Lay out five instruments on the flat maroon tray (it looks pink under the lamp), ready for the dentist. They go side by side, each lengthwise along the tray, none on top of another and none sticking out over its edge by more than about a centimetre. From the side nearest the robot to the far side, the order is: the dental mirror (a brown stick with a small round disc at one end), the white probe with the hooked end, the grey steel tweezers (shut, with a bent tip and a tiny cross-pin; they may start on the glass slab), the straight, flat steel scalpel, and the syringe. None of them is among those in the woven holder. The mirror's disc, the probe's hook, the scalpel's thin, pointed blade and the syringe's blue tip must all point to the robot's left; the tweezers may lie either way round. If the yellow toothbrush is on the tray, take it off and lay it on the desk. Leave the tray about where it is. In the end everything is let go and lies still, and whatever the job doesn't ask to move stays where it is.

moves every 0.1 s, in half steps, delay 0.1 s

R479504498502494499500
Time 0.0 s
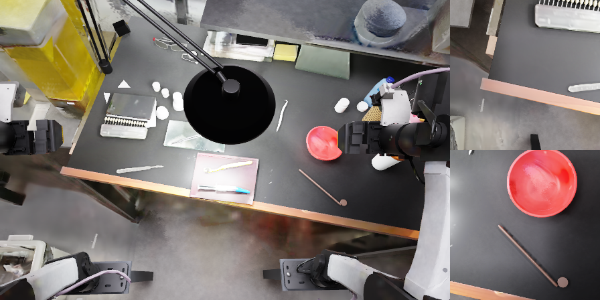C567 R586642320496590544600502505094 L409639316495588547600501508094

R458510497506486499500
R436512494511480499492
R427504488515478499492
R423502486515478499491
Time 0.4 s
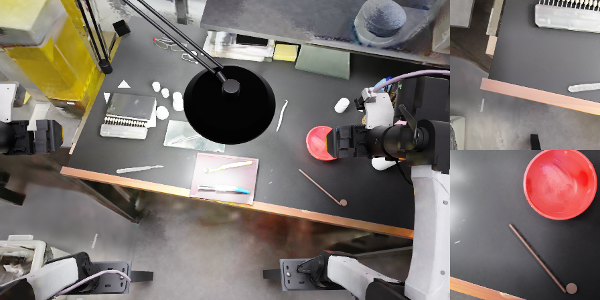C567 R579645321492590543599501515089 L409639316495588547600501508094

R424504487515480499495
R425508489516480501493
R427508488514482502495
R427508488514482502493
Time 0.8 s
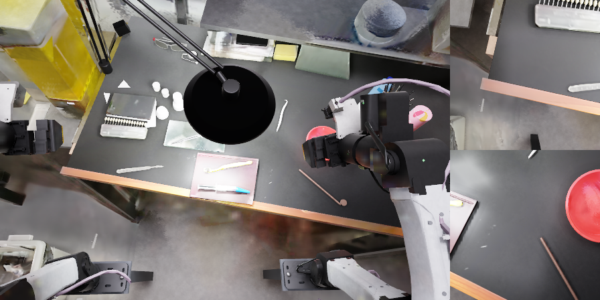C567 R566647320486587548596499530080 L409639316495588547600501508094

R430506491514482502495
R456502493510490502500
R465500493510492502495
R464496496511492503495
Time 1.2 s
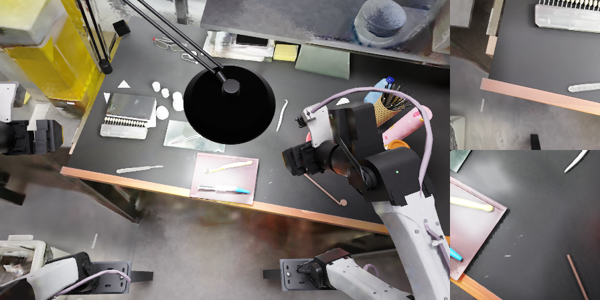C567 R553651318480584550591497542072 L409639316495588547600501508094

R461496493511492503500
R468496494509494504500
R475494495509496504500
R480492497509496504500
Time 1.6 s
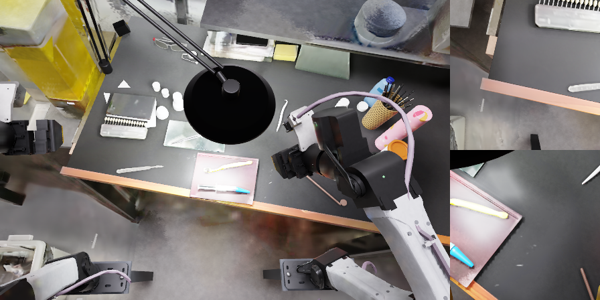C567 R547652318476583551588496548069 L409639316495588547600501508094

R482492496508496503500
R483492498506496504500
R483492498506498504500
R483492498507498505500
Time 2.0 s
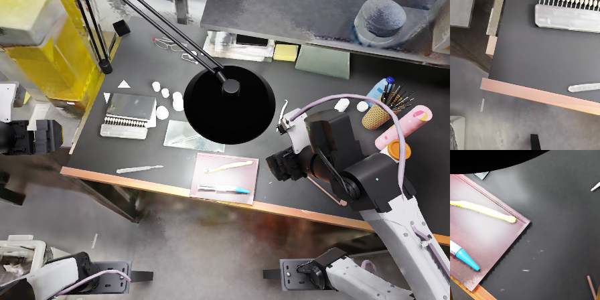C567 R543653317474582551586495551069 L409639316495588547600501508094

R487492497506498504500
R495490498506500504500
R497488499506502504500
R497488499506502504500
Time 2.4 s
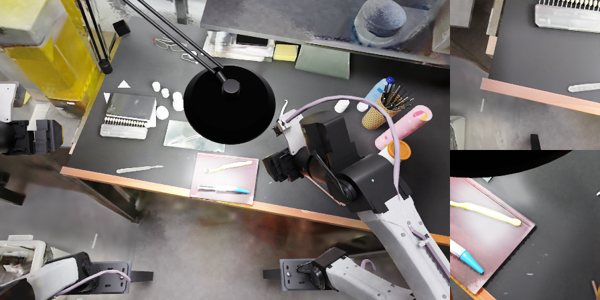C567 R542653317473582551585495552069 L409639316495588547600501508094

R499486498506502504500
R500486500505502504500
R500488500
R498492501
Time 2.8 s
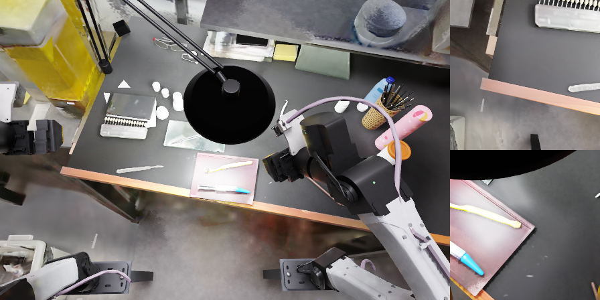C567 R542653317473581552585495552069 L409639316495588547600501508094

R498494501
R500494500
R500496500
R498496501
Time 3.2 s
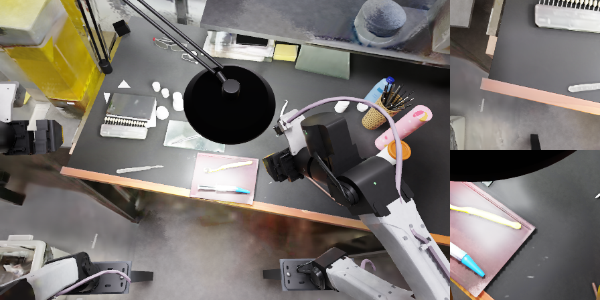C567 R542652317473580553586495552069 L409639316495588547600501508094

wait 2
R491518491499490494494
R483538484498482488494
R477564473495474478494
R479582468493470470500
R479586468493468465495
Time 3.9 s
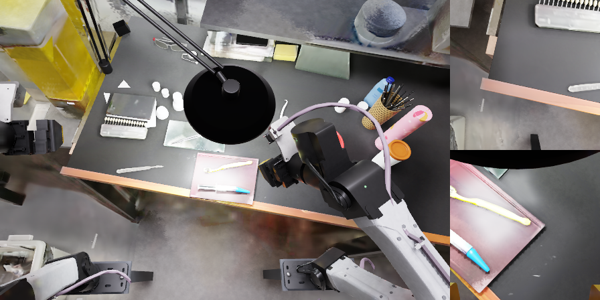C567 R538656315471581551582493557062 L409639316495588547600501508094

R482586469496468462500
R477588473497468459495
R477594478495468455500
R472594490497468454495
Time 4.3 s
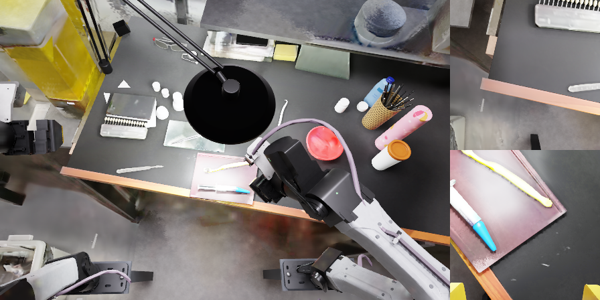C567 R532669308477587543566482573055 L409639316495588547600501508094

R469590496497468454500
R466586504498468452495
R463584508498468452500
R460578514498466452495
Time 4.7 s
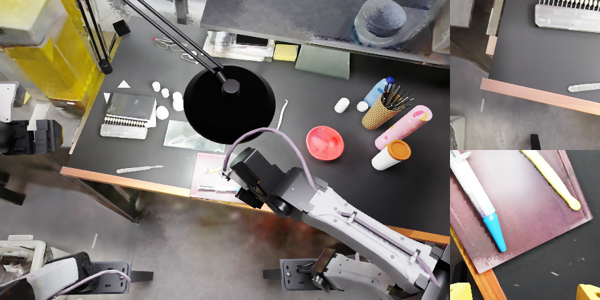C567 R525682307489592538547472583049 L409639316495588547600501508094

R457564518498466456500
R467536519501474470500
R471530517497478477500
R472526516495478478500
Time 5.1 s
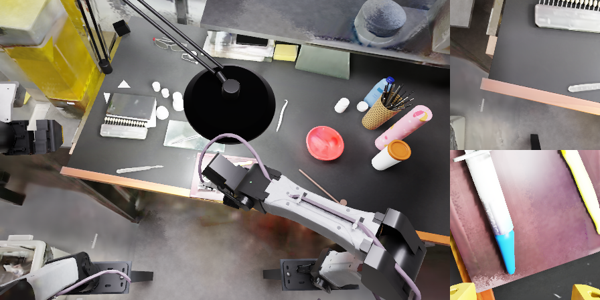C567 R519693308502594534528467590045 L409639316495588547600501508094

R471532513491478478500
R479532507491480478500
R483526506491484482495
R485522506492486484495
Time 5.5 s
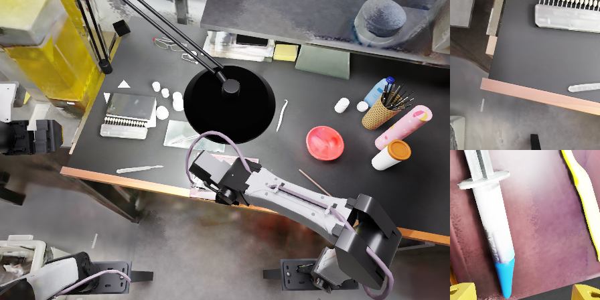C567 R514697310508595531517469593044 L409639316495588547600501508094

R488520504493486486500
R489520501494488488500
R489520501492488488500
R488522502491488487500
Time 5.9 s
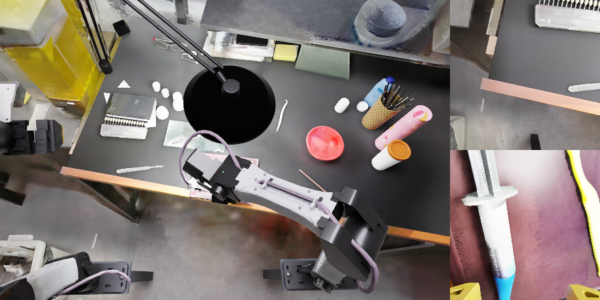C567 R512699311511595529511470595041 L409639316495588547600501508094

R491520500492490488500
R495516498494492492500
R498512496495494494500
R498510496495494494500
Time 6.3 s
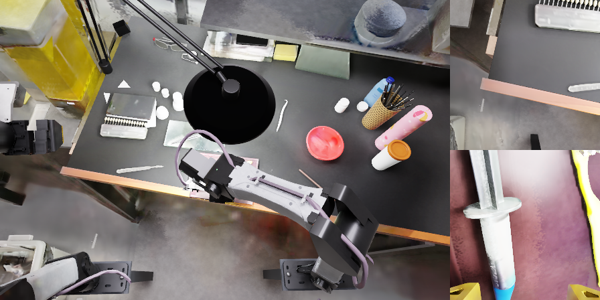C567 R511701311513595527508472596041 L409639316495588547600501508094

R498510496495494494500
R498510496495496496500
R499510498495496496500
R499506498
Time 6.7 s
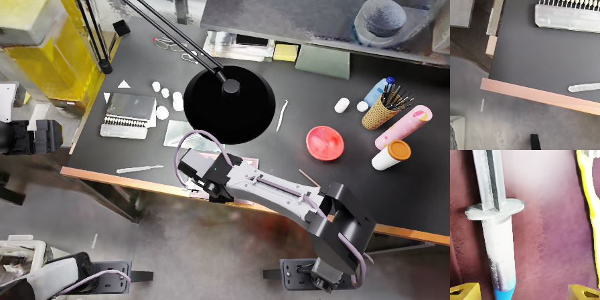C567 R511702311514595526506473596041 L409639316495588547600501508094

hold
hold
hold
hold
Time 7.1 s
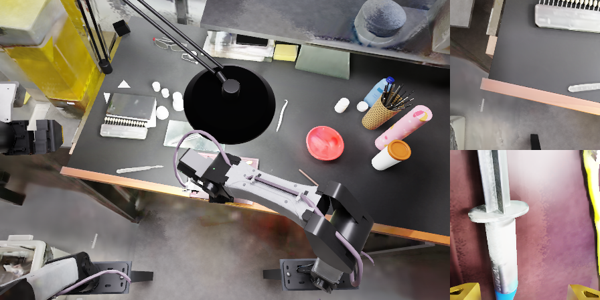C567 R511702311515596525504474596041 L409639316495588547600501508094

R502512499499502498500
R503522496497502495500
R503530496496502493494
R503534496496502493494
R504532498496504493500
R502532499496504493500
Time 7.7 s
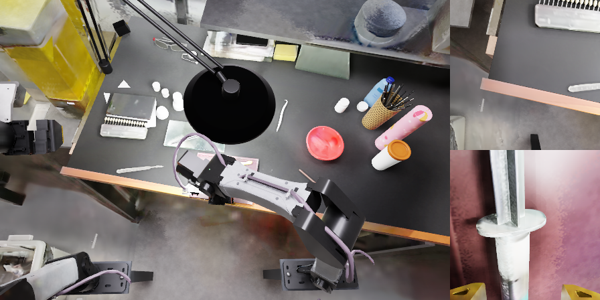C567 R512707310519596522503477597035 L409639316495588547600501508094

R500522500
R500518500
R498514501500504500500
R500516500
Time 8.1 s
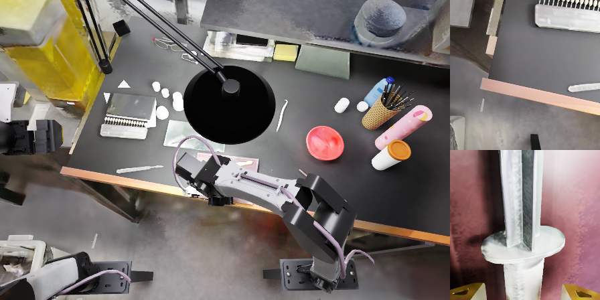C567 R512711310522595520502479598035 L409639316495588547600501508094

R505518497498504496500
R509516495498504496500
R512520494497504495500
R513524491497504495500
R513524491497504495500
R513524491497504495500
R513522491497504495500
R513522491497504495500
R513522491497502495500
R513522491497502495500
R513522491497502495500
R513522491497502495500
R507514496498502496500
R500504500500500500500
R500504500500500500465
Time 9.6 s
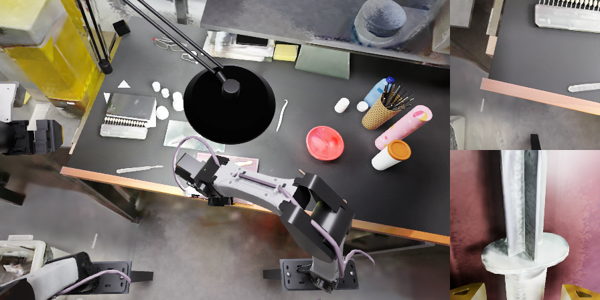C567 R512712310523595520502479598035 L409639316495588547600501508094

R500506500500500500465
R501502502500500500485
R501502502500500500485
R501502502501500502485
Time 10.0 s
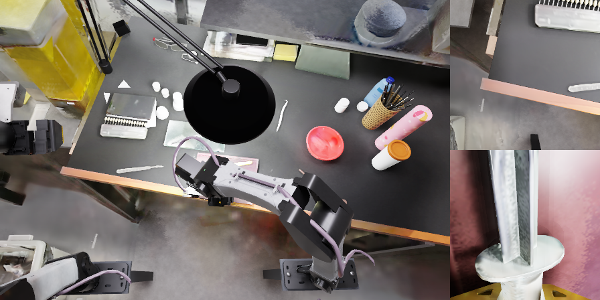C567 R512712310523595520502479598016 L409639316495588547600501508094

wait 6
R504502498
R504502498
R502476499503502505490
R498450501508504512490
R498426501511502517490
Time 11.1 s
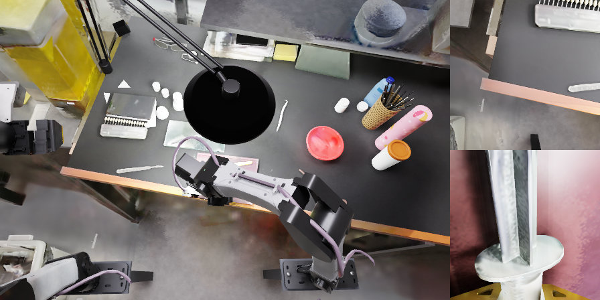C567 R512712310522595520502478598015 L409639316495588547600501508094

R496404505515502521490
R507416501523516518490
R519440497528530510490
R532460492533540503490
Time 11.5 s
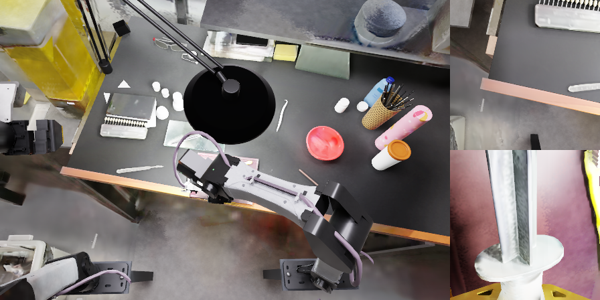C567 R510703311514596526506473596015 L409639316495588547600501508094

R537464494538546503490
R540460500539550507490
R539454502542552512490
R542456503541554515490
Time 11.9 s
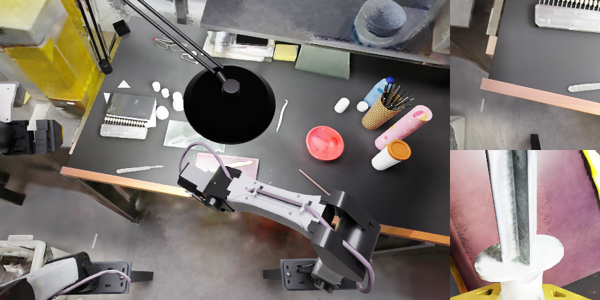C567 R515701308520591536525460588015 L409639316495588547600501508094

R543458500540554516490
R543460500536556517490
R543462500535556520490
R544464498532558522490
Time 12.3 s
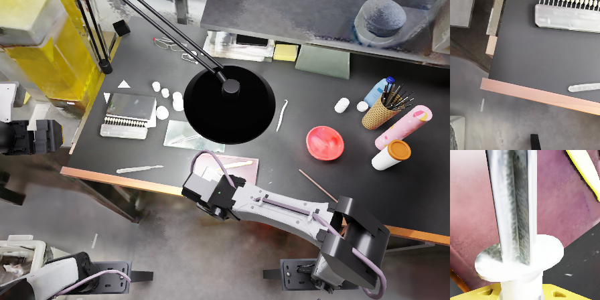C567 R521699307526586543548450572015 L409639316495588547600501508094

R544464498528558524490
R541466497523558527490
R541468497516558528490
R542472494512558528490
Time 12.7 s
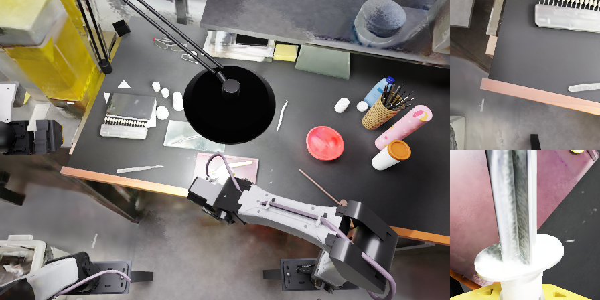C567 R527697305530585543569449552015 L409639316495588547600501508094

R544476493507558528490
R543478491506558529490
R542480490504558529490
R541482488503558528490
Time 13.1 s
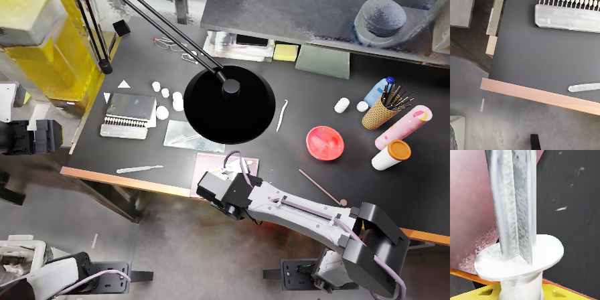C567 R533696303531588536585457530015 L409639316495588547600501508094

R540484486500558527490
R540484486500558527490
R540486486500558527490
R540486486499556525490
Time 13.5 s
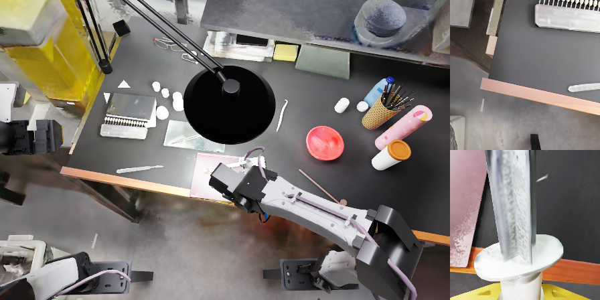C567 R539696301529592526595469506015 L409639316495588547600501508094

R540486486497556524490
R540486486497556524490
R538486487496556522490
R538488487496556522490
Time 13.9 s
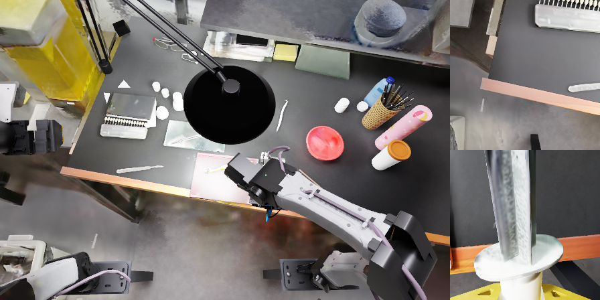C567 R545695300524596516596479480015 L409639316495588547600501508094

R537490488493556522490
R538490487493554522490
R537490488493554522490
R536488491494554519490
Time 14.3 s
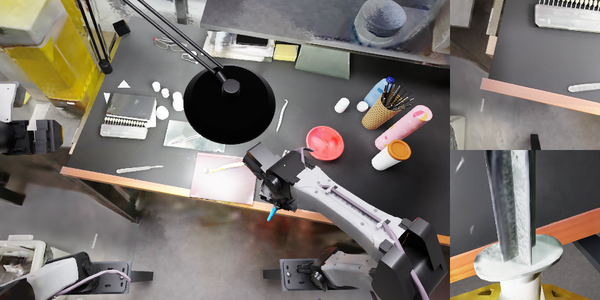C567 R551696298517598506588487454015 L409639316495588547600501508094

R535490493493554517490
R531492500491554518490
R531492504491554518490
R525492510490554516490
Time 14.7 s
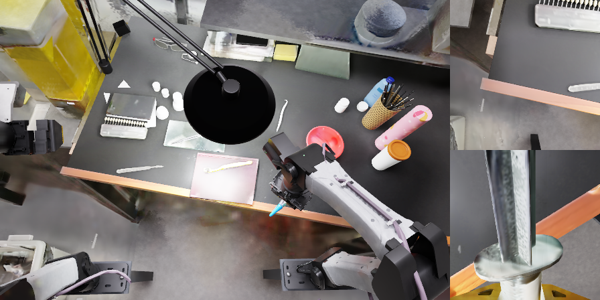C567 R556696299508600497573492432015 L409639316495588547600501508094

R520492517489552514490
R510494524489552514490
R502490535491554514490
R499490537491556514490
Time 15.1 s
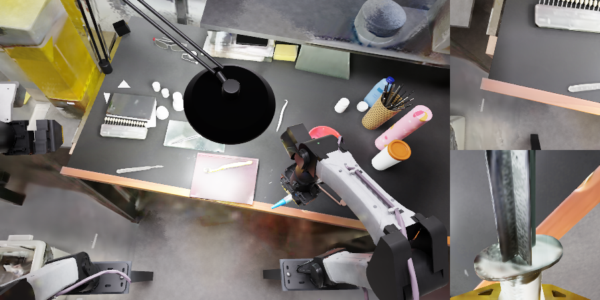C567 R559698300500599489552491415015 L409639316495588547600501508094

R499492537491556514490
R500496534490558512490
R498498535489558510490
R498504535491558509490
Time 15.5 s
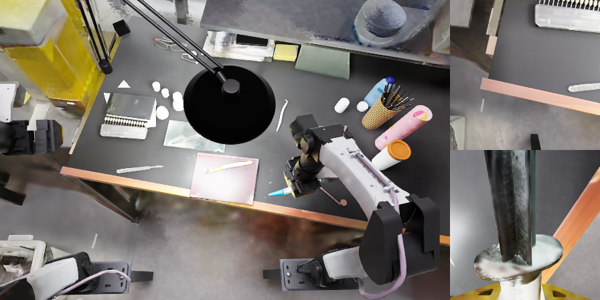C567 R559699305491598484528487405015 L409639316495588547600501508094

R500508534491558509490
R499512528490560507490
R498514526489560505490
R497518520490558503490
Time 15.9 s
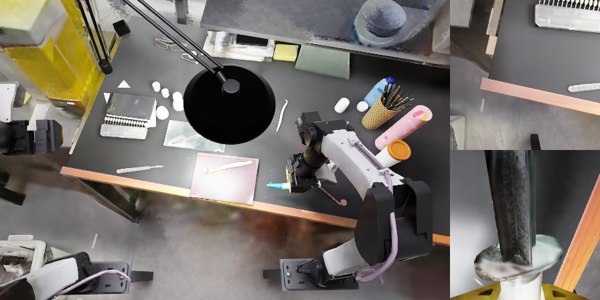C567 R559703308483597481502481402015 L409639316495588547600501508094

R497522513490554503490
R500516504490542503490
R504518494489528501490
R504516494493518499490
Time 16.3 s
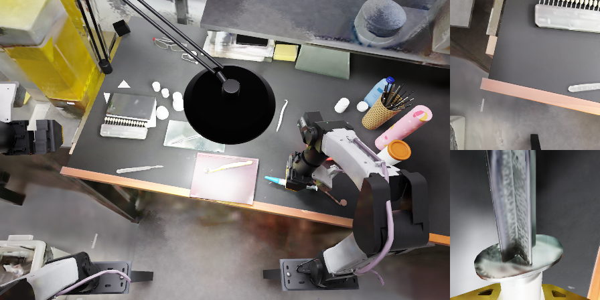C567 R558707311477596483480478404015 L409639316495588547600501508094

R504516494496512500490
R505516493496508500490
R505516493496506500490
R506516495495506498490
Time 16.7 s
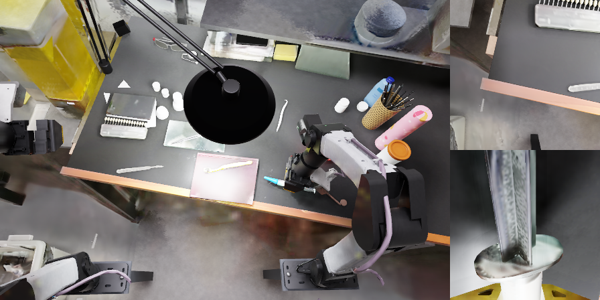C567 R558710311476596483477477405015 L409639316495588547600501508094

R506512495496506497490
R506508495497506499490
R506502495
R506500495
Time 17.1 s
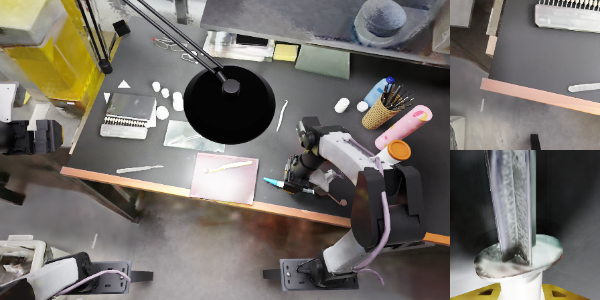C567 R558712311476595483476477406015 L409639316495588547600501508094

R506498495
R507498496
R505498497
R504498498
hold
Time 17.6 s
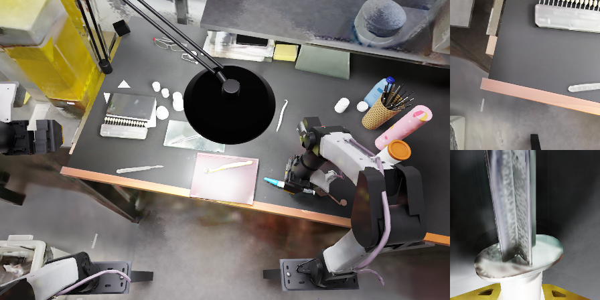C567 R558712311476595483475477406015 L409639316495588547600501508094

hold
R502498499499500498514
R502498499500500500514
R500498500500500500511
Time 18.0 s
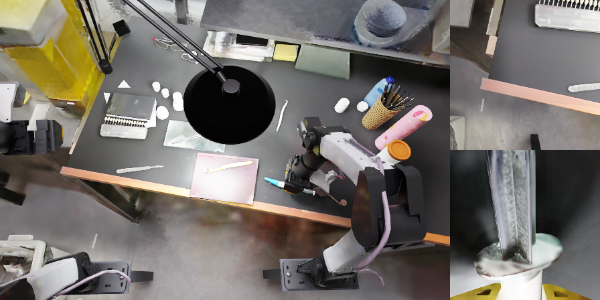C567 R558712311476595483474476406022 L409639316495588547600501508094

hold
hold
hold
R499474503509498500500
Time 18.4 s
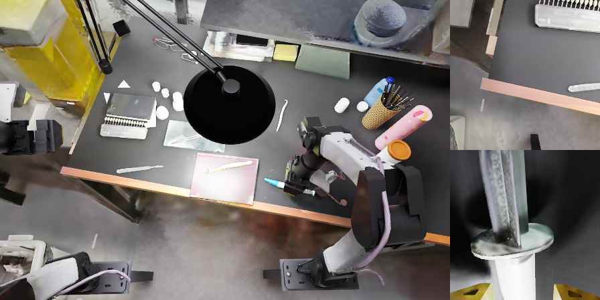C567 R558712311476595483474476406028 L409639316495588547600501508094

R499448507519498502500
R499426512529500503500
R498416514535498502500
R523430510525508501500
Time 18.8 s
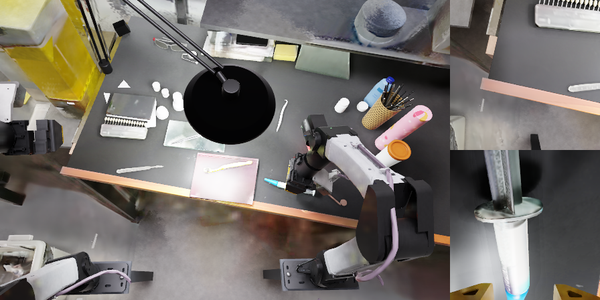C567 R558705311475596491474484405028 L409639316495588547600501508094

R548446507515518499500
R567460508512526496500
R572462513513526495500
R577468514513526495500
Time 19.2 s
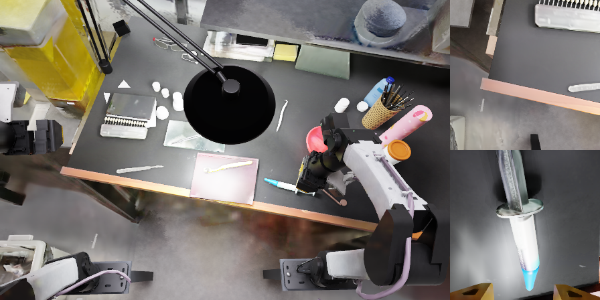C567 R566698311474597499463489408028 L409639316495588547600501508094

R579474513512524494500
R580488511512524494500
R575498506513520491500
R554500504512512492500
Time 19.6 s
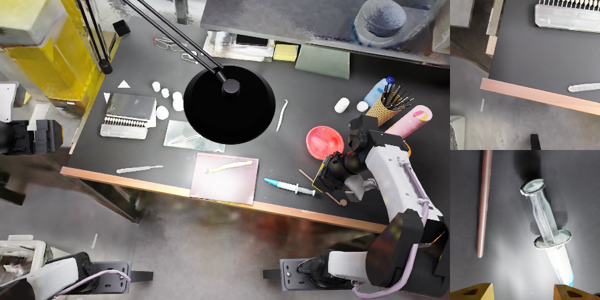C567 R578697312475597506446491416028 L409639316495588547600501508094

R540512495507510492500
R534520492507510492500
R532522488505510493500
R529518490505508493500
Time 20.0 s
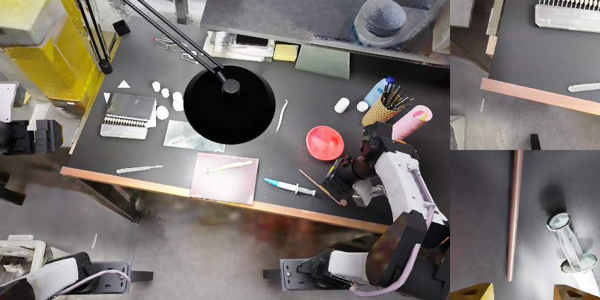C567 R584700311477597510439494421028 L409639316495588547600501508094

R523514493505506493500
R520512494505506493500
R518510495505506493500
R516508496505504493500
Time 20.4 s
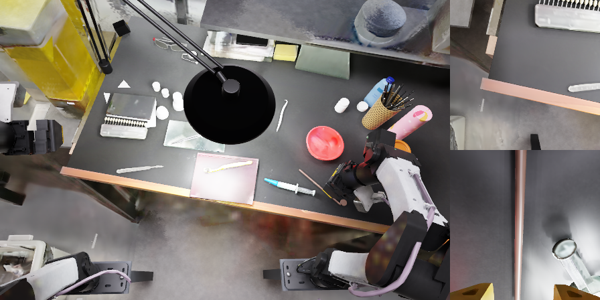C567 R587703309478597512435495424028 L409639316495588547600501508094

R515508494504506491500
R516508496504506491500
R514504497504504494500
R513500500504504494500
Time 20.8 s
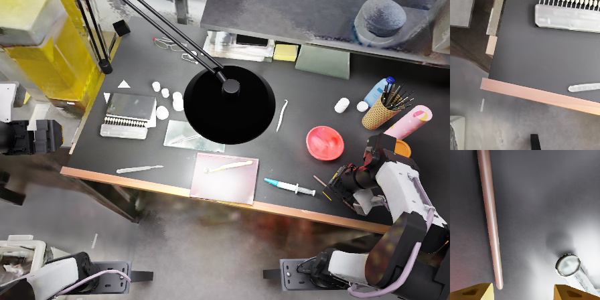C567 R588705308479597513433496426028 L409639316495588547600501508094

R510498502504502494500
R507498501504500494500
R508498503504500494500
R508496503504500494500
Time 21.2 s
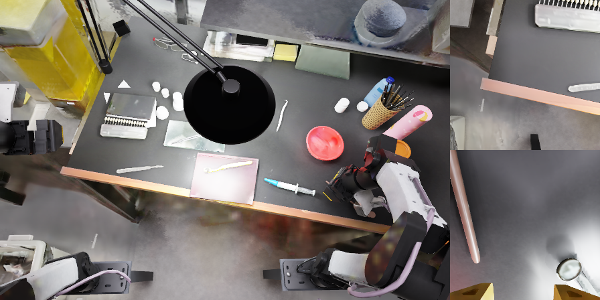C567 R588706308479597513432496426028 L409639316495588547600501508094

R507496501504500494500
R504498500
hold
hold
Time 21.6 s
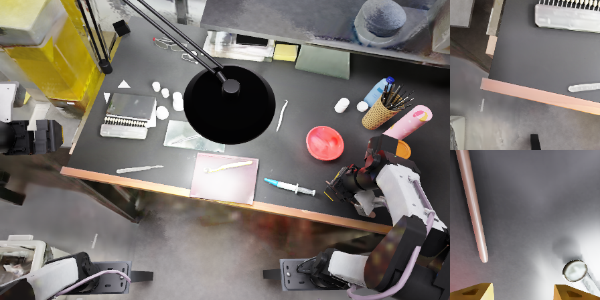C567 R589705308482597515432499426028 L409639316495588547600501508094

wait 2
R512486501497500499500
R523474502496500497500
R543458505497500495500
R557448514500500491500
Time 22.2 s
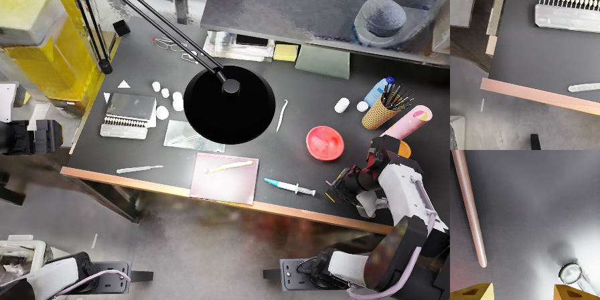C567 R591704307483598513431497428028 L409639316495588547600501508094

R564466506497498490500
R566486497495496489500
R546500494494494492500
R537510492495494494500
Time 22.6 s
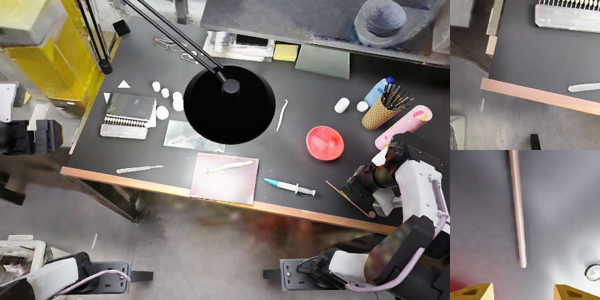C567 R600699307487598512429500430028 L409639316495588547600501508094

R530514493495494496500
R529520487494496496500
R523524488494494496500
R515522490493494499500
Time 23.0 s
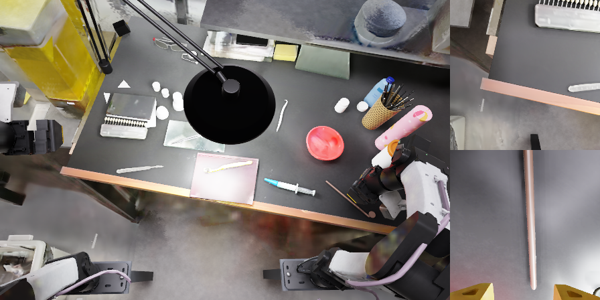C567 R605700305490599511429501429028 L409639316495588547600501508094

R510522488494496501500
R510522488494496501500
R510522488494496501500
R510524488493496499500
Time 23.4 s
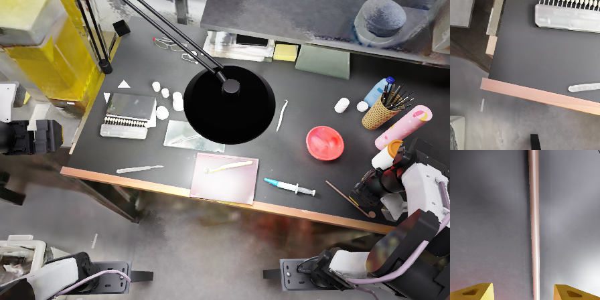C567 R606702304491599510430501429028 L409639316495588547600501508094

R510524488493498499500
R507522487492498502500
R504516491495498503500
R504514494495496503500
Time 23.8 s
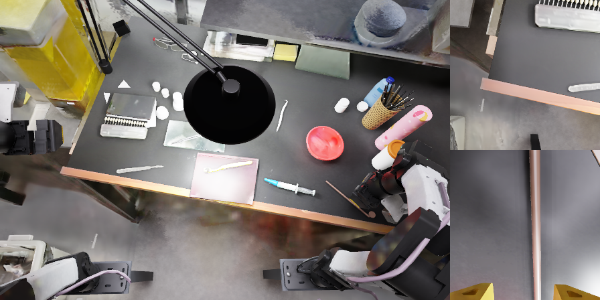C567 R608704303493599509430501429028 L409639316495588547600501508094

R502512495495496503500
R500510496495496503500
R500512496
R501508497
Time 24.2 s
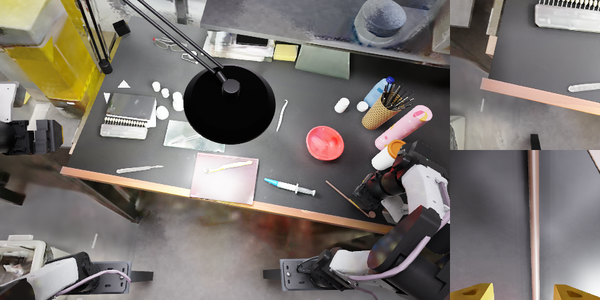C567 R608705302492599508430500428028 L409639316495588547600501508094

R502504499
hold
hold
hold
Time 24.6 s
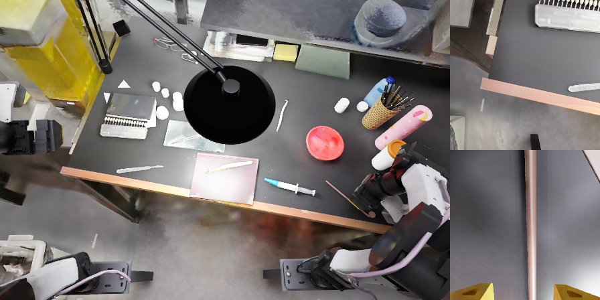C567 R608706302491599506431499428028 L409639316495588547600501508094

hold
R499508503498500501500
R498520501495498503500
R496528502492496506500
R496532502492496506500
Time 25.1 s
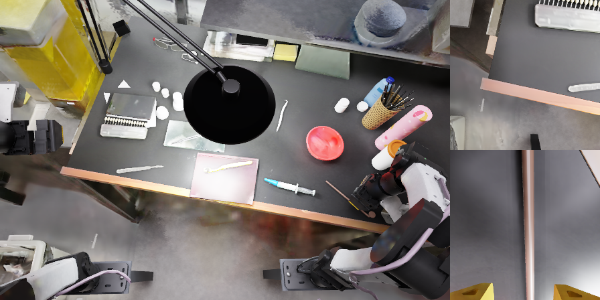C567 R608708301490599504431496428028 L409639316495588547600501508094

R496530502492496506500
R496526502494498505500
R497516504
R498514505498498501500
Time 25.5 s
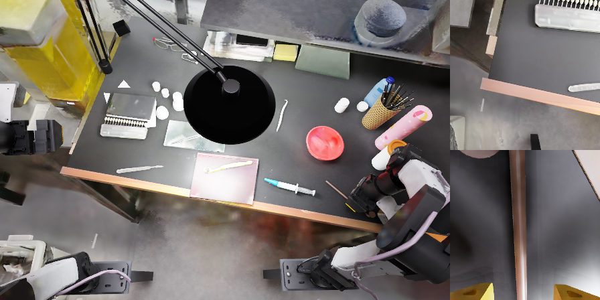C567 R607713300485599498432489427028 L409639316495588547600501508094

R497514504496498502500
R496514502
R496512500496498502500
R492510497496498502500
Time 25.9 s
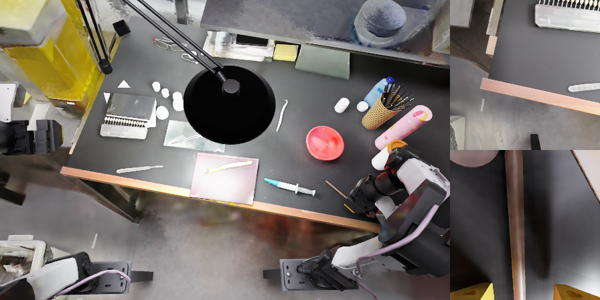C567 R607715300484599496432486428028 L409639316495588547600501508094

R490514494
R489516492496498505500
R489516492496498505500
R489516492496498505500
R489516492495500503500
R489516492495500503500
R489516492496500505500
R489516492496498505500
R489516492496498505500
R489516492495500503500
R489516492495500503472
R489516492496500505472
R487514489496498505492
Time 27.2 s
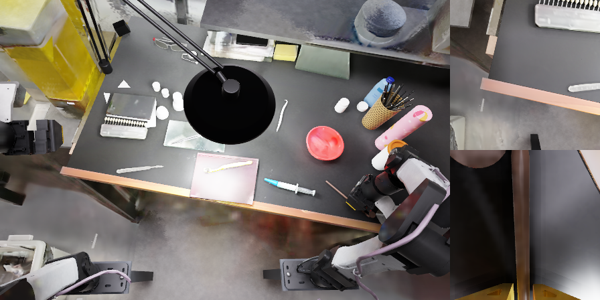C567 R607715300484599496433486427006 L409639316495588547600501508094

R486512489496498505500
R486512489496500505500
R486512489496500505500
R487512489496500505497
R486512489496500505497
R486512489496500505497
R487512489496500505497
R486512489496500505497
R486512489496500505497
R486512489496500505497
R487512489496500505497
R494480501505500497497
R502448512517500489497
R504426516525500483497
R504412516530500480497
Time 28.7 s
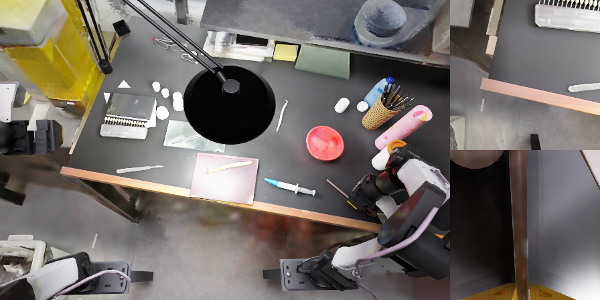C567 R608712301487599500432491427004 L409639316495588547600501508094

R487430509523482488497
R471448501515466494497
R459460499511452499497
R450462503512444498497
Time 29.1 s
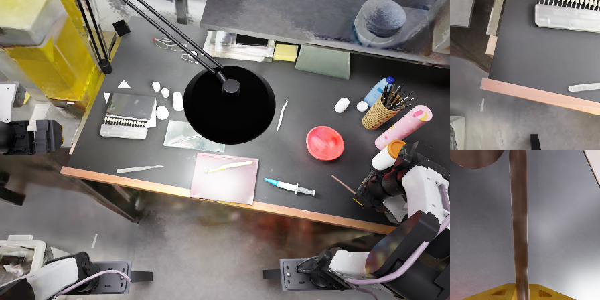C567 R607702301493599508438502422004 L409639316495588547600501508094

R446466505512442498497
R444470504512440498497
R440476502511440499497
R437480496511442499497
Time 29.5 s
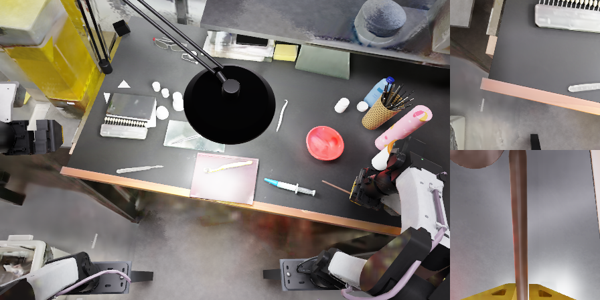C567 R601698301493599509463506407004 L409639316495588547600501508094

R436484494511442499497
R436488493509442500497
R436490493508442498497
R436492493507442496497
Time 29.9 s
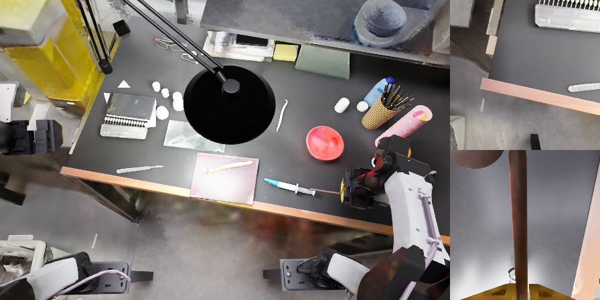C567 R593695301492599510491509401004 L409639316495588547600501508094

R437492492509444495497
R440494488506444495497
R442496487505446493497
R444498488504446491497
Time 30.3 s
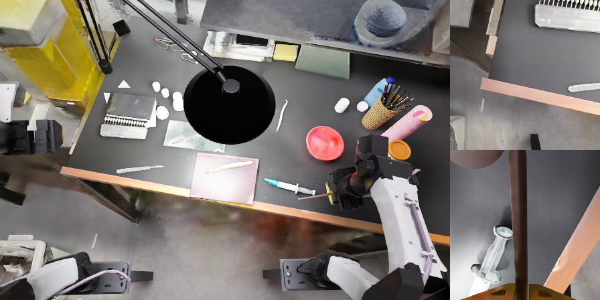C567 R583695300491599510521512403004 L409639316495588547600501508094

R446498487505446488497
R448498486505446488497
R451498487505448488497
R452500489504448487497
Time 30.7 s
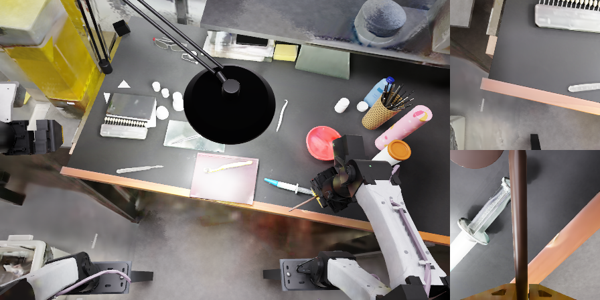C567 R575694299493599509549512414004 L409639316495588547600501508094

R452500491506448486497
R453500493505448484497
R454500494505450484497
R453498497505450484497
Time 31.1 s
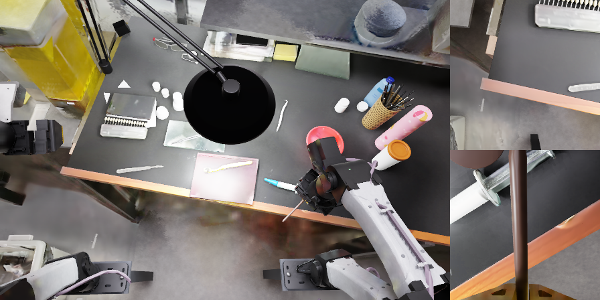C567 R566694298497600509573508432004 L409639316495588547600501508094

R454498501505450484497
R452496507508450485497
R450492512508450485497
R447488516511450486497
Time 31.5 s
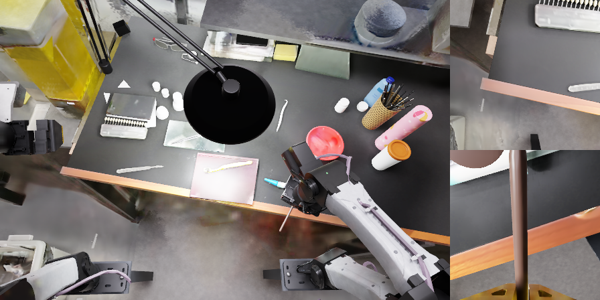C567 R560696297503600508587501451004 L409639316495588547600501508094

R447486519511450486497
R446486517509448486497
R445486519509448486497
R444488518509448486497
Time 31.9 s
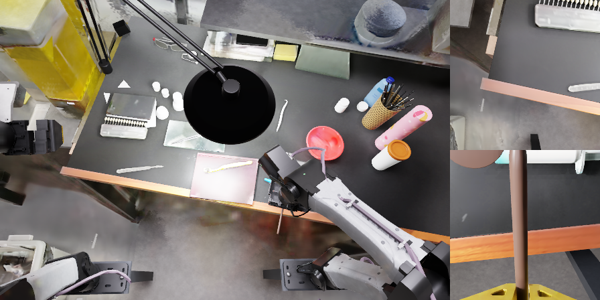C567 R552696298510599511598493480004 L409639316495588547600501508094

R444488518509448486497
R443488516508448485497
R442486519508446485497
R441486517508446485497
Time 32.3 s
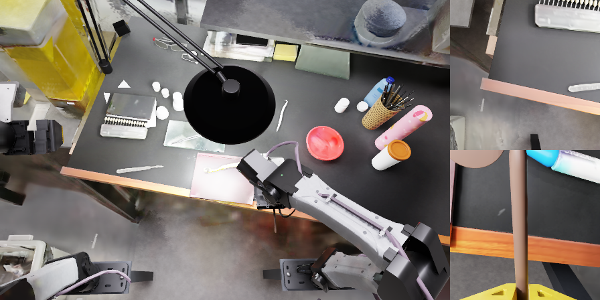C567 R545696299514598514599485504004 L409639316495588547600501508094

R441488517506446486497
R441488517506446486497
R441490517504446487497
R438490516504446487497
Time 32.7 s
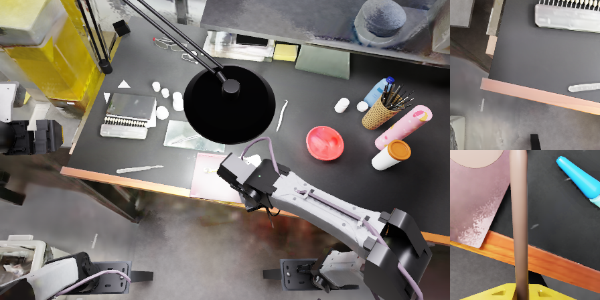C567 R536696302519596519591475533004 L409639316495588547600501508094

R438490514502444486497
R438490514500444487497
R437492512496444488497
R438494511492444488497
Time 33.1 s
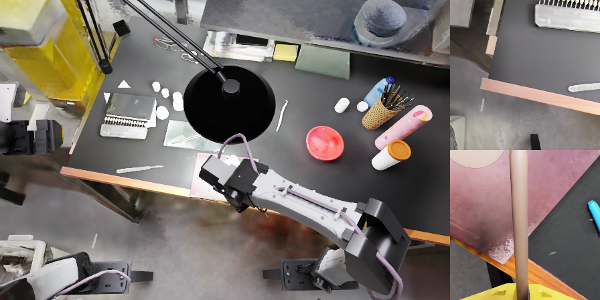C567 R527696304521595523577470557004 L409639316495588547600501508094

R439498509490442489497
R440502506486442491497
R440506502483442493497
R438508498479442495497
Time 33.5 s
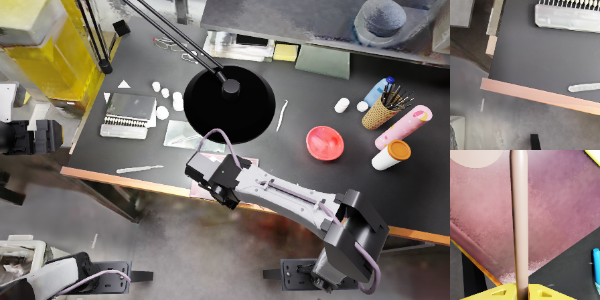C567 R519697307520595524557469576004 L409639316495588547600501508094

R441516494478442496497
R442522492477442498497
R453530488476444501497
R462532488478450505497
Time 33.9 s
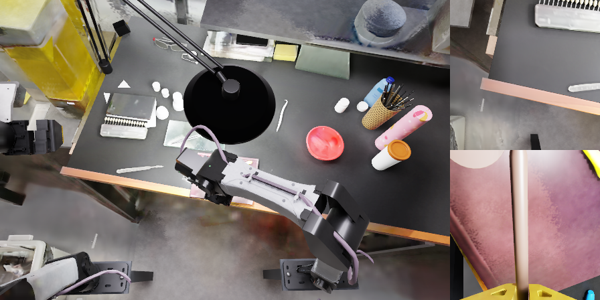C567 R512701308520596519533475591004 L409639316495588547600501508094

R469526489481460507497
R479526486487474505497
R488528486488486504497
R495530487492492502497
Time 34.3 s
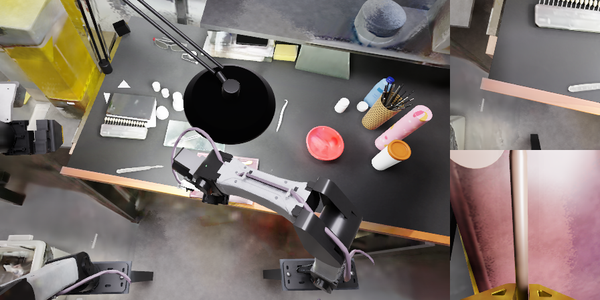C567 R508704308515597517517481597004 L409639316495588547600501508094

R497530486491496500497
R498528488491498500497
R498528488492498502497
R498524488495500503497
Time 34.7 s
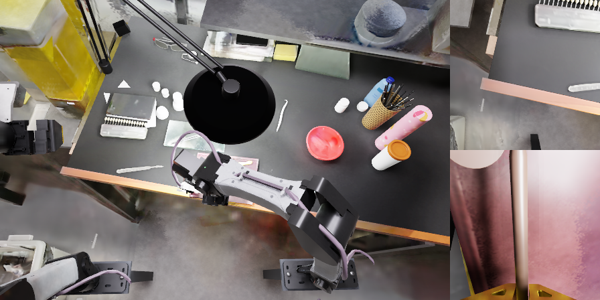C567 R508708308515598516514482597004 L409639316495588547600501508094

R500518487494500501497
R500514487494500501497
R498512488494500501497
R499510489494500501497
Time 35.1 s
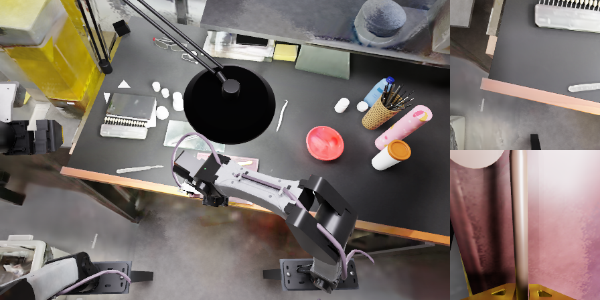C567 R508709308515598516513482598004 L409639316495588547600501508094

R499510489495500503497
R499510489495500503497
R497508490
R496504493
R498502496
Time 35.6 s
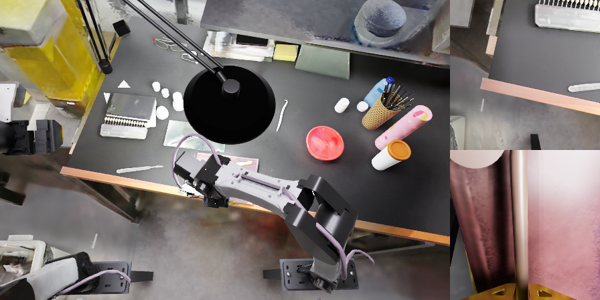C567 R508710307514598514513484598004 L409639316495588547600501508094

hold
hold
hold
hold
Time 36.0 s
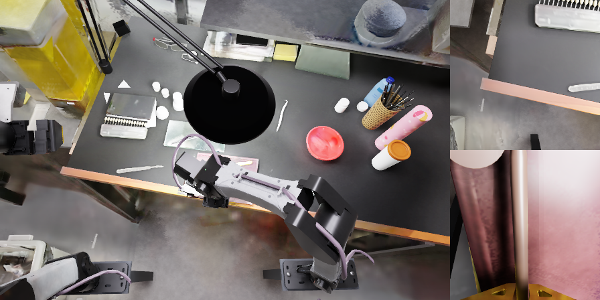C567 R508711306514598513514485598004 L409639316495588547600501508094

R500500500500500500514
R500500500500500500509
R500500500500500500505
hold
hold
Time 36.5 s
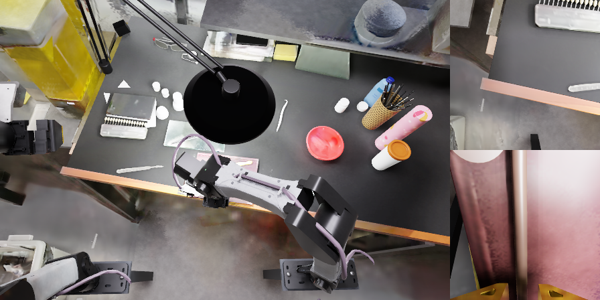C567 R508711306514598513514485598013 L409639316495588547600501508094

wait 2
R496474502505500504500
R495450503508500512500
R493426504511500517500
R493404504515500521500
R502412508520494530500
R512432510524488537500
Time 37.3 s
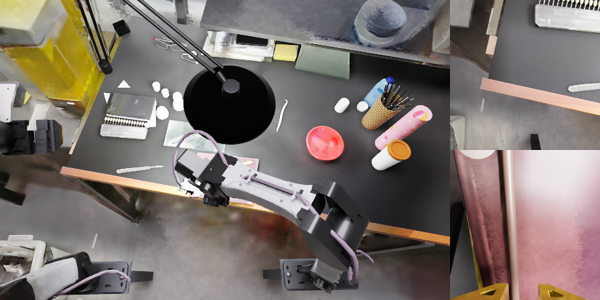C567 R507703307507598518515481597013 L409639316495588547600501508094

R526450511524482537500
R535458511525478535500
R532468515525476535504
R529478517523474536500
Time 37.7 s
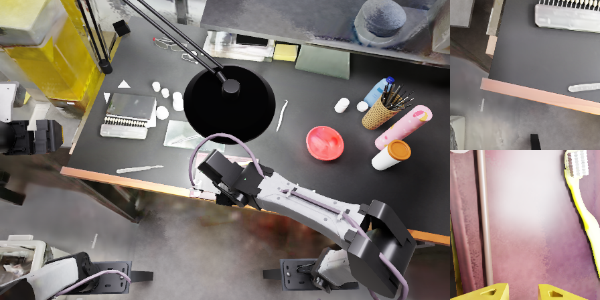C567 R510697310484594531514471595014 L409639316495588547600501508094

R525488523522472534500
R523494522520470535500
R518494522520468535500
R517494520518466536500
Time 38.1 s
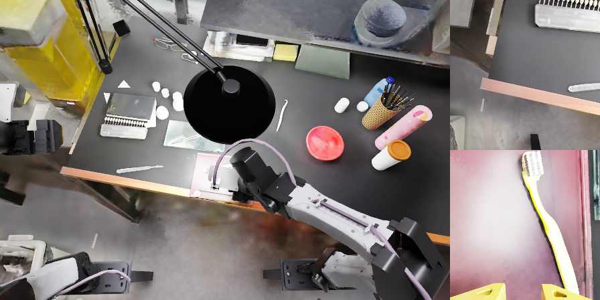C567 R514698316462583540512461591016 L409639316495588547600501508094

R515494521517462536506
R514496522513460538506
R512498523508456537506
R506506517498456530500
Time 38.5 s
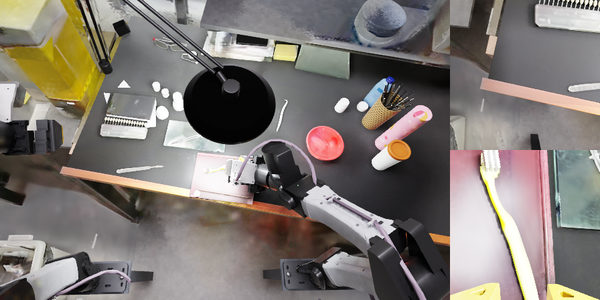C567 R519698324442570542510454588022 L409639316495588547600501508094

R500504504497460524500
R491488509495462521500
R489472519495464516500
R491470527496468513500
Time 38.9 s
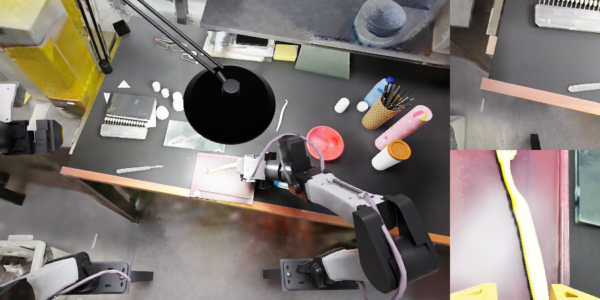C567 R522704325431567526500463593025 L409639316495588547600501508094

R490470525500474513500
R491472522499476512500
R495474521496478509500
R498476526495478507500
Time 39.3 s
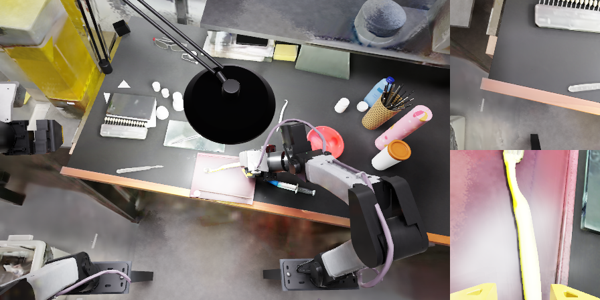C567 R523704327427567512490472595025 L409639316495588547600501508094

R499476528496478506500
R495476525502484508500
R493474522509490509500
R494476514509494509500
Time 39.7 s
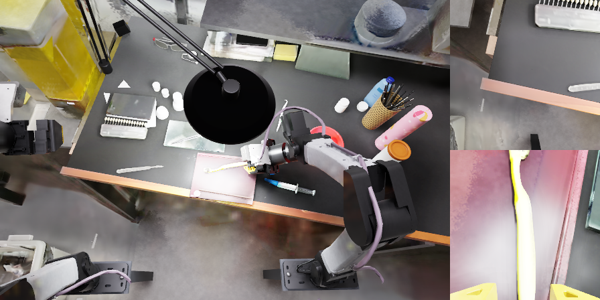C567 R523704328426567502482478596025 L409639316495588547600501508094

R495478512505496506500
R496478513505498506500
R496480513505498504500
R497484511
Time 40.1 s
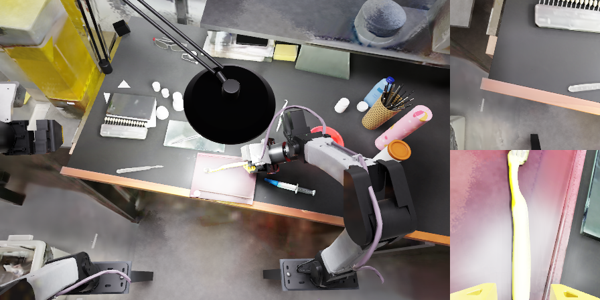C567 R523703329425566502481476595025 L409639316495588547600501508094

R496490506
R498496501
hold
hold
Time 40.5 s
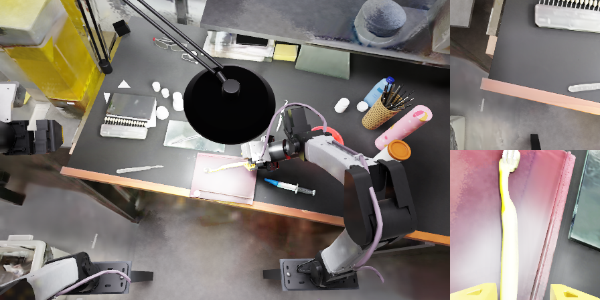C567 R522701330424565502481475595025 L409639316495588547600501508094

hold
R501510502497502499500
R501522502496502500500
R501532502493502499500
R503536501490502498500
R502534499490502498500
R502532499493502499500
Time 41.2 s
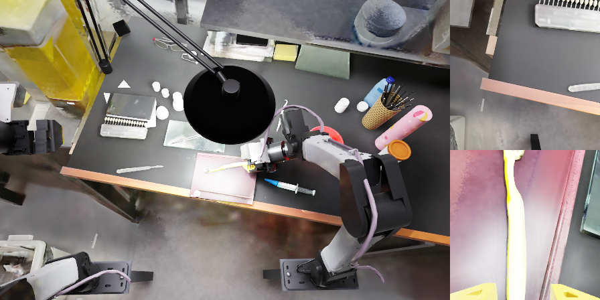C567 R523705330425566500481478596025 L409639316495588547600501508094

R501520502
R500518500496500500500
R501518497495500498500
R502518499
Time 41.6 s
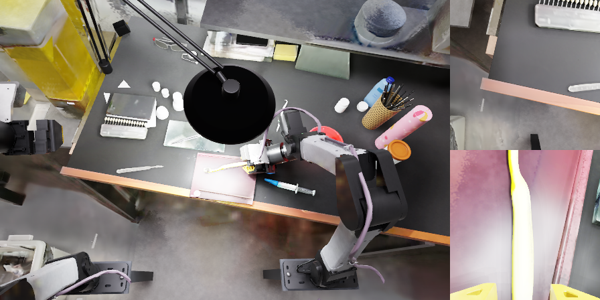C567 R523709330425566498481482596025 L409639316495588547600501508094

R502516495495500498500
R503516492
R503518489495502498500
R504520487494502496500
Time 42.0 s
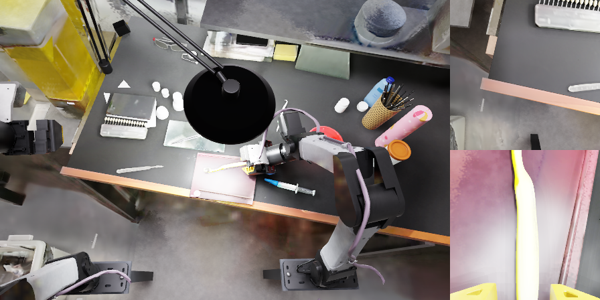C567 R523710329425566497481483597025 L409639316495588547600501508094

R504520487494502496500
R504520487494500496500
R504520487494500496500
R504520487494500496500
R505520488494502496500
R505520488495502496500
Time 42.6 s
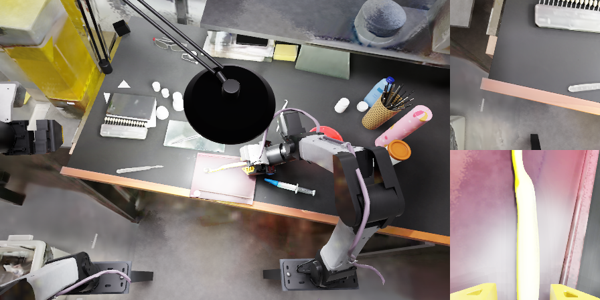C567 R523710329425565496481483597025 L409639316495588547600501508094

R505520488495502496500
R505518488495500494500
R505520488495500494500
R505518488495500494500
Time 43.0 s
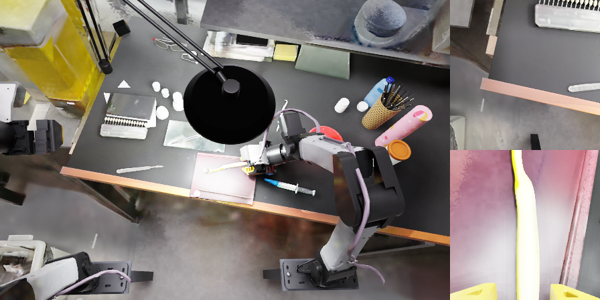C567 R523710329424565496481483597025 L409639316495588547600501508094

R504510495498500496500
R501502502500500500500
R501502502500500500475
R502502499500500500475
R501500502502500499491
R501500502502500499491
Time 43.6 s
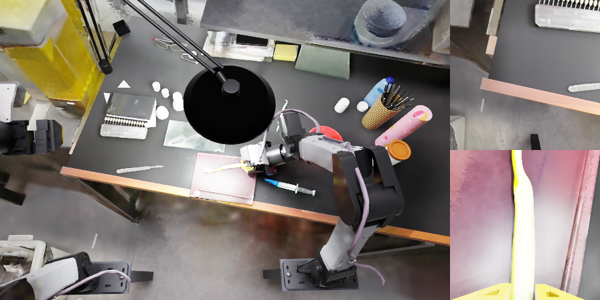C567 R522711329424564496481484597010 L409639316495588547600501508094

R501500502502500499491
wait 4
R503476505508500498491
R503450510514502497491
R501426511521502498491
R499404512528502501491
R506418512525514510491
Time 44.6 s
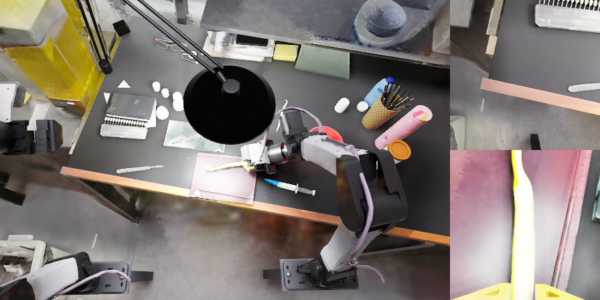C567 R523707330425566500481479596010 L409639316495588547600501508094

R519444511517528516491
R531466509506540520491
R539470509498546521491
R539466511490548521491
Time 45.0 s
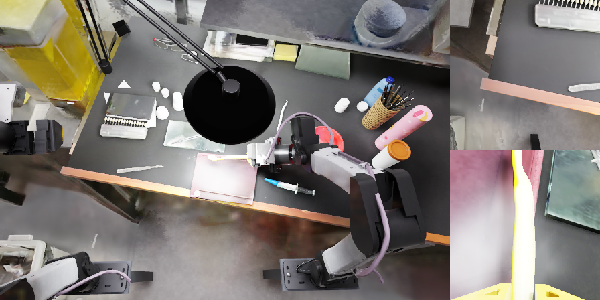C567 R527701333423561519496466594010 L409639316495588547600501508094

R541466515485550519491
R545468517481550516491
R546470519478550514491
R547474521477550512491
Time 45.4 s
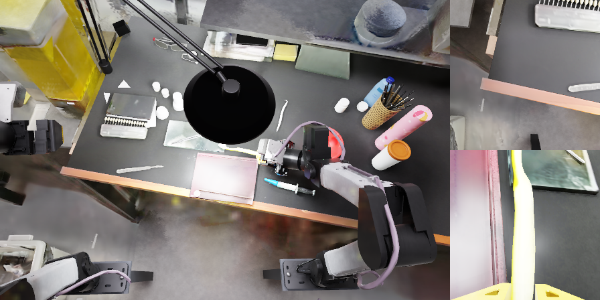C567 R535701335426558535522472593010 L409639316495588547600501508094

R548474523480550510491
R548480523480550510491
R548484523481550507491
R543494523481550507491
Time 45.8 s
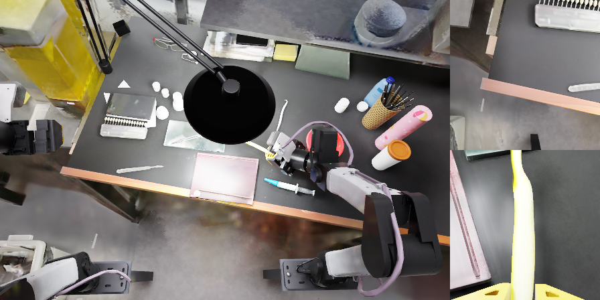C567 R543702338435562544546485588010 L409639316495588547600501508094

R540500520483550506491
R529508517485546506491
R520514512487542505491
R512514510490534503491
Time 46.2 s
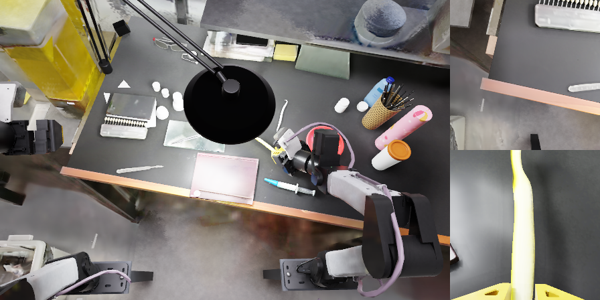C567 R549705341447566553565493575010 L409639316495588547600501508094

R505516504493522504491
R496516502495512503491
R494512501497504504491
R491510500
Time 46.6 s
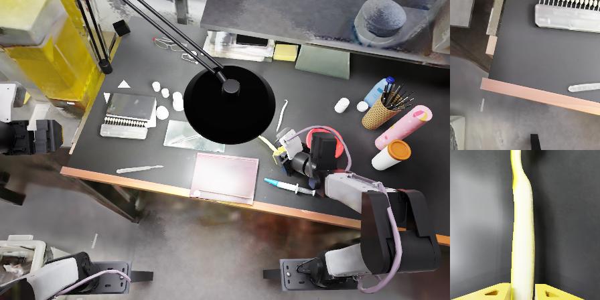C567 R552709341454569556574495567010 L409639316495588547600501508094

R489508501
R490508498
R491502500
R490498498
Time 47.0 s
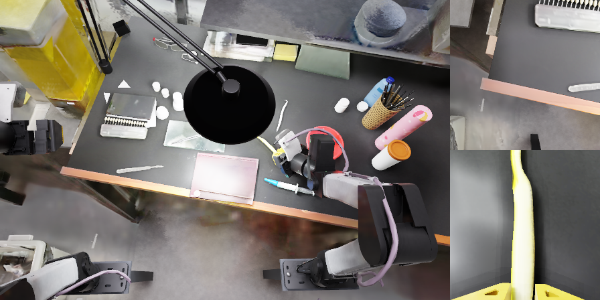C567 R552712342454569556575495567010 L409639316495588547600501508094

R490498498
R490498498
R489496497
R489496497
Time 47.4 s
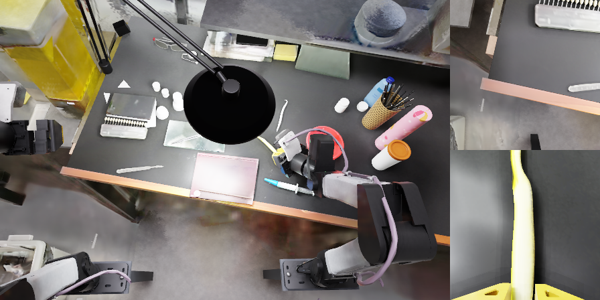C567 R552712342454568557575495566010 L409639316495588547600501508094

R491496496
R492496497
R495496498
R495496498
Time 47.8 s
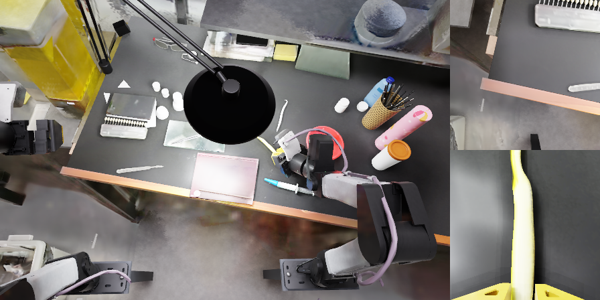C567 R551712342453568556575496566010 L409639316495588547600501508094

R497496499
R497496499
R497496499
R498496501
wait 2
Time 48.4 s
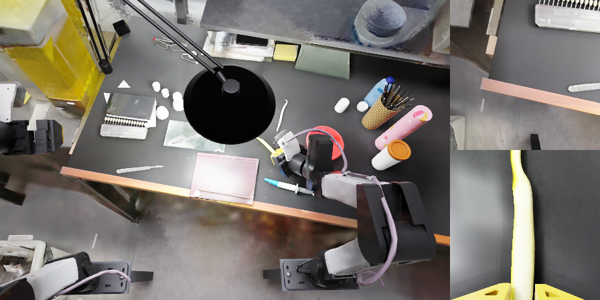C567 R551712341453568556574497567010 L409639316495588547600501508094

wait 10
R501498502502500499514
R501498502502500499514
R501498502500502500511
hold
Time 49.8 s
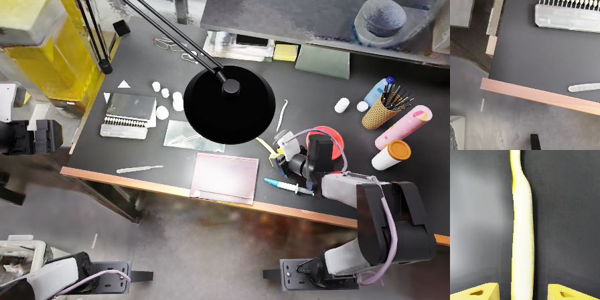C567 R551712341453568556574497567022 L409639316495588547600501508094

hold
hold
R500474504507500501500
R499448507514500502500
R500428509521500501500
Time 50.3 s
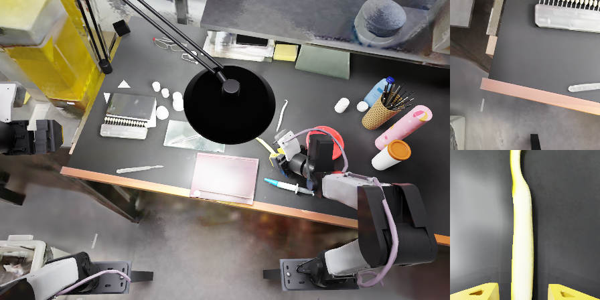C567 R551710342452567557574496567023 L409639316495588547600501508094

R500426504521500501500
R515444481512488496500
R528460459504476491500
R537464449507464487505
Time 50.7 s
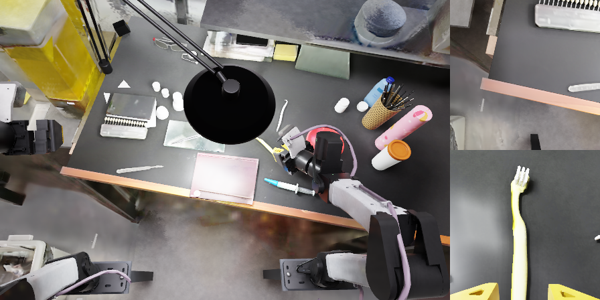C567 R551699339451563560573491568023 L409639316495588547600501508094

R539456453516458487505
R538462456522452486500
R535476455527448486500
R535494455527448486505
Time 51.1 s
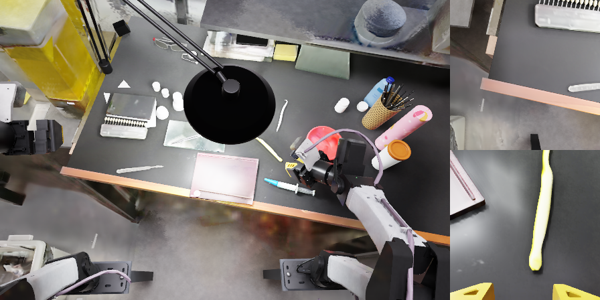C567 R559697328446568549560491579027 L409639316495588547600501508094

R533504458529448487505
R523498479529458490500
R520502485525462492500
R521508485521468493500
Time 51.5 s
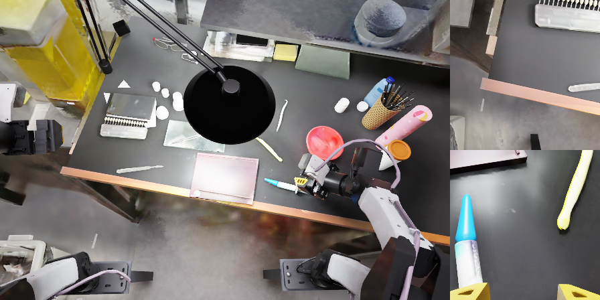C567 R564699319440568541542483589032 L409639316495588547600501508094

R523512484517470494500
R520510487517474494500
R517508494516478496500
R516506496514482497500
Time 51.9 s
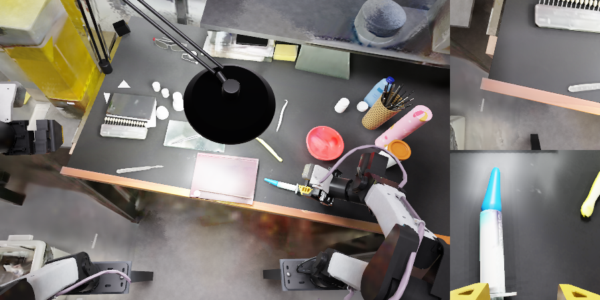C567 R566701314437568536529478593032 L409639316495588547600501508094

R514506497511486499500
R515504499511488499500
R515504499509488500500
R514506497507490501500
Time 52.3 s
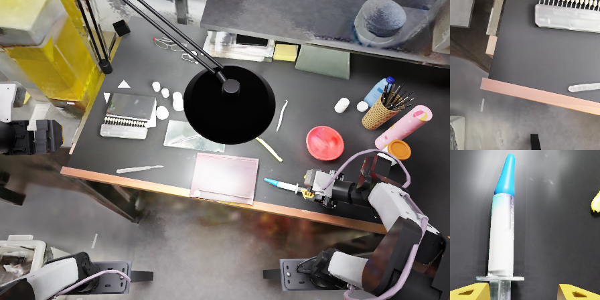C567 R568702312436569534522474594032 L409639316495588547600501508094

R512504501507492501500
R509502504505494502500
R505500506
R506500508
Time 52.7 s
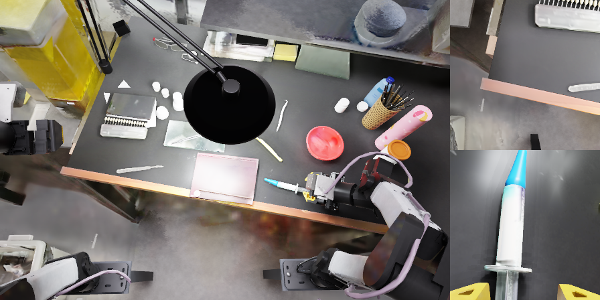C567 R569703311435569533517471594032 L409639316495588547600501508094

R506498508
R506498508
R503498505
R502498504
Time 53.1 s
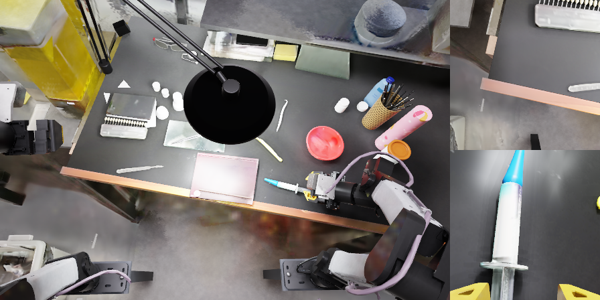C567 R569703312435568533517471594032 L409639316495588547600501508094

hold
hold
hold
hold
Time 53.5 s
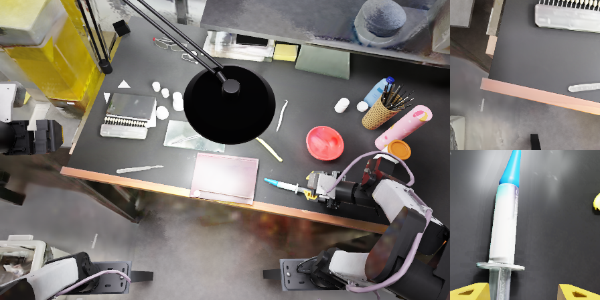C567 R569703312434567533517471594032 L409639316495588547600501508094

R500508500503504492500
R500514500507508483500
R496516493505510484500
R494522483502512481500
R494528483501512479500
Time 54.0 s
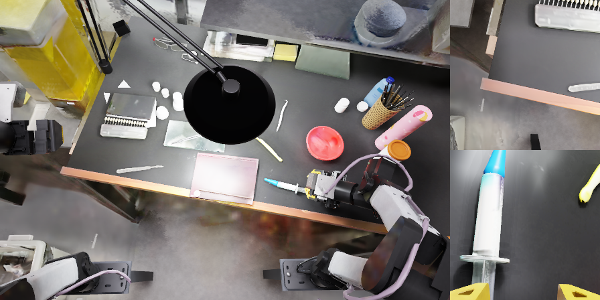C567 R570703314439569540518463591032 L409639316495588547600501508094

R493528481499510480500
R495522482494510488500
R497518486492508493500
R496514488493504495500
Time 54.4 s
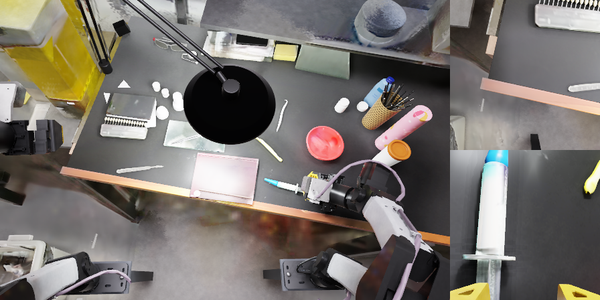C567 R570705313446572544518459589032 L409639316495588547600501508094

R496514488495502496500
R496512488495502496500
R498510492
R498504496
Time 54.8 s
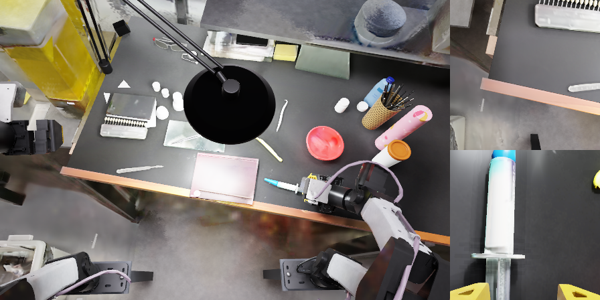C567 R570707312448574543519461590032 L409639316495588547600501508094

hold
hold
hold
hold
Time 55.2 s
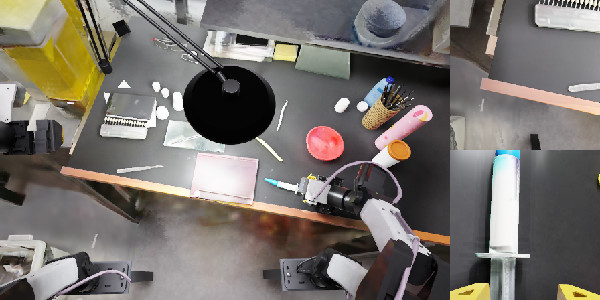C567 R570707312449574543520461590032 L409639316495588547600501508094

R497502499
R497506499498498501500
R496508497
R497510499495500503500
R497520495491500505500
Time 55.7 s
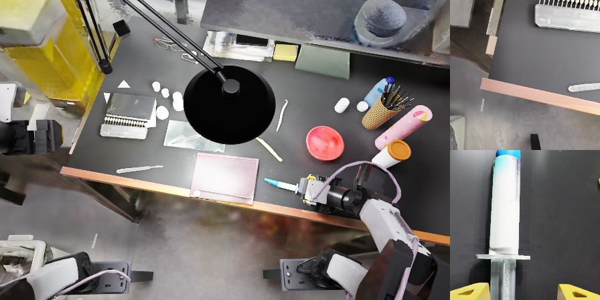C567 R570707312449574543519461590032 L409639316495588547600501508094

R496530493486500507500
R496524493488500506500
R496522493489500505500
R497520495491500505500
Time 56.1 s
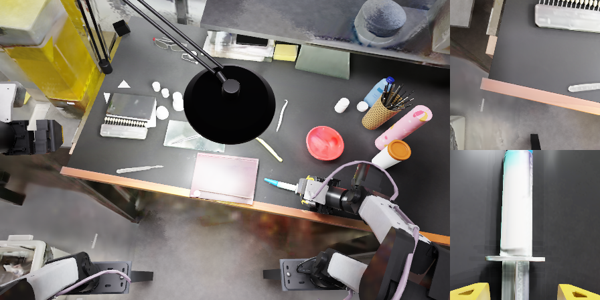C567 R569710311447575540520466592032 L409639316495588547600501508094

R497520495491500505500
R496518488489500505500
R495518487491500505500
R494520483489500505500
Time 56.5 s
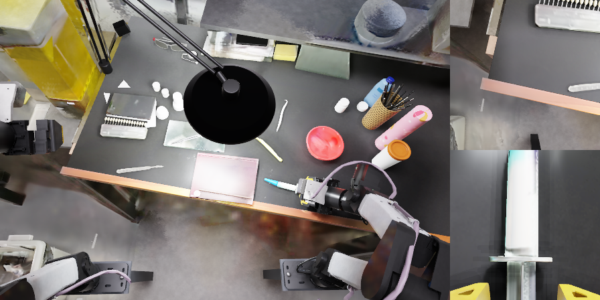C567 R569712311447576538520468592032 L409639316495588547600501508094

R492524480487500505500
R494524480488500504500
R496524479488500502500
R496524479488500502500
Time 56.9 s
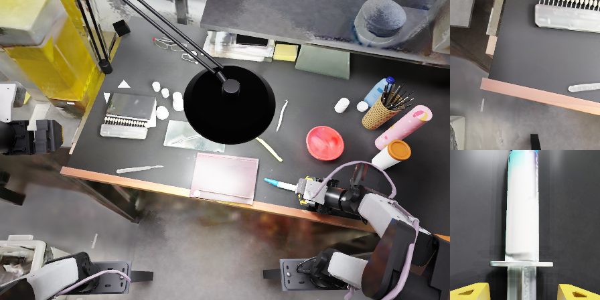C567 R568712311445574538521468592032 L409639316495588547600501508094

R496524479488500502500
R496524479488500502500
R499524480487500500500
R499524480488500499500
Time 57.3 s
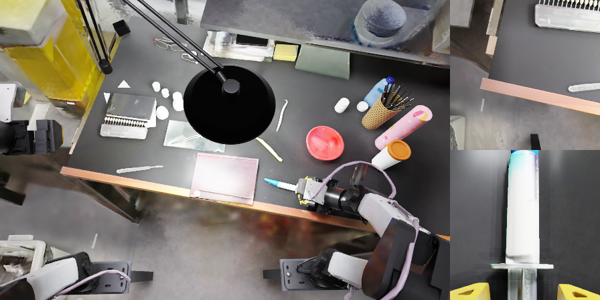C567 R568712311445574538521468592032 L409639316495588547600501508094

R499524480488500499500
R499524480488500499468
R499524480488500499468
R500518487490500498487
R500518487490500498487
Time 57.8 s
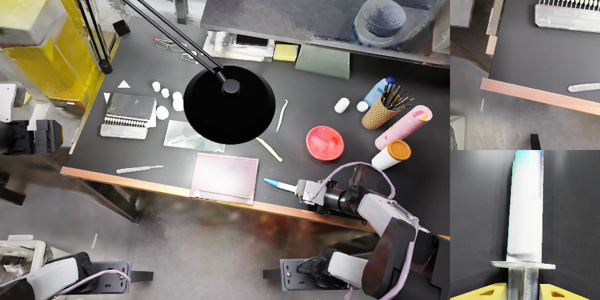C567 R568713310444574537521469593014 L409639316495588547600501508094

R500518487490500498487
R500516487490500498490
R500518487490500498490
R500518487490500498490
R500516487490500498490
R500516487490500498490
R500516487490500498490
R501516488490500498490
R501516488490500498490
R507484501505500493490
R512448514520500487490
R515426520531500482490
R511414521538500483490
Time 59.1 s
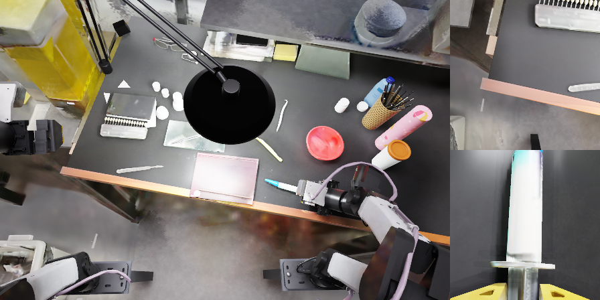C567 R568711310446575538520468593014 L409639316495588547600501508094

R481430523527496491490
R452446529514494497490
R432462533504494503490
R430464538500498504490
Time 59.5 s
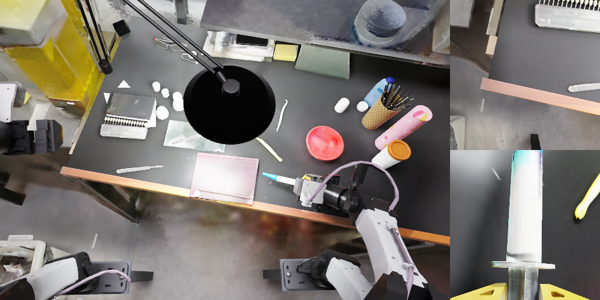C567 R563700313449572547512452587014 L409639316495588547600501508094

R432468542500502504490
R432470546500504504490
R430480547498504505490
R430486547496504505490
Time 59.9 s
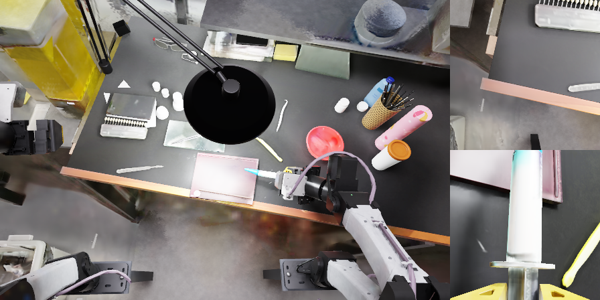C567 R550698317446571545507451587014 L409639316495588547600501508094

R428488548496502505490
R429490550498502505490
R427494551500502504490
R430500547500500504490
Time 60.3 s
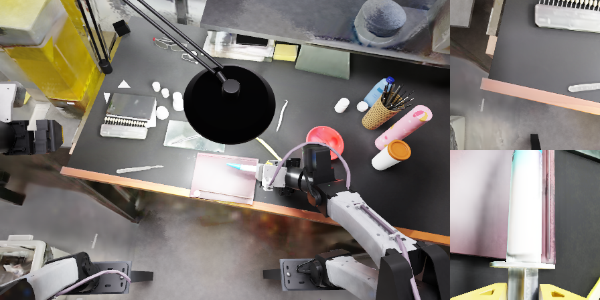C567 R537700322444572541505453588014 L409639316495588547600501508094

R452496538
R462500535
R462500535505502504490
R460504536502498504490
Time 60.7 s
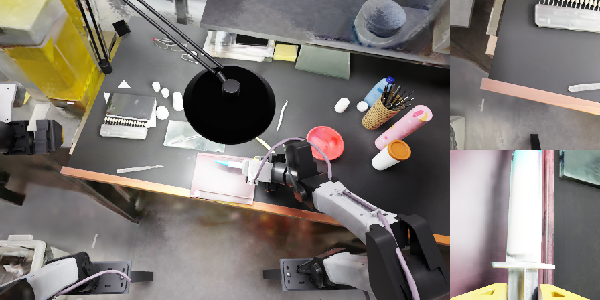C567 R529703326443572540504454589014 L409639316495588547600501508094

R466504531
R474500529
R480498526506500504490
R483498524505500504490
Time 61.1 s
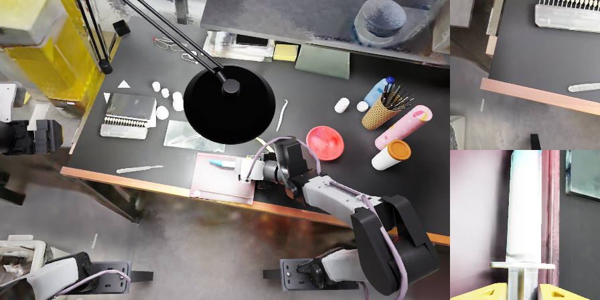C567 R525707328442572539503455589014 L409639316495588547600501508094

R486502521
R485502519
R484504517
R486502516
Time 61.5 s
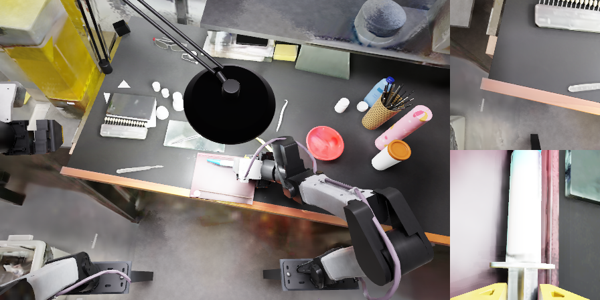C567 R524709329442571539503454589014 L409639316495588547600501508094

R489498514
R493494513
R493492513
R493492513
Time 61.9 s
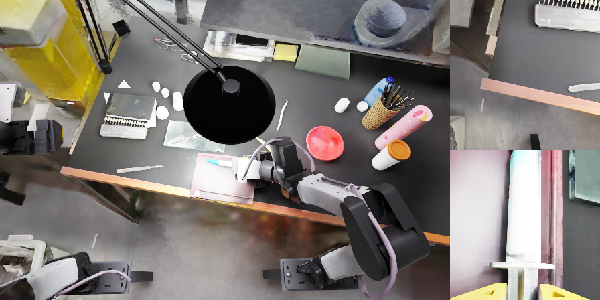C567 R523710329442571539503454589014 L409639316495588547600501508094

R493492513
R495490512
R496492509
R497494504
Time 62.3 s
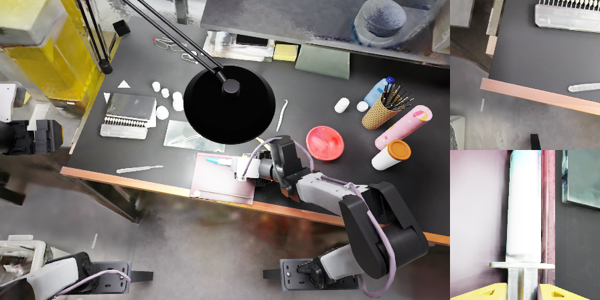C567 R522709330441571539504454588014 L409639316495588547600501508094

hold
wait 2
R500498500502500499514
R500498500502500499509
R500498500500500500506
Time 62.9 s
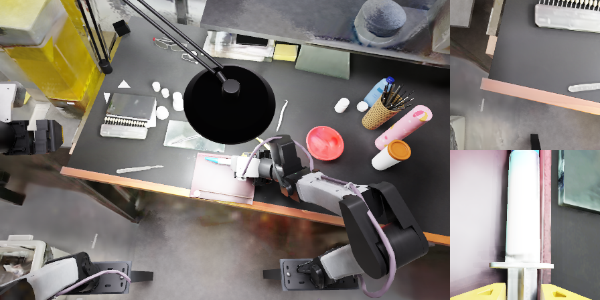C567 R522709331441571540504453588020 L409639316495588547600501508094

hold
hold
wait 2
R503480501505500502500 L508518503495488498500
R507458501511500503500 L514536506487474497500
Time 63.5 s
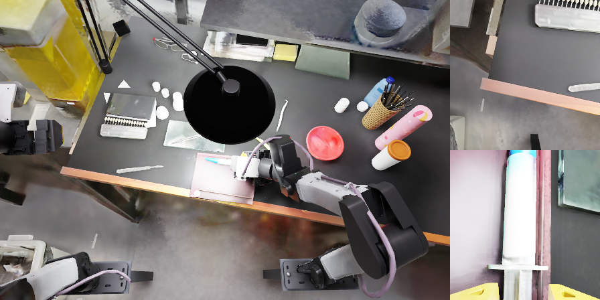C567 R522709331441570540503453588023 L409639316495588547600501508094

R519440502517500507500 L519556506481460494492
R529430503520500508500 L514566509478448493492
R546456494505504506500 L512572510477442494491
R559484483491508505500 L511572508478440493494
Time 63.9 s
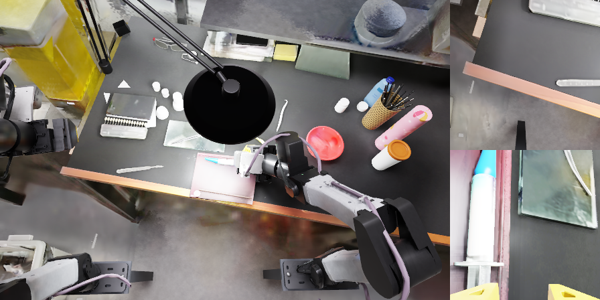C567 R524699333439565546507446584023 L414646317493592538598499521086

R566494480479514511500 L511570508480438492492
R565490478474520516500 L511568508479438490495
R565482478470524520500 L514568509481440489493
R561474480466526522500 L515570508483440489495
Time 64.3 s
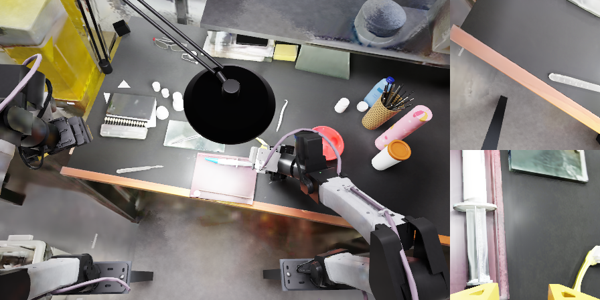C567 R535697331442568545517456588023 L418657319490596524589498546076

R560464489467528524505 L517570507483440489493
R557450502470528525505 L520570508484442486495
R555444506472528524500 L522572507483442484492
R554446504472528524500 L527572504484444481494
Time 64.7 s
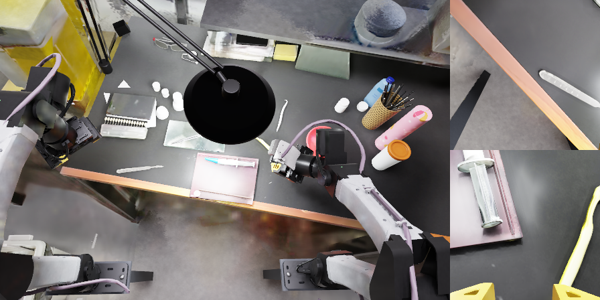C567 R547694329444573539536479591027 L421667321491599513573498568067

R550446506471530522500 L531572504486444478493
R550448506471530522500 L534572505486444478495
R548452509468532521500 L535572502487444475493
R547460507465532520500 L537572501487446475495
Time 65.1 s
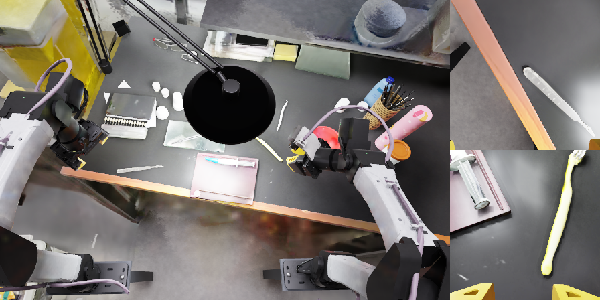C567 R556686329445576535553499585027 L424677323497600507553495585058

R543464509465532520505 L536572500487446475492
R541464510465534520505 L538572499489446474494
R539468509465534520500 L538572499488446472493
R534472509467536519500 L537570494488446472495
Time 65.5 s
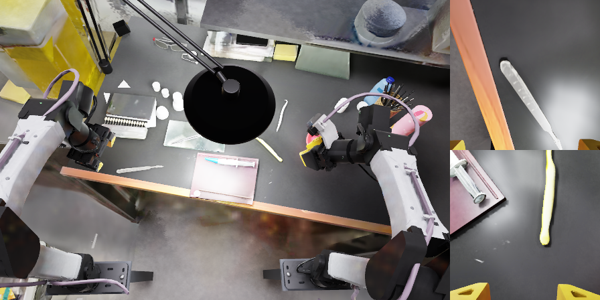C567 R564680329445578529566520572031 L428687325507600506529492595049

R522484509478526514500 L528552493489460479500
R517486507480524513500 L526546489490464480495
R515490503478522514500 L524544494492468484495
R518490504480524513500 L523546493492468484500
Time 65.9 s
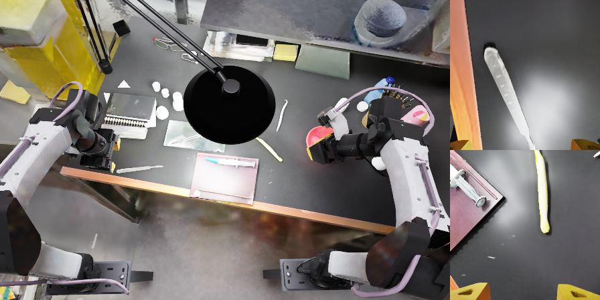C567 R568676330445579526574532559031 L432694326516598508508490599043

R515494503483520511500 L520538490491474487500
R513494503485518510500 L517534489491478487495
R513496503487516509500 L515532490492482488495
R513496503487514509500 L515532490493482490500
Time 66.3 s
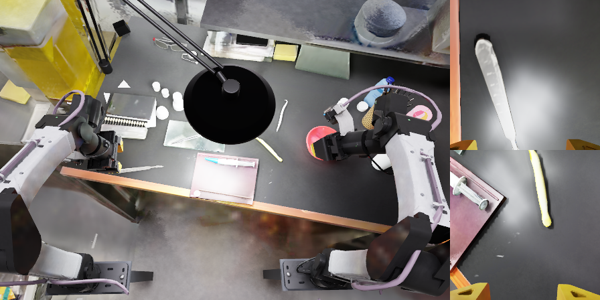C567 R570675330445579525578539548031 L434698327520597511496490599038

R512498501486514507500 L514532488491484491500
R511498503486514507500 L514532488491484491500
R513498503486516507500 L514532488493484490500
R512500501489512505500 L511528487492488493500
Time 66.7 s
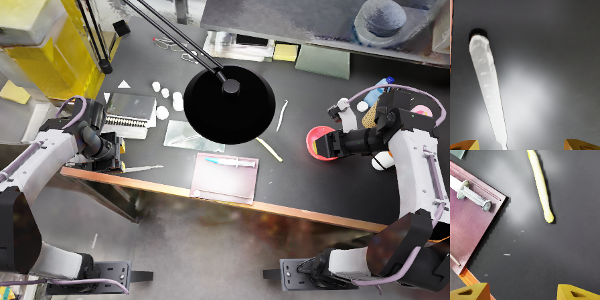C567 R571673330444580524580544541031 L435701328523596513488489599037

R509502500494508505500 L508520485491492496500
R507504501496504505500 L507516487494496496500
R507504501 L507516487494498496500
R504504500 L507514487494498496500
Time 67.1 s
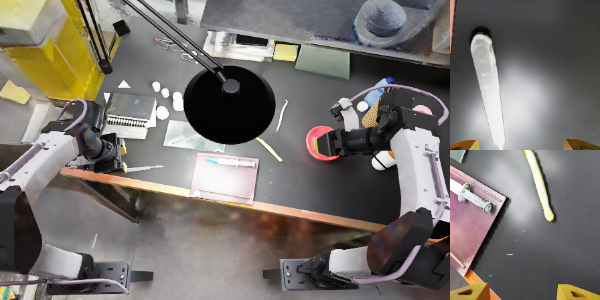C567 R571673330444580523581546537031 L435702328524596513485490598037

R504504500 L507514487494498496500
L504512491495498498500
L504508494
L501504497
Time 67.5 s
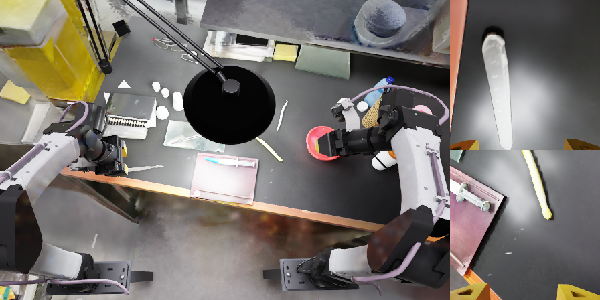C567 R572674330444580523581547536031 L436704326524596512484492598037

hold
hold
hold
hold
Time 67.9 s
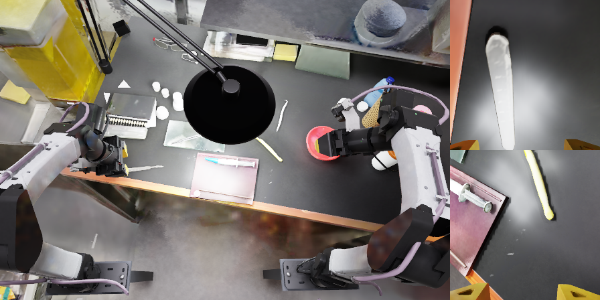C567 R572674330443579523580548536031 L436704326525596511483493598037

hold
L502512499496502500494
L504522495492502502494
L506530495489502501494
L505528497492502502500
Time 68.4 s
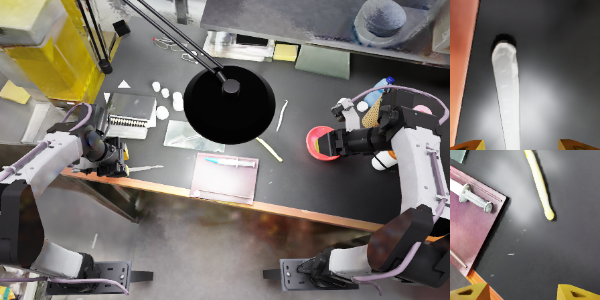C567 R572674331443579523580548536031 L437707325524597508484496599031

L503528496492502502500
L500528496492502502500
L499520498494500501500
L499518498494500501500
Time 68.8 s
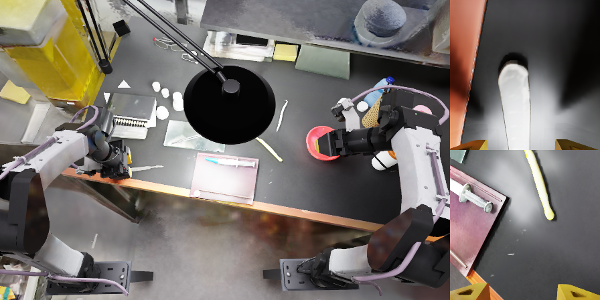C567 R572674331443579523580548536031 L437711325524597503485501599029

L499516498
L499514498496500500500
L497512495496500500500
L497514490494500501500
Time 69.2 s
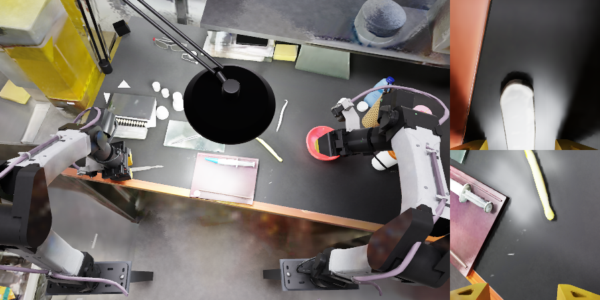C567 R572674331443579523580548536031 L437714324524597501485503599029

L497518486492500502500
L497522481489500501500
L497522481489500501500
L497522481489500501500
L497522481489500501500
L497522481489500501500
L497522481489500501500
L497522481489500501500
L497522481489500501500
L497522481489500501500
L497522481489500501500
L497522481489500501471
L497522481489500501471
L496522479490500503489
L496522479490500503489
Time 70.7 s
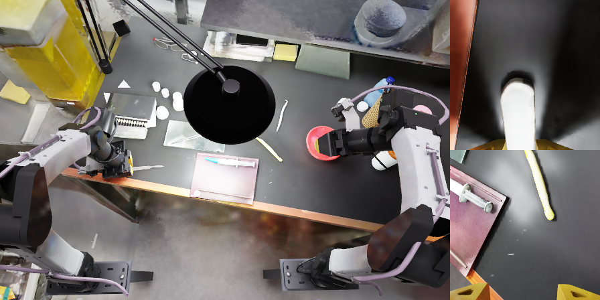C567 R572674331443579523580548536031 L437714325525597501485502599011

L496522479490500503489
L496522479490500503490
L496522479490500503490
L496522479490500503490
L496522479490500503490
L496522479490500503490
L496522479490500503490
L496522479490500503490
L496522479490500503490
L496486493501500502490
L496450506514500502490
L497426508521500501490
L498404514530500501490
L509416518531516504490
L521438514526532511490
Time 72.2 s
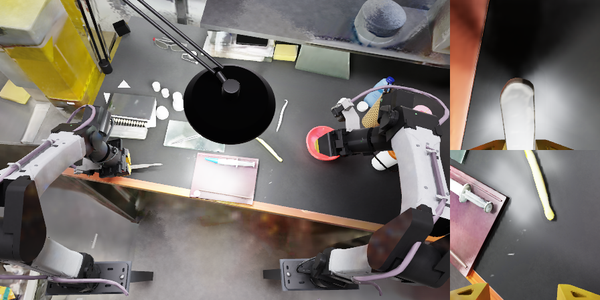C567 R572674331443579523580548536031 L438707325525597507485497599011

L527458509522544516490
L526456511523550519490
L522452520526552520490
L522446525527554522490
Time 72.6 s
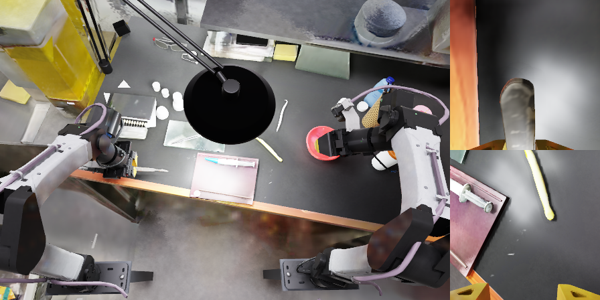C567 R572674331443579523580548536031 L444705322522597505505493600011

L521440532531556520490
L520440530529556521490
L519442528529556521490
L519440528527556522490
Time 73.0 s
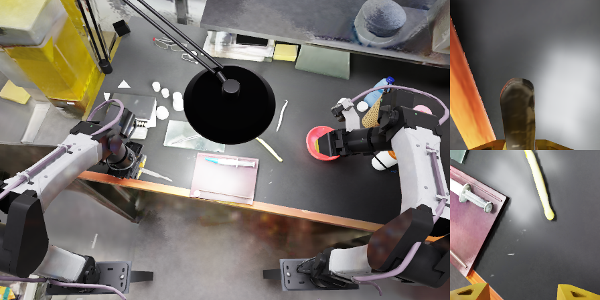C567 R572674331443579523580548536031 L449703321516599505533490594011

L519440528527556522490
L517438529526556520490
L515438528524556521490
L515438528523556522490
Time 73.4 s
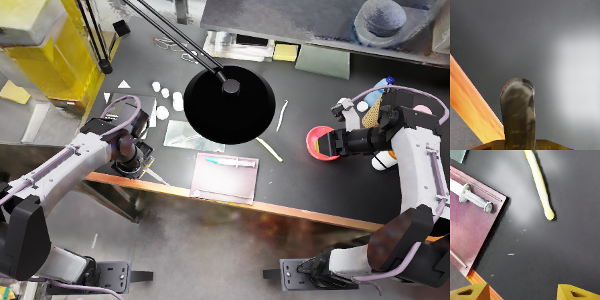C567 R572674331443579523580548536031 L453699321509599506558489581011

L515440528523556522490
L512444528521556523490
L508448525520556526490
L507450523520556526490
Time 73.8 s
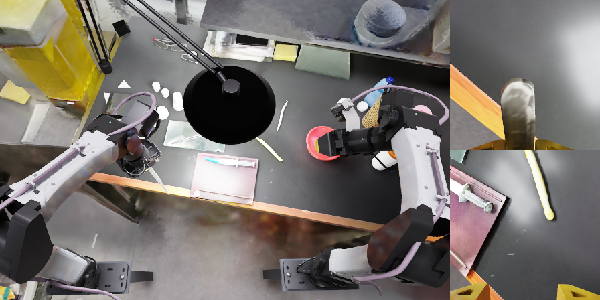C567 R572674331443579523580548536031 L457694321502600509578493562011

L505452522520556526490
L503452523518554527490
L499454521519554528490
L499456521521554527490
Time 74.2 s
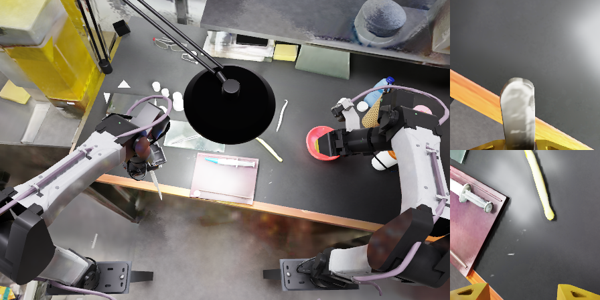C567 R572674331443579523580548536031 L458692320494599512592501539011

L498460517521554527490
L494462514521554527490
L492466511520554530490
L488470504520554530490
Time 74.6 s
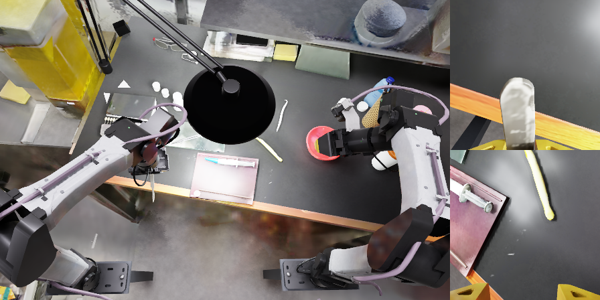C567 R572674331443579523580548536031 L460692319486598517598512514011

L490472503521554532490
L495470503523552531490
L500470504522552529490
L502472504520550530490
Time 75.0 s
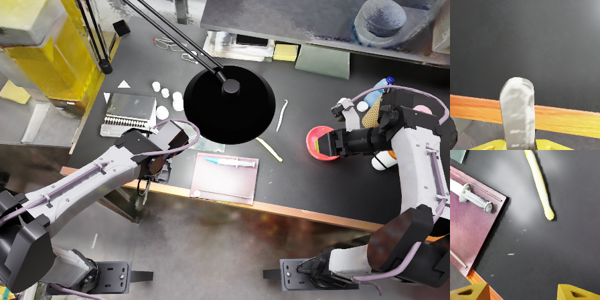C567 R572674331443579523580548536031 L460693316479595524597524491011

L512472505518550531490
L519472506518550531490
L529476508517548529490
L533482508514546531490
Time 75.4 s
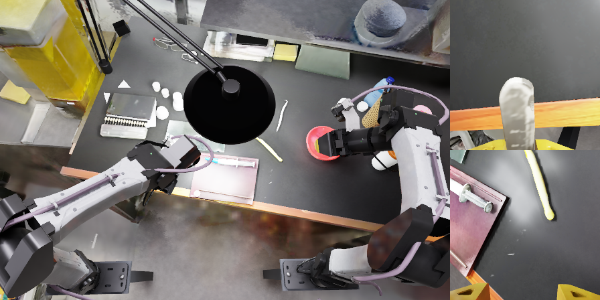C567 R572674331443579523580548536031 L464694314474590534586538465011

L543488509512546532490
L553488511511546530490
L566478518511546526490
L578470525511544521490
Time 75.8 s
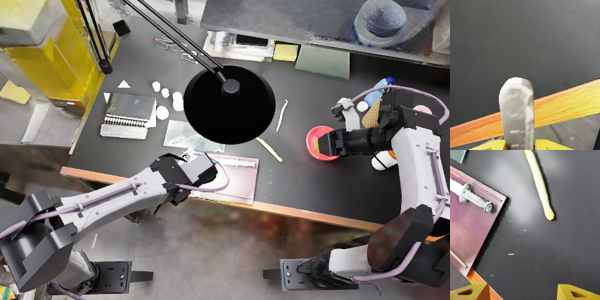C567 R572674331443579523580548536031 L469698310469587539570549448011

L584468527508544520490
L585472526506542520490
L586472528503542519490
L587472529502542517490
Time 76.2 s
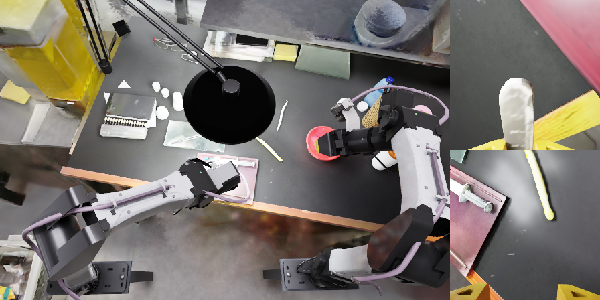C567 R572674331443579523580548536031 L483700311469584544549554431011

L588474531498540514490
L588474531497540513490
L586478532495538512490
L587480529492538511490
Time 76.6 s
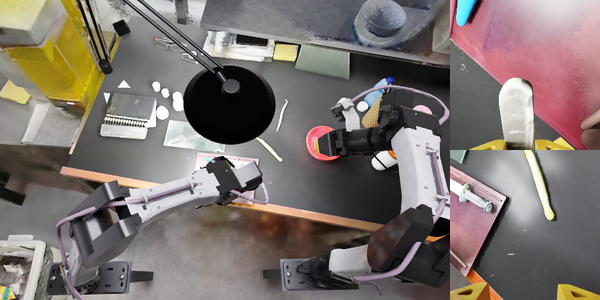C567 R572674331443579523580548536031 L496701313470584545530553421011

L587484529490538507490
L588486527487538505490
L584488527487540505490
L583492525487540505490
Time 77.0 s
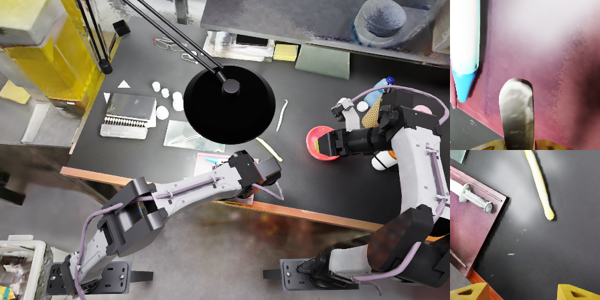C567 R572674331443579523580548536031 L508703316471586543512548413011

L558486517490530503490
L555488515492528502490
L552486514494528501490
L553486515495528498490
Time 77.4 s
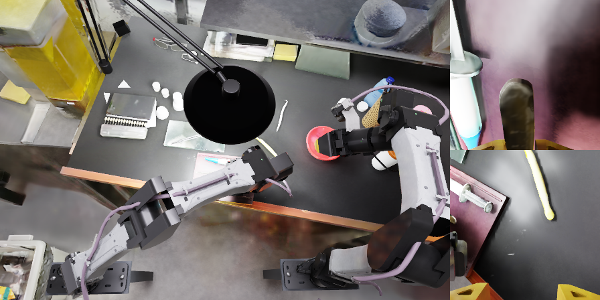C567 R572674331443579523580548536031 L516706318473588540498541409011

L537494510495520498490
L524496508496514497490
L517496507497508495490
L515492508499506494490
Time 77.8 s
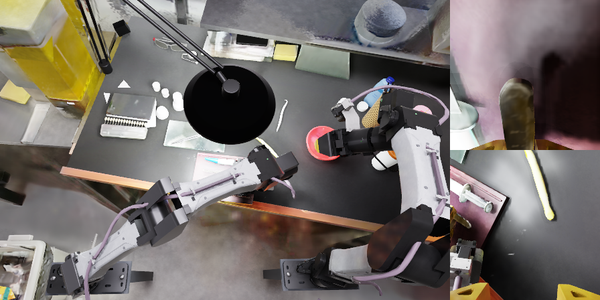C567 R572674331443579523580548536031 L519709318474589537490536407011

L514494509499504494490
L514498509500504496490
L512502510
L512498510500504496490
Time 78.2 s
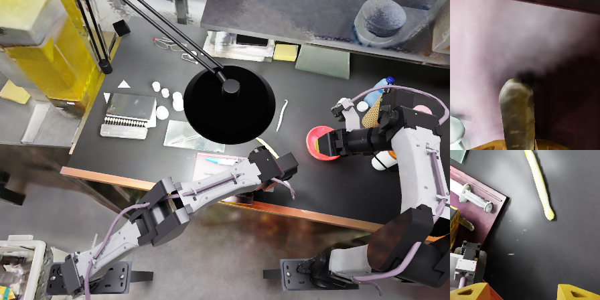C567 R572674331443579523580548536031 L519711318474590535489534406011

L512494510500504496490
L512494510502504495490
L512494510502504495490
L512494510
L508494507
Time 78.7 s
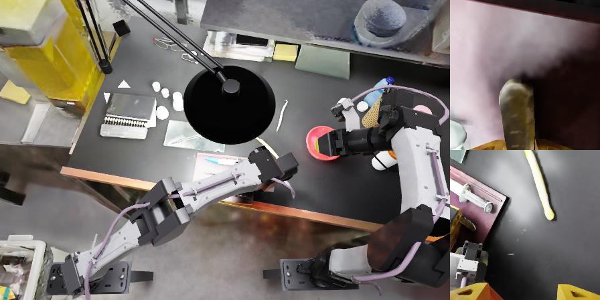C567 R572674331443579523580548536031 L520711318475590536489534407011

L508494507
L508494507
L508494507
L509490509
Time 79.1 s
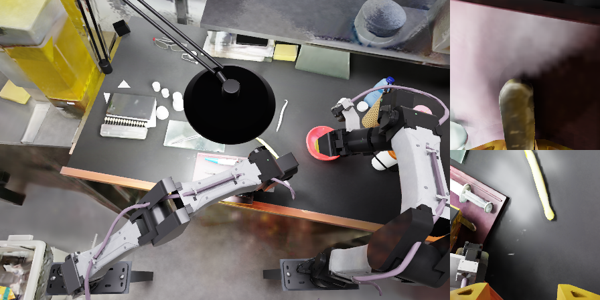C567 R572674331443579523580548536031 L520711318475590536488534407011

L514486511504500494490
L514482513504500494490
L512478514
L508486512501500497490
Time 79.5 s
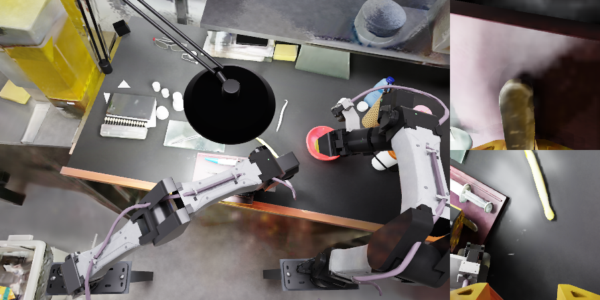C567 R572674331443579523580548536031 L522711318477590536488534407011

L505492511
L500494509
L497492508
L497492508
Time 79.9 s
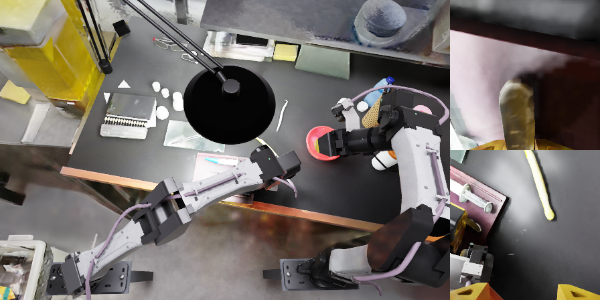C567 R572674331443579523580548536031 L523711319478591536488534407011

L496492506
L495492507
L495492507
L497492508
L499492507
L500492504
L502494499
L502496499
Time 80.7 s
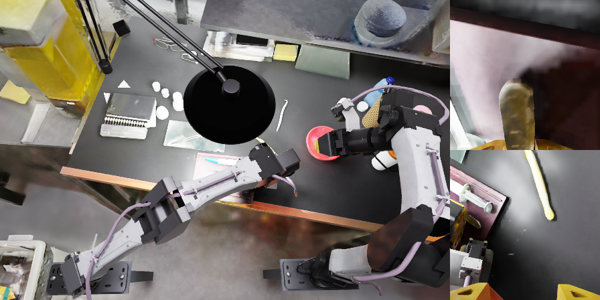C567 R572674331443579523580548536031 L522711320478591536489534407011

L502496499
L502496499
L502496499
L502496499
L502496499
L502496499
L502496499
L502496499
L500496500
L501496502
L501496502
L500496500
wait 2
L498498501501500502514
L500498500501500502509
L501498502501500502506
hold
L498506501
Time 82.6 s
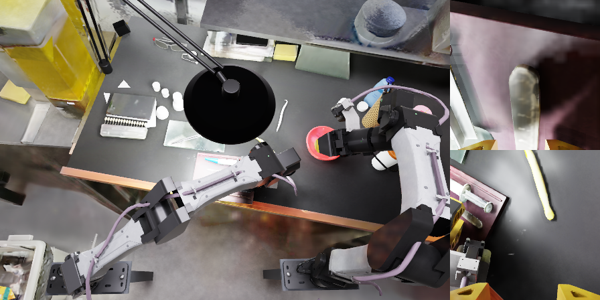C567 R572674331443579523580548536031 L523710320478591537489535407020

L497510499
L497510499
L500488500501500497500
L503464501504500494500
L503442501504500491500
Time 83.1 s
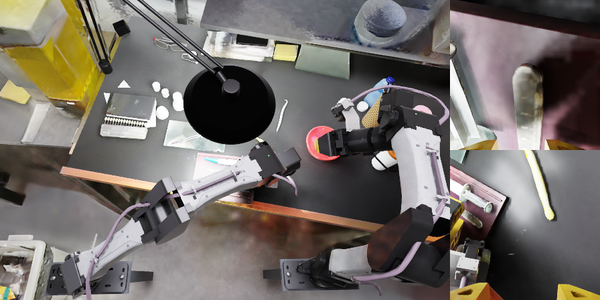C567 R572674331443579523580548536031 L523709320478590537489535407020

L503422501506500486500
L488420499517502471500
L468422494527504457500
L434430482527504457500
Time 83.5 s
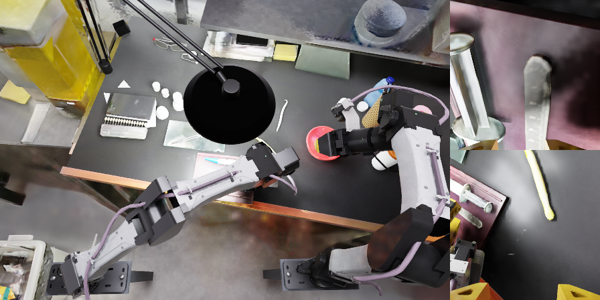C567 R572674331443579523580548536031 L523706320486590541492540409020

L415444479525506462500
L405466486520504465500
L395480493515504468500
L397484501510504468504
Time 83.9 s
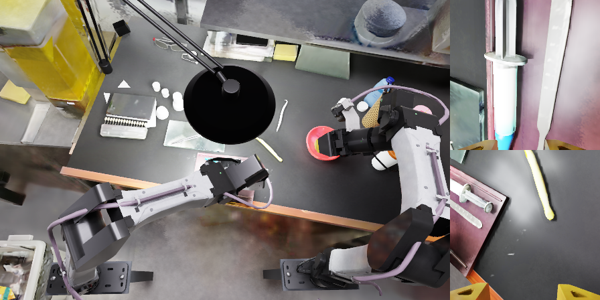C567 R572674331443579523580548536031 L512699319510583556503556417020

L404486502506508463500
L414492508500510462500
L418498511493512461500
L430504518489514461500
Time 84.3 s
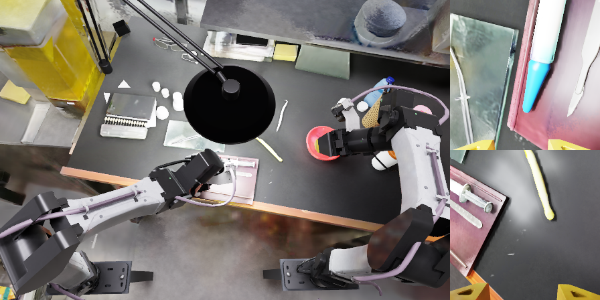C567 R572674331443579523580548536031 L496697324525574562516560422023

L440508519485518458500
L456510527482520455500
L465512529478520453500
L482512534473520451505
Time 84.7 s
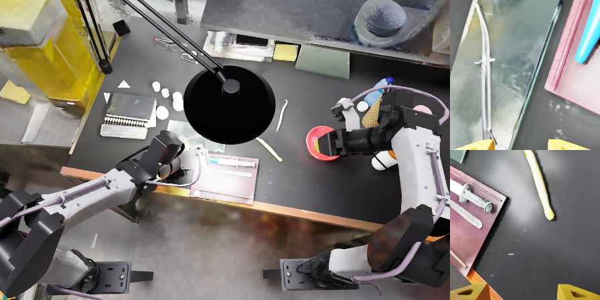C567 R572674331443579523580548536031 L483698333539571559529552419023

L491526531465522455505
L510512520475520464500
L522486525481518463500
L524478526482516464500
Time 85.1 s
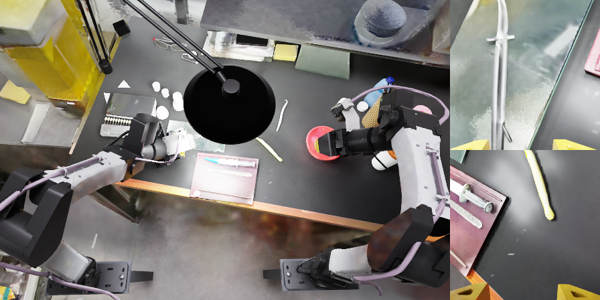C567 R572674331443579523580548536031 L478703341552571548534534412027

L516484530481512467500
L512486519482510473500
L514484513482510473500
L516482514484508474500
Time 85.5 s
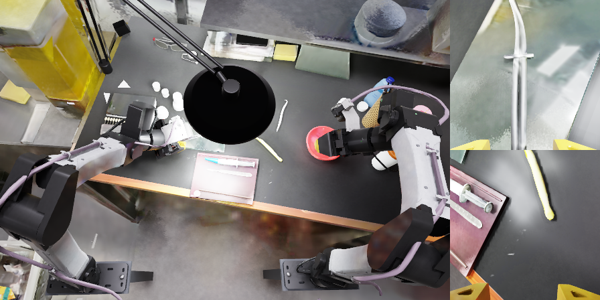C567 R572674331443579523580548536031 L479704346560569541535523409027

L514482513485506476500
L512484510485506479500
L510484511485504479500
L509484513487504480500
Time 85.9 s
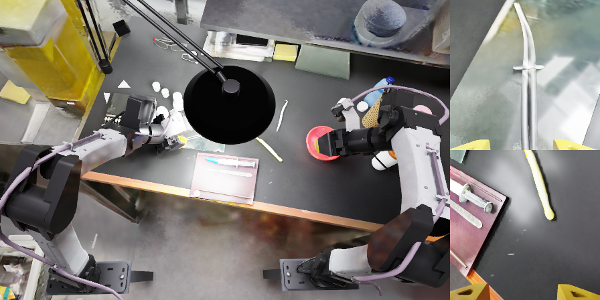C567 R572674331443579523580548536031 L480703349565568534535513407027

L508484512487504480500
L509484504491504482500
L508484498494504485500
L507484496496504488500
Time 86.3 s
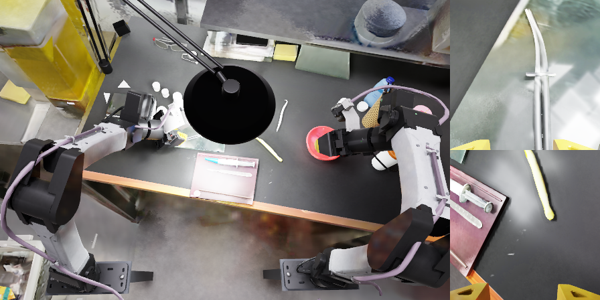C567 R572674331443579523580548536031 L480703351568566531535508407027

L507484496496504488500
L505484497497504490500
L505486497497504490500
L505488497498502492500
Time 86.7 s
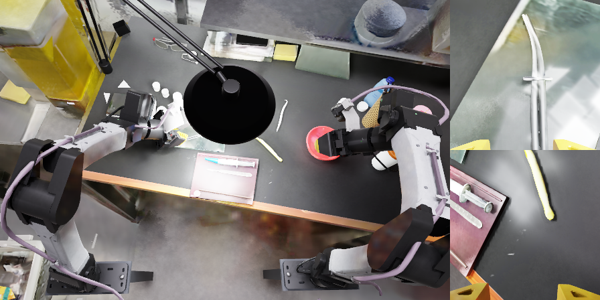C567 R572674331443579523580548536031 L480703351570565530535506406027

L504492498499502494500
L502494499
hold
hold
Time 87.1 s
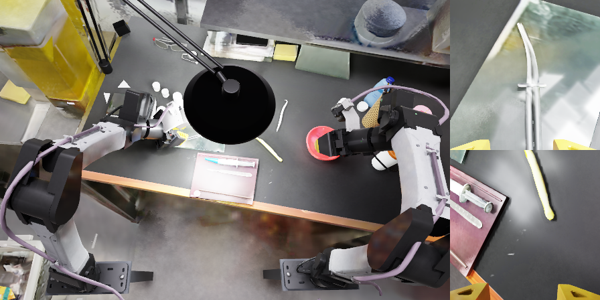C567 R572674331443579523580548536031 L481702351572563529534504406027

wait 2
L503510501498500501500
L507522501
L509532500494500501500
L509538495492500502500
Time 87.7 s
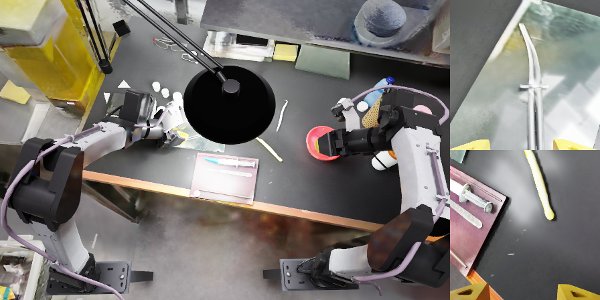C567 R572674331443579523580548536031 L481702351572563529534504406027

L508538494492500502500
L506536495494500501500
L506526495
L504528491493500504500
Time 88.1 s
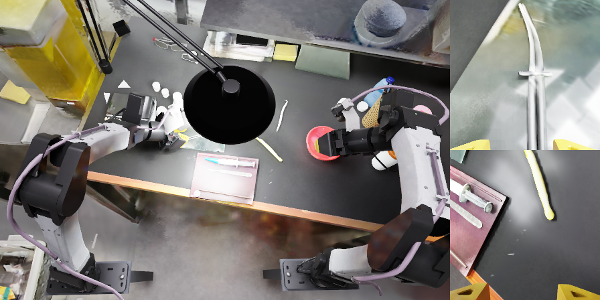C567 R572674331443579523580548536031 L481708351572564527535501406027

L504526491495502503500
L504526491495502503500
L503524489495502503500
L504520487
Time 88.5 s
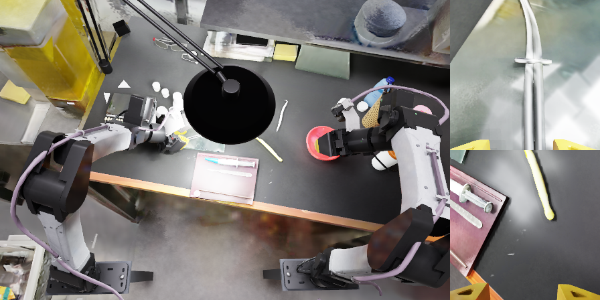C567 R572674331443579523580548536031 L481711351571565526535498406027

L503522485495502503500
L502528481493502504500
L501528479493502504500
L501528479493502504500
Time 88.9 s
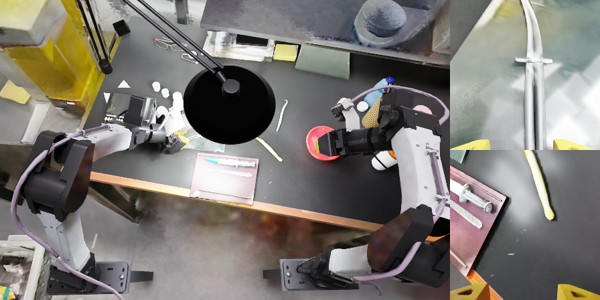C567 R572674331443579523580548536031 L481711351572565526535499406027

L502528479493502504500
L502528479493502504500
L501528479493502504500
L497528481493500504500
L497528481493500504500
L497528481491500505500
L495526482491500505500
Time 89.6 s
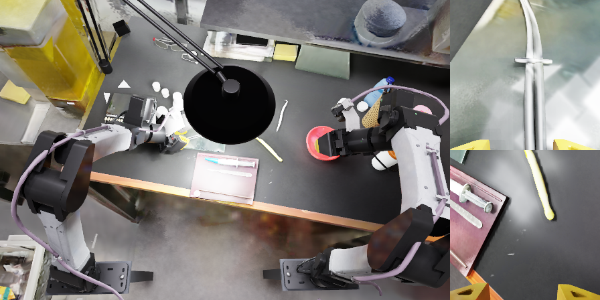C567 R572674331443579523580548536031 L481711351572564526535499406027

L495526482491500505500
L498514492496500502500
L499500503502500499500
L500502500500500500472
L499502498500500500472
L499502498498500501491
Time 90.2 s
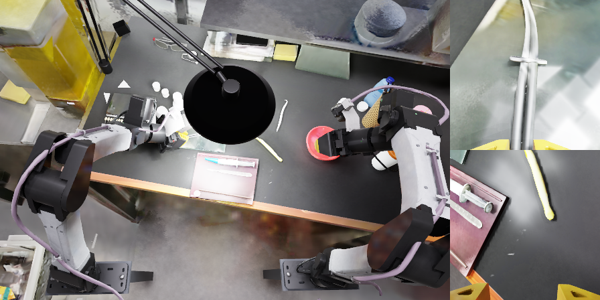C567 R572674331443579523580548536031 L481711351572564526534499406009

L497502499498500501491
L497502499498500501491
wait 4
L501478502504500503491
L502456504507500501491
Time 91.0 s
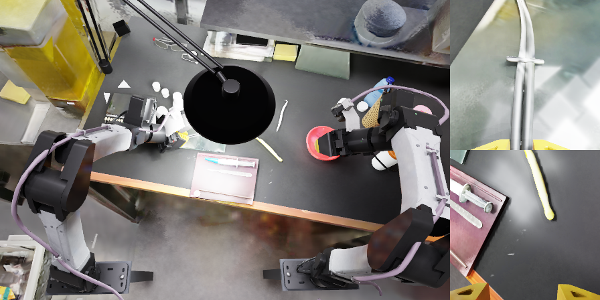C567 R572674331443579523580548536031 L482711351573564526534499406009

L501434506513498500491
L501414511520498499491
L507416492528506493491
L515418472534514487491
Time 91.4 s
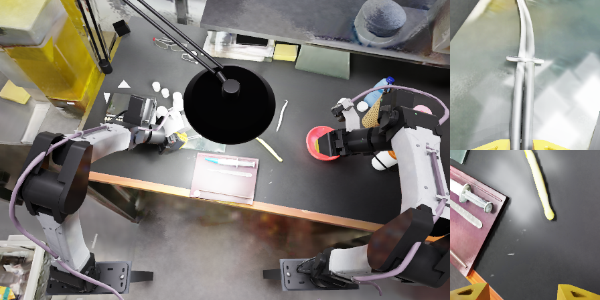C567 R572674331443579523580548536031 L481710349572566524535497406009

L523424452536520483491
L529428442535524480491
L535424437535526480491
L539424435534528483491
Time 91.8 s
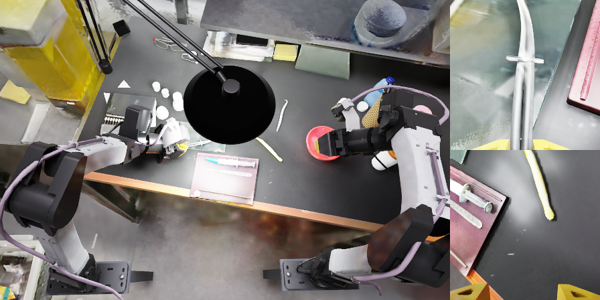C567 R572674331443579523580548536031 L482708340576560525529504404009

L547424438533528485491
L550428440532526488491
L555436445530526493491
L555446449528524497491
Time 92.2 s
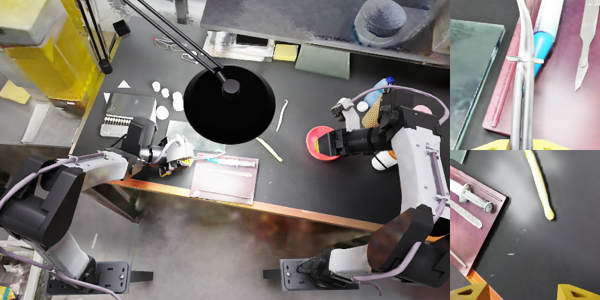C567 R572674331443579523580548536031 L488705328580556520516511402009

L555458458527524500491
L551468467526520502491
L535466484523514502491
L531472491521512501491
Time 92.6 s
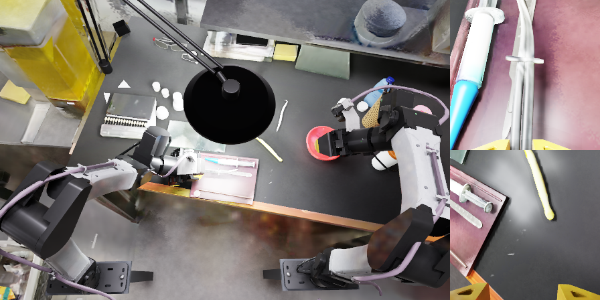C567 R572674331443579523580548536032 L496706319581557511503515401009

L529474496521510501491
L534476496521512501491
L528476501518510500491
L522480511513506500491
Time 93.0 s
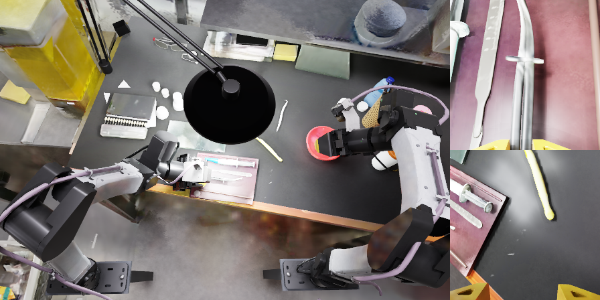C567 R572674331443579523580548536032 L499707314580560508496518402009

L517480520511504499491
L519478524510504497491
L522476525510504497491
L521478523508504498491
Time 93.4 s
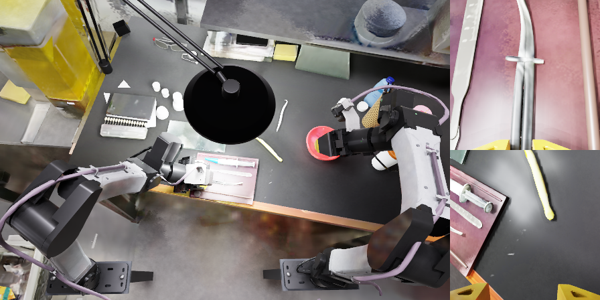C567 R572674331443579523580548536032 L499710313578563505494515401009

L520484521506504499491
L518486518508504498491
L515486517510502497491
L512486514510502497491
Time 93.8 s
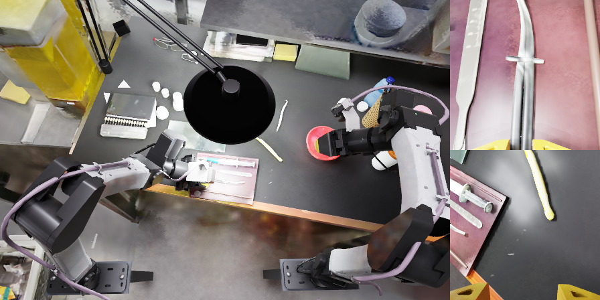C567 R572674331443579523580548536032 L501710314577563503493513401009

L512486514510502497491
L512486514511502499491
L510486515511502499491
L510486515511500499491
L510486515511500499491
L509486513508500498491
L507488514508500498491
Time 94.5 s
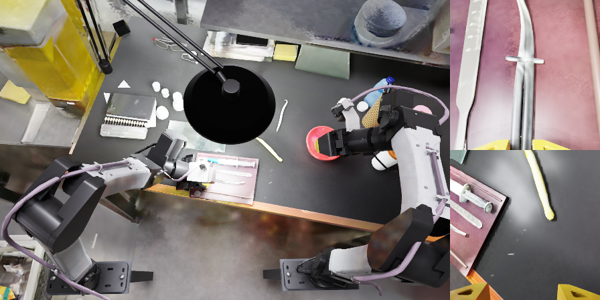C567 R572674331443579523580548536032 L501710315577563502492514401009

L505488513506500499491
L504488512
L504488507
L504490503
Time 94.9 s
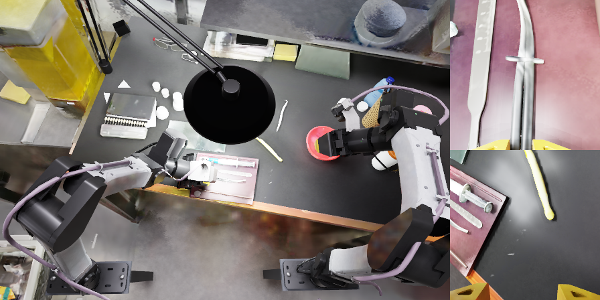C567 R572674331443579523580548536032 L502710316577564505492517402009

L502490499
L504490498
L504492498
L504492498
L502492499
L501492497
L501494497
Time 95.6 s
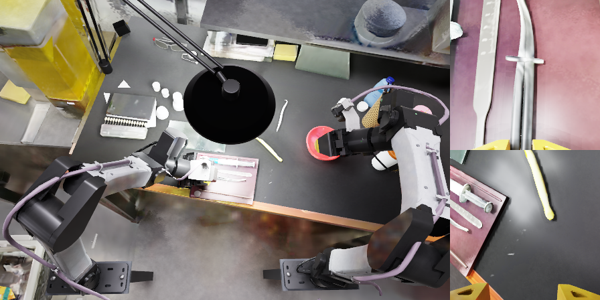C567 R572674331443579523580548536032 L502710317577564505492517402009

L502494499
L502494499
L502494499
L500496500
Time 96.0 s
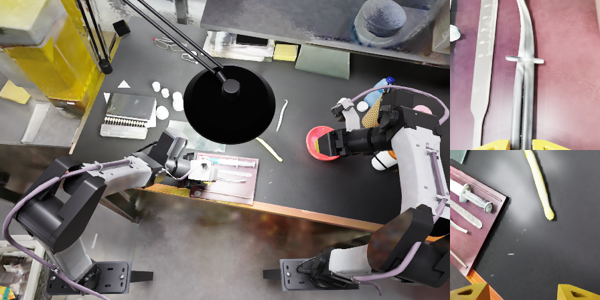C567 R572674331443579523580548536032 L502709316577563504492516402009

L500496500
R496512518499506494500 L500494500
R491522536498512488500 L501492502502498499491
R484538551492520484500 L501492502502498499514
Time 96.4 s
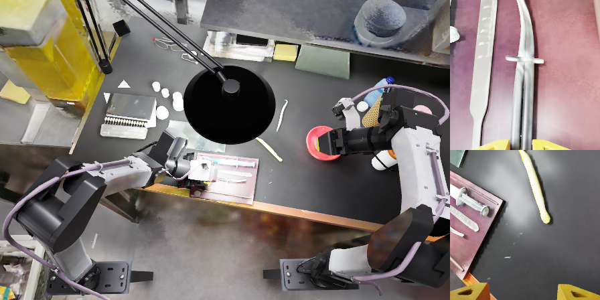C567 R573674333445579526582545536032 L502709316577563504491516402009

R476552553484526481500 L501492502502498499509
R479558556481530481500 L495476503505498497506
R485558557480534479500 L491460505508498494500
R486554561482534478500 L474452502508496494500
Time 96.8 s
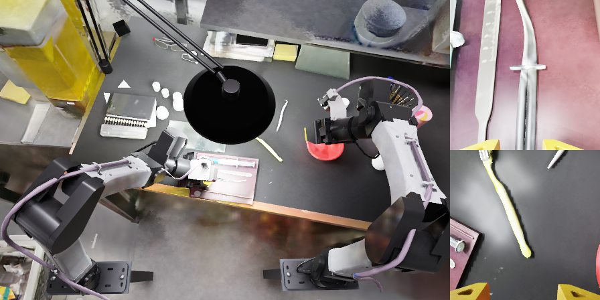C567 R569679342453584528587539529032 L502708316578563504492517402018

R487548567485534476500 L457458495500494496500
R489542571489534474500 L440470493496492497505
R490542573489534474500 L435480488495492498505
R490542573489534474500 L436484486493492499505
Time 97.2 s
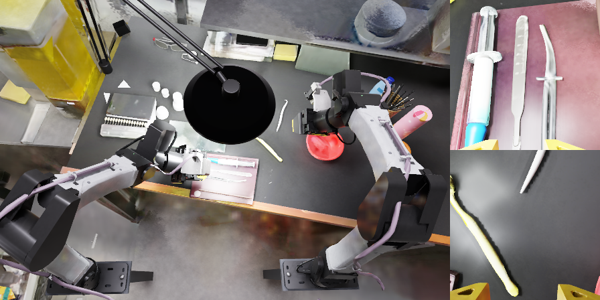C567 R566689352468591525595529512032 L498697318581558510496522402021

R489542575490534476500 L438482485493492499500
R488542573490534476500 L439480486495494498500
R487542572490534476500 L439480486494494496500
R488542569487532475500 L439482486495494496506
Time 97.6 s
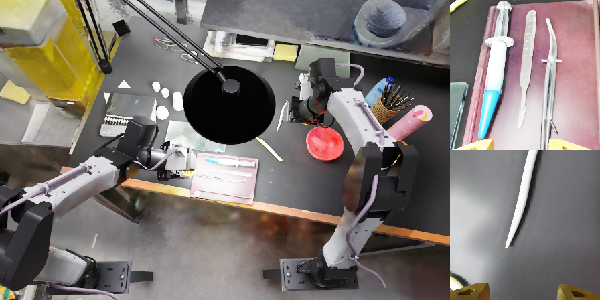C567 R563697364482596523598519497032 L489690318581557513502519402024

R488540565490530476500 L444484484494494496506
R493528548494524480500 L460496484
R495522539496520484496 L463496485495498498500
R495516534497518486500 L462498488495498498500
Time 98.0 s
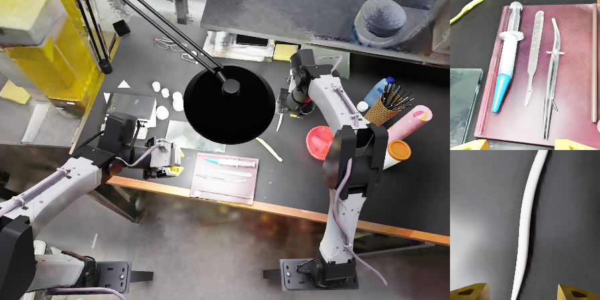C567 R561703372493598517598510484031 L481684318582555515506518402029

R493516535498516488500 L462492492499496498500
R493516522499510489500 L476494492
R495512512500506491500 L480496492499498498506
R496504506501504493500 L478500493497498499506
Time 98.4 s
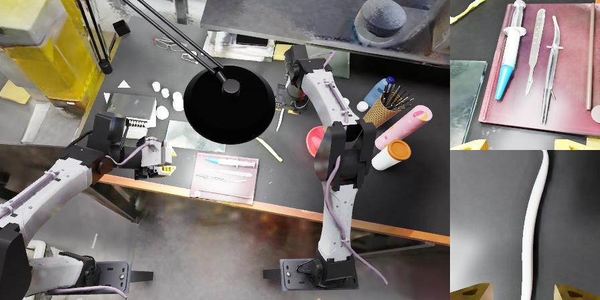C567 R561705376498599515597506478028 L477682317583554516508517402030

R496502506502502495500 L478500496
R496504505 L480498497
R495506503 L481494498499498498500
R495506503 L482490500
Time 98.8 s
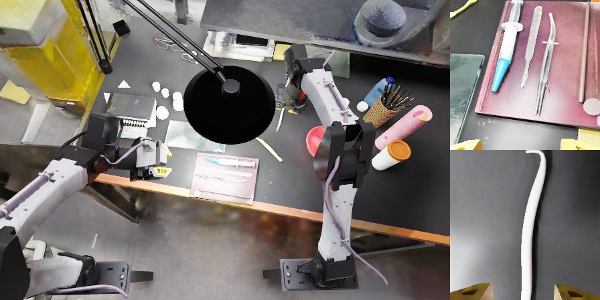C567 R561705377499599516597505477028 L474681316582554516509515401034

R496504502 L483490502
L488492504
L494494505
L496496505
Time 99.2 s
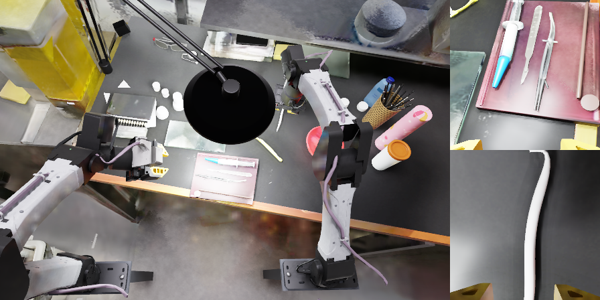C567 R560705377501599515597503477028 L472680316583554516510514401034

L496498505
L495498503
L495498503
L496498502
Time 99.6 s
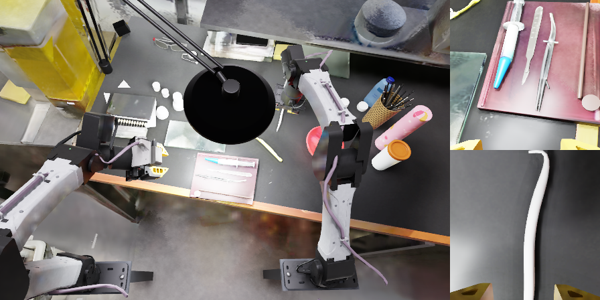C567 R560705377501599515597503477028 L472680316583554516510514402034

hold
hold
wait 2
R500512500497500499500
R500522500496502500500
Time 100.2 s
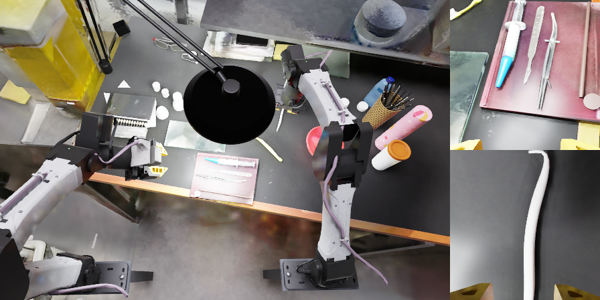C567 R560705377501599516597503477028 L472680317583554517510515402034

R501532497493502499500
R502536495493502499500
R503532496493500499500
R501530497495500498500
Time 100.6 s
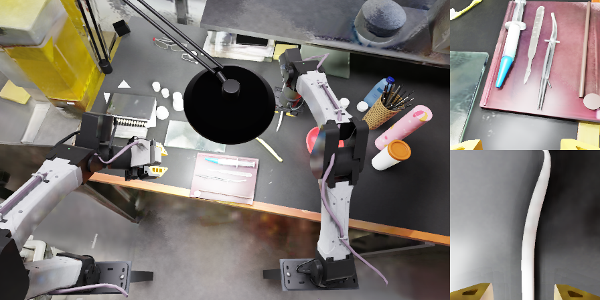C567 R560710377501599512597502476028 L472680317583554517510515402034

R501522497
R503520496496500500500
R503518496
R501518497
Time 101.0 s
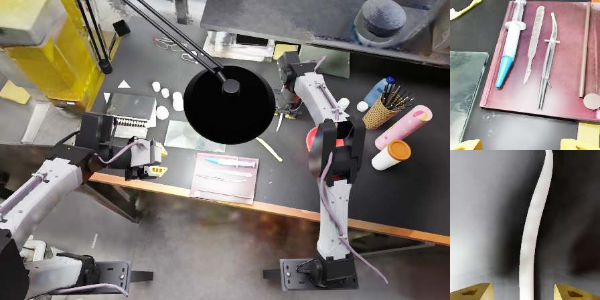C567 R560713376502599510597501476028 L472680317583554517510515402034

R503520492495500498500
R503522487493500499500
R503524485493500499500
R503522485493500499500
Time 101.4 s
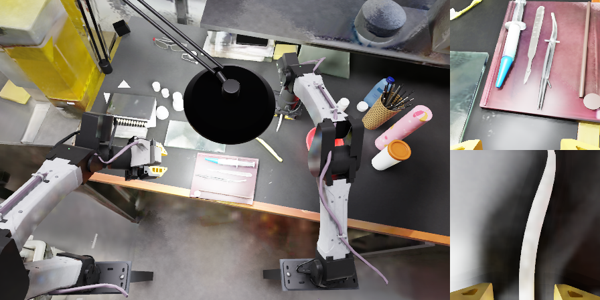C567 R560715377502600510597501476028 L472680317583554517510515402034

R503518485493500499500
R502518483493500499500
R502518483493500499500
R502518483493500499500
R504518482493500499500
R503518485493500499500
R502518483493500499500
R503518485493500499500
R502518483493500499472
R503518485493500499472
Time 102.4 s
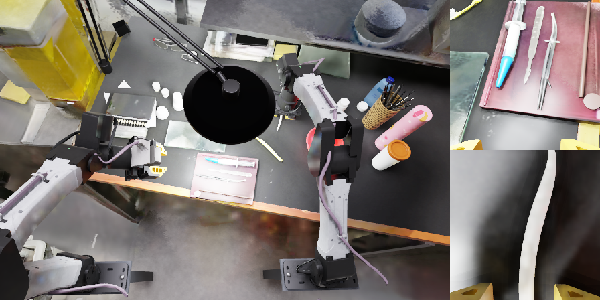C567 R560715377501600510597501476018 L472680317583554517510515402034

R505518484492500497492
R505516484492500497495
R505516484492500497495
R506516486493500499495
R505516488495500498495
R504516487495500498495
R505516484492500497495
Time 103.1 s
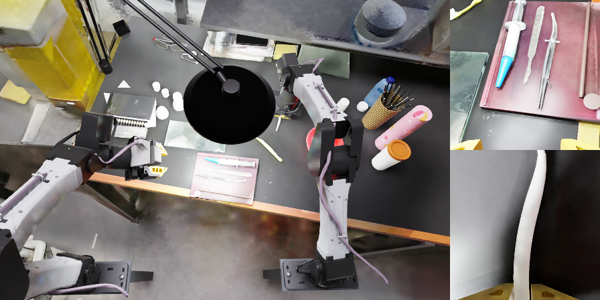C567 R560715377501600510597501476006 L472680317583554517510515402034

R505516484492500497495
R504516487493500499495
R505516488495500498495
R505516488495500498495
R506516486492500497495
R504484494499500498495
R502450504509500500495
R503428505512500501495
R503406505517500502495
R493406490518488504495
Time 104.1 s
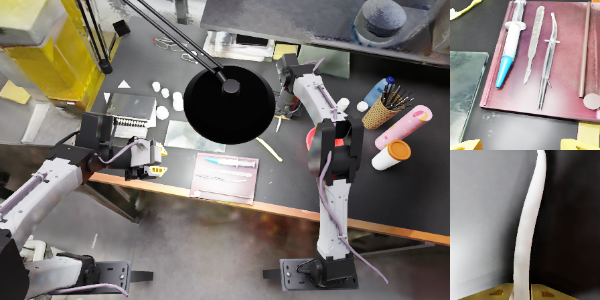C567 R560715375502600508597500476006 L472680317583554517510515402034

R483408475518476509495
R475416461517466511495
R466426452516458514495
R463432445514452515495
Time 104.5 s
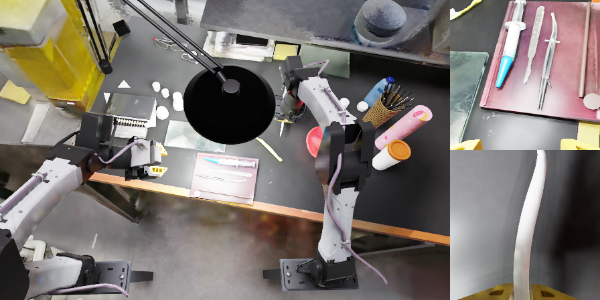C567 R560710368500600509599502485006 L472680317583554517510515402034

R462432443514450515495
R467432440517446516495
R471434439522444516495
R473438435524442517495
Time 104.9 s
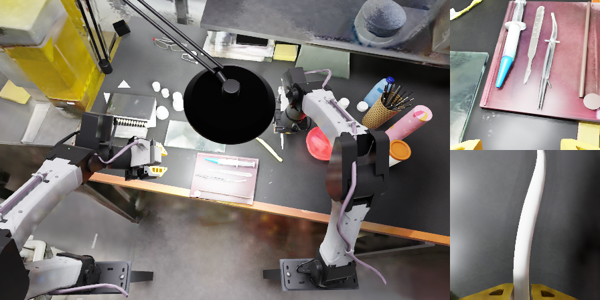C567 R557708356493599509600507507006 L472680317583554517510515402034

R474440432525440514495
R473446431529440512495
R471452430532440510495
R465456428536442504495
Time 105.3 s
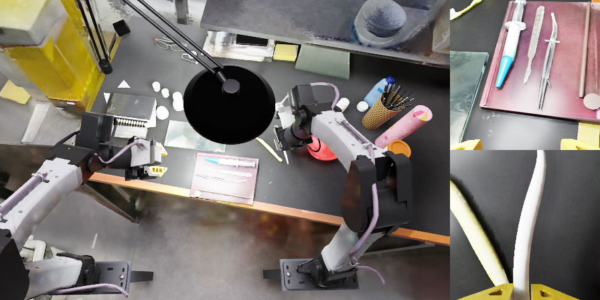C567 R556706343485598513594510533006 L472680317583553517510515402034

R461460428537442501495
R456462433539446498495
R454466436540448495495
R448464443539452489495
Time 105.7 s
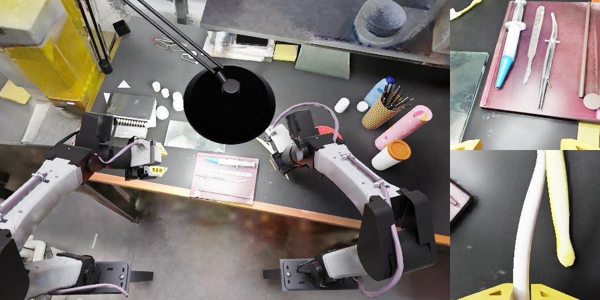C567 R550705329481595523581502558006 L472680317583553517510515402034

R445464450540456486495
R438460462541460483495
R436458468539462480495
R430458478536464479495
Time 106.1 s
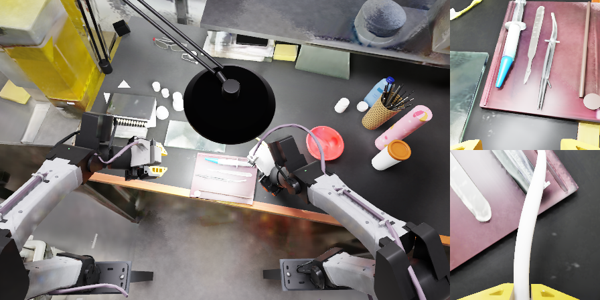C567 R539703318481593533563486577006 L472680317583553517510515402034

R427460486534466478495
R424466492527466477495
R419470499522464477495
R412474509516462478495
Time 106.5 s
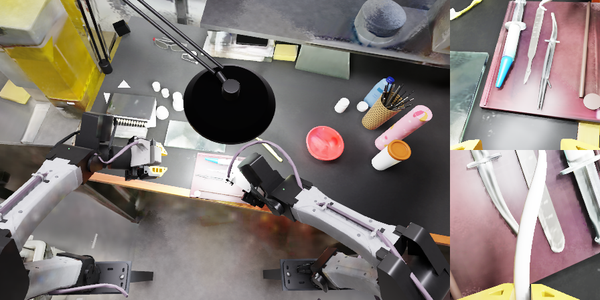C567 R527703312486591538541470586006 L472680317583553517510515402034

R414476513511462481495
R437472517509472491495
R442476514506470495495
R443478511502468495495
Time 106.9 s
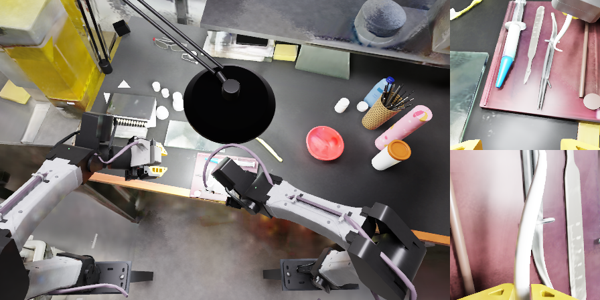C567 R517705311491593537521466592006 L472680317583553517510515402034

R440480511501470497495
R456488507500478500495
R469490505501486502495
R475492504499490503495
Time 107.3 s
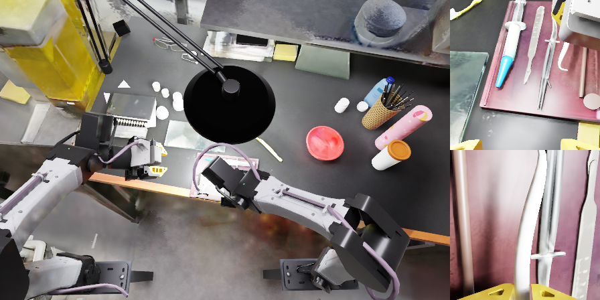C567 R514708312493594534508467594006 L472680317583553517510515402034

R476490506500492504495
R476484506501494506495
R476484506501496506495
R478486505501496506495
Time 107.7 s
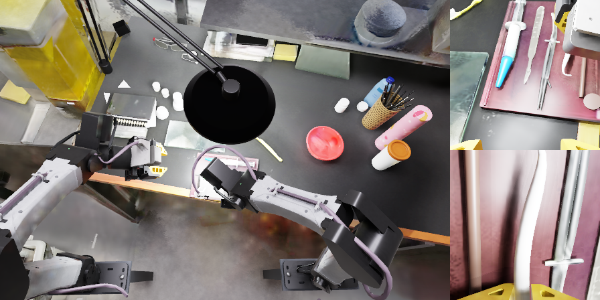C567 R514711311496595532506468595006 L472680317583553517510515402034

R479488504501496506495
R479488504499496507495
R479484504500496509495
R479484504502496508495
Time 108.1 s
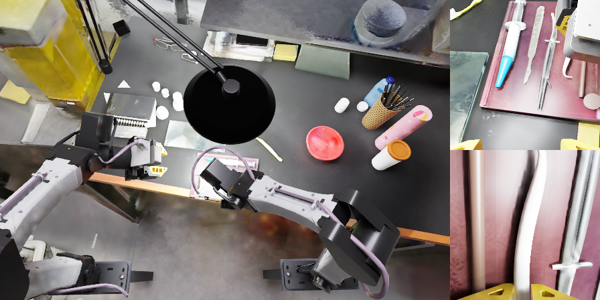C567 R514712311497595531505469595006 L472680317583553517510515402034

R479484504502496508495
R479484504502496508495
R479484504502496508495
R479484504502496508495
R481484503501496506495
R484484504501496506495
R486484507501498506495
R489486505
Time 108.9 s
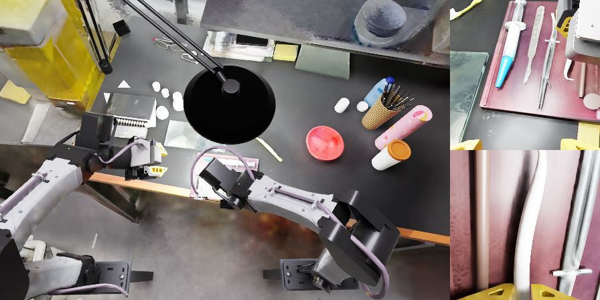C567 R513711311495595531504470595006 L472680317583553517510515402034

R494490505
R497494504
R501496502
R501496502
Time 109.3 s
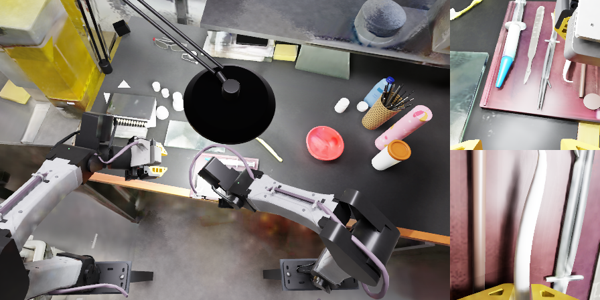C567 R512710311494595531504469595006 L472680317583553517510515402034

R501496502
R501496502
R501496502
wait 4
R500498500500500500514
R500498500500500500508
hold
hold
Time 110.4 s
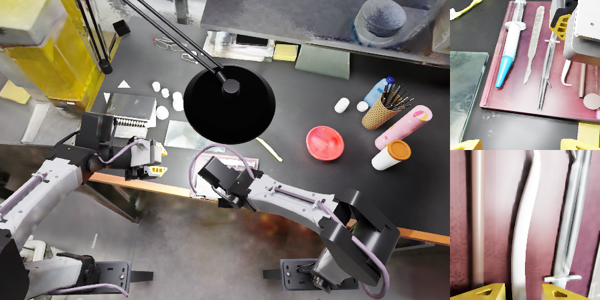C567 R512710311493595531504469595015 L472680317583553517510515402034

hold
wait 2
R498478501505500504500
R496456502510500511500
R507438492509500513509
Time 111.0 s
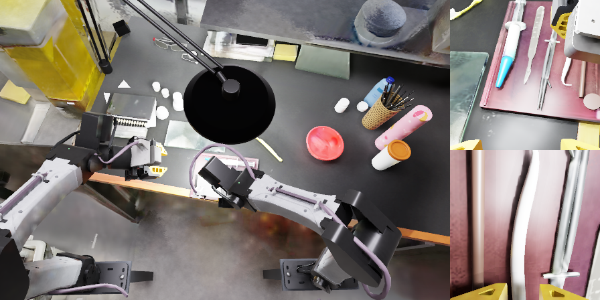C567 R511708311492594532505468595014 L472680317583553517510515402034

R520436478505500511509
R532446466501498506514
R534454462498498505509
R536460457497498504513
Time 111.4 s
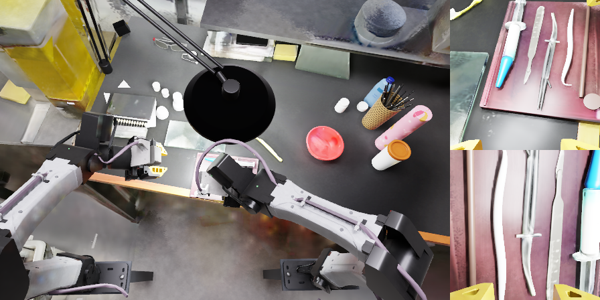C567 R514694309484592537507464593029 L472680317583553517510515402034

R535464455496498502510
R535464455496498505514
R532464457496500505510
R520480469496500505505
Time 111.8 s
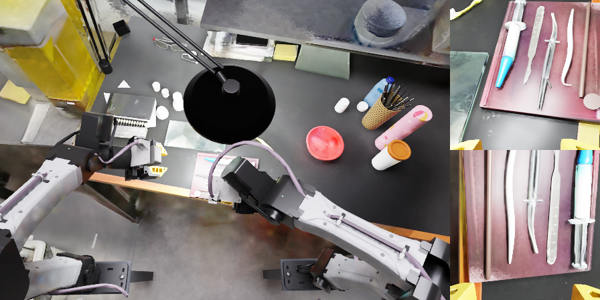C567 R519685304481591537507463593045 L472680317583553517510515402034

R505498484
R499512494
R500516496
R500516496
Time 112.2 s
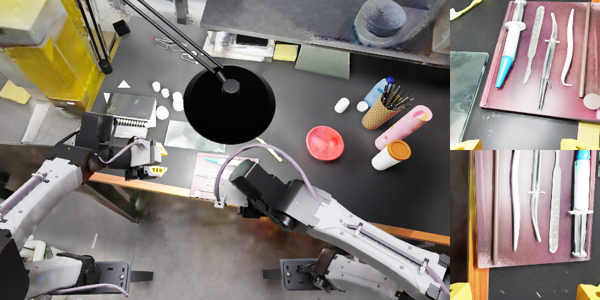C567 R521680301478590537507463593050 L472680317583553517510515402034

R500516496
R500516496
R501516497
R501516497
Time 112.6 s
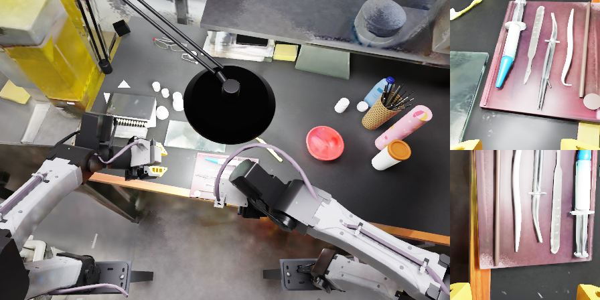C567 R521680301478590537508464593050 L472680317583553517510515402034

R503514496
R503510496
R501506497
R500502500
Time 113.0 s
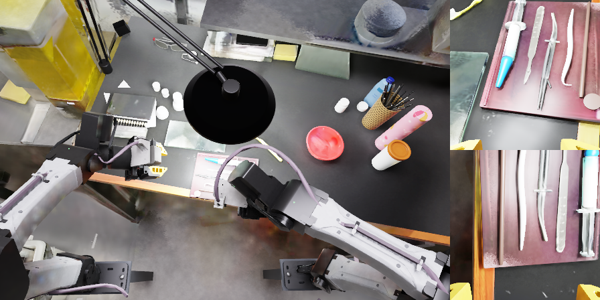C567 R521682300479591536508465593050 L472680317583553517510515402034

hold
hold
hold
hold
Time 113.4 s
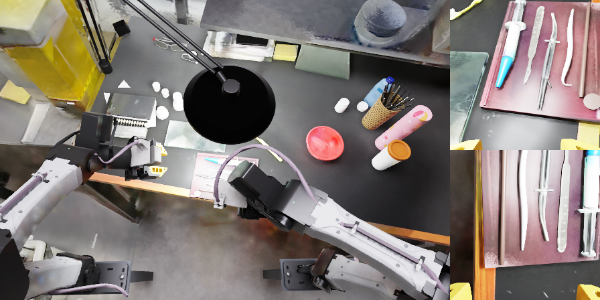C567 R521682300480591535508465594050 L472680317583553517510515402034

hold
hold
hold
hold
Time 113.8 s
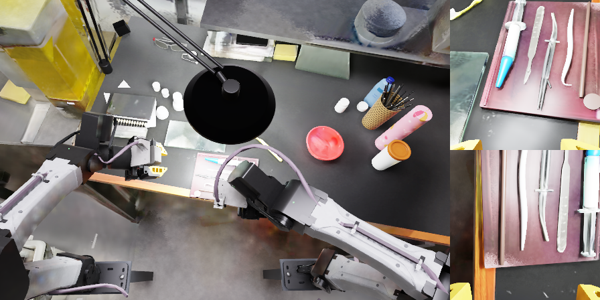C567 R521682300480591535508465594050 L472680317583553517510515402034

hold
hold
hold
hold
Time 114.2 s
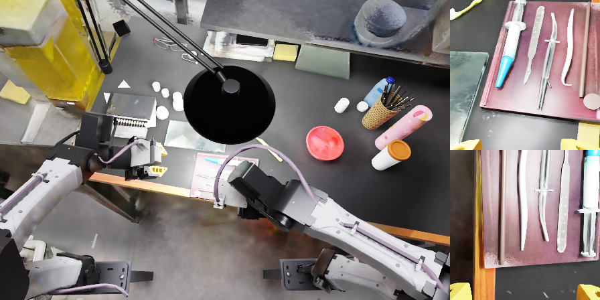C567 R521682300480591535508465594050 L472680317583553517510515402034

done
